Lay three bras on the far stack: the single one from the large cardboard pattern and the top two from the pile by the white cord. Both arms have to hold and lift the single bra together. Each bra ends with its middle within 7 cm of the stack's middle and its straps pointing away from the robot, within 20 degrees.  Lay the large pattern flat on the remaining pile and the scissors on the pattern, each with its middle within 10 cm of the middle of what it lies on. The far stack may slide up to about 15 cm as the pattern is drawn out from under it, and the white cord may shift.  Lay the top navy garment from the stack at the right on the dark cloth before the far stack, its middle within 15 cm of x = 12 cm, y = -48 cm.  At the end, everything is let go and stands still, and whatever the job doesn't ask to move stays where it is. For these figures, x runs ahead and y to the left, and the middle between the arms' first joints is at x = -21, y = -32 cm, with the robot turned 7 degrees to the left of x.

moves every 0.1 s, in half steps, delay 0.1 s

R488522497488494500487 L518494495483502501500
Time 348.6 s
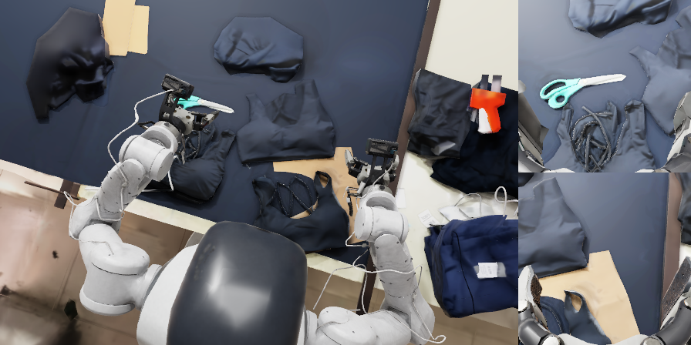C582 R575731298512559580599501485121e596734187 L457726332533558574592500460120e386735249

R477544495477488499487 L534490488467504500500
R472556484472488499477e526466514 L539478494469504500500e447376602
R470556476474490500484e530460505 L521482501477502507500e456376581
R477554473476492497490 L519486500480502506500
R474556474478492498486 L522486500479500503494
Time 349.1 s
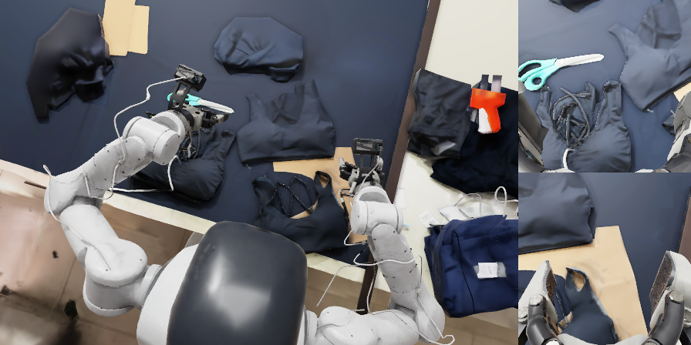C582 R569743294505574568600499494095e600729189 L464725329535575556590489458120e381717265

R471558472479490499487e515478502 L525490494477502502494
R468562468478490500492e518472505 L524490496476502504500
R487538480485494498500 L514492500486500503500e502442527
R482538484486494500500 L513492501486498503500
R475550479483492501500 L519496493479500503500
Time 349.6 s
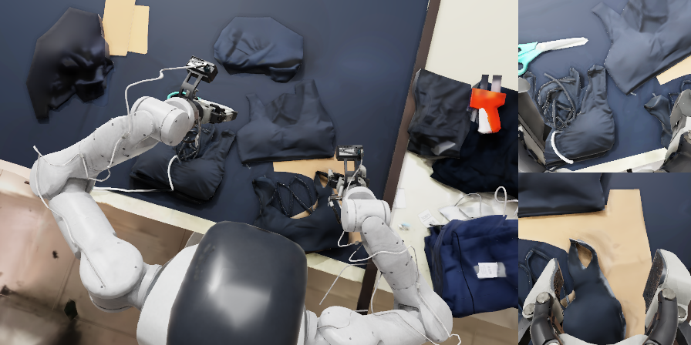C582 R563755288501584555600498501082e602725191 L470723327534585540590483459115e382702275

R467564474478488500500e506486516 L527492491476502504500
R477542483486492500500e515474514 L517494496486500503500
R485540490487492499500 L522496495483498504494
R476552489483488501500 L532500483471500505494e532438528
R476546489485490502500 L527496491478500505500
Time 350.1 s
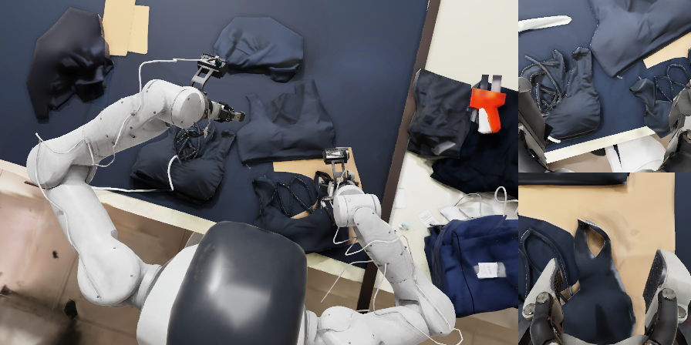C582 R557768283497591541600499510082e603723194 L476723323532592522590477462112e387691281

R489520495494498501500e509480515 L527500491479498508495
Re517468511 L539508475467498510500
R504498500 L545520467468494513490
L543530466473490516493
L532530468480494513495
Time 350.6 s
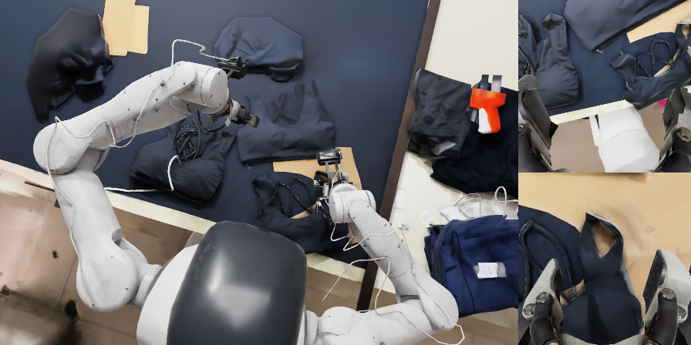C582 R554772282495593537599500512082e604721196 L486725316525597498592476471102e399679287

Re510480506 L523536472492492512491
Re512476508 L519546467501486513491
R503498502 L515558458503486518494e545362481
L502542478506488516500e541390481
L494552480514484516493e546402477
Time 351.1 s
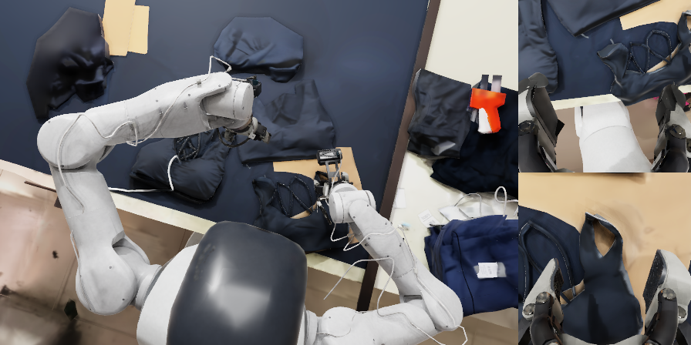C582 R554772282496593537599500512082e605719197 L494735307517598492596481480091e408665288

Re508478505 L494558475521482516493
Re510476506 L495558466521486516495
R506498502 L496560465522486514495
L496562465524486511495
L494548468519490507500
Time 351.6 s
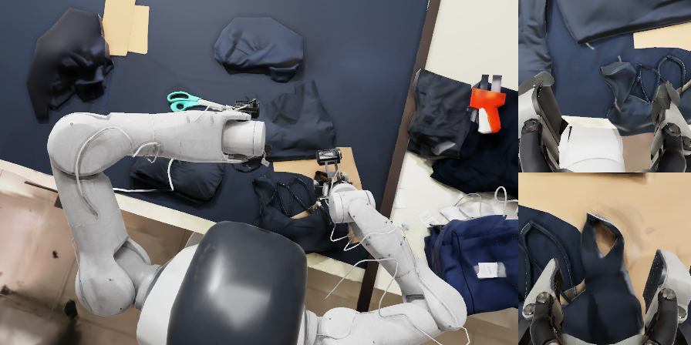C582 R554772283495593537599500513082e606716198 L494749300508599512600493494082e420650284

L498550466520490506500e564478489
L506558464528486504500e597468479
Re506482506 L497542475522492507500
Re507482507 L502538475519494503500
L511538479523488498500e576504485
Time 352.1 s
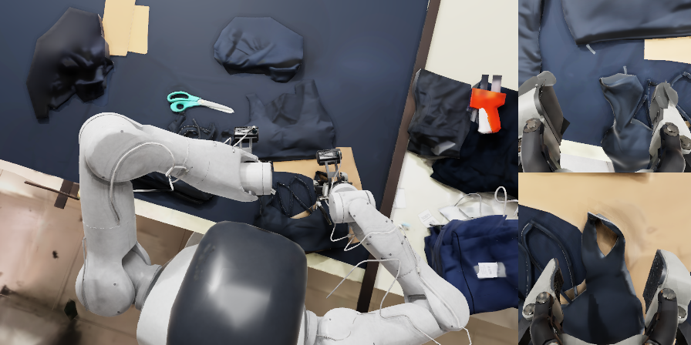C582 R554772282495593537599500512082e607715198 L495761293502595531600496505080e436647282

L506542464518492502500e579512484
L502524482511496502500
L507518485508498498500
L512516489509496496500
L512518481508498498500
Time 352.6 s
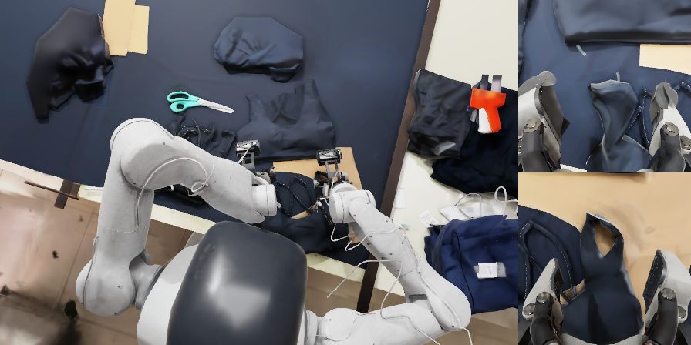C582 R554772282495593537599500512082e607714198 L498767288501590544599493511080e449650280

Re504486505 L511514486506498499500
Re504484505 L509510489504498498500
L510508492504498498500
L508510491506500499500
L508510491506500499500
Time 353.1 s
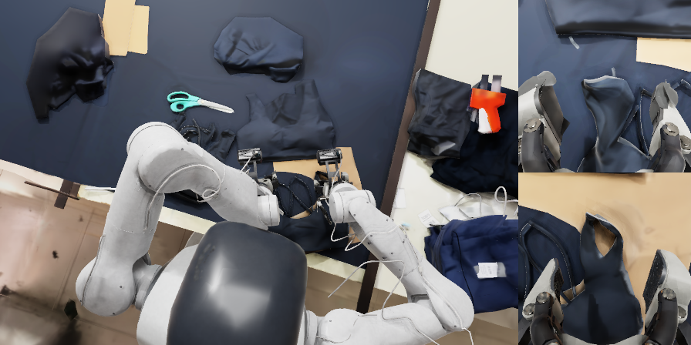C582 R554772283495593537599500512082e607712199 L500770286502587549599491512080e454653279

L507508493504498498500
L505504496e500516507
Le495512508
hold
hold
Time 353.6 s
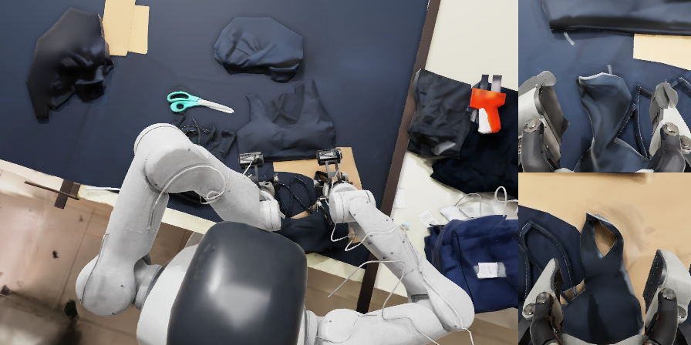C582 R554772282495593537599500512082e608712199 L501771284503586550599490513080e456656279

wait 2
R498516499 L499514497
R499532497 L499530494
R500546493 L496542491499498502500
R499546494 L495540492
R497540493 L497536493e499548516
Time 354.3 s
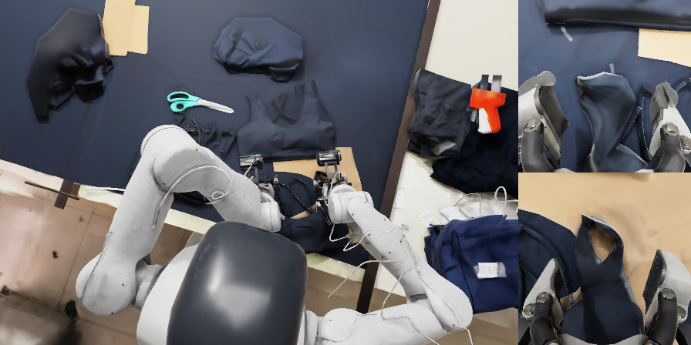C582 R555778282496592538599500512082e607713198 L501777283502586550599490513080e458660280

R498526496 L498524496e491542518
R497520498 L497522493
R498520499 L500518496
R497520498 L499518497
R497518498 L498516499e495528508
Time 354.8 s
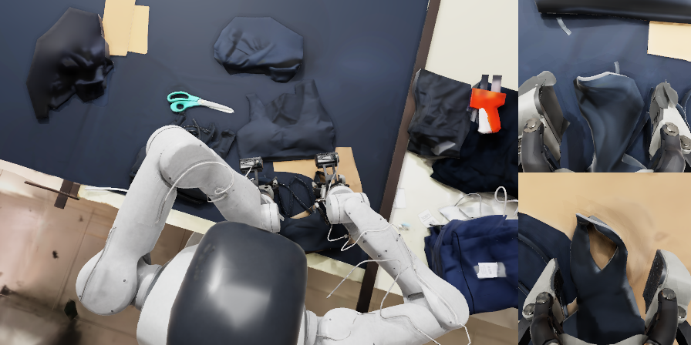C582 R555784282496593538599500512082e606715198 L501782283502586550599490513080e458667282

R498514499 L500514500e491528511
R498514499 L499516497
R498516499 L499516497
R497512498 L498512499
R497508498 L498506499
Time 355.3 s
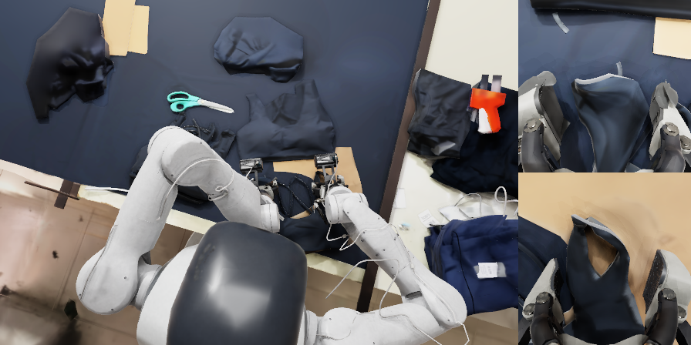C582 R555787282496593537599500512082e606717198 L501786283502586550599490513080e458672283

R498502499 Le494510506
Le494510506
hold
hold
hold
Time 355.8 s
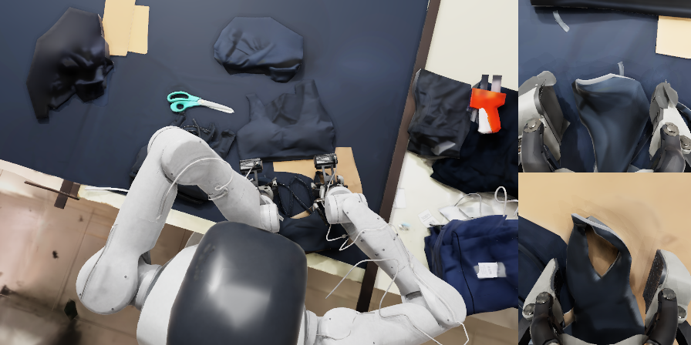C582 R554788282495593537599500512082e606717198 L501786282502586550599490514080e457673284

R497502501 L500502500
R499504502 L500504500
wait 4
R500502500 L500502500
R500504500 L500504500
R499504497
R499504497
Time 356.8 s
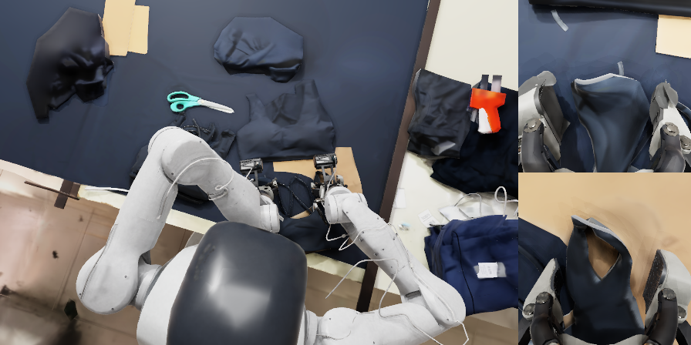C582 R554788282495593538599500512082e606717198 L501787282502586550599490513080e457674284

R499504497
R499504497
R499504497
R499504497
R499504497
R499504497
R499504497
R499504497
R499504497
R499504497
R499504497
R499504497 L499504502
R499504497 L499506502
R499504497 L500506500
R499504497 L499506502
R499504497 L499506502
R499504497 L499506502
R499504497 L499506502
R499504497 L499506502
R499504497 L499506502
R499504497 L499506502
R499504497 L499506502
R499504497 L499506502
R499504497 L499506502
R499504497 L499506502
R499504497 L499506502
R499496497 L499500502
R499488497 L499494502
R499490497498500499460 L499494502500498500460
R502494501500500500460 L498496499500498500460
R502496501500500500460 L501498498500500500460
R502498501500500500460 L501498498498500499460
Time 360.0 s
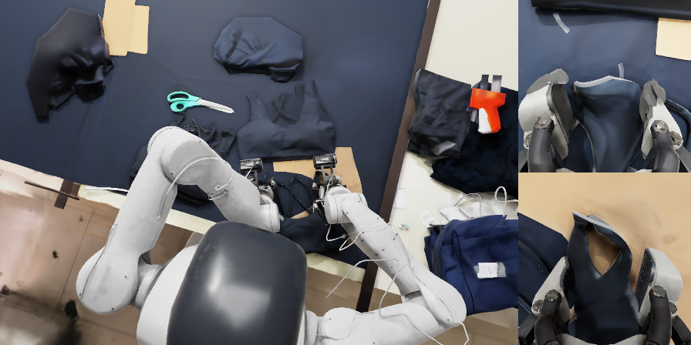C582 R554787282495593537599500513065e606717198 L501786283501586551599490514061e457674284

R502498501500500500460 L501500498498500499460
R502498501500500500460 L501498498500500500460
hold
hold
hold
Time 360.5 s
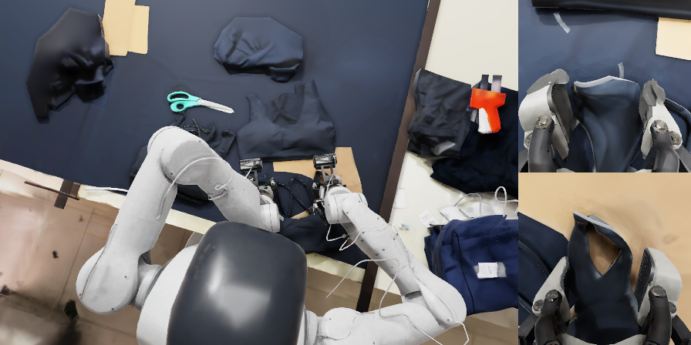C582 R554787282495593537599500513064e606716198 L501786283501586550599490514061e457673284

hold
R501488503 L500490500
R501476503 L500478500
R499460509498502499490 L498464506497500498490
R498452511496502500490 L499456509494500498490
R497446527496502500490 L497450527494500498490
R497446538496502500490 L497450538494502498490
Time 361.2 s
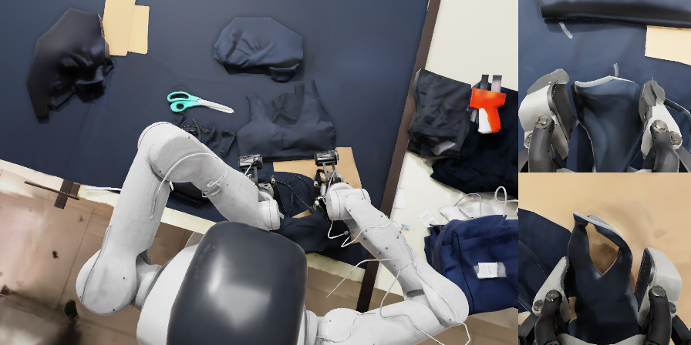C582 R554780282496594533599500512064e606715201 L501778284502588548599490514060e452668285

R496462552498506499490 L496466559496504500490e444478514
R497480557500510500490 L498484570498508499490e447496516
R497492550500508500490 L497496560498506499490
R497496550500508500490e485490545 L497502560498506499490
R496500554500510500490e482486550 L498504567497508501490
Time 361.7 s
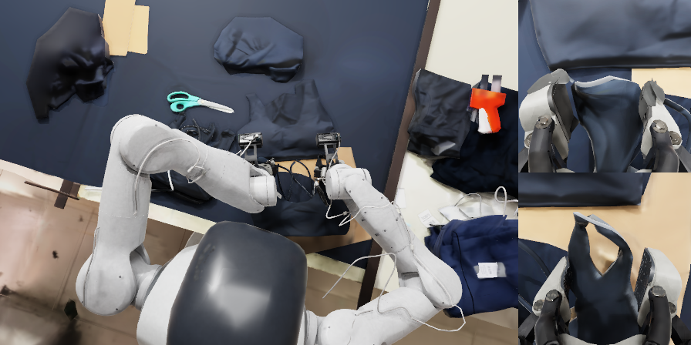C582 R554773292498595531600500507064e603715211 L501772297505589546599490509060e442663287

R497496553501508498490 L498502563498506499490
R496498552501508498490 L496504562498506499490
R493500555500510500490 L496504566497508501490e491490499
R494500551500508500490 L496504559497506501490e500488496
R496496552501508498490e478484543 L498502563498506499490
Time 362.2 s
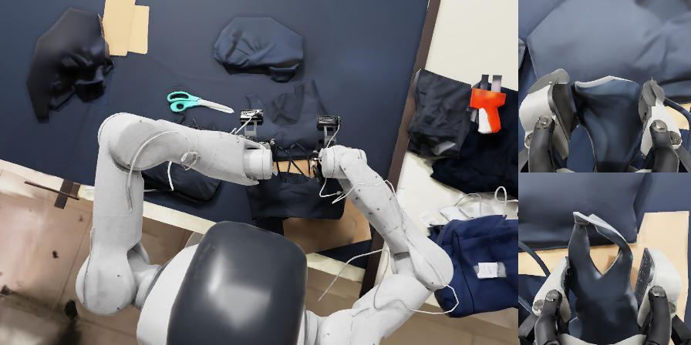C582 R553774306500595530600500498063e597713223 L500773315509590544599490500060e436662288

R496498554501510498490e474480545 L499504568498508499490
R497496550501508498490 L499502561498506499490
R495498549500508500490 L497504560498506499490
R494500553498508499490 L498504567498508499490
R495498549500508500490 L499504561499506502490
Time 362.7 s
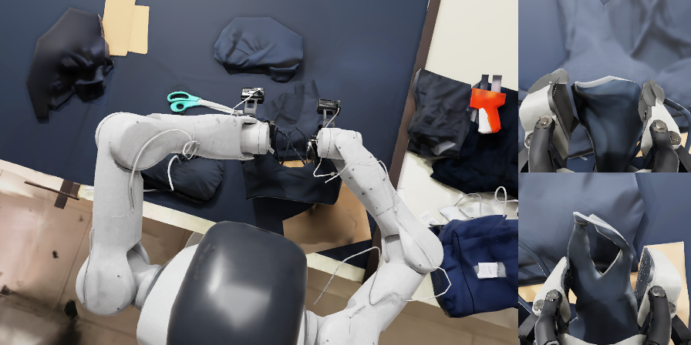C582 R552774318503596529600499490063e591711232 L500773331513590542599489493059e436662288

R495498549500508500490 L499504561499506502490
R494500553498510499490 L500506567498508499490
R494496551500508500490e461480539 L496504562498508499490
R495498549500508500490e460478536 L499504561500508500490
R497498553499510497490 L500506567500508500490
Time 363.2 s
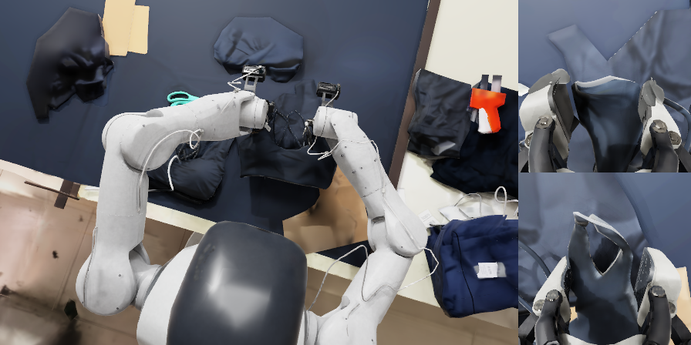C582 R551774330505596527599500483063e581708242 L500773347516590540598489486059e439666289

R495498549501508498490 L498506558500506500490
R493498548501508498490 L498506558497506501490e510544506
R493498552498510499490 L500506567497510501490e516556505
R495496544500508500490 L502506553498506499490
R496508536500506500490 L499518542500504500490
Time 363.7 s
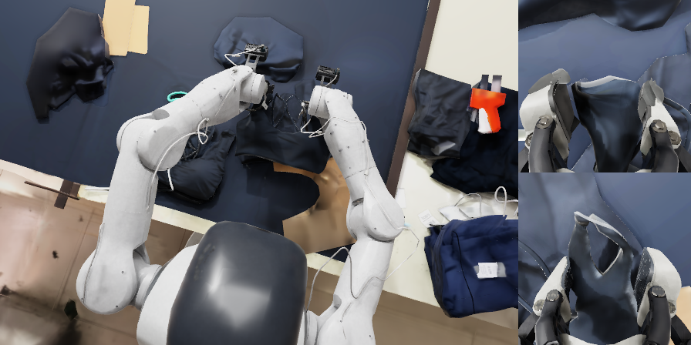C582 R550774342508596526597498476062e567705251 L501773363519591537597488478059e443675289

R494522532500506500490 L500530538500504500490
R492534523 L496544526
R494542513 L497550512
R495530504500500500519 L496536502497500501514
R496510500500500500519 L497518498497500501514
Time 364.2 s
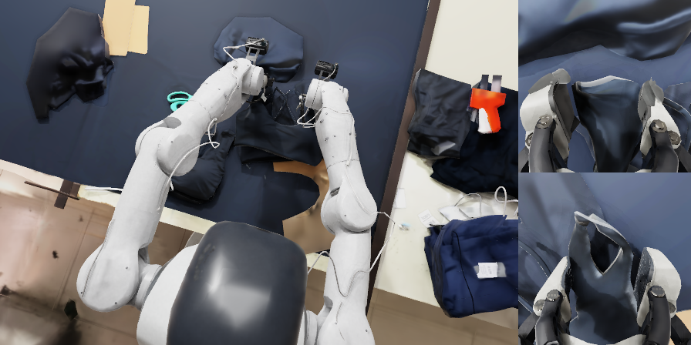C582 R550781348509596526596498473063e552705255 L501780370521591537596488476059e447687288

R497500501500500500517 L498504499499500502512
hold
hold
hold
hold
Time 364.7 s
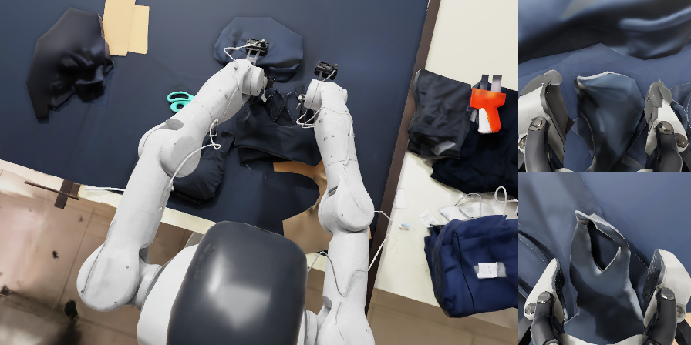C582 R550781348509596526596498472080e551705255 L501782369521591536596488476071e448687288

R499484502 L498478496
R499468502 L495456492
R503450502 L489422488
R504442500 L480404480
R509456496501490498496 L461428475506506499500e420416506
R515472491501480498500 L446460470509510501500e410438504
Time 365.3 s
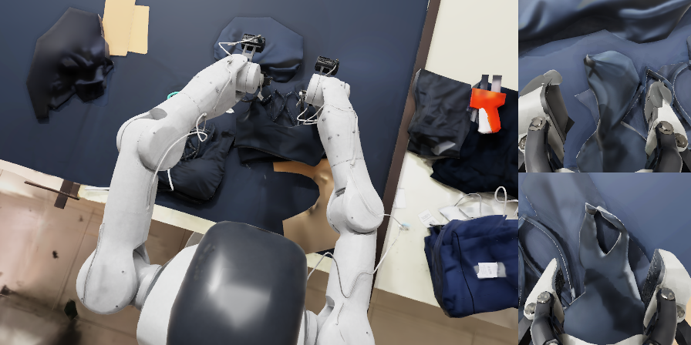C582 R549772348508596526597498474080e557702254 L497768366520591537596489475071e440673289

R520484484501476498500 L440484460506510502500
R520486484503476499494 L442488461508510503495
R520488484503476499495 L435492464508510503495
R521490482503476499500 L431498463506508502500
R512496489502486501500 L460498477504506500500
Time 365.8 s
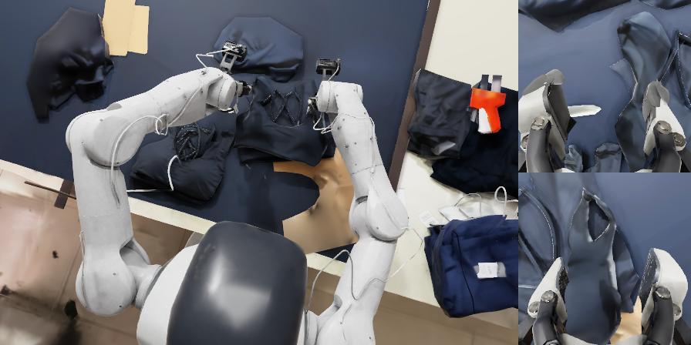C582 R553767344503596529600498495073e570702250 L481764358521588542594493466067e421661289

R512496489503486502495 L460498477504506500500
R512496484505480503495 L451494473506508502500
R521496482505478503500e547490475 L432498466508508503500e425488480
R514498490502488501500e527488487 L462498478504506500500e449498487
R516496489503488499495 L461498475503504499494
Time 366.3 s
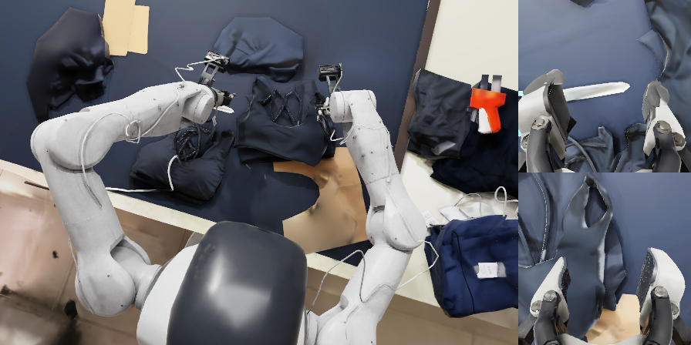C582 R556766341495595532599501511068e579701245 L468764352522586546592497460067e408656285

R514496485506480502495 L449494472506508502494
R522498481507478504500 L432498466508508503500
R515500488503488502500 L460498477504504500500
R512502489503488502495 L463498476504504500500
R511502486505480503495 L451496473507508500500
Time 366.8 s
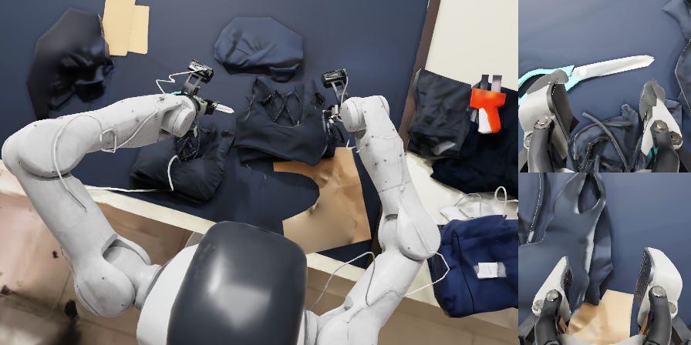C582 R559765338489593535597502526063e586701240 L457763346524584549589501455061e397654280

R519502481507478504500 L432500466506508502500e429502459
R513502487505488503500 L457498478503504502500e451506473
R512502489504488500495 L460500477504504500494
R511502486506480502495 L451500473509510501494
R519504481508478503500 L433506464506508502500
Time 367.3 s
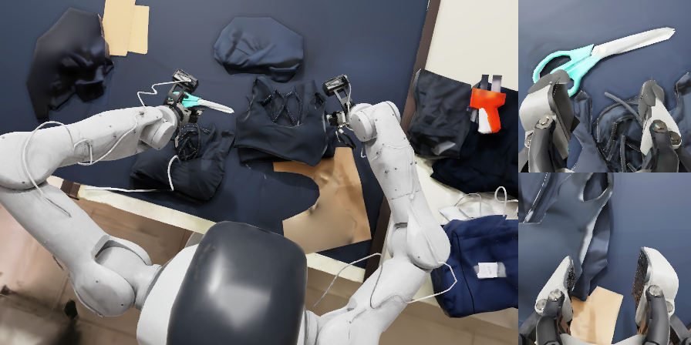C582 R561764335481591537591502542057e592702235 L444763340526581553586506449058e385654273

R522506476508476503495 L444522465
R522506476509474501495 L454540468
R518506483506480502500 L468538475e474526488
R518508479506478502495 L485520486e484518492
R521510475509470501500 L499504494
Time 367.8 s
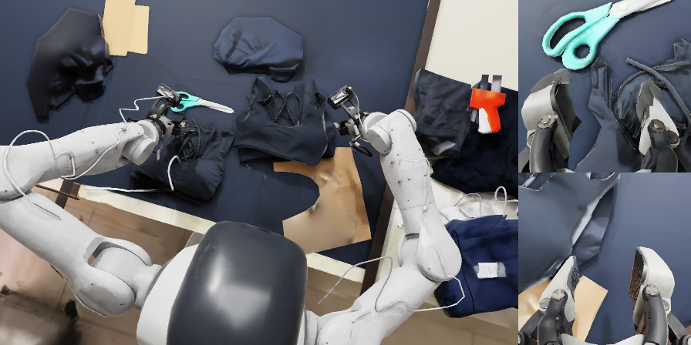C582 R565764330470587538579500561050e597702229 L432769333527580554585507447056e377657267

R528516471508468498493
R524516470508466495495
R522516469504466493495
R521518471503468492500
R519518474501468491500
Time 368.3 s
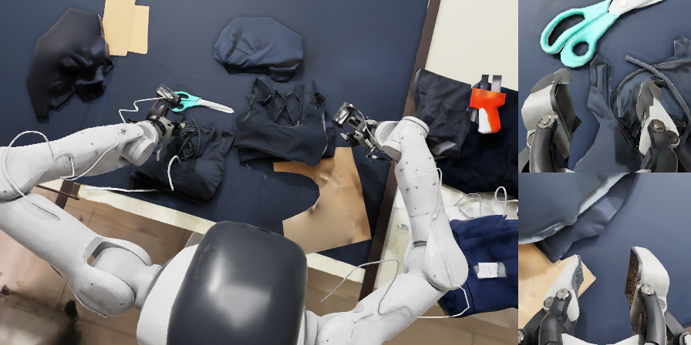C582 R568767323462586534558494581043e600702224 L432770333527580553585507447056e376658267

R517518473498466489500
R515518476494468487500
R508516479492470486500
R521514478490468479500e456356565
R529512476487468475500e435370572
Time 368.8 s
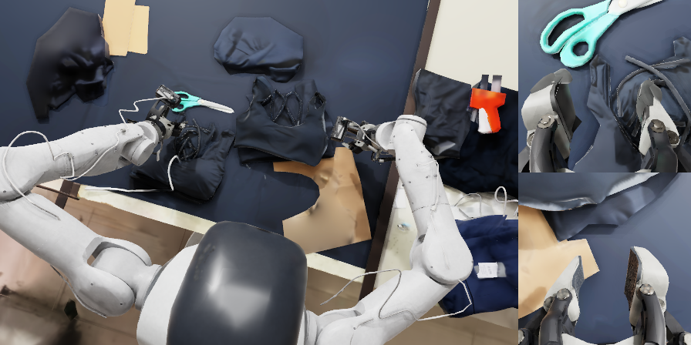C582 R569771317459589520530492595042e598692229 L432770333527580553585507447056e376658267

R534506484491478477500e442410553
R535502489491482477500e433432552
R521506490487482483500
R511510490487482483500
R514510490486482481500
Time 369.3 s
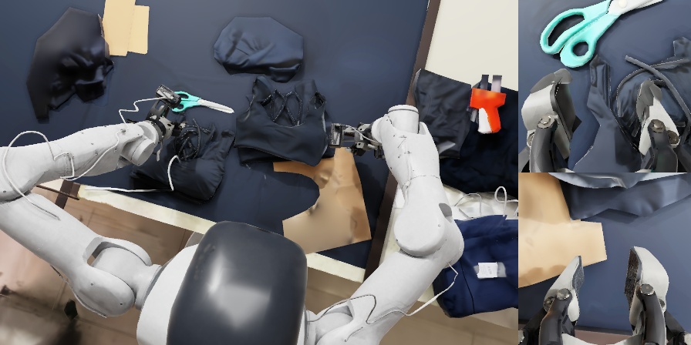C582 R571774313469595504510499599042e582673243 L432770333527580554585507447056e376658267

R509510489483482482500
R512506493486484481500
R514504497493492488500
R511504498499498494500
R506502499
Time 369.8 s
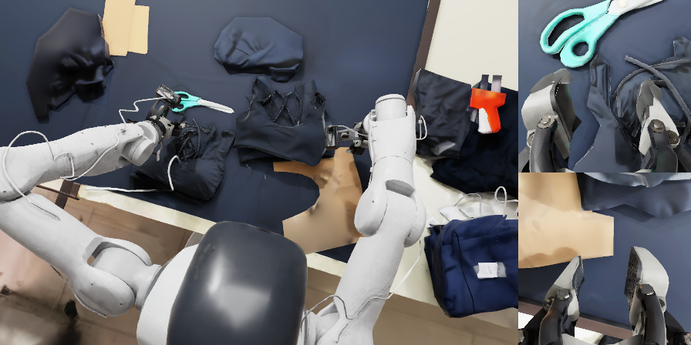C582 R572775311479597492499508600042e565672252 L432770333527580554585507447056e376658267

hold
hold
hold
R500520500 L496524502
R497536498 L495542504500498500500
R494532494 L492540502
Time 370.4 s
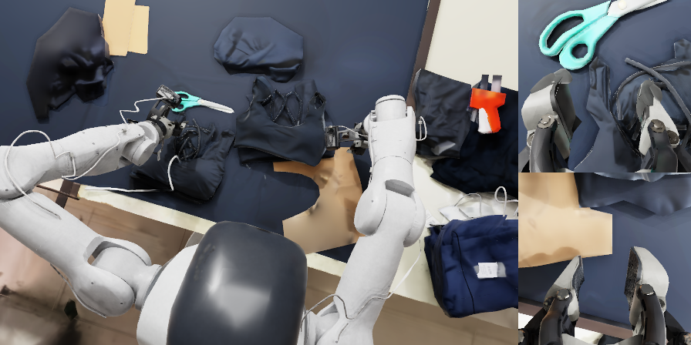C582 R572777311480598492499508600042e564673252 L432772333527580554585507447056e376659268

R495526497 L496534500
R497524501e485522509 L496530502500498500500
R497526498e482522510 L496532500
R503522495 L496526500
R502516497 L496522500
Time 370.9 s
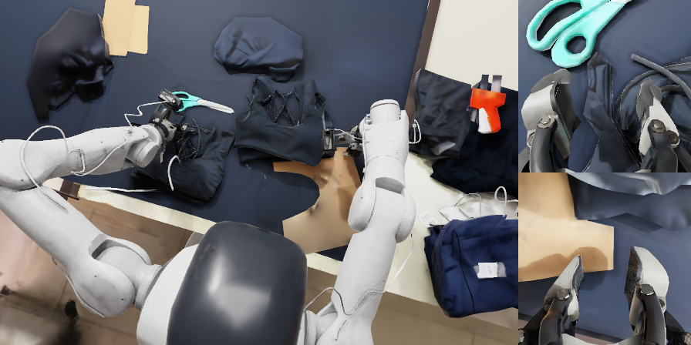C582 R571783311480598492499508600042e562677254 L431780334527580554585507448056e378664272

R498514499 L497516501
R500512500 L497514501
R501512498 L499514502e498516503
R501514498e484516506 L500516500e498516503
R500512500e481516507 L498516499
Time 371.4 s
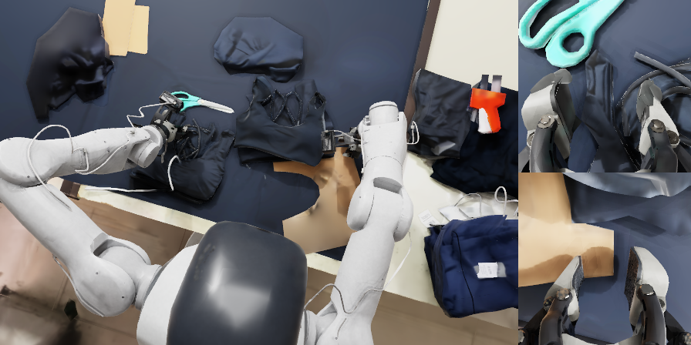C582 R571786311479597492499508600042e562680254 L431783334526580554585507448056e379666273

R502508497 L498510499500498500460
R501504498 L497504501500498500460
L500502500500500500460
L498502499500500500460
L498502499500500500460
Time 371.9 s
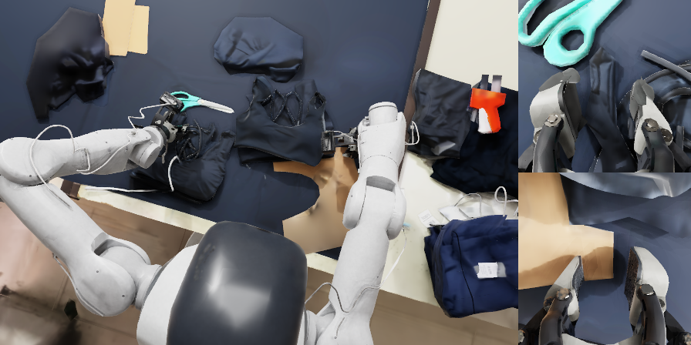C582 R571787311480598492499508600042e560681255 L431785334526580555586507449043e379668274

hold
hold
hold
hold
hold
R500502500
R500504500
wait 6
R501504498
R501504498
R499504497
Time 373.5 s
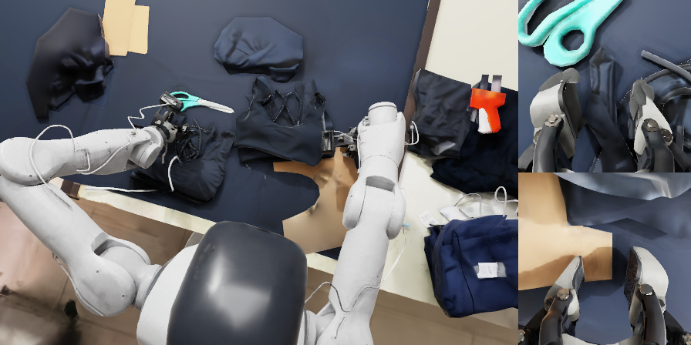C582 R571788311480598492499508600041e560681255 L431785334526580555586507449043e379668274

R499504497
R499504497
R499504497
R499504497
R499504497
R499504497
R499504497
R500504496
R500504496
R499504497
R499504497
R499504497
R500502488
R500500481
R500500474
R499500476497502501500
R500500474497506501500
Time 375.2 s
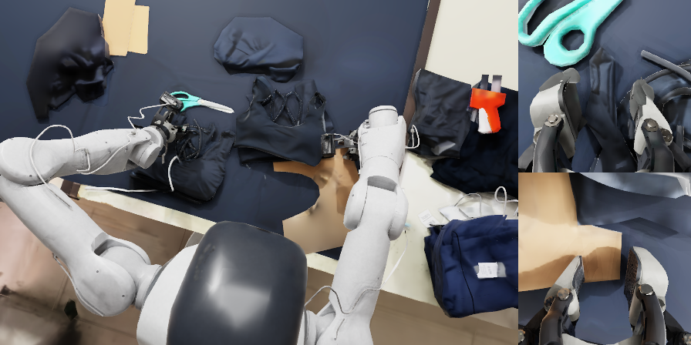C582 R571788309480598492499508600041e560678255 L431785334526580555586507449043e379668274

R502500475498510499500
R502500471498510499500e486478500
R502500471497510501500e486480500
R502500471497510501500
R501500472498510499500
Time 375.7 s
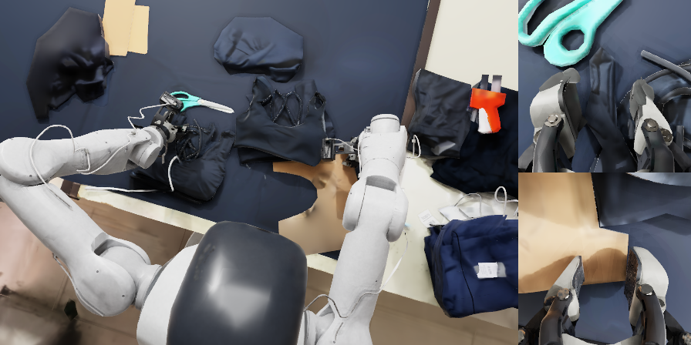C582 R571788303478597494508508599041e558673254 L431785334526580555586507449043e379668274

R501500472498510499500
R499500471498510499500
R499500471498510499500 L501488503
R498500473497510501500 L498476506497500501490
R498500473497510501500 L494458520496500502490
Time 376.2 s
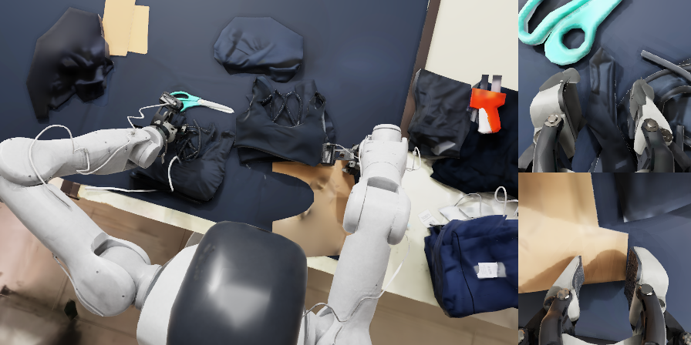C582 R571788298479598496517508598041e557668253 L430784334526580554586507449043e379667273

R498500473500510500500 L495444535497500501490
R497500472498508499500 L496442554500500500490
R496500473497508501500 L496446566500498500490
R497500482499506502500 L500460552e503492499
R497500482500506500500 L505460555502500501490e505498503
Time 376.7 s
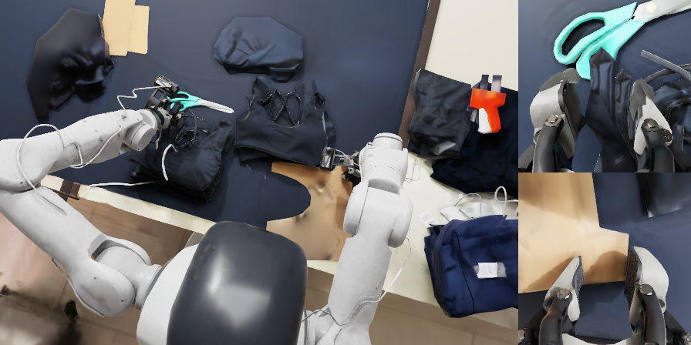C582 R571788293478598497524508597041e556665253 L429774342524583550586506449043e379661272

R498500480498508499500 L505462563
R498500480497506501500 L505462563
R497500482497506501500 L524468551500500500490
R496500481500508500500 L546472546
R496500481500506500500 L550474541
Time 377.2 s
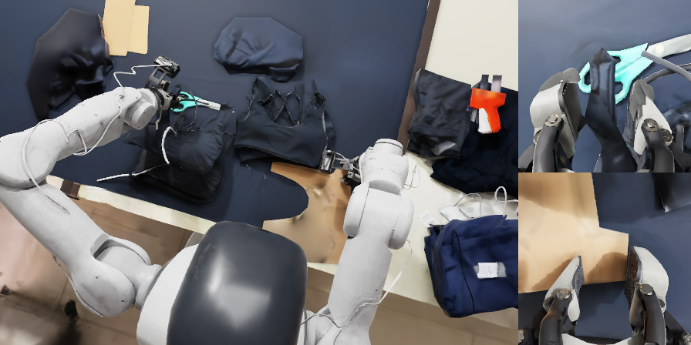C582 R570788289478597499530508595041e556663252 L431767354523584549586505449043e383660275

R496500481497506501500e509488494 L557486522501498498490
R495500482497506501500e509488494 L567496510
R493500481499506502500 L579494506e530514524
R493500481500506500500 L577494506501500498490e529518521
R493500481500508500500 L578496507
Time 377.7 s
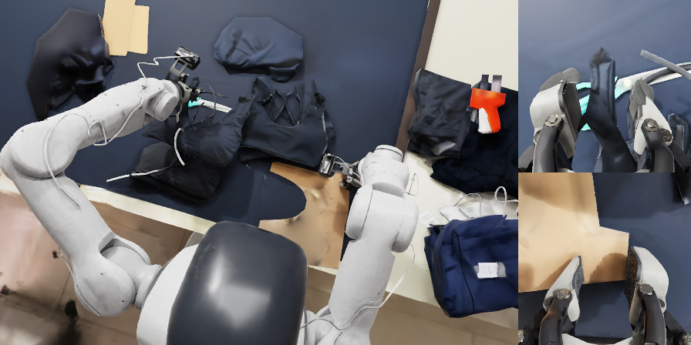C582 R570788286478598500535508593041e556660251 L447765358523584549587505450043e392661281

R493500481497508501500 L579496506501498498490
R493500481497506501500 L578496504
R493500481499506502500 L579496506502498497490
R494500480500506500500 L578496507e538520519
R492500479498506499500 L577496506501498498490e539522517
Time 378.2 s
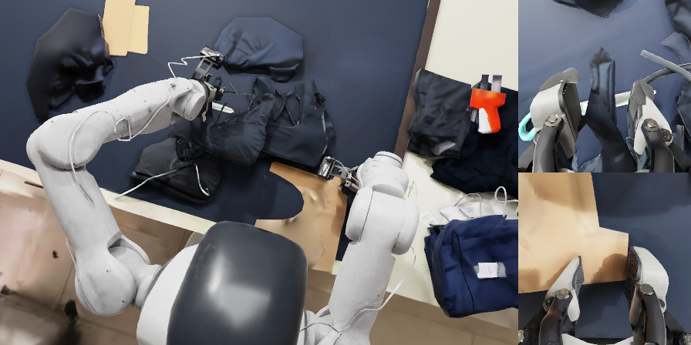C582 R568788282478598502541508591041e556658250 L465765359523584549588504452043e403664286

R491500480497506501500 L579496506
R492500483499506502500e509490494 L579494506499498497490
R492500483499506502500e509490494 L577496506
R491500480499508502500 L577496506502498497490
R490500482500508500500 L578496504
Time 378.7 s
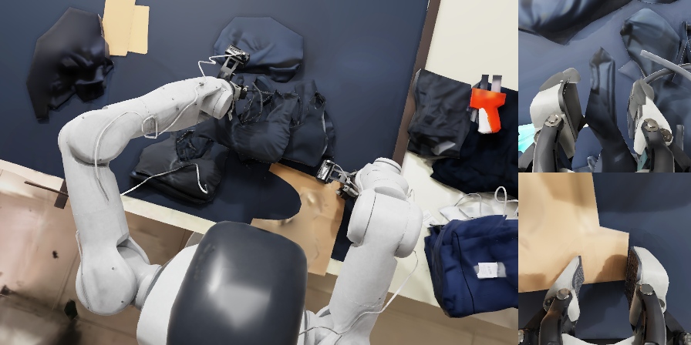C582 R567788279478598503547508588041e556656249 L484766359523584549588503453043e415668290

R490500482498506499500 L578496504499498497490
R489500481497506501500 L577494506e551530506
R490500482 L572494506e547530504
R489500481499506502500 L566506504500496496490
R486500477499510502500 L562514504
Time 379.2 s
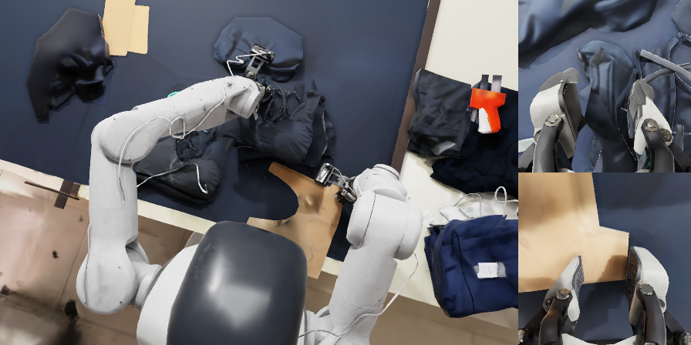C582 R566788275479598504552508585041e555654248 L501766360524584549589501454043e428674291

R486500474499510502500 L542528505
R483500475499510502500 L525536506
R487478483 L511542505
R492458490e504460474 L508544503
R496442491498504503500e514448464 L505526503500500500514
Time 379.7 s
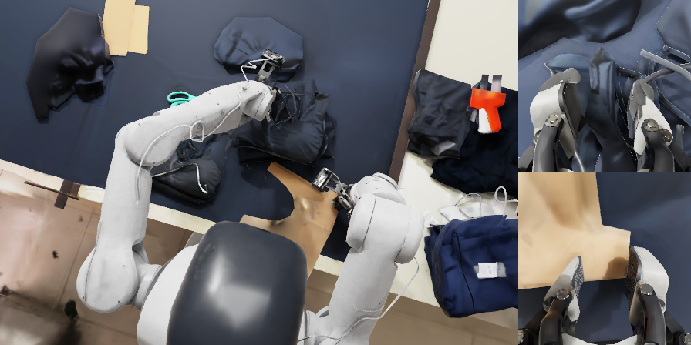C582 R563786270478597504558509581042e555651246 L509775361524584549589501455043e436682291

R491438480497510508500 L502506504500500500509
R488458459493520515500 L502496504503500499508
R487480446490526520500 L502496501
R486492436489530521500 L499476497
R484494435489530521500e556494472 L497454498
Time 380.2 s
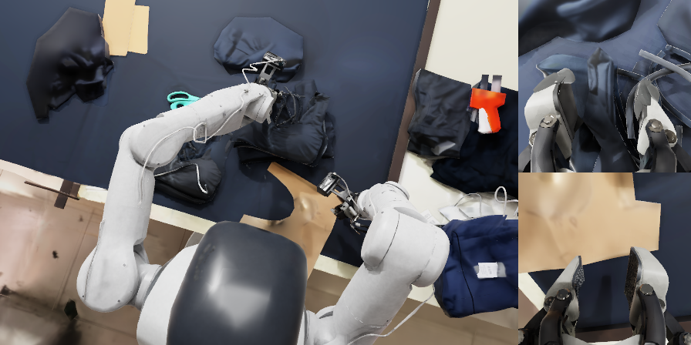C582 R561777260468595502568522570042e560643239 L509777360524584549589501455051e437683291

R485494441490526520500e556496472 L494432494
R486494451491524518500 L492424490e460462503
R489494462493520515500 L492430490e461468501
R490496460493520515500 L473450483
R487494456492520516500 L450466478
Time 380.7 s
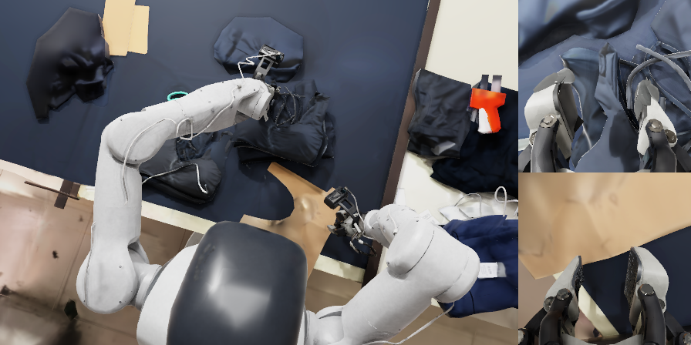C582 R557776247454589502576538553042e571643234 L506763358524584549589501455051e429675291

R489496458493520515500 L441474481502502501500
R488496459493518515504e541504474 L440486479
R487496456493520515500e544506471 L436496478502504501500
R488494459493520515500 L433502479
R489494458492520516500 L435502480e429500485
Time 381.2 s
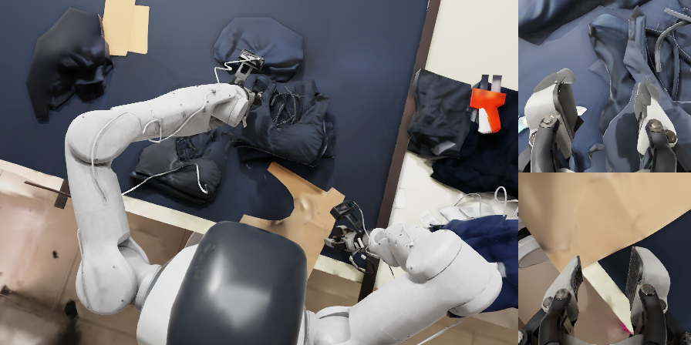C582 R555775236444583505578551536044e580644229 L491760353524584549589502454051e413670290

R489496458492520516500 L434502477502504501500e428504483
R489498458491520513500 L435502475
R489496458491520513500e541512465 L436502474
R487496456492520516500e546514458 L434500477500504500500
R488494459493520515500 L436502478
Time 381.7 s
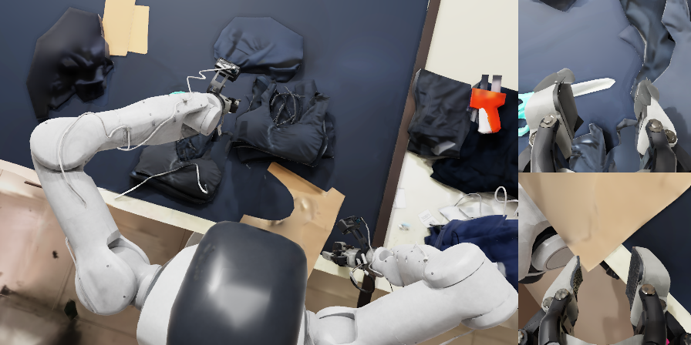C582 R552775224435575509575563518045e588648223 L474761347524584549587503452051e397669285

R490496460493520515500 L435502480
R489496458492520516500 L434502477502502501500
R489496458493520515500 L435500480
R489496458493520515505e535520456 L436502478500504500500e438512456
R489496458492520516505e535522453 L434502477e436516452
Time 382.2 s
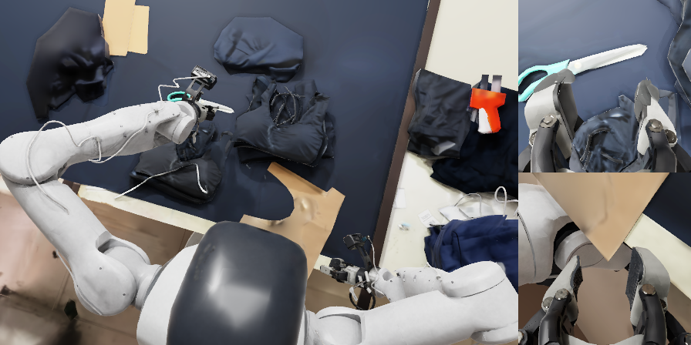C582 R550774213428567516568573501045e597653215 L456763342524584549586505449051e382669276

R490496460493520515500 L436502478501500498500
R491498461491520513500 L437504476502502501500
R490498463491520513500 L440506479
R493500467494518510500 L449506479
R494498475496512510500 L464504486
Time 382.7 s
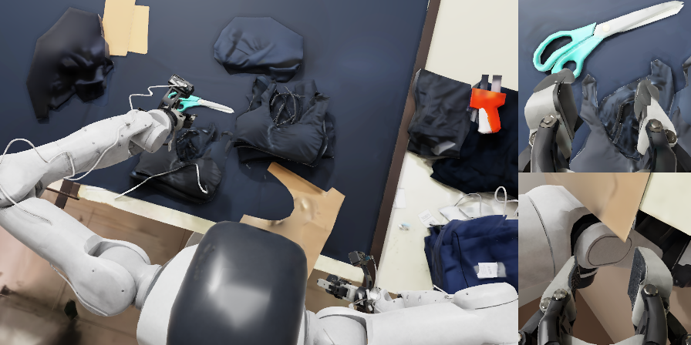C582 R547773204423560523558580486049e604658207 L441764337524584548585506448051e370672266

R498498489498506506500 L477510488
L485514490
Re502496485 L489514491
Re502494482 L491512492
R501500506 L494510494
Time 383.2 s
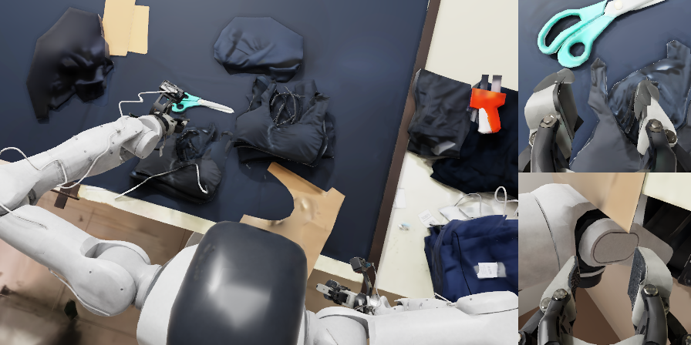C582 R546773200422557526554582481049e606660203 L434768333524584548585506448051e365674260

L494508494
L496508495
L496508495
L496508495
L497502498
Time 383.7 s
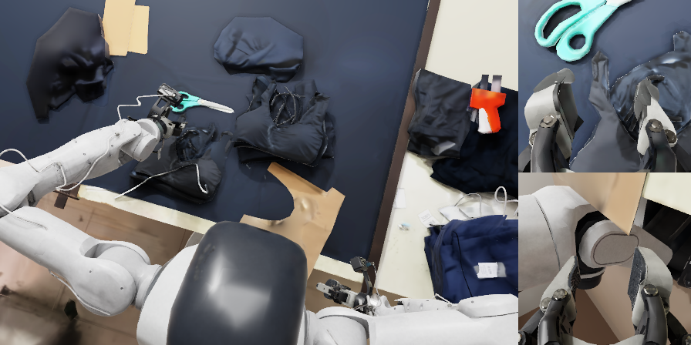C582 R546773201422557526554582482049e606660202 L432771332524584548585506448051e364675259

Le495508492
Re500496488 L503496502
Re499496490 L504498500
L504498500
L503496502
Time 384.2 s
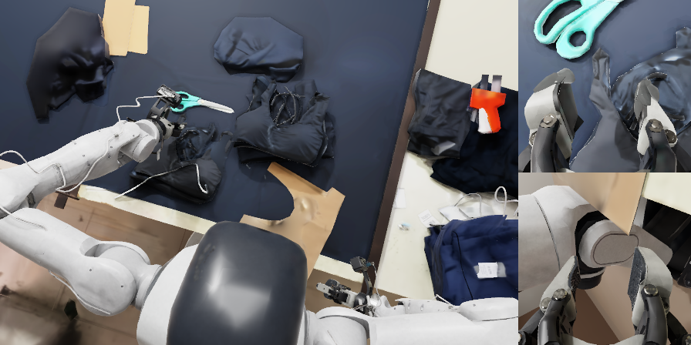C582 R546773201422557526554582482049e606660201 L432771331524584548585505448051e364677258

L502496501
hold
hold
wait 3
L499524502500502500500
L499544502
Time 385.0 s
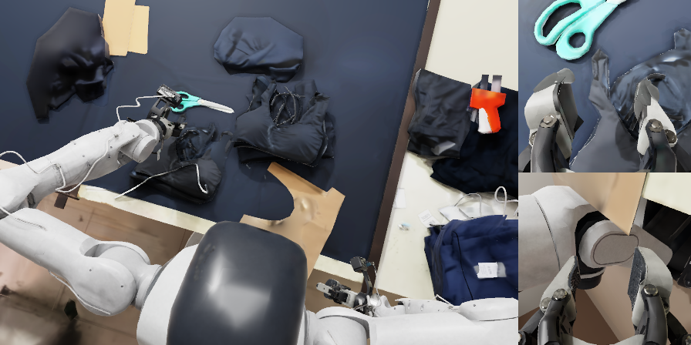C582 R546773201422557526554582482049e606660200 L432771332525584549585505448051e364677258

L495540497
L495534497
L497532501
L497532498
L497528498
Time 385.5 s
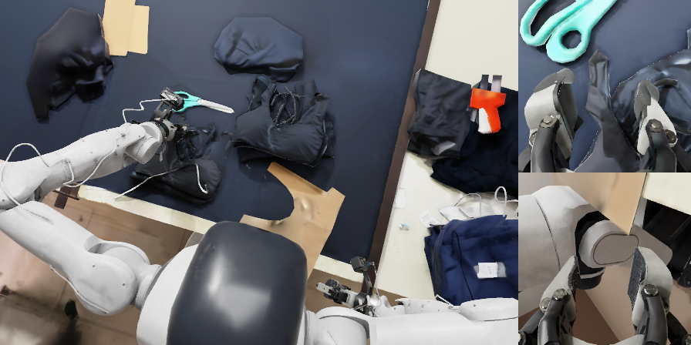C582 R546773201422557526554582482049e606660200 L432779332525584549585505447051e367677262

L497522498500502500500
L497518498
L497516498
L498516499
L498516499
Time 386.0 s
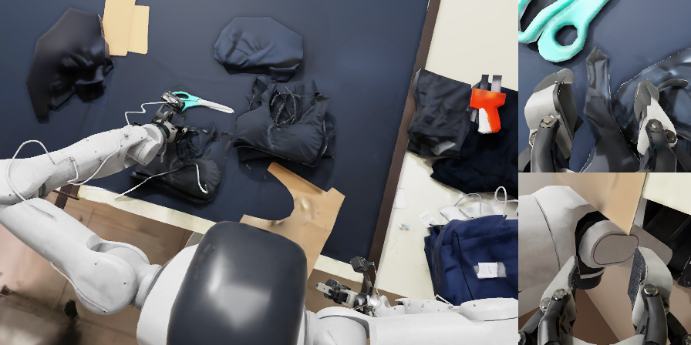C582 R546773201422557526554582482049e606660200 L432783332526583549584506446051e368678264

L498516499
L499510497497500501460
L499504497497500501460
L499504497497500501460
L501504498500500500460
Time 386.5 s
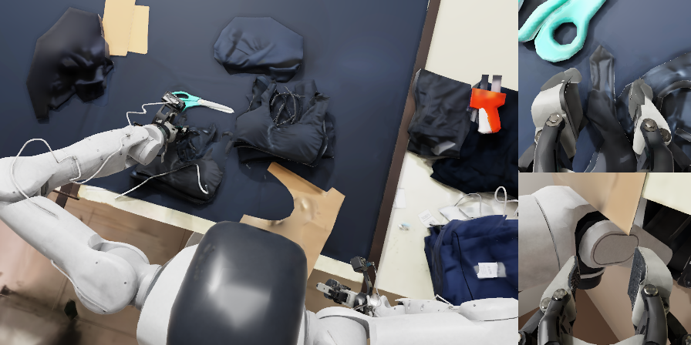C582 R546773201422557526554582482049e606660200 L431785332525584549584506447041e369679265

L502502497500500500460
L500502496
L500502496
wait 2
L500486500503500499490
L500470504507500497490
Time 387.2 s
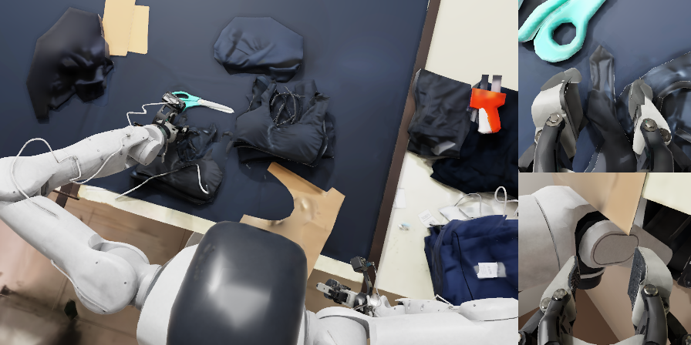C582 R546773201422557526554582482049e606660200 L431785332525584549584506446041e368679265

L502438520519500493490
L501416532530500490490
L503406540535498487490
L503406547537498486490
L504408553540498485490
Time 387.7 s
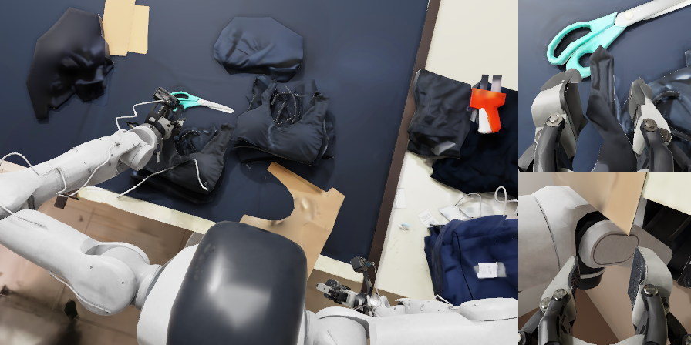C582 R546773201422557526554582482049e606660200 L432769337531570564584510448041e363679256

L508408555539500484490
L519432555515500495490
L529452559493500503490
L532458558491500504490e525488542
L539464554492500505490e531490548
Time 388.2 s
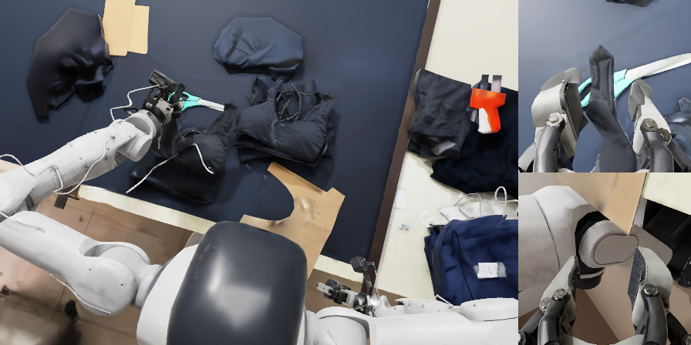C582 R546773201422557526554582482049e606660200 L436754349534560572585512449041e363677257

L552478545487498506490
L555478540487500506490
L560482533491500504490
L566492523493498503490
L574500514492498505490
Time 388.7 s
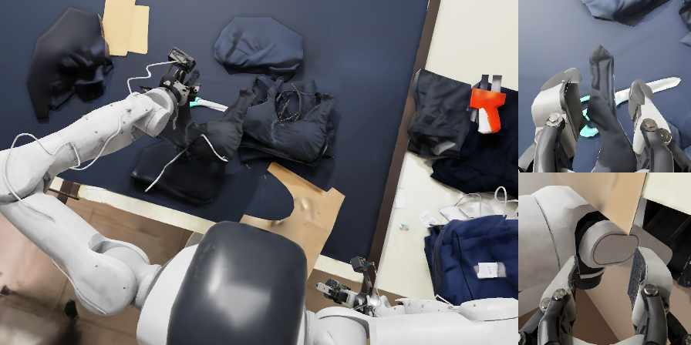C582 R546773201422557526554582482049e606660200 L449751357531570564585510449041e374674270

L550500511
L550498511494500501490e536506530
L557504510492498502490e547510535
L576502511492498502490
L551500509
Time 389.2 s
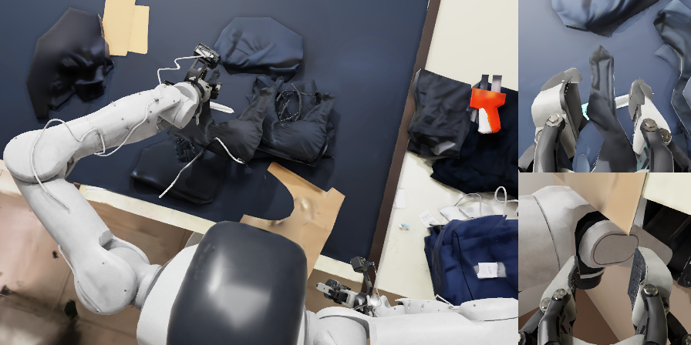C582 R546773201422557526554582482049e606660200 L465753358528576558585508448041e386674280

L550500511494498501490
L559504512491496504490
L578502512492498502490
L550498511
L548500510494498501490
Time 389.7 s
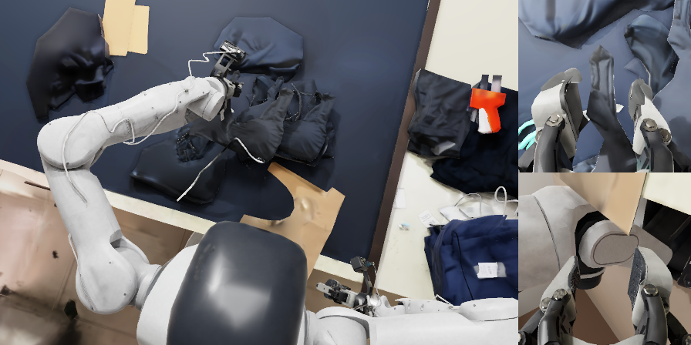C582 R546773201422557526554582482049e606660200 L479755359526581553586506449041e400674287

L559504512491498504490
L579502510491500504490e575520520
L550500511e547520511
L550500508496496500490
L558504509492496502490
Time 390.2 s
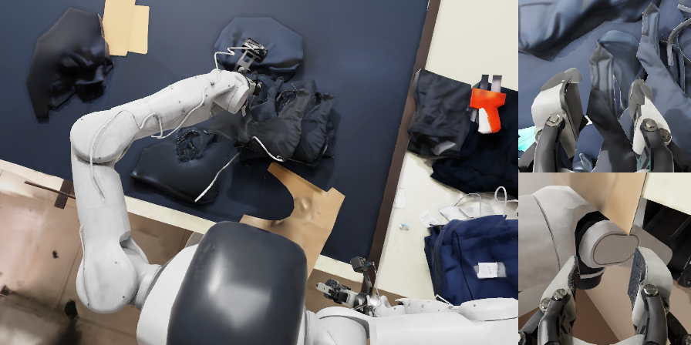C582 R546773201422557526554582482049e606660200 L493757360523585547586505449041e415677291

L578504507489498502490
L547500508
L541508510496498500490
L548520510492496502490
L546532506
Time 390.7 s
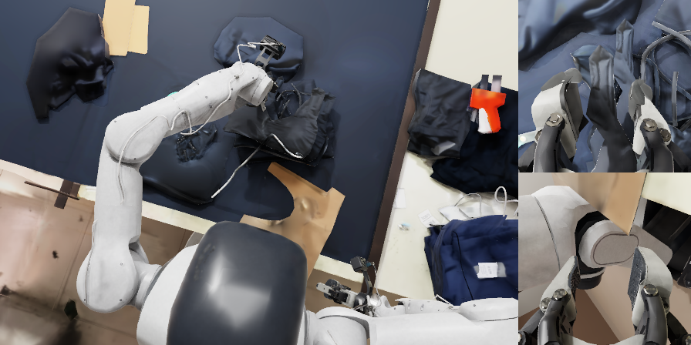C582 R546773201422557526554582482049e606660200 L506760360520589540587503450041e430681292

L526538507
L506544509
L506546506
L501528506503500499514e504528498
L498508506503500499512e496516500
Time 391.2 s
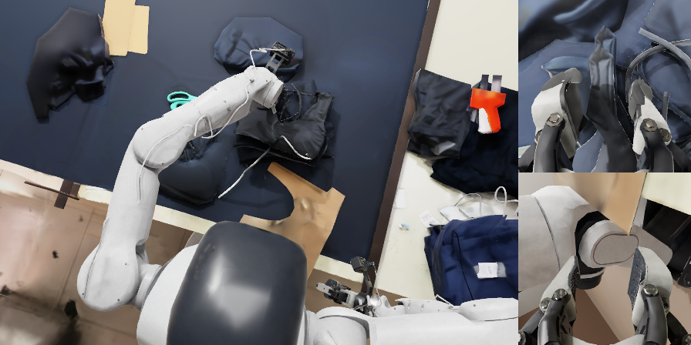C582 R546773201422557526554582482049e606660200 L512770361519590539587503450041e440688290

L501498503499498497510
L501496503
L498496503
L497496505
L498496506
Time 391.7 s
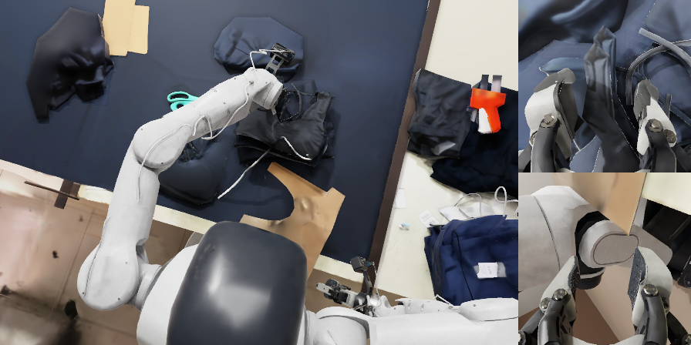C582 R546773201422557526554582482049e606660200 L512771361520590539587502450051e439689290

L499474497
L496454491
L471438486503502499500
L441436484504502498500
L425462490505502496510
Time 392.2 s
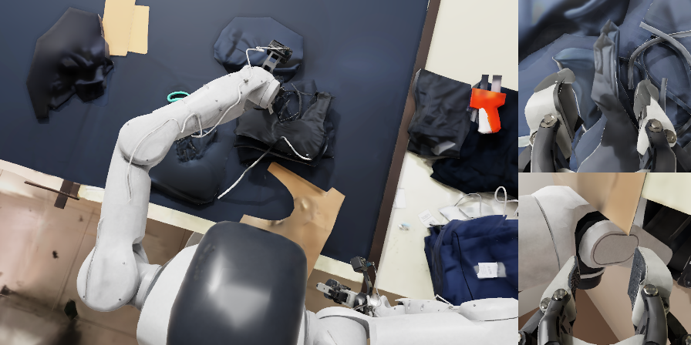C582 R546773201422557526554582482049e606660200 L508763359520590540587503450051e432684291

L428490494507504497510
L427508492506502499507
L451506495
L453506496503502499506e449510491
L441506496504504498506e435512487
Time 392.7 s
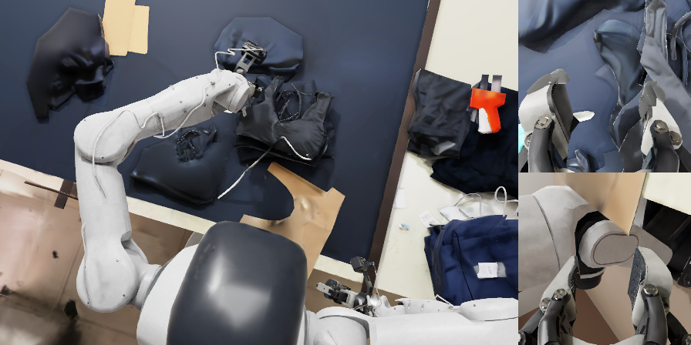C582 R546773201422557526554582482049e606660200 L492760358522587544586503449062e413680291

L423512494502502497500
L451508495
L454506494503502499507
L443508492506504499507
L422510496506502499505
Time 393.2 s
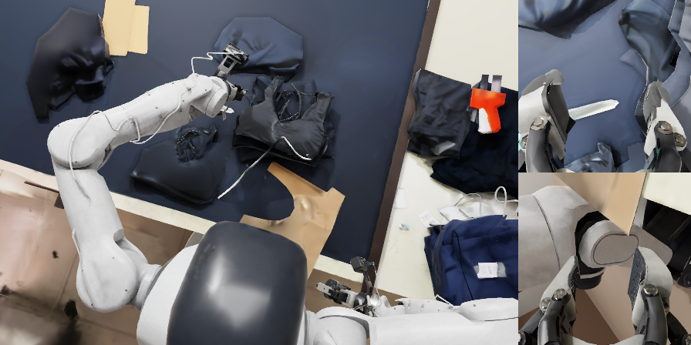C582 R546773201422557526554582482049e606660200 L478761357525585546585504447070e399682287

L449508494
L451508495501502498506
L442508494504504498506
L422510496504500498500e438514460
L450508492e458514473
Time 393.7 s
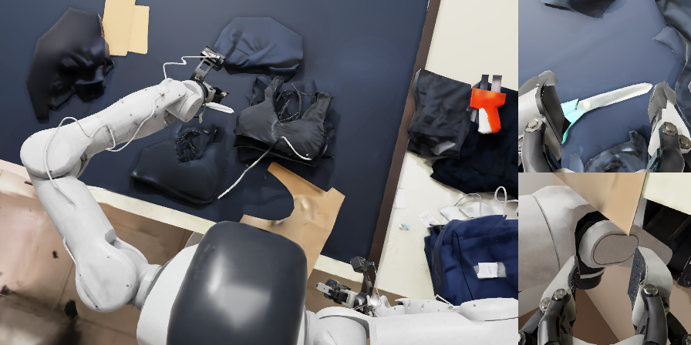C582 R546773201422557526554582482049e606660200 L462763357527583549584505446078e387682281

L452508493502500497507
L442508494504504498507
L422512496506502499500
L449508494
L450510492501500498507
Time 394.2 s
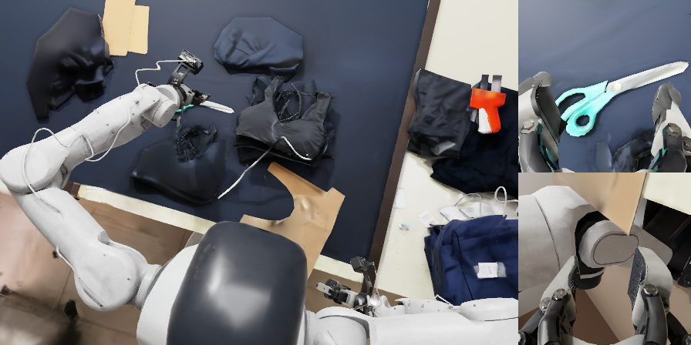C582 R546773201422557526554582482049e606660200 L448764356529581551583505445085e376683273

L446510492504504498506
L433514493
L450512492503500499500
L468516491
L475524487
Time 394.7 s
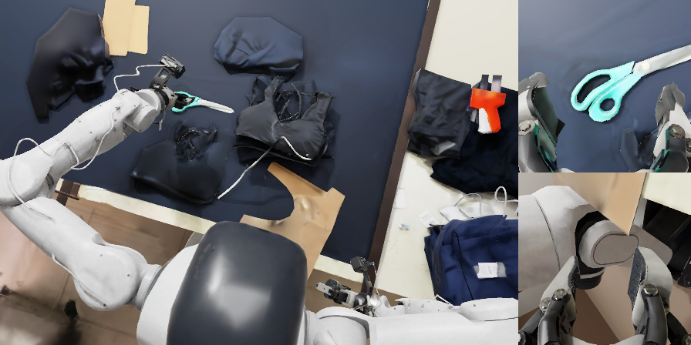C582 R546773201422557526554582482049e606660200 L435767355530579554583506444090e369683266

L481524485
L486518489
L489514491
L491514492
L491512492
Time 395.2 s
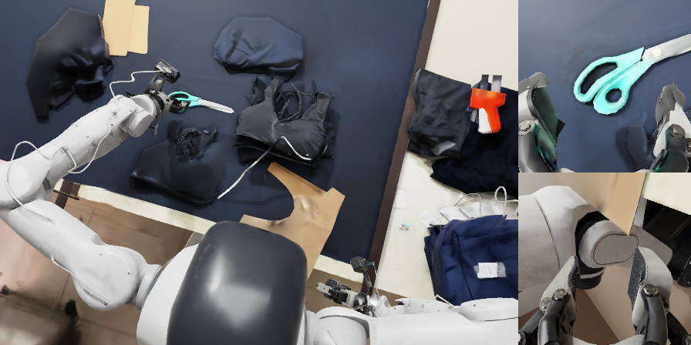C582 R546773201422557526554582482049e606660200 L431771353530579554583506444090e368684264

L493512493
L492512495
L492510495
L493506496
L497502498
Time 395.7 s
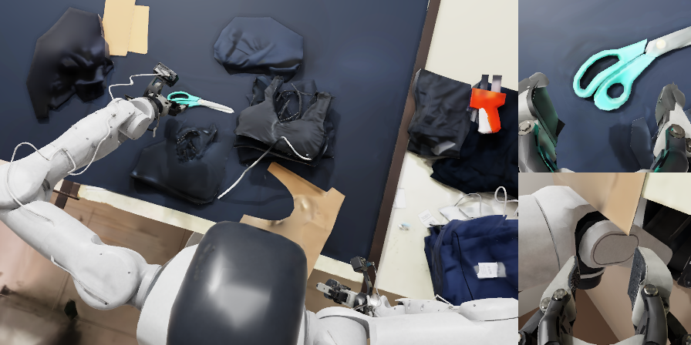C582 R546773201422557526554582482049e606660200 L429773352531579554583506444090e367684263

hold
hold
L509484489
L520464480
L538438467
L549420460
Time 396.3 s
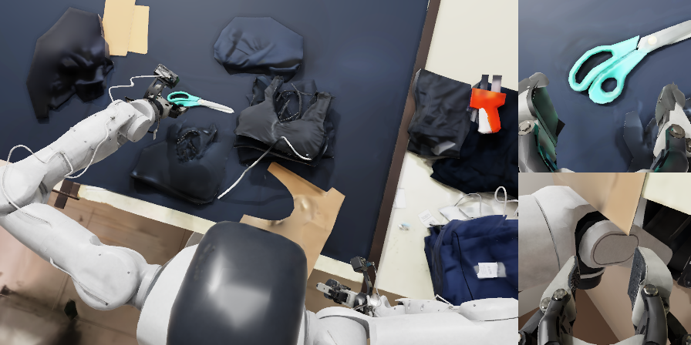C582 R546773201422557526554582482049e606660200 L431769348530579553583506445090e366683261

L557432456501504498500
L557452456498506499500
L553466453497506501500
L557478456497506501488
L561490453496508500488
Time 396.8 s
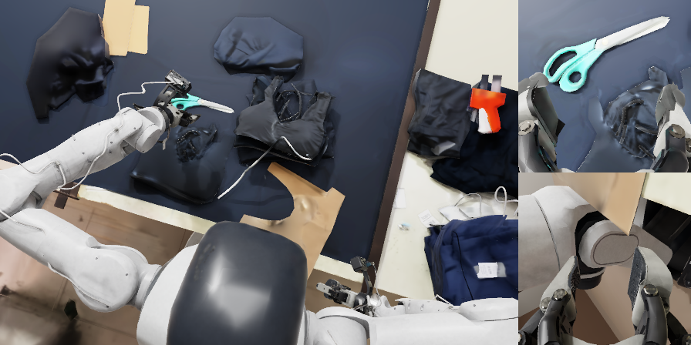C582 R546773201422557526554582482049e606660200 L443757337531580551582505442088e364681259

L561496449494510501492
L560496450496508502490
L562498452496508502491
L563498450494510501494e519514526
L561498449494510501491e522516526
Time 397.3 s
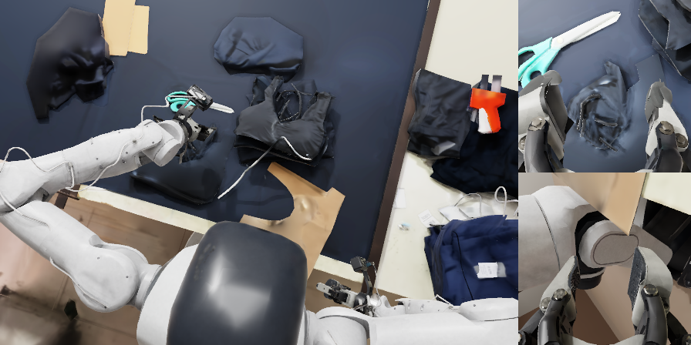C582 R546773201422557526554582482049e606660200 L458756325533583546577504437071e368681265

L561500449494508501492
L559502448494508501495
L561500449494508501490
L559500448496508502491
L561500449496510502494
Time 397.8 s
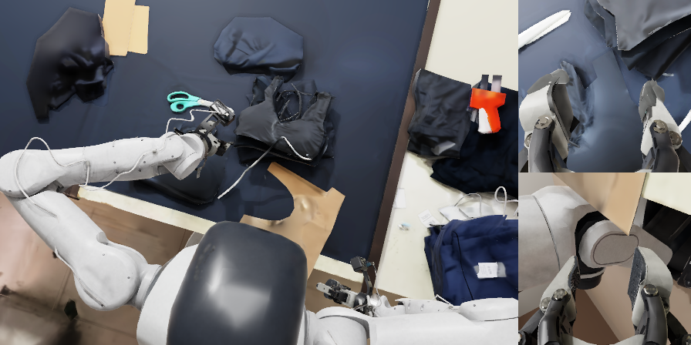C582 R546773201422557526554582482049e606660200 L472756313534585540573503432058e375683272

L559500448494510501491
L557500451494508501491
L551500457496508502494e543520530
L538500467496506502500e532518520
L532500473496504500493
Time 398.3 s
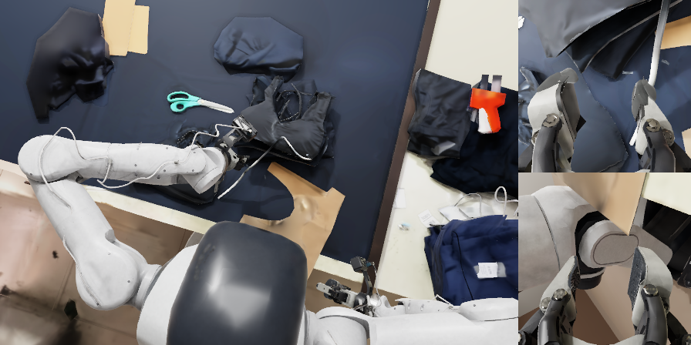C582 R546773201422557526554582482049e606660200 L485757302535587535569502427047e386685280

L527500477497502501493
L522500481497502501495
L518500483
L515500488499502502500
L512500489
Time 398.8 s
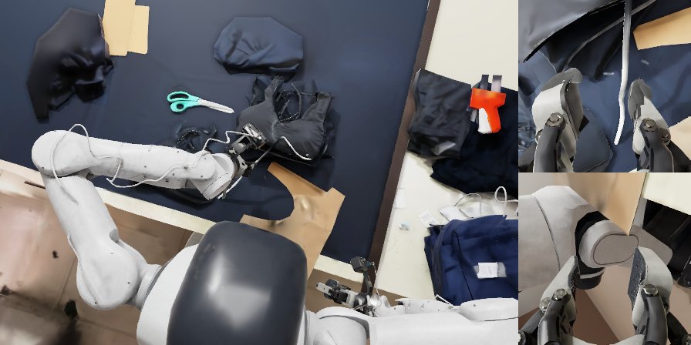C582 R546773201422557526554582482049e606660200 L491757297535588532567501426040e391687283

L511500490
L510500492
L511500490497502501500
L510500492
L507500497
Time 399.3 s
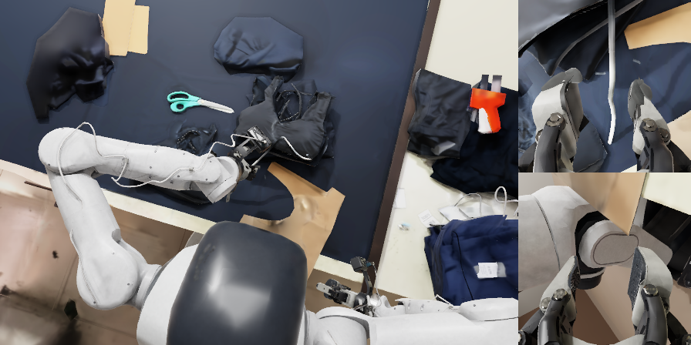C582 R546773201422557526554582482049e606660200 L494757295535588531566500425040e394687285

hold
hold
hold
L504520500
L509540501
L506534499
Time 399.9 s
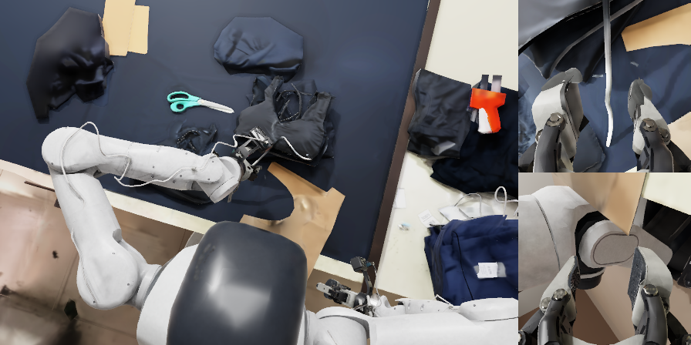C582 R546773201422557526554582482049e606660200 L495759295535588531566500425040e395688285

L504530498
L506528502
L504530500
L503524499
L503516499
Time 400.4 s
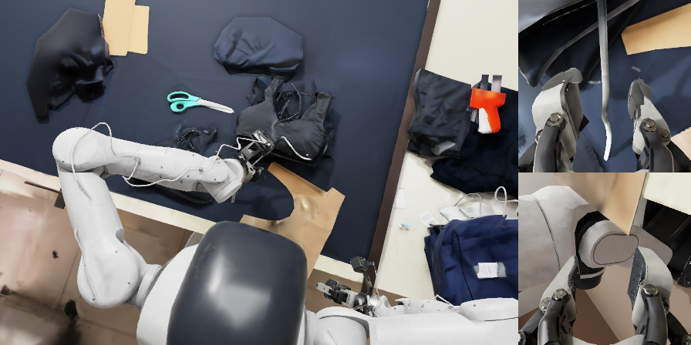C582 R546773201422557526554582482049e606660200 L496766295535588531566500425040e397693286

L503514499
L502512501
L502514501
L502514501e498520496
L503514499e499520494
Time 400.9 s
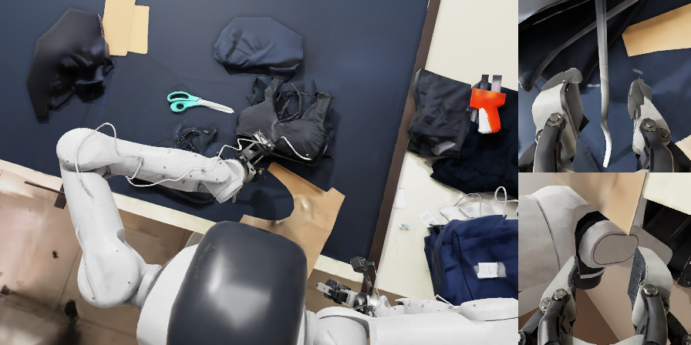C582 R546773201422557526554582482049e606660200 L497769295535588531566500425040e398694286

L502510497
L500504500500502500460
L502500501501502498460
L502500501501500498473
L500500500500500500493
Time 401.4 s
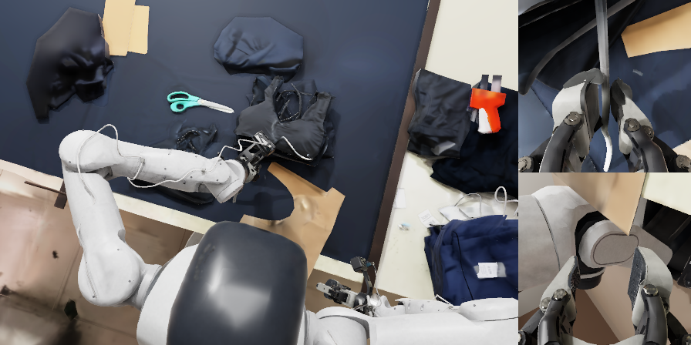C582 R546773201422557526554582482049e606660200 L497771295535588531566500425006e398697285

L499500502500500500494
L499500502500500500494
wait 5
L500484500
L498470499499500502494
L498448496497500505494
L496436495495500508494
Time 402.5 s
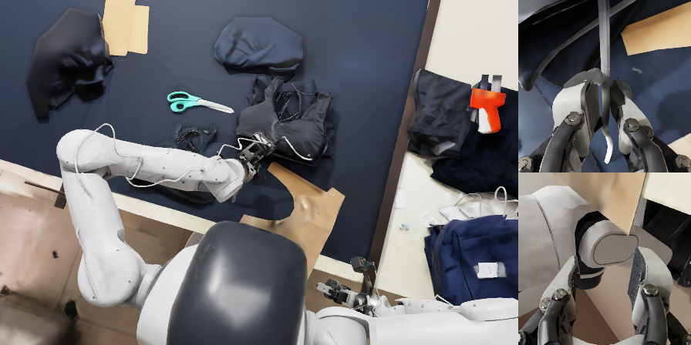C582 R546773201422557526554582482049e606660200 L496768294534589529566500425006e398695286

L501454498
L504480500
hold
hold
hold
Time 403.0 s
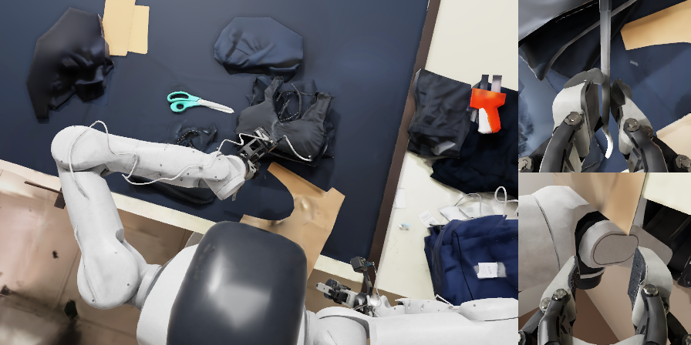C582 R546773201422557526554582482049e606660200 L496761294531591528566501425006e398689287

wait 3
L493478500496498502494
L487454499495498504494
L481426504496496507494
L475412503492496509494
L460410510493492507494
L443418516495490508494
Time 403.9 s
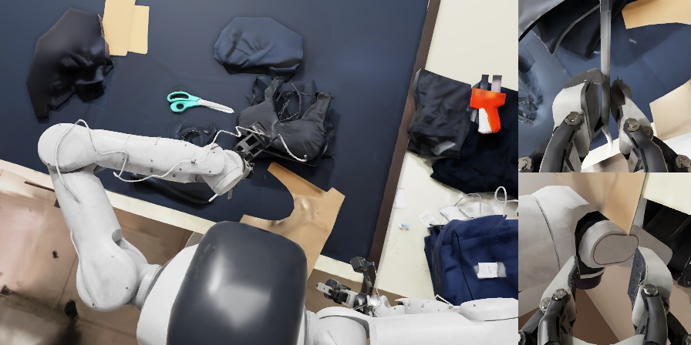C582 R546773201422557526554582482049e606660200 L490747293524595521568499427006e396681286

L434444515495488508494
L434462517495488504494
L431474515495488504494
L458482511499492502494
L459484509498492503494e469472473
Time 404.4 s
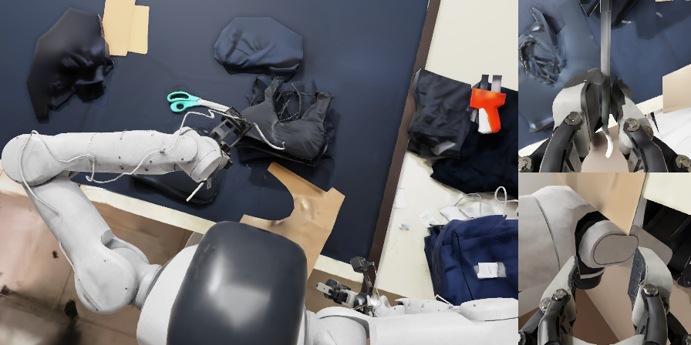C582 R546773201422557526554582482049e606660200 L474736296516597518575500434006e385674279

L441484510495490504494e460468465
L428480520497488505494
L455488511498492503494
L455492511497492501494
L438494512496488502494
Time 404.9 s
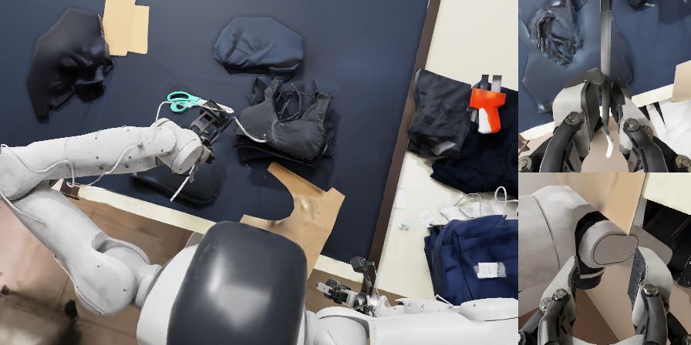C582 R546773201422557526554582482049e606660200 L462732298512598515580500439006e377670272

L425494517496484502494e457492452
L456496510499492502494e475486468
L454500513499490502494
L439506513499488502494
L425510517500484500494
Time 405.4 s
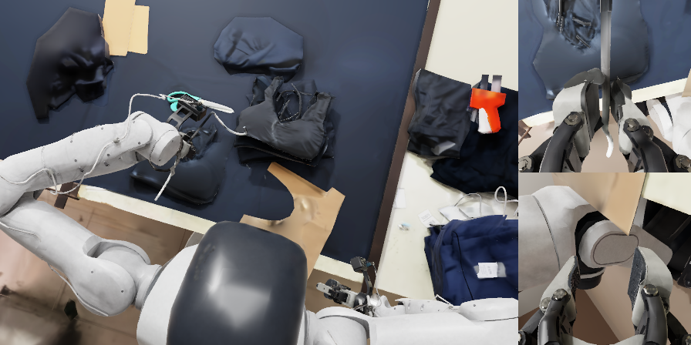C582 R546773201422557526554582482049e606660200 L447732300508599514585500447006e369670263

L456506510500490500494
L455508507498490499494
L439510513498488499494
L425514517497484501494
L453508510499490502494
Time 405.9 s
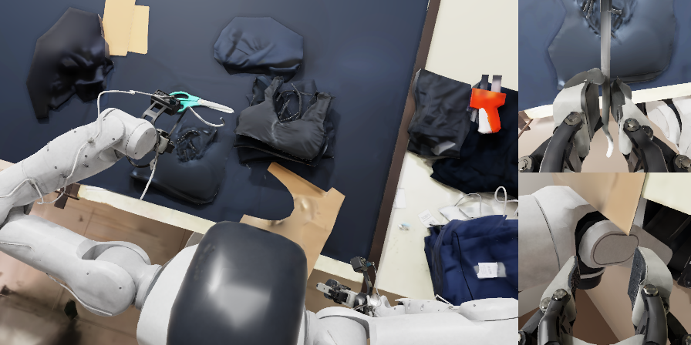C582 R546773201422557526554582482049e606660200 L433734303507599514590500457006e361675253

L454508509500490500494
L440512512498488499494
L427514515497484501494
L453510510499490502494
L454510509498490499494
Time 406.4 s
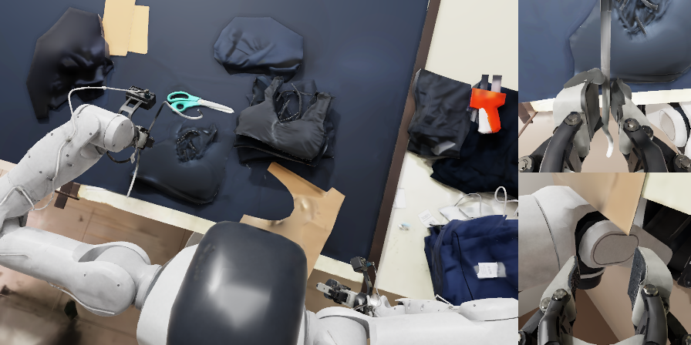C582 R546773201422557526554582482049e606660200 L419736306505599513594500466006e357679245

L439514511498488499494
L424516515497482501494
L452510508497488501494
L451510509499490502494
L438512512499488502494
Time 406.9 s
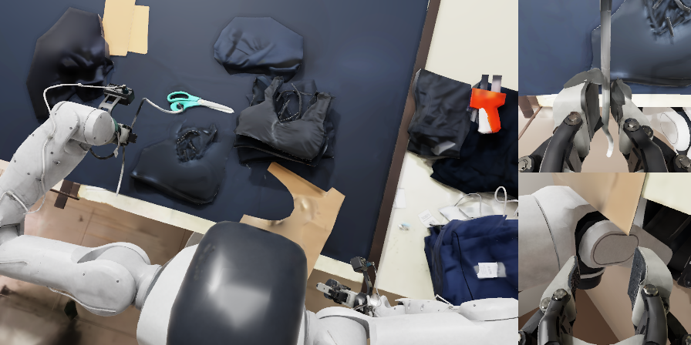C582 R546773201422557526554582482049e606660200 L406739309504599512597500475006e355681239

L424514515497484501494
L451510509500490500494
L450510508500490500494
L440512512500488500494
L432512514499484502494
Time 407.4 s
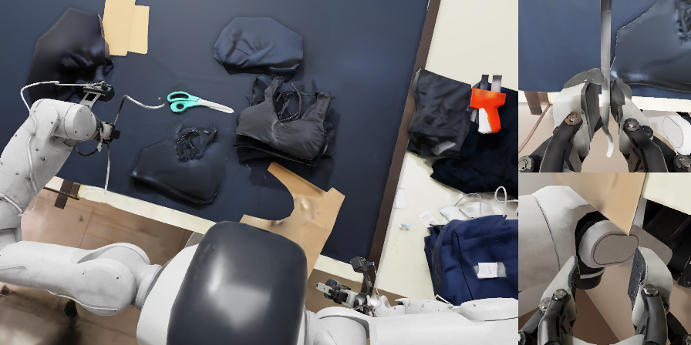C582 R546773201422557526554582482049e606660200 L394741311502599512599500483006e354683235

L450510508497488501494
L460508508497492501494
L463508505499494502494
L467508503500494500494e499486494
L473508502500494500494e499484494
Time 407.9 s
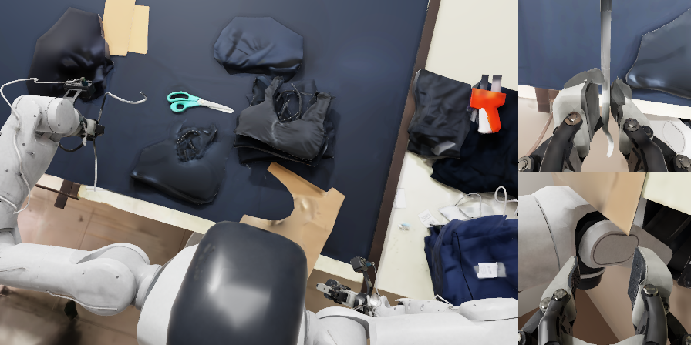C582 R546773201422557526554582482049e606660200 L381743314501599511600500492006e354683233

L475506503
L480506502497496501494
L483504504
L486504503500496500494
L485504502
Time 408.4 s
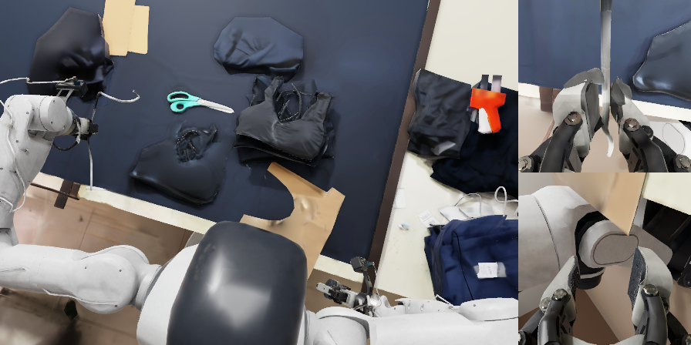C582 R546773201422557526554582482049e606660200 L377744314500599510600500496006e354681232

L485504502
L489502502
L494502501
hold
hold
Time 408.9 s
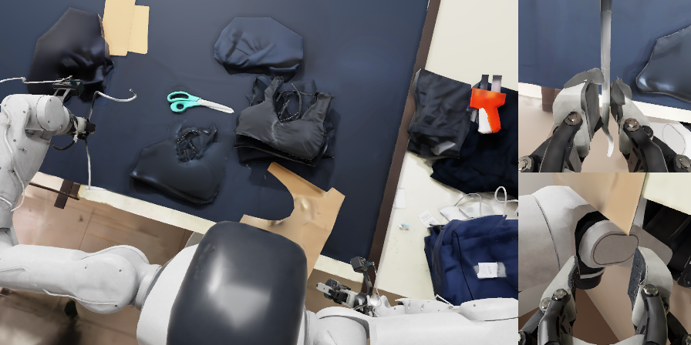C582 R546773201422557526554582482049e606660200 L375745315500599510600500497006e354681232

hold
L492526497500496500494
L487550494500494500494
L483568486499492502494
L481572488500492500494
L484562488500492500494
L483562489499492502494
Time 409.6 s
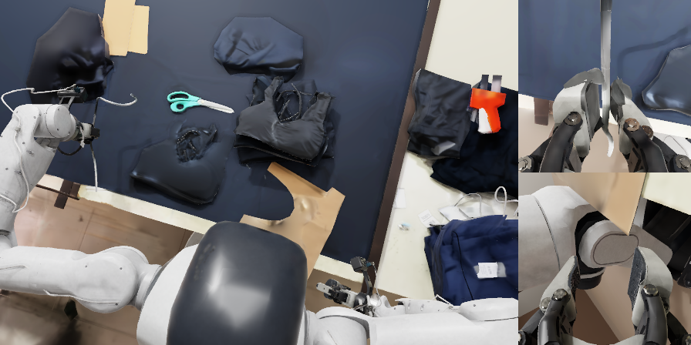C582 R546773201422557526554582482049e606660200 L372758314500599512600500502006e354681231

L483568489500492500494
L486562489498494499494
L488556490e503492514
L492556495499496502494
L493556493
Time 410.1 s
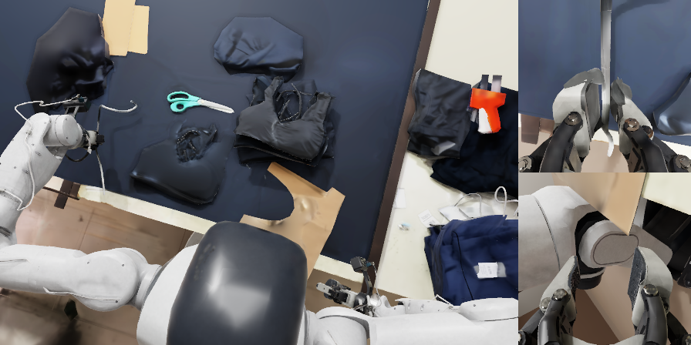C582 R546773201422557526554582482049e606660200 L369773313500599513600499507006e354681233

L496554495
L497550498
L498550496
L498530496500502500529
L498512496500502500529
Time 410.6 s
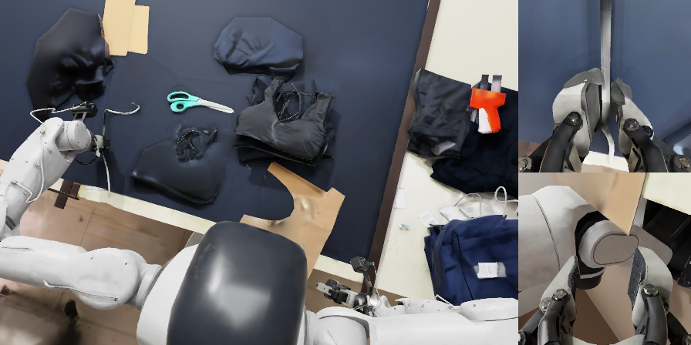C582 R546773201422557526554582482049e606660200 L369785312499599512600500508008e355681238

L498500499500500500523
L498500499499500502506
hold
hold
hold
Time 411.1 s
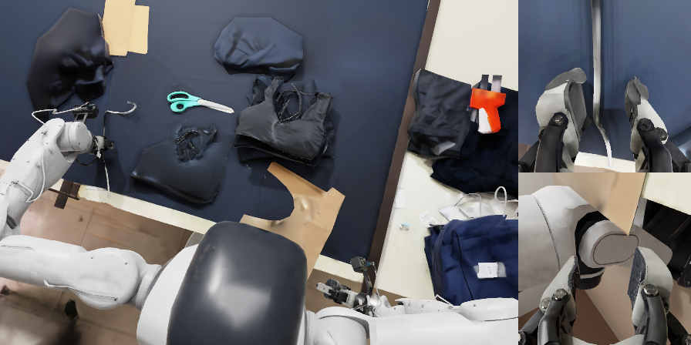C582 R546773201422557526554582482049e606660200 L369786312499599512600500508034e355681238

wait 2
L502478501
L501454503
L514432519506502499500
L526424526508506498500
L547448537515516495512
L558474544519522496512
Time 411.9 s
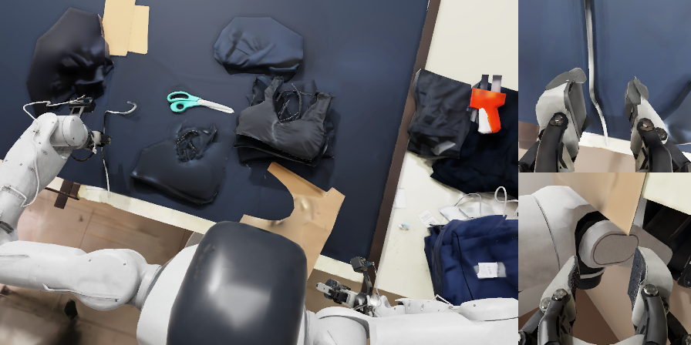C582 R546773201422557526554582482049e606660200 L372773315499599515600500504036e354680235

L552490533517520496508
L555492533515520495511
L559494538517522496510
L558496535515520498507
L558496535515520498511
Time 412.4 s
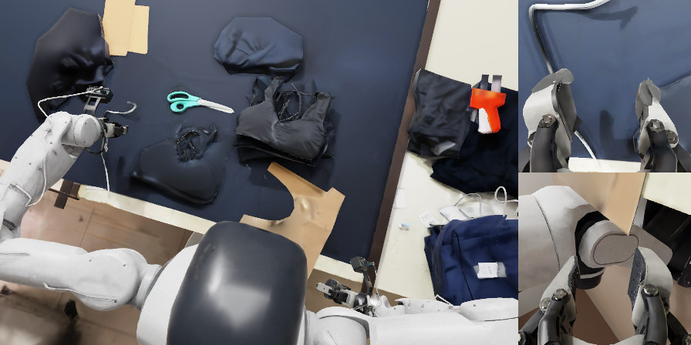C582 R546773201422557526554582482049e606660200 L385770324506595529599498486054e355681237

L562494537517522496510
L557496534517522496506
L557496534517522496511
L560496536517522496510
L558496532514520497506
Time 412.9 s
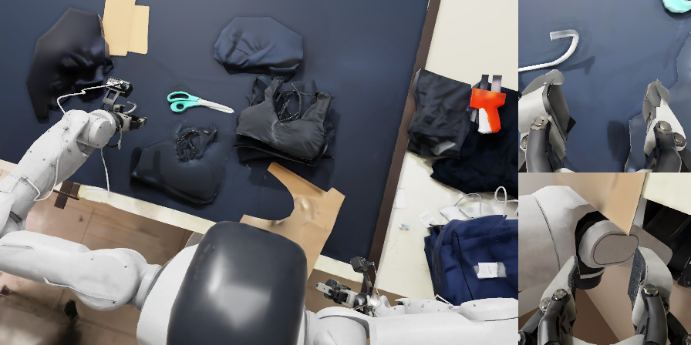C582 R546773201422557526554582482049e606660200 L399769334515590542595499468070e356681243

L555498533514520497511
L557498537517522496510
L552498533515520498506
L553502532514518497509
L554506534514518497509
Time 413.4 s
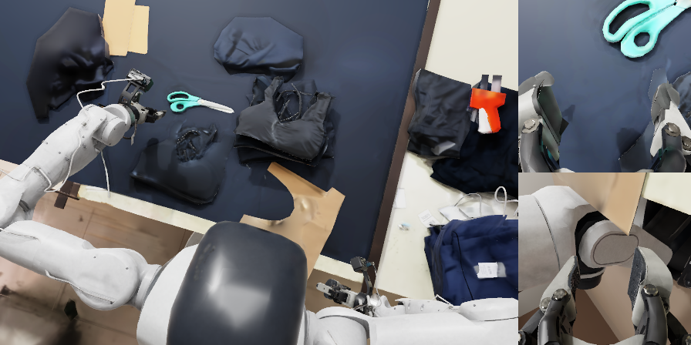C582 R546773201422557526554582482049e606660200 L414768343526583550587503451084e359682250

L548508528513516499506
L529506518507508500500e509516515
L521512511e509516515
L520516513
L521518511
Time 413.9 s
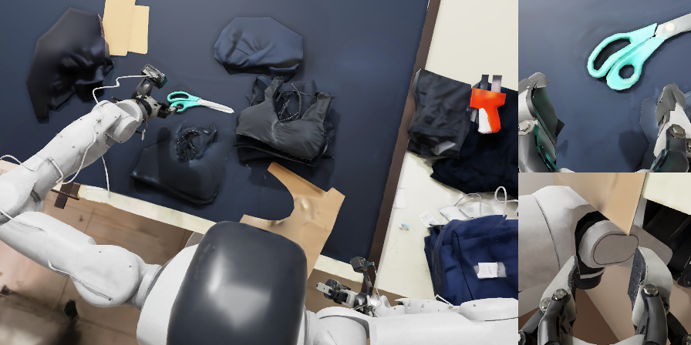C582 R546773201422557526554582482049e606660200 L423769349531579554583506444091e363685256

L515512510
L512510508
L509510508
L509510508
L508508505
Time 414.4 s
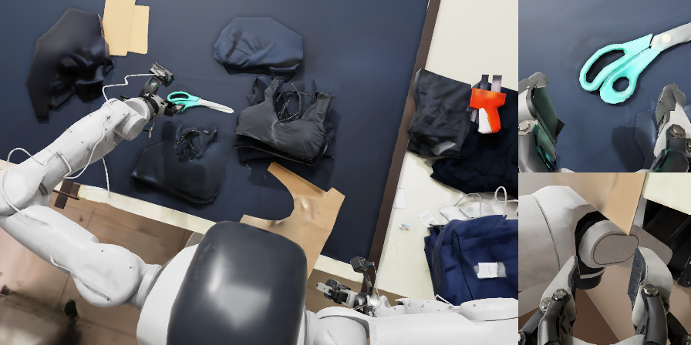C582 R546773201422557526554582482049e606660200 L427772351531579554583506444091e365686260

L508508505
L507506504
L502504504
hold
hold
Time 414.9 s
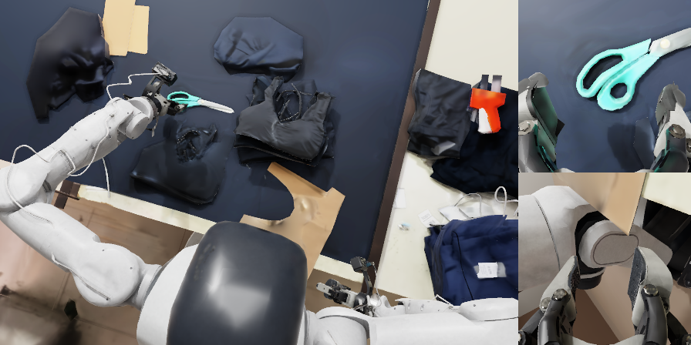C582 R546773201422557526554582482049e607661200 L428773352531579554583506444091e367687262

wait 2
R500522500 L500522500
R499546502 L501544498
R493562503 L499560494
R485566505 L498562496
R474546507 L497548498
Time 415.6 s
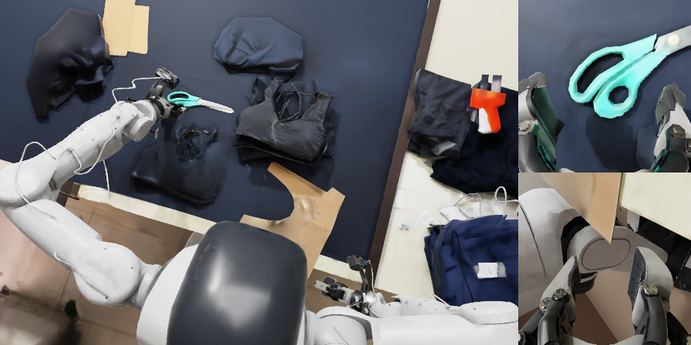C582 R545782201422557526554582482049e610668197 L429781352531578554583505444091e368689264

R466526512 L498534499
R460510515 L499514502500500500460
R455504514 L498506499500500500460
R458500514 L500500500500500500460
R464500512 L501500498500500500460
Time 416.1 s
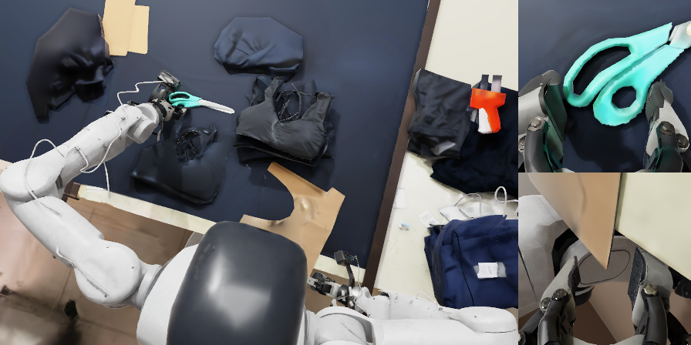C582 R537788204422557526554582482049e612677192 L428787352531578554583506445073e370692266

R472500511 L500500500500500500460
R482498505 L498500499500500500460
R493494500501500503489
R498490499503500507489
R500488500504500509479
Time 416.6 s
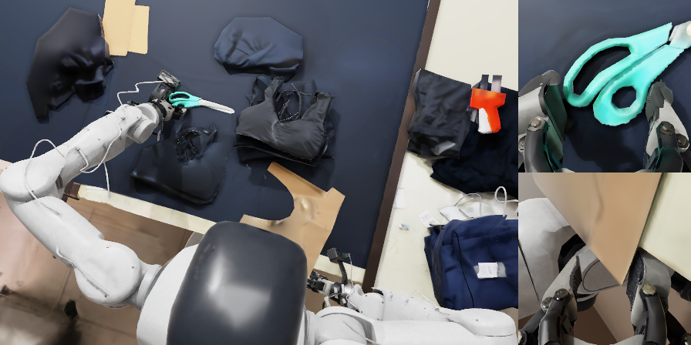C582 R532787205421556526553583482043e613679190 L428787352531578554583506445073e370692266

R502490501504500509485
R502490501504500509478
R502490501504500509486
R500490500502500508480
R501490498502500508486
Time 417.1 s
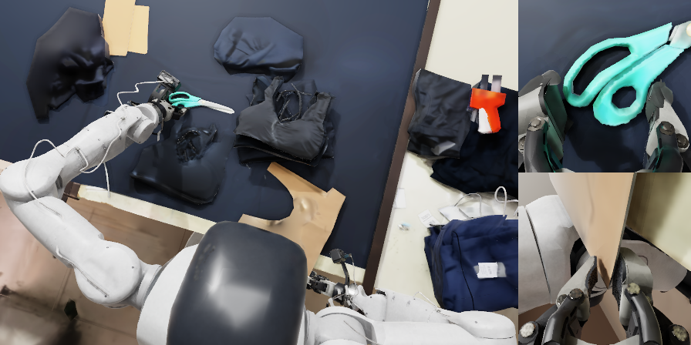C582 R532784206417548528545588485013e613680189 L428787352531578554583506445073e370692266

R501494498502500504490
R501502498500500500491
R501502498498498499491
R501502498501498498491
hold
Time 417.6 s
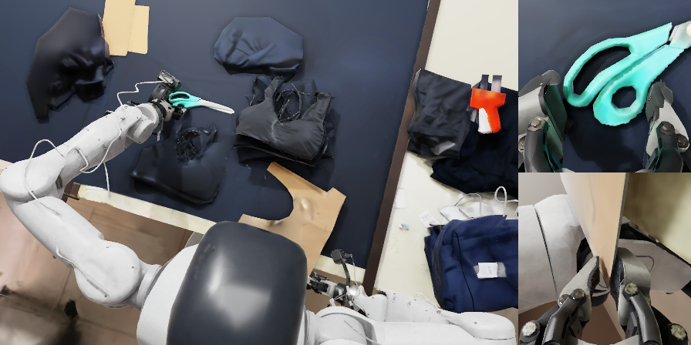C582 R532783206415545529542589485010e613680188 L428787352531578554583506445073e370692266

R501502498
R501502498
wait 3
R503488488501498506491 L500488500
R503474476502498511491 L500474500
R504464472503498514492 L502446504
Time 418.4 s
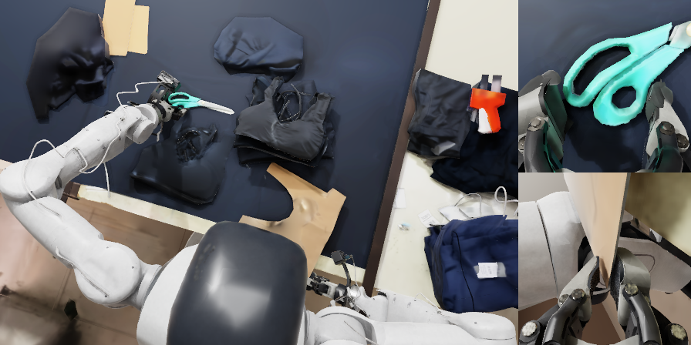C582 R532781204414542528540591487009e613679188 L428786351530579553583505445073e369691265

R503460473503498514493 L505426508
R500450478504496517493 L499414513503502499490
R496440491505496522495 L492412516
R487428506507494523500 L475412532503508499490
R493452507505498518500 L482444524502506497490
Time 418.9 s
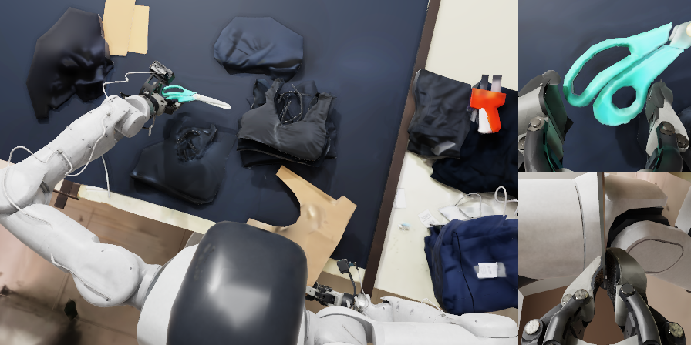C582 R532769200408528526527596492003e612676187 L426770352532580552581505442073e366686261

R491438513507498526500e476510307 L467444533503506499490
R475426532511496535500e478532344 L461434535500512500490
R454402549516492546499e483546389 L445414553506510499490
R430410565518492542499e494562435 L448424548506510499490
R420432570517492530499e502564475 L455436540503508499490
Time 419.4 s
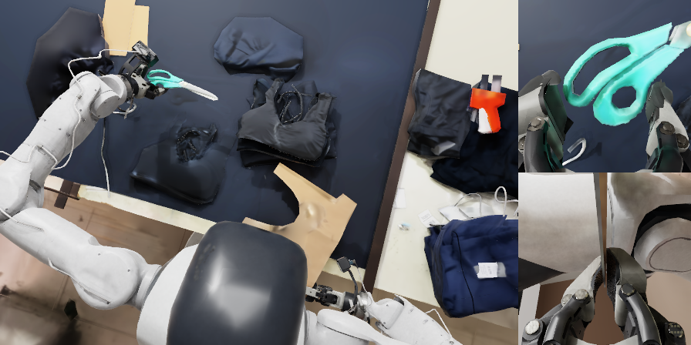C582 R528759202404515523514599493003e610675168 L417755360537579548575505434073e364683259

R433464557510494511499 L463444536503506499490
R442486546505496503499 L469444535503508499490
R439488547504496505499 L468446532503508499490
R442490546504498505499 L470446533503506499490
R442488546504498505499 L483466523
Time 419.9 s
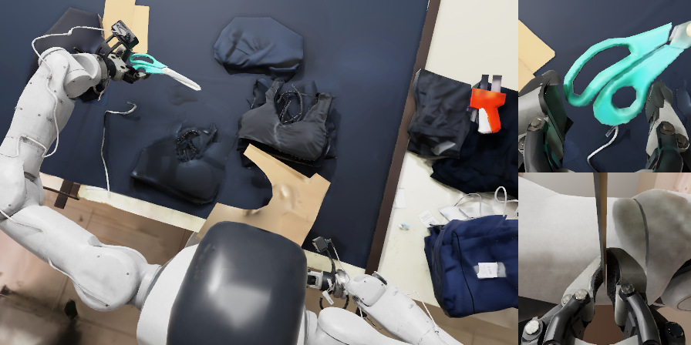C582 R512754214402507518507600498003e610690167 L408743366541579545569505428073e366681261

R439490547502496504499 L497482512e504508505
R440488545502496504499 L502494504e502510501
R440488545504496505499e482584503 L503496502
R438488546504496505499e473594502
R440490545 L501496503
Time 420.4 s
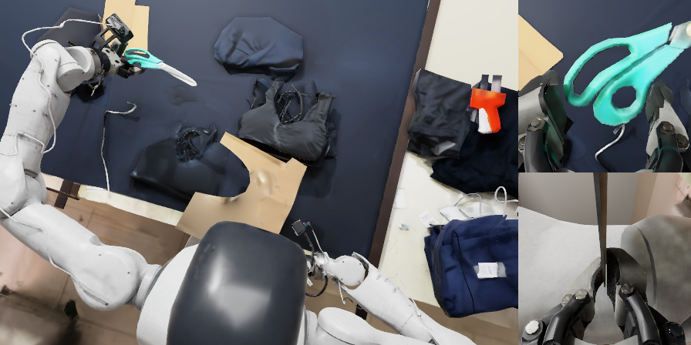C582 R497754225401508513507600499003e608707170 L407740368541579545569506428073e366682262

R440490545501498506499
R440492545
R442490546504498505499
R442490543502496504499e449582524
R440492545502496504499e441580526
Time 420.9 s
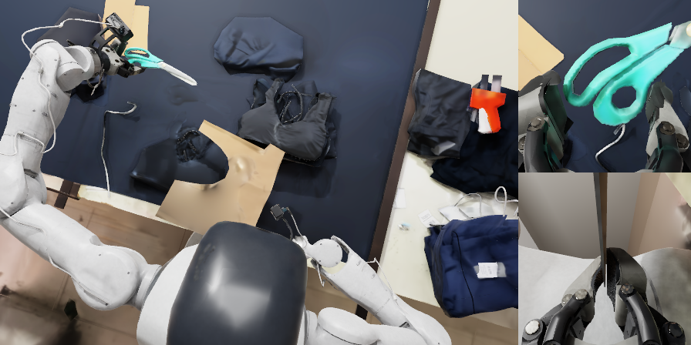C582 R484754234401507511507600498003e601726175 L407740369542579546569506428073e367682262

R442488546503498507499
R442492546502496504499
R439492547
R442490543502496504499e438550541
R442494543e435548539
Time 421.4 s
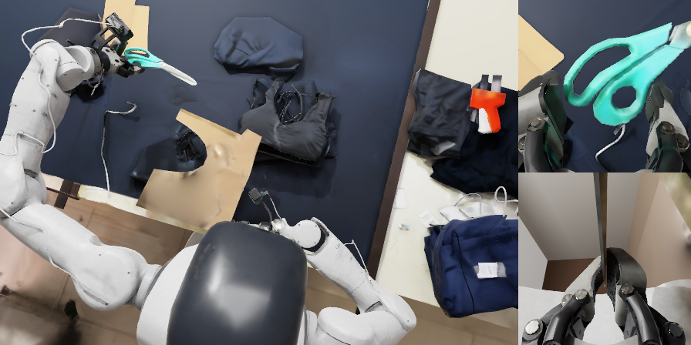C582 R468755245400507507507600499003e586743185 L407740369542579546569506428073e367682262

R441494548501498503499
R443496544501496503499
R453512544502496501499
R462534545501498498499e446520537
R475528532e458516521
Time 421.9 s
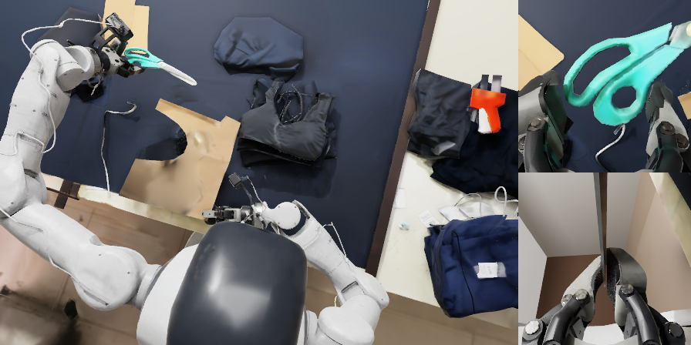C582 R455758256400508503508600499003e572751196 L407740369542579546569506428073e367682262

R488532526500500500499
R498552525502500497499
R502538520
R500532514499500497499
R501540517501500498499e477508502
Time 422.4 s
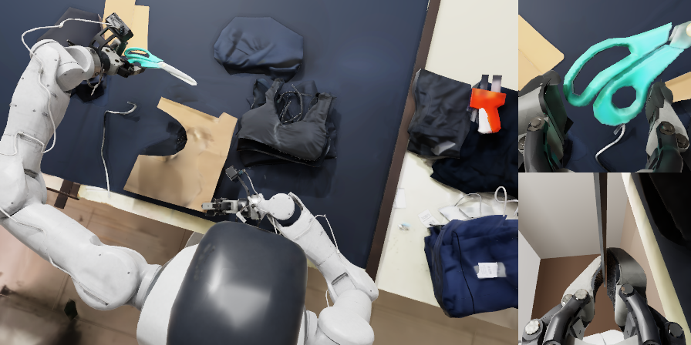C582 R453769262401511503511599499003e566753200 L407740369542579546569506428073e367682262

R501544513502502497499e478508498
R500532507499502497499
R498514503498502485515
R495504504500500469515
R492484502503500466526
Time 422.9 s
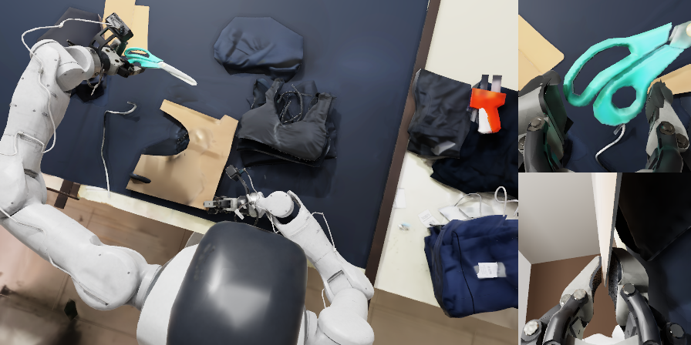C582 R453778263403523503523597497010e564754201 L407740369542579546569506428073e367682262

R492478502503500469518e496496521
R490484501503498469521e488496526
R487488501502498468512
R487488501502498468516
R486490500502498468511
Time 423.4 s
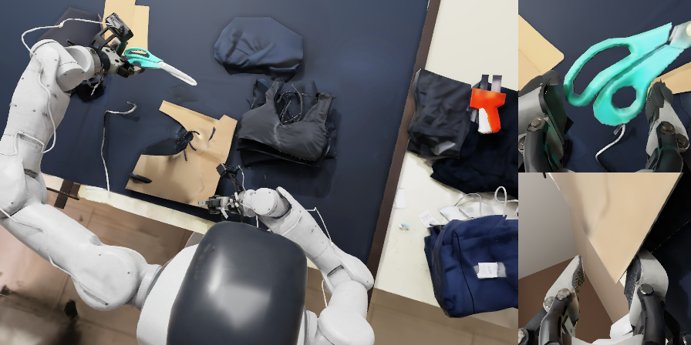C582 R453779264416554502554584496043e563752209 L407740369542579546569506428073e367682262

R486492500503498466516
R487496501503498466511
R487498501503496466515e458484551
R487498501503496466510e384530478
R509496501500498481507
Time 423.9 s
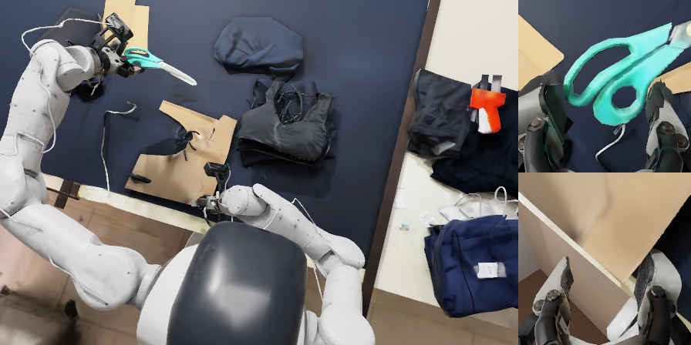C582 R451779264438578502578562498065e556748221 L407740369542579546569506428073e367682262

R532498494495502492500e470526457
R544492495
R543488499
R531488500
R519482500
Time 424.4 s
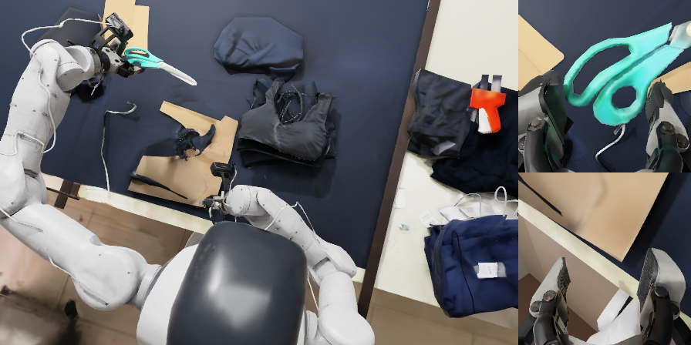C582 R459778263443582501582557497069e552752215 L407740369542579546569506428073e367682262

R512478500
R509476501
R506480502
R503484499
R503484499
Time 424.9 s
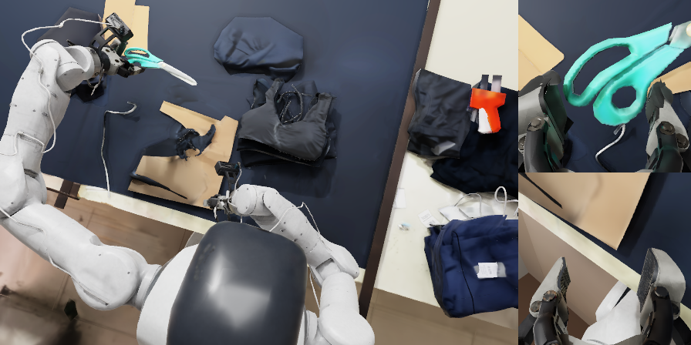C582 R463774263443582501582557497069e554752215 L407740369542579546569506428073e367682262

R503484499
R503484499
R503488499
R500492500
R500496500
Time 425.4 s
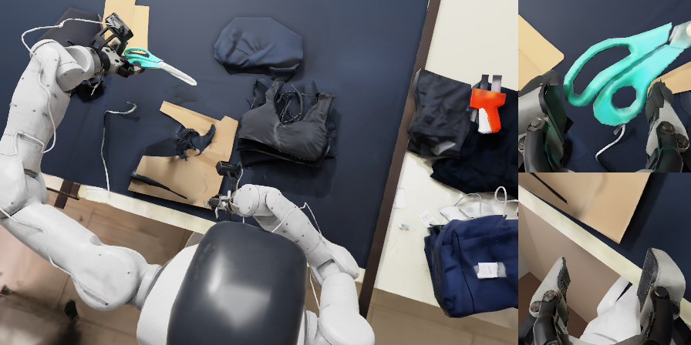C582 R464772263442582501582558497069e554752215 L407740369542579546569506428073e367682262

R498496499
R498496499
R498496499
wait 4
R521482504510494511500 L507510474
R544464509519490522500 L512518448500504500490
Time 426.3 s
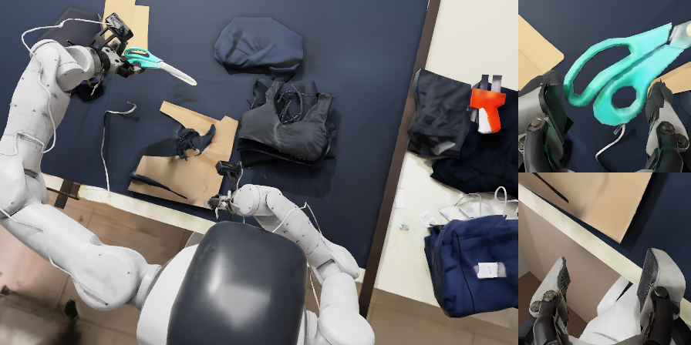C582 R464770263440580502580560500069e555752214 L407740368541579546569506428073e366682261

R557462510518494523508 L515526431498506499490
R556466502514496523508e562496454 L515528431498506499490
R549472501513496520505e564490463 L515526436
R558474499514500519505 L515526436500504500490
R560470491512500522505 L515528431500506500490
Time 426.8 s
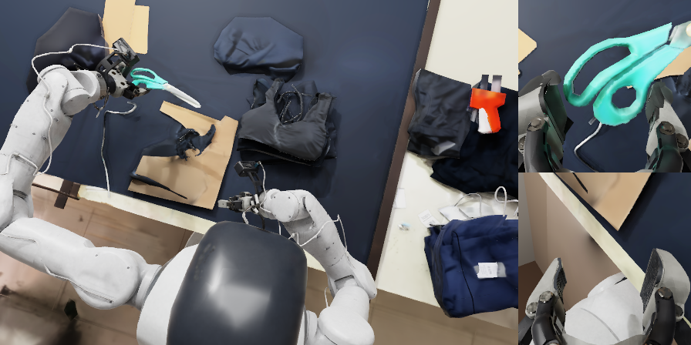C582 R476761264425566508566574515077e567752202 L410745353543579544566506425073e360681251

R559474490510502521500e551488438 L514526433
R561476487506506520506e555480433 L514524438498504499490
R567480481506506520505 L515524439
R569480477506508520500 L515526436499504502490
R545490486501506513500 L511518457
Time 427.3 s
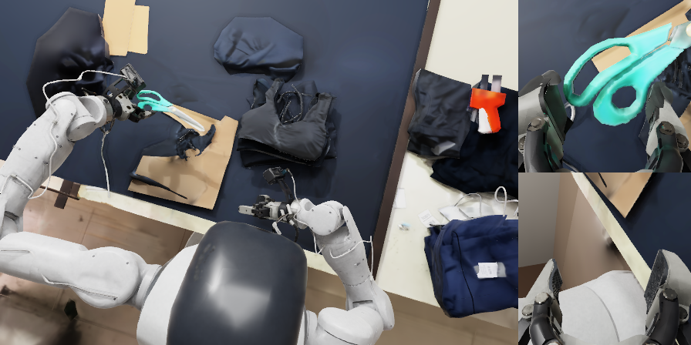C582 R491753261413548515550584521085e578749185 L414751338545579543564506423073e356680241

R542492482500508512506e528474444 L510516459498504499490
R553486472501510517506e533464426 L511518450
R568490467499512516500 L512526436498504499490
R546496477498508511500 L512518455
R544498476498510511505 L511518457
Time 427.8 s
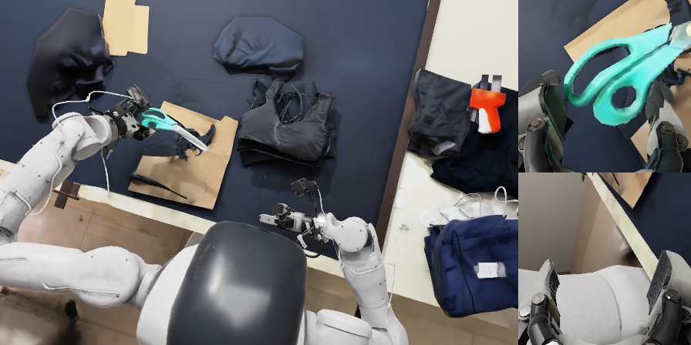C582 R503749255409535522539590520090e583742167 L416756326546579541561505421073e354678233

R552490467499512513505 L511518450500502500490
R564494460496516514500 L515524436500506500490
R543498473496512510500 L511516457
R543502470495512508505 L511520457e500484486
R551496464495514511505 L511524453498502499490e501480484
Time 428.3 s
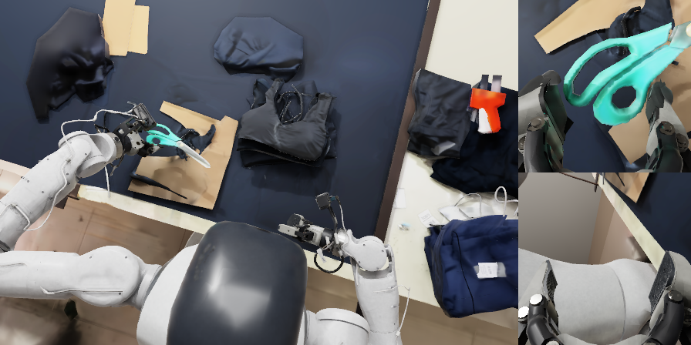C582 R515746248408525531531594515095e582734150 L419760315547579540559506419073e353677227

R563498457494518513500e476448423 L514530438497506501490
R543502470495514508500e488456448 L508520458
R543506470493514507505 L506522468
R551500461494518510505 L506526475
R561504456492522509500 L508534469
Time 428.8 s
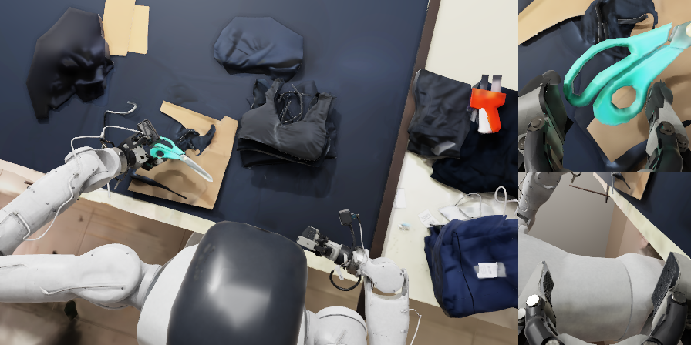C582 R527745240411517542523597510102e576725136 L421766306548579539557506418073e353674225

R543504470494514506500e489452462 L507524478
R543504470494514506505e495444466 L506526480
R550504458493518507500 L506532483
R562508452490522508500 L507540478
R542506467494516506500e490450475 L502526485
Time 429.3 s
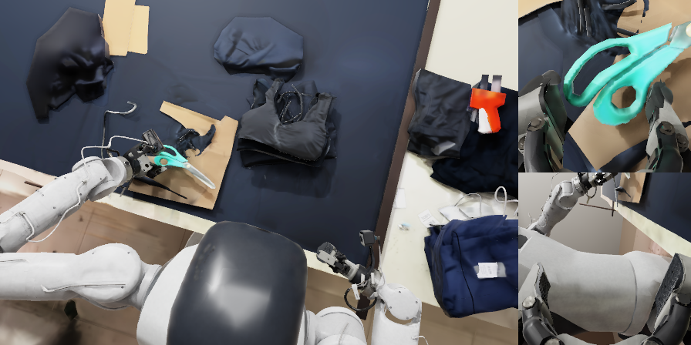C582 R540744230417513555517599502107e568714125 L422773301548579539557506418073e354674227

R541506469494516506500e498442477 L502522489
R548508457491518506500 L503522492
R560510450490522505500 L503526488
R542506467492516505500e494452487 L501518491
R541506469495516504508e502446489 L500514496
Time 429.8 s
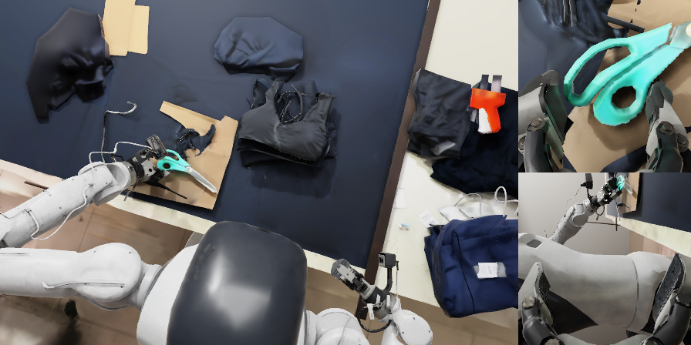C582 R552745221426511567511599496108e562703119 L422779299548579539557506418073e354676230

R548508457492518505508 L501514498
R560512450490524505506 L499516497
R542508467493518503500e499458494 L499512497
R540508466496516502505e508452498 L498506499500500500518
R547508459492518505500 L501502498500500500518
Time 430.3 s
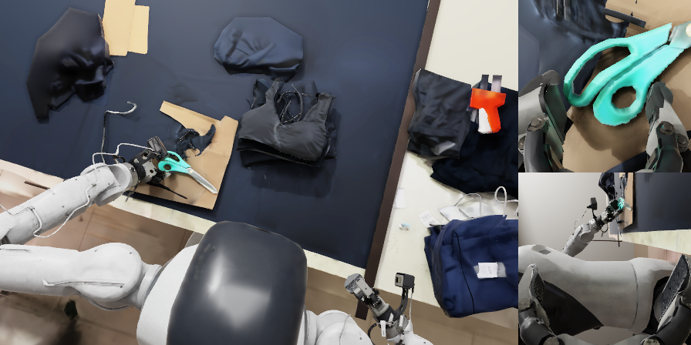C582 R563746213438511577506599491116e560693117 L422782298548579539557506418073e354676231

R559512452491524504500 L501500498498500499516
R540508466494516501500
R542508467494516501500e508466503
R552508462494522501500e510464504
R559516452491524504500
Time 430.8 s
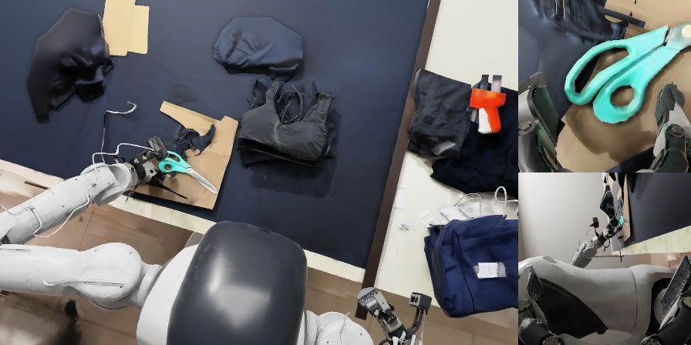C582 R576747204451513586502599486119e559686116 L423782298548579538557505418089e354676231

R539510465494516501500
R539510468497516501500 L500488500
R552508462497520501500 L500474500
R564512455494524501500e496492500 L501464503
R541508469496516500500e502490501 L502476501
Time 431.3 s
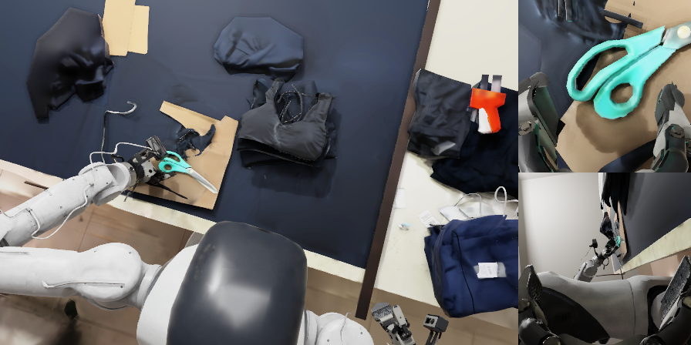C582 R588749195467516593498598482119e557684116 L422779298548579538557505418089e354675229

R540510471496516500500 L501468506
R553510465498522499500 L498456506
R565514458498524499500 L499446513
R542510472498516499500 L499464509
R542510475498516499500 L495462523
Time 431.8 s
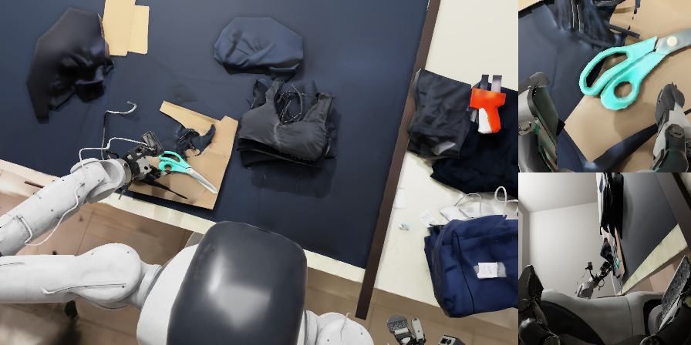C582 R601751187483518597496598481119e557684116 L422770299548579538557505418089e354673224

R556510472499520497500 L488454533
R568512465499522497500 L483444546
R544510476499514497500 L487462532e501490498
R546510480500514496500 L488468530e502490501
R556510479502516497500 L488470526
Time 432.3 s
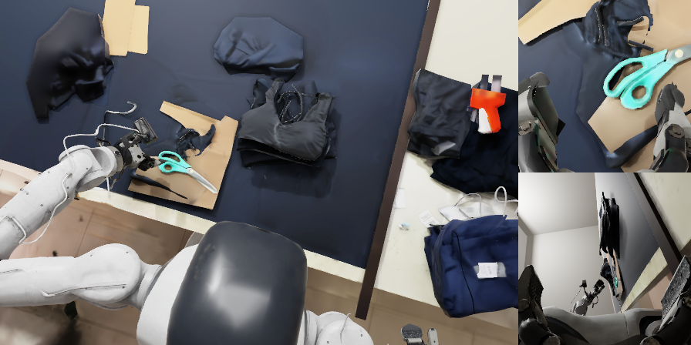C582 R614753180498519598495598481119e557688116 L420760306548579538557505418089e354672222

R556510479502516497500 L488468530
R544510483502512497500 L490472527
R525506490501508498500 L494482517
R521506492501506498500 L497492508
R523506493502504497500
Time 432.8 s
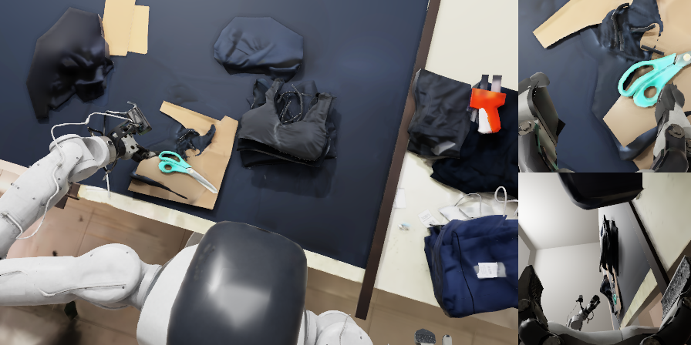C582 R624754176509517598496598483119e559692116 L417755311548579538557505418089e354672223

R525504494502504497500
R519504496
R515504495501504498500
R514504497
R514504497503504499500
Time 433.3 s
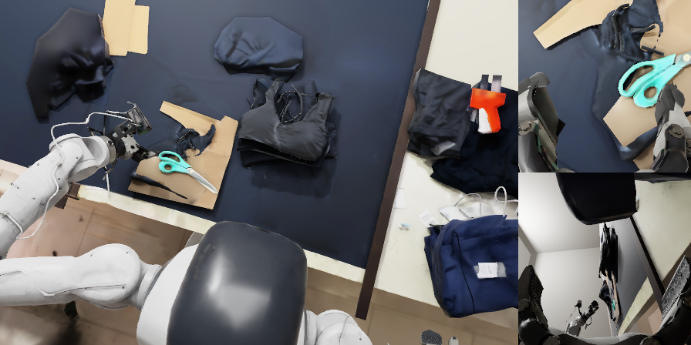C582 R629755175513516598498599485119e561695117 L417754311548579538557505418089e354672223

R514504497
R511504498
R506502499
Re494506498
hold
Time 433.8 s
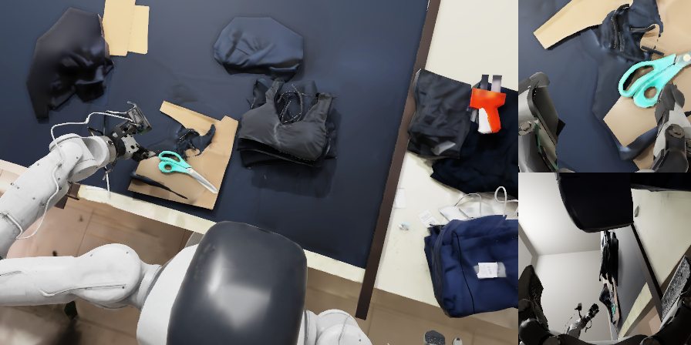C582 R632756174514514598498599486119e562697118 L417754311548579538557505418089e354672223

hold
hold
hold
R509502515
R518502531
R524500548
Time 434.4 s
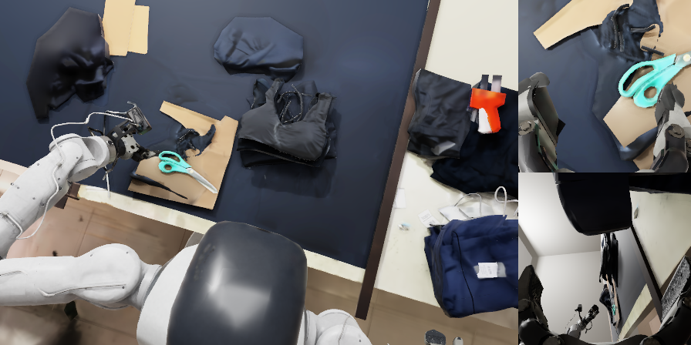C582 R633756176515515598498599485119e562698118 L417754311548579538557505418089e354672223

R525500554
R517500548
R509500539
R504500535
R504500535
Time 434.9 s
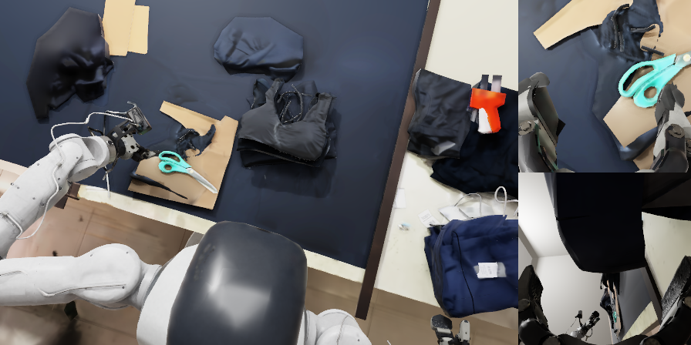C582 R638756186515514598498599486119e567698120 L417754311548579538557505418089e354672223

R502500534
R502502527
R500502522
R499502513
R500500512
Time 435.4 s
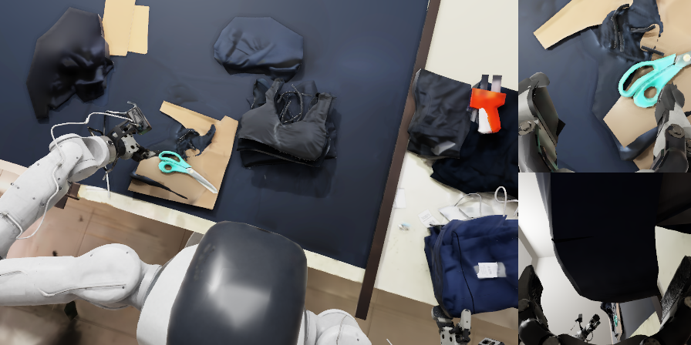C582 R639755193515514598498599486119e569698120 L417754311548579538557505418089e354672223

R501502513
R500502514
R499500516
R499500516
R500500512
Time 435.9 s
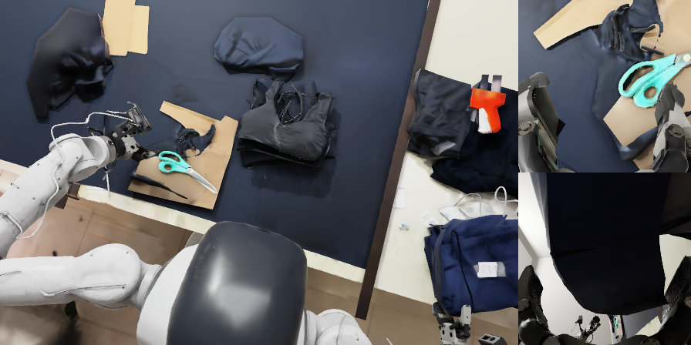C582 R640756196515514598498599486120e570698121 L417754311548579538557505418089e354672223

R500500504
hold
hold
hold
R499500502500502500460
R499500502500502500460
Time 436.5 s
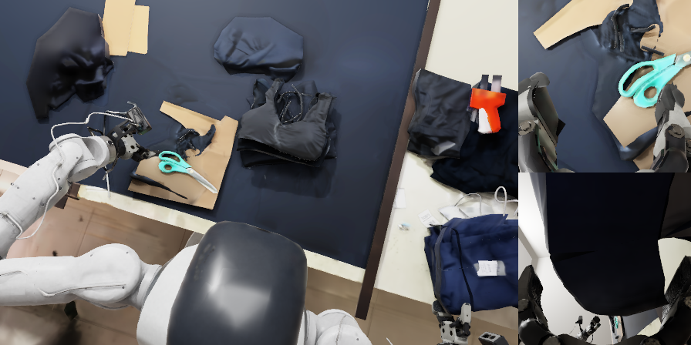C582 R640756197515514598498599486114e570698121 L417754311548579538557505418089e354672223

R499500502500500500460
R500502500500500500460
R501500498500500500460
R500500500500500500460
R500500500500500500460
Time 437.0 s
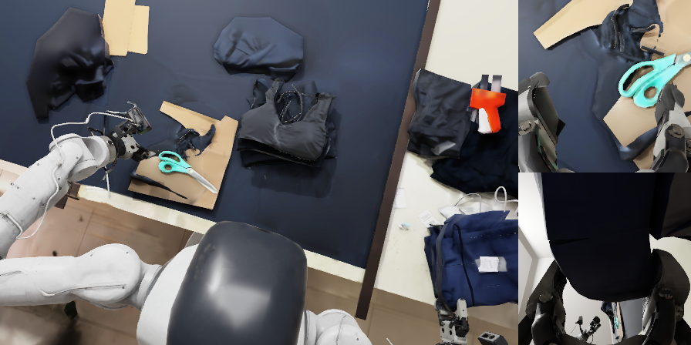C582 R639756197515514598498599486076e570698121 L417754311548579538557505418089e354672223

R500500500500500500460
R500500500500500500460
R500500500500500500460
hold
hold
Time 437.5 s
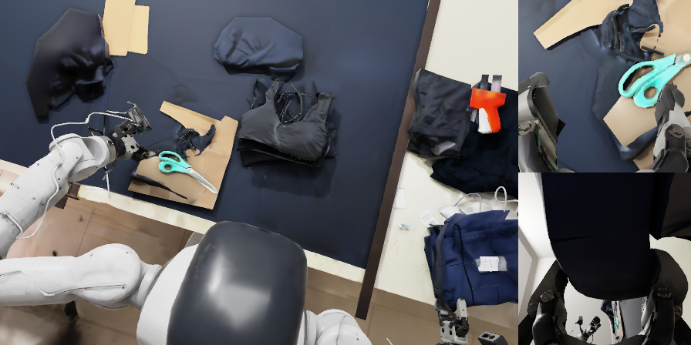C582 R639756197515514598498599486073e570697121 L417754311548579538557505418089e354672223

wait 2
R500488500
R500474500
R500458500
R503448499500500500460
R500440504499500497460
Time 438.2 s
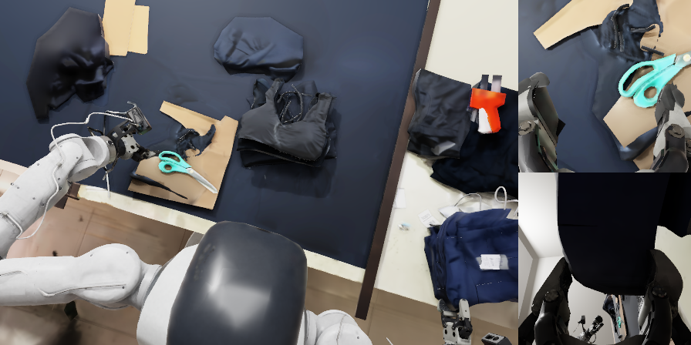C582 R639750197514515598498599486064e569694120 L417754311548579538557505418089e354672223

R496434510499500497460
R493428522500500500460
R491424530500500500460
R488420537
R486420536498498499490
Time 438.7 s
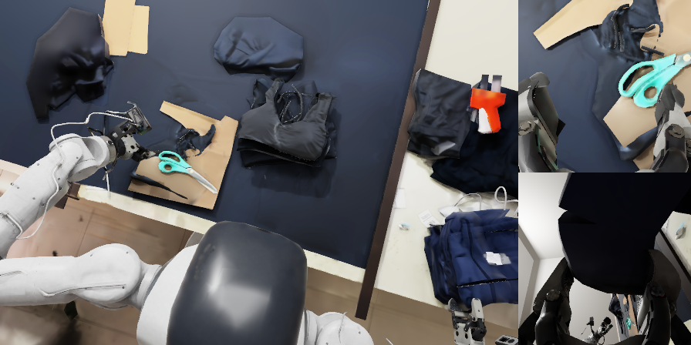C582 R638734202515515598497599485062e565684118 L417754311548579538557505418089e354672223

R486420536
R488420537e479472496
R488420537e481476497
R488418537499498497490
R489420536
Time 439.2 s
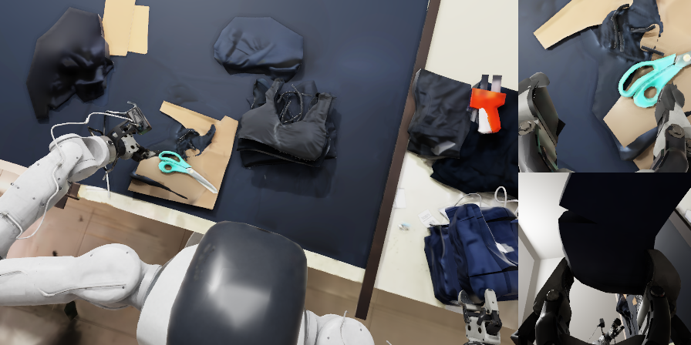C582 R636717210515517598497599484062e560677117 L417754311548579538557505418089e354672223

R488420537
R489420536
R487420535498500499490
R492450521
R495478508
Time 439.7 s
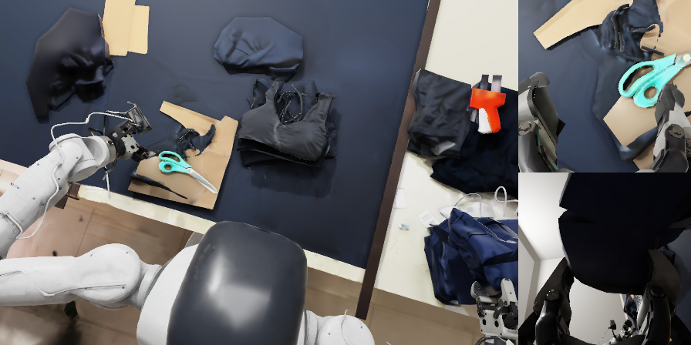C582 R633698219514519597497598482061e558669118 L417754311548579538557505418089e354672223

R500496500501500498460
R502496501501500498460
R502496501501500498460
R500498500501500498460
hold
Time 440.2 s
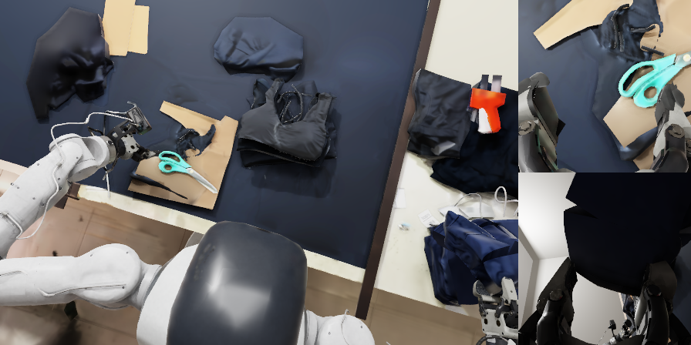C582 R632696220514518597498598482055e558669118 L417754311548579538557505418089e354672223

hold
hold
hold
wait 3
R477498509500490500490
R454496520499480502490
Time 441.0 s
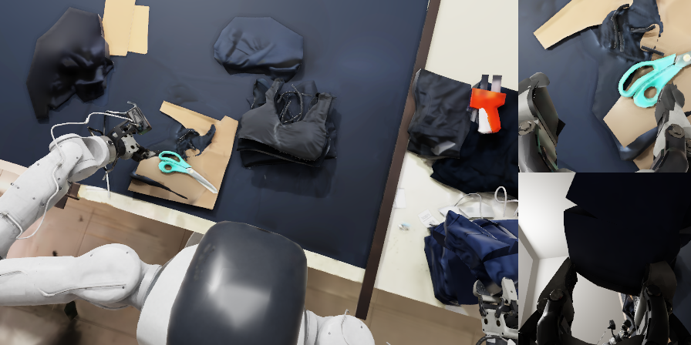C582 R632696220513518597498598482055e558669118 L417754311548579538557505418089e354672223

R437492529499472502490
R431492530498470499490
R431494530498470499490
R431494530500470500490
R431494527500468500490
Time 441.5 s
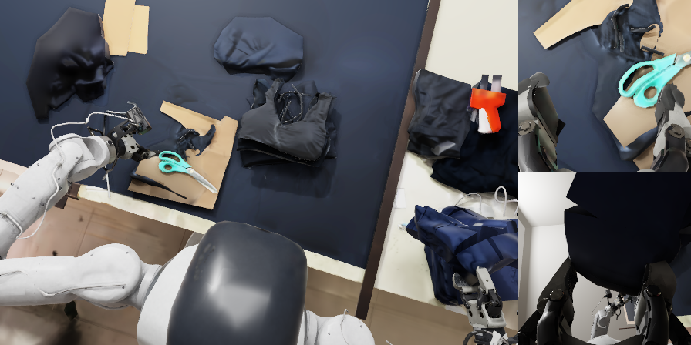C582 R616695226490519598503598481055e560668119 L417754311548579538557505418089e354672223

R428494523498468499490
R428496520498468499490
R425498517497468501490
R426500512499468502490
R426502508500466500490e523514505
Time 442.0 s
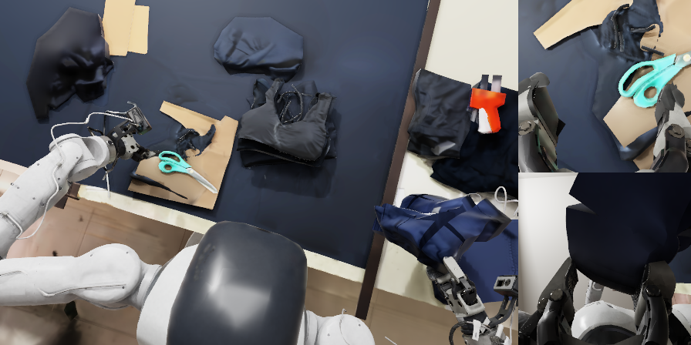C582 R598694231463520591508598482054e565669121 L417754311548579538557505418089e354672223

R425504502500466500490e523516505
R425502499500466500490
R426504493500466500490
R425506490500466500490
R457504494500480500490
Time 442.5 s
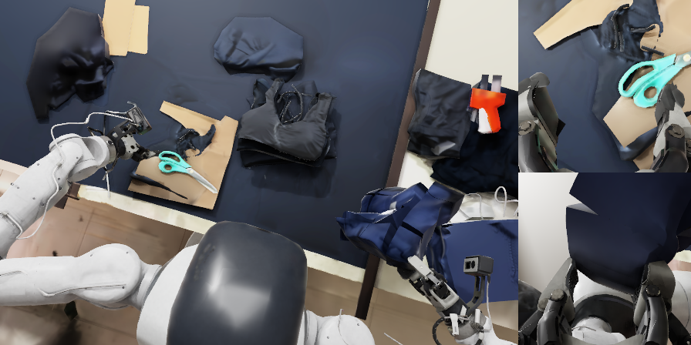C582 R579695231438520576513598485053e570671122 L417754311548579538557505418089e354672223

R461502494500482500490
R458504492500480500490
R452504493501480503490
R473502497501488503490
R479502496499490502490
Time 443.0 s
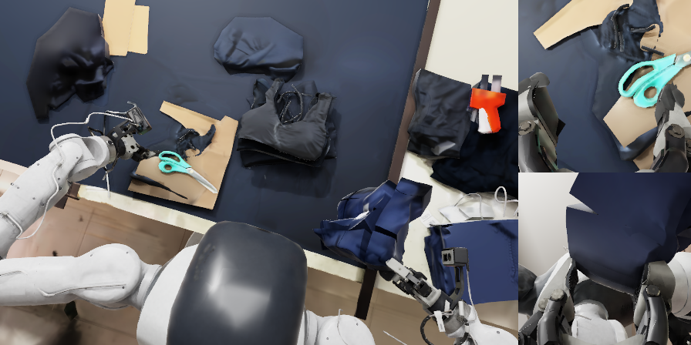C582 R569696229427520565515598487053e573672123 L417754311548579538557505418089e354672223

R477502495500490500490
R475502494500490500490
R479502496500490500490
R482500498499492502490
R485500498499492502490
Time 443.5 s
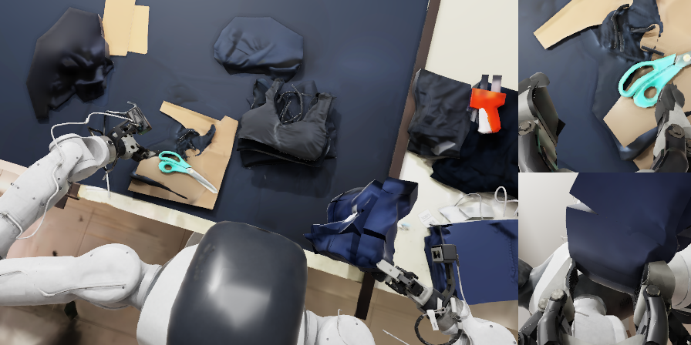C582 R564697228422520559516598489053e574672124 L417754311548579538557505418089e354672223

R485500498499492502490
R483502496500492500490
R488502497
R494500498
hold
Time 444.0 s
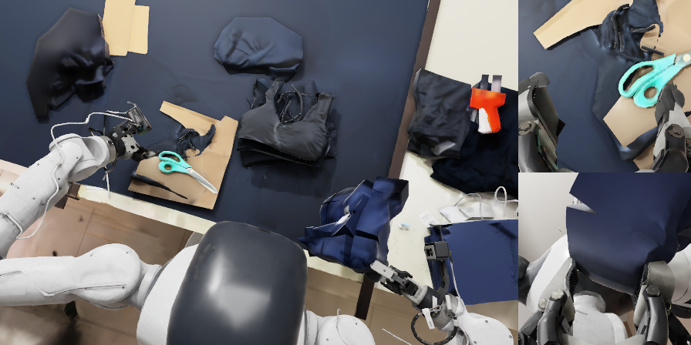C582 R561697228419520555517598490053e576672125 L417754311548579538557505418089e354672223

hold
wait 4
R476510504499492502490
R455520507501484503490
R437526510502480504490
R434528510501478506490
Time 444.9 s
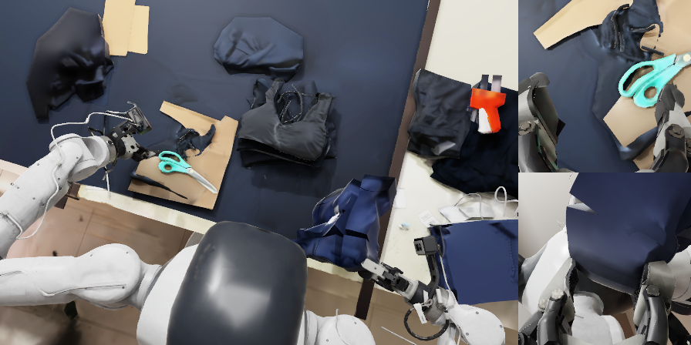C582 R555699229415519549517598491053e579673127 L417754311548579538557505418089e354672223

R456518505500484504490
R456520505501486503490
R444526509502482504490
R455518504501484503490
R455518504501484503490
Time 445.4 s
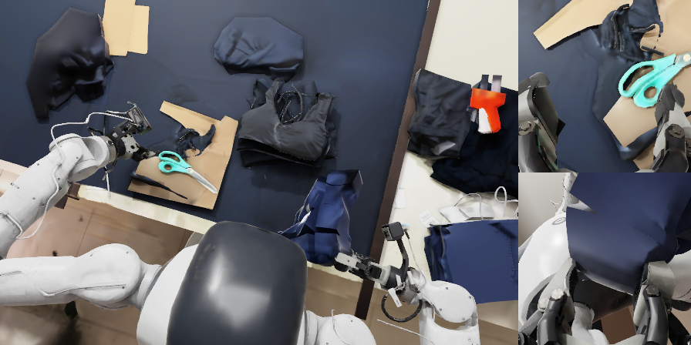C582 R542705231408516536515599495053e589675133 L417754311548579538557505418089e354672223

R444526509501482503490
R455518504500484504490
R460522503501488506490
R454532509502488504490
R449538506500490504490
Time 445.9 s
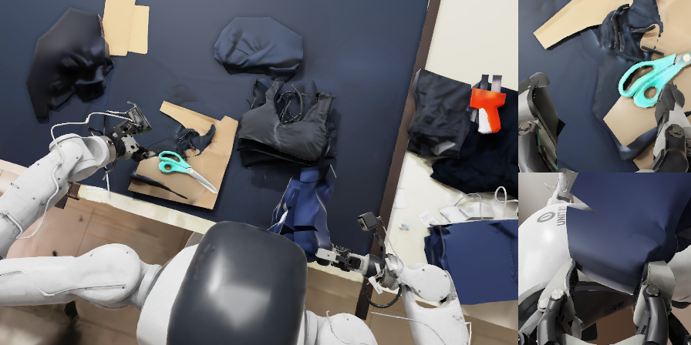C582 R531711233404513525513599497053e597679142 L417754311548579538557505418089e354672223

R455540504501494506490
R469544500
R480548494500500504490
R514548485499506502490
R542548475496508500490
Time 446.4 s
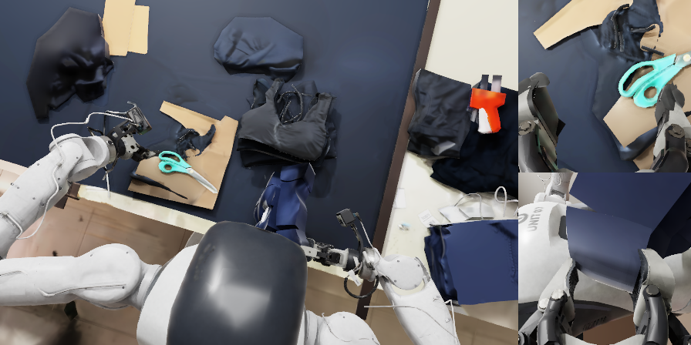C582 R523721233403509522510600500053e603681150 L417754311548579538557505418089e354672223

R555546473497512498490
R555546473498512499490e485470486
R552548474497512498490e491474492
R552552474496510495490
R550552473497512493490
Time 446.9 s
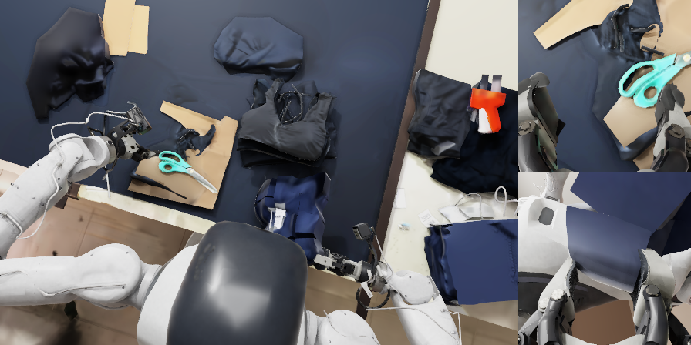C582 R536732226405511530510599498053e600676146 L417754311548579538557505418089e354672223

R549554475495516492490
R547556475494518494490
R547558475494516494490
R547560475495516492490
R546560477495516492490
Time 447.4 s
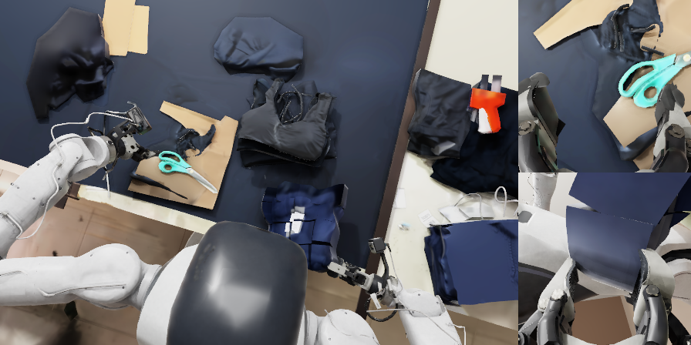C582 R547745221410516541515599494053e599674145 L417754311548579538557505418089e354672223

R540556478496510495490e500522496
R536554478e506532502
R533552481
R534554484
R530556483497500498490
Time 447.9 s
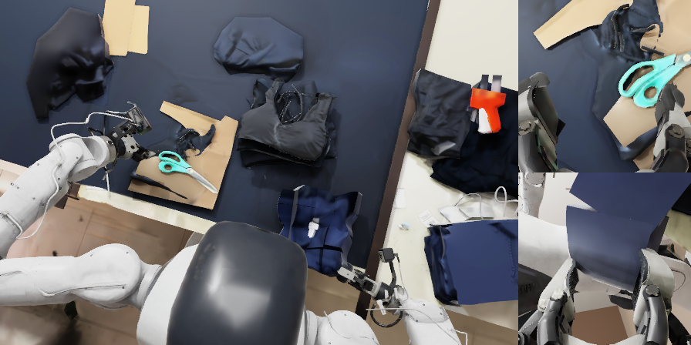C582 R557758216414519546518598492053e600679145 L417754311548579538557505418089e354672223

R530556483496502495490
R523554486489506484490e489514481
R516554489482510472490e468500454
R508526498491510480540
R502504501499504494540
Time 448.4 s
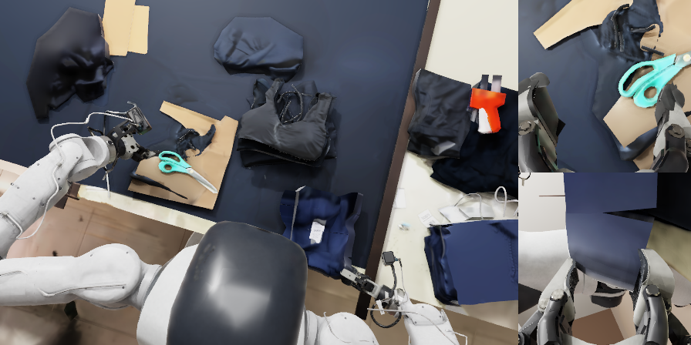C582 R562771212418533547528595484053e600682145 L417754311548579538557505418089e354672223

R501502498500500500540
R499502497500500500535
R499502497498500499521
R499502497498500499510
hold
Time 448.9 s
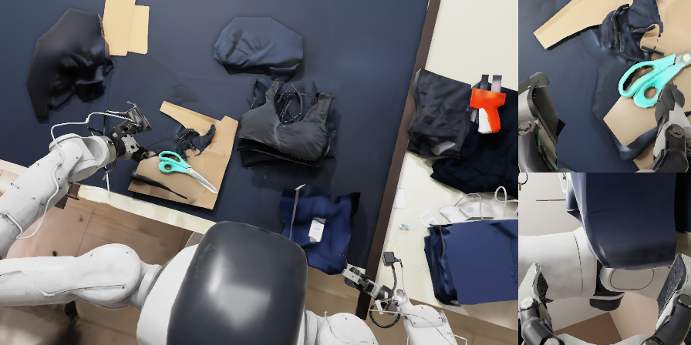C582 R563771213420535549530594482112e599682143 L417754311548579538557505418089e354672223

hold
hold
hold
hold
hold
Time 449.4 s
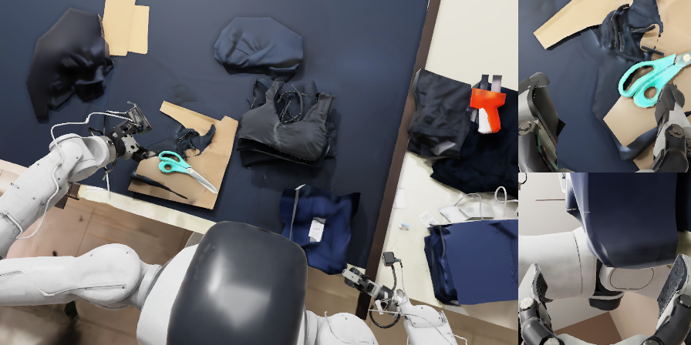C582 R563771213420535549530594482112e599682143 L417754311548579538557505418089e354672223

R515498491
R531496482
R545494474
R550490470
R548474473e478500472
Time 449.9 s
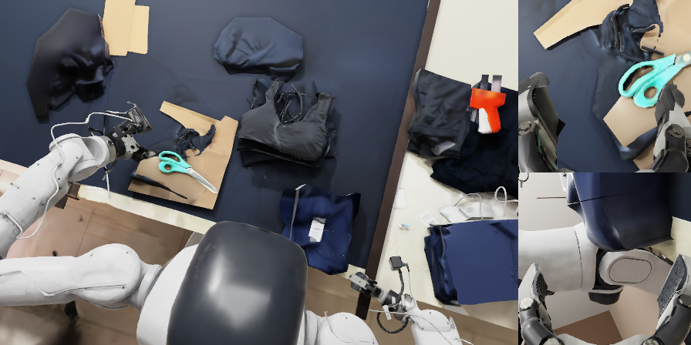C582 R568770209420534548530594482112e598681142 L417754311548579538557505418089e354672223

R543460477e470496465
R533438490
R523426493
R514422492
R513426494
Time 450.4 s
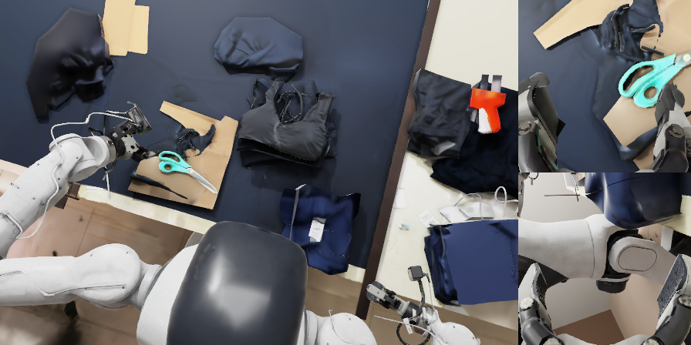C582 R576756204420535548530594482112e591677135 L417754311548579538557505418089e354672223

R508456495
R503486499
hold
hold
hold
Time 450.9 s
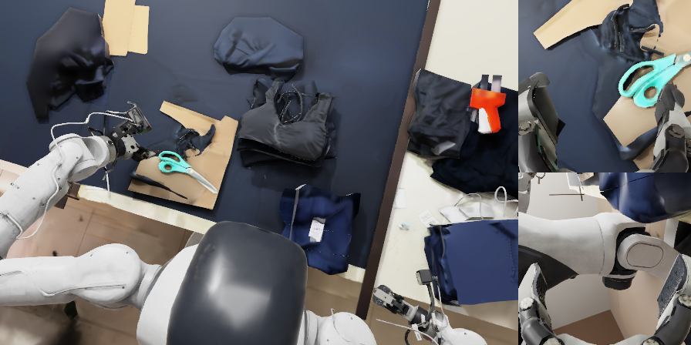C582 R578749203420535549530594482112e587673132 L417754311548579538557505418089e354672223

hold
hold
hold
hold
hold
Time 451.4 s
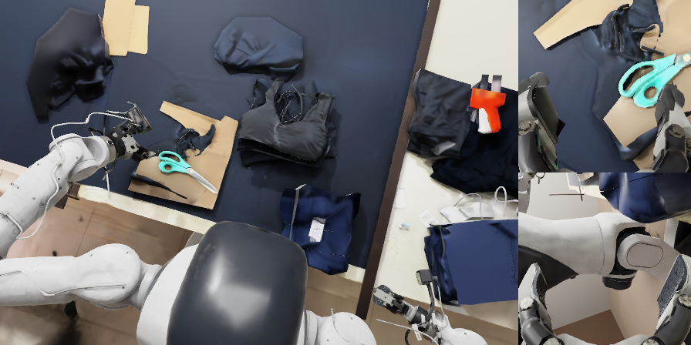C582 R578749203420535549530594482112e587673132 L417754311548579538557505418089e354672223

hold
hold
hold
hold
hold
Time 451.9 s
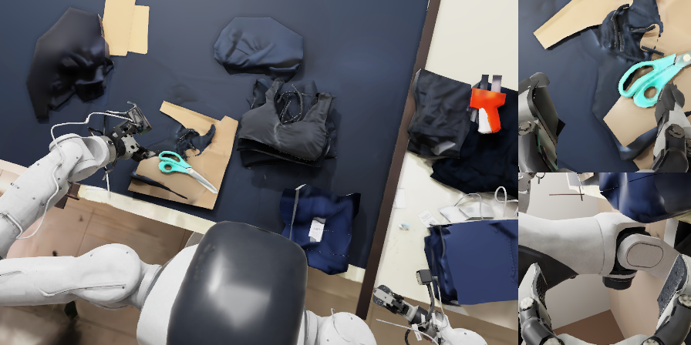C582 R578749203420535549530594482112e587673132 L417754311548579538557505418089e354672223

done
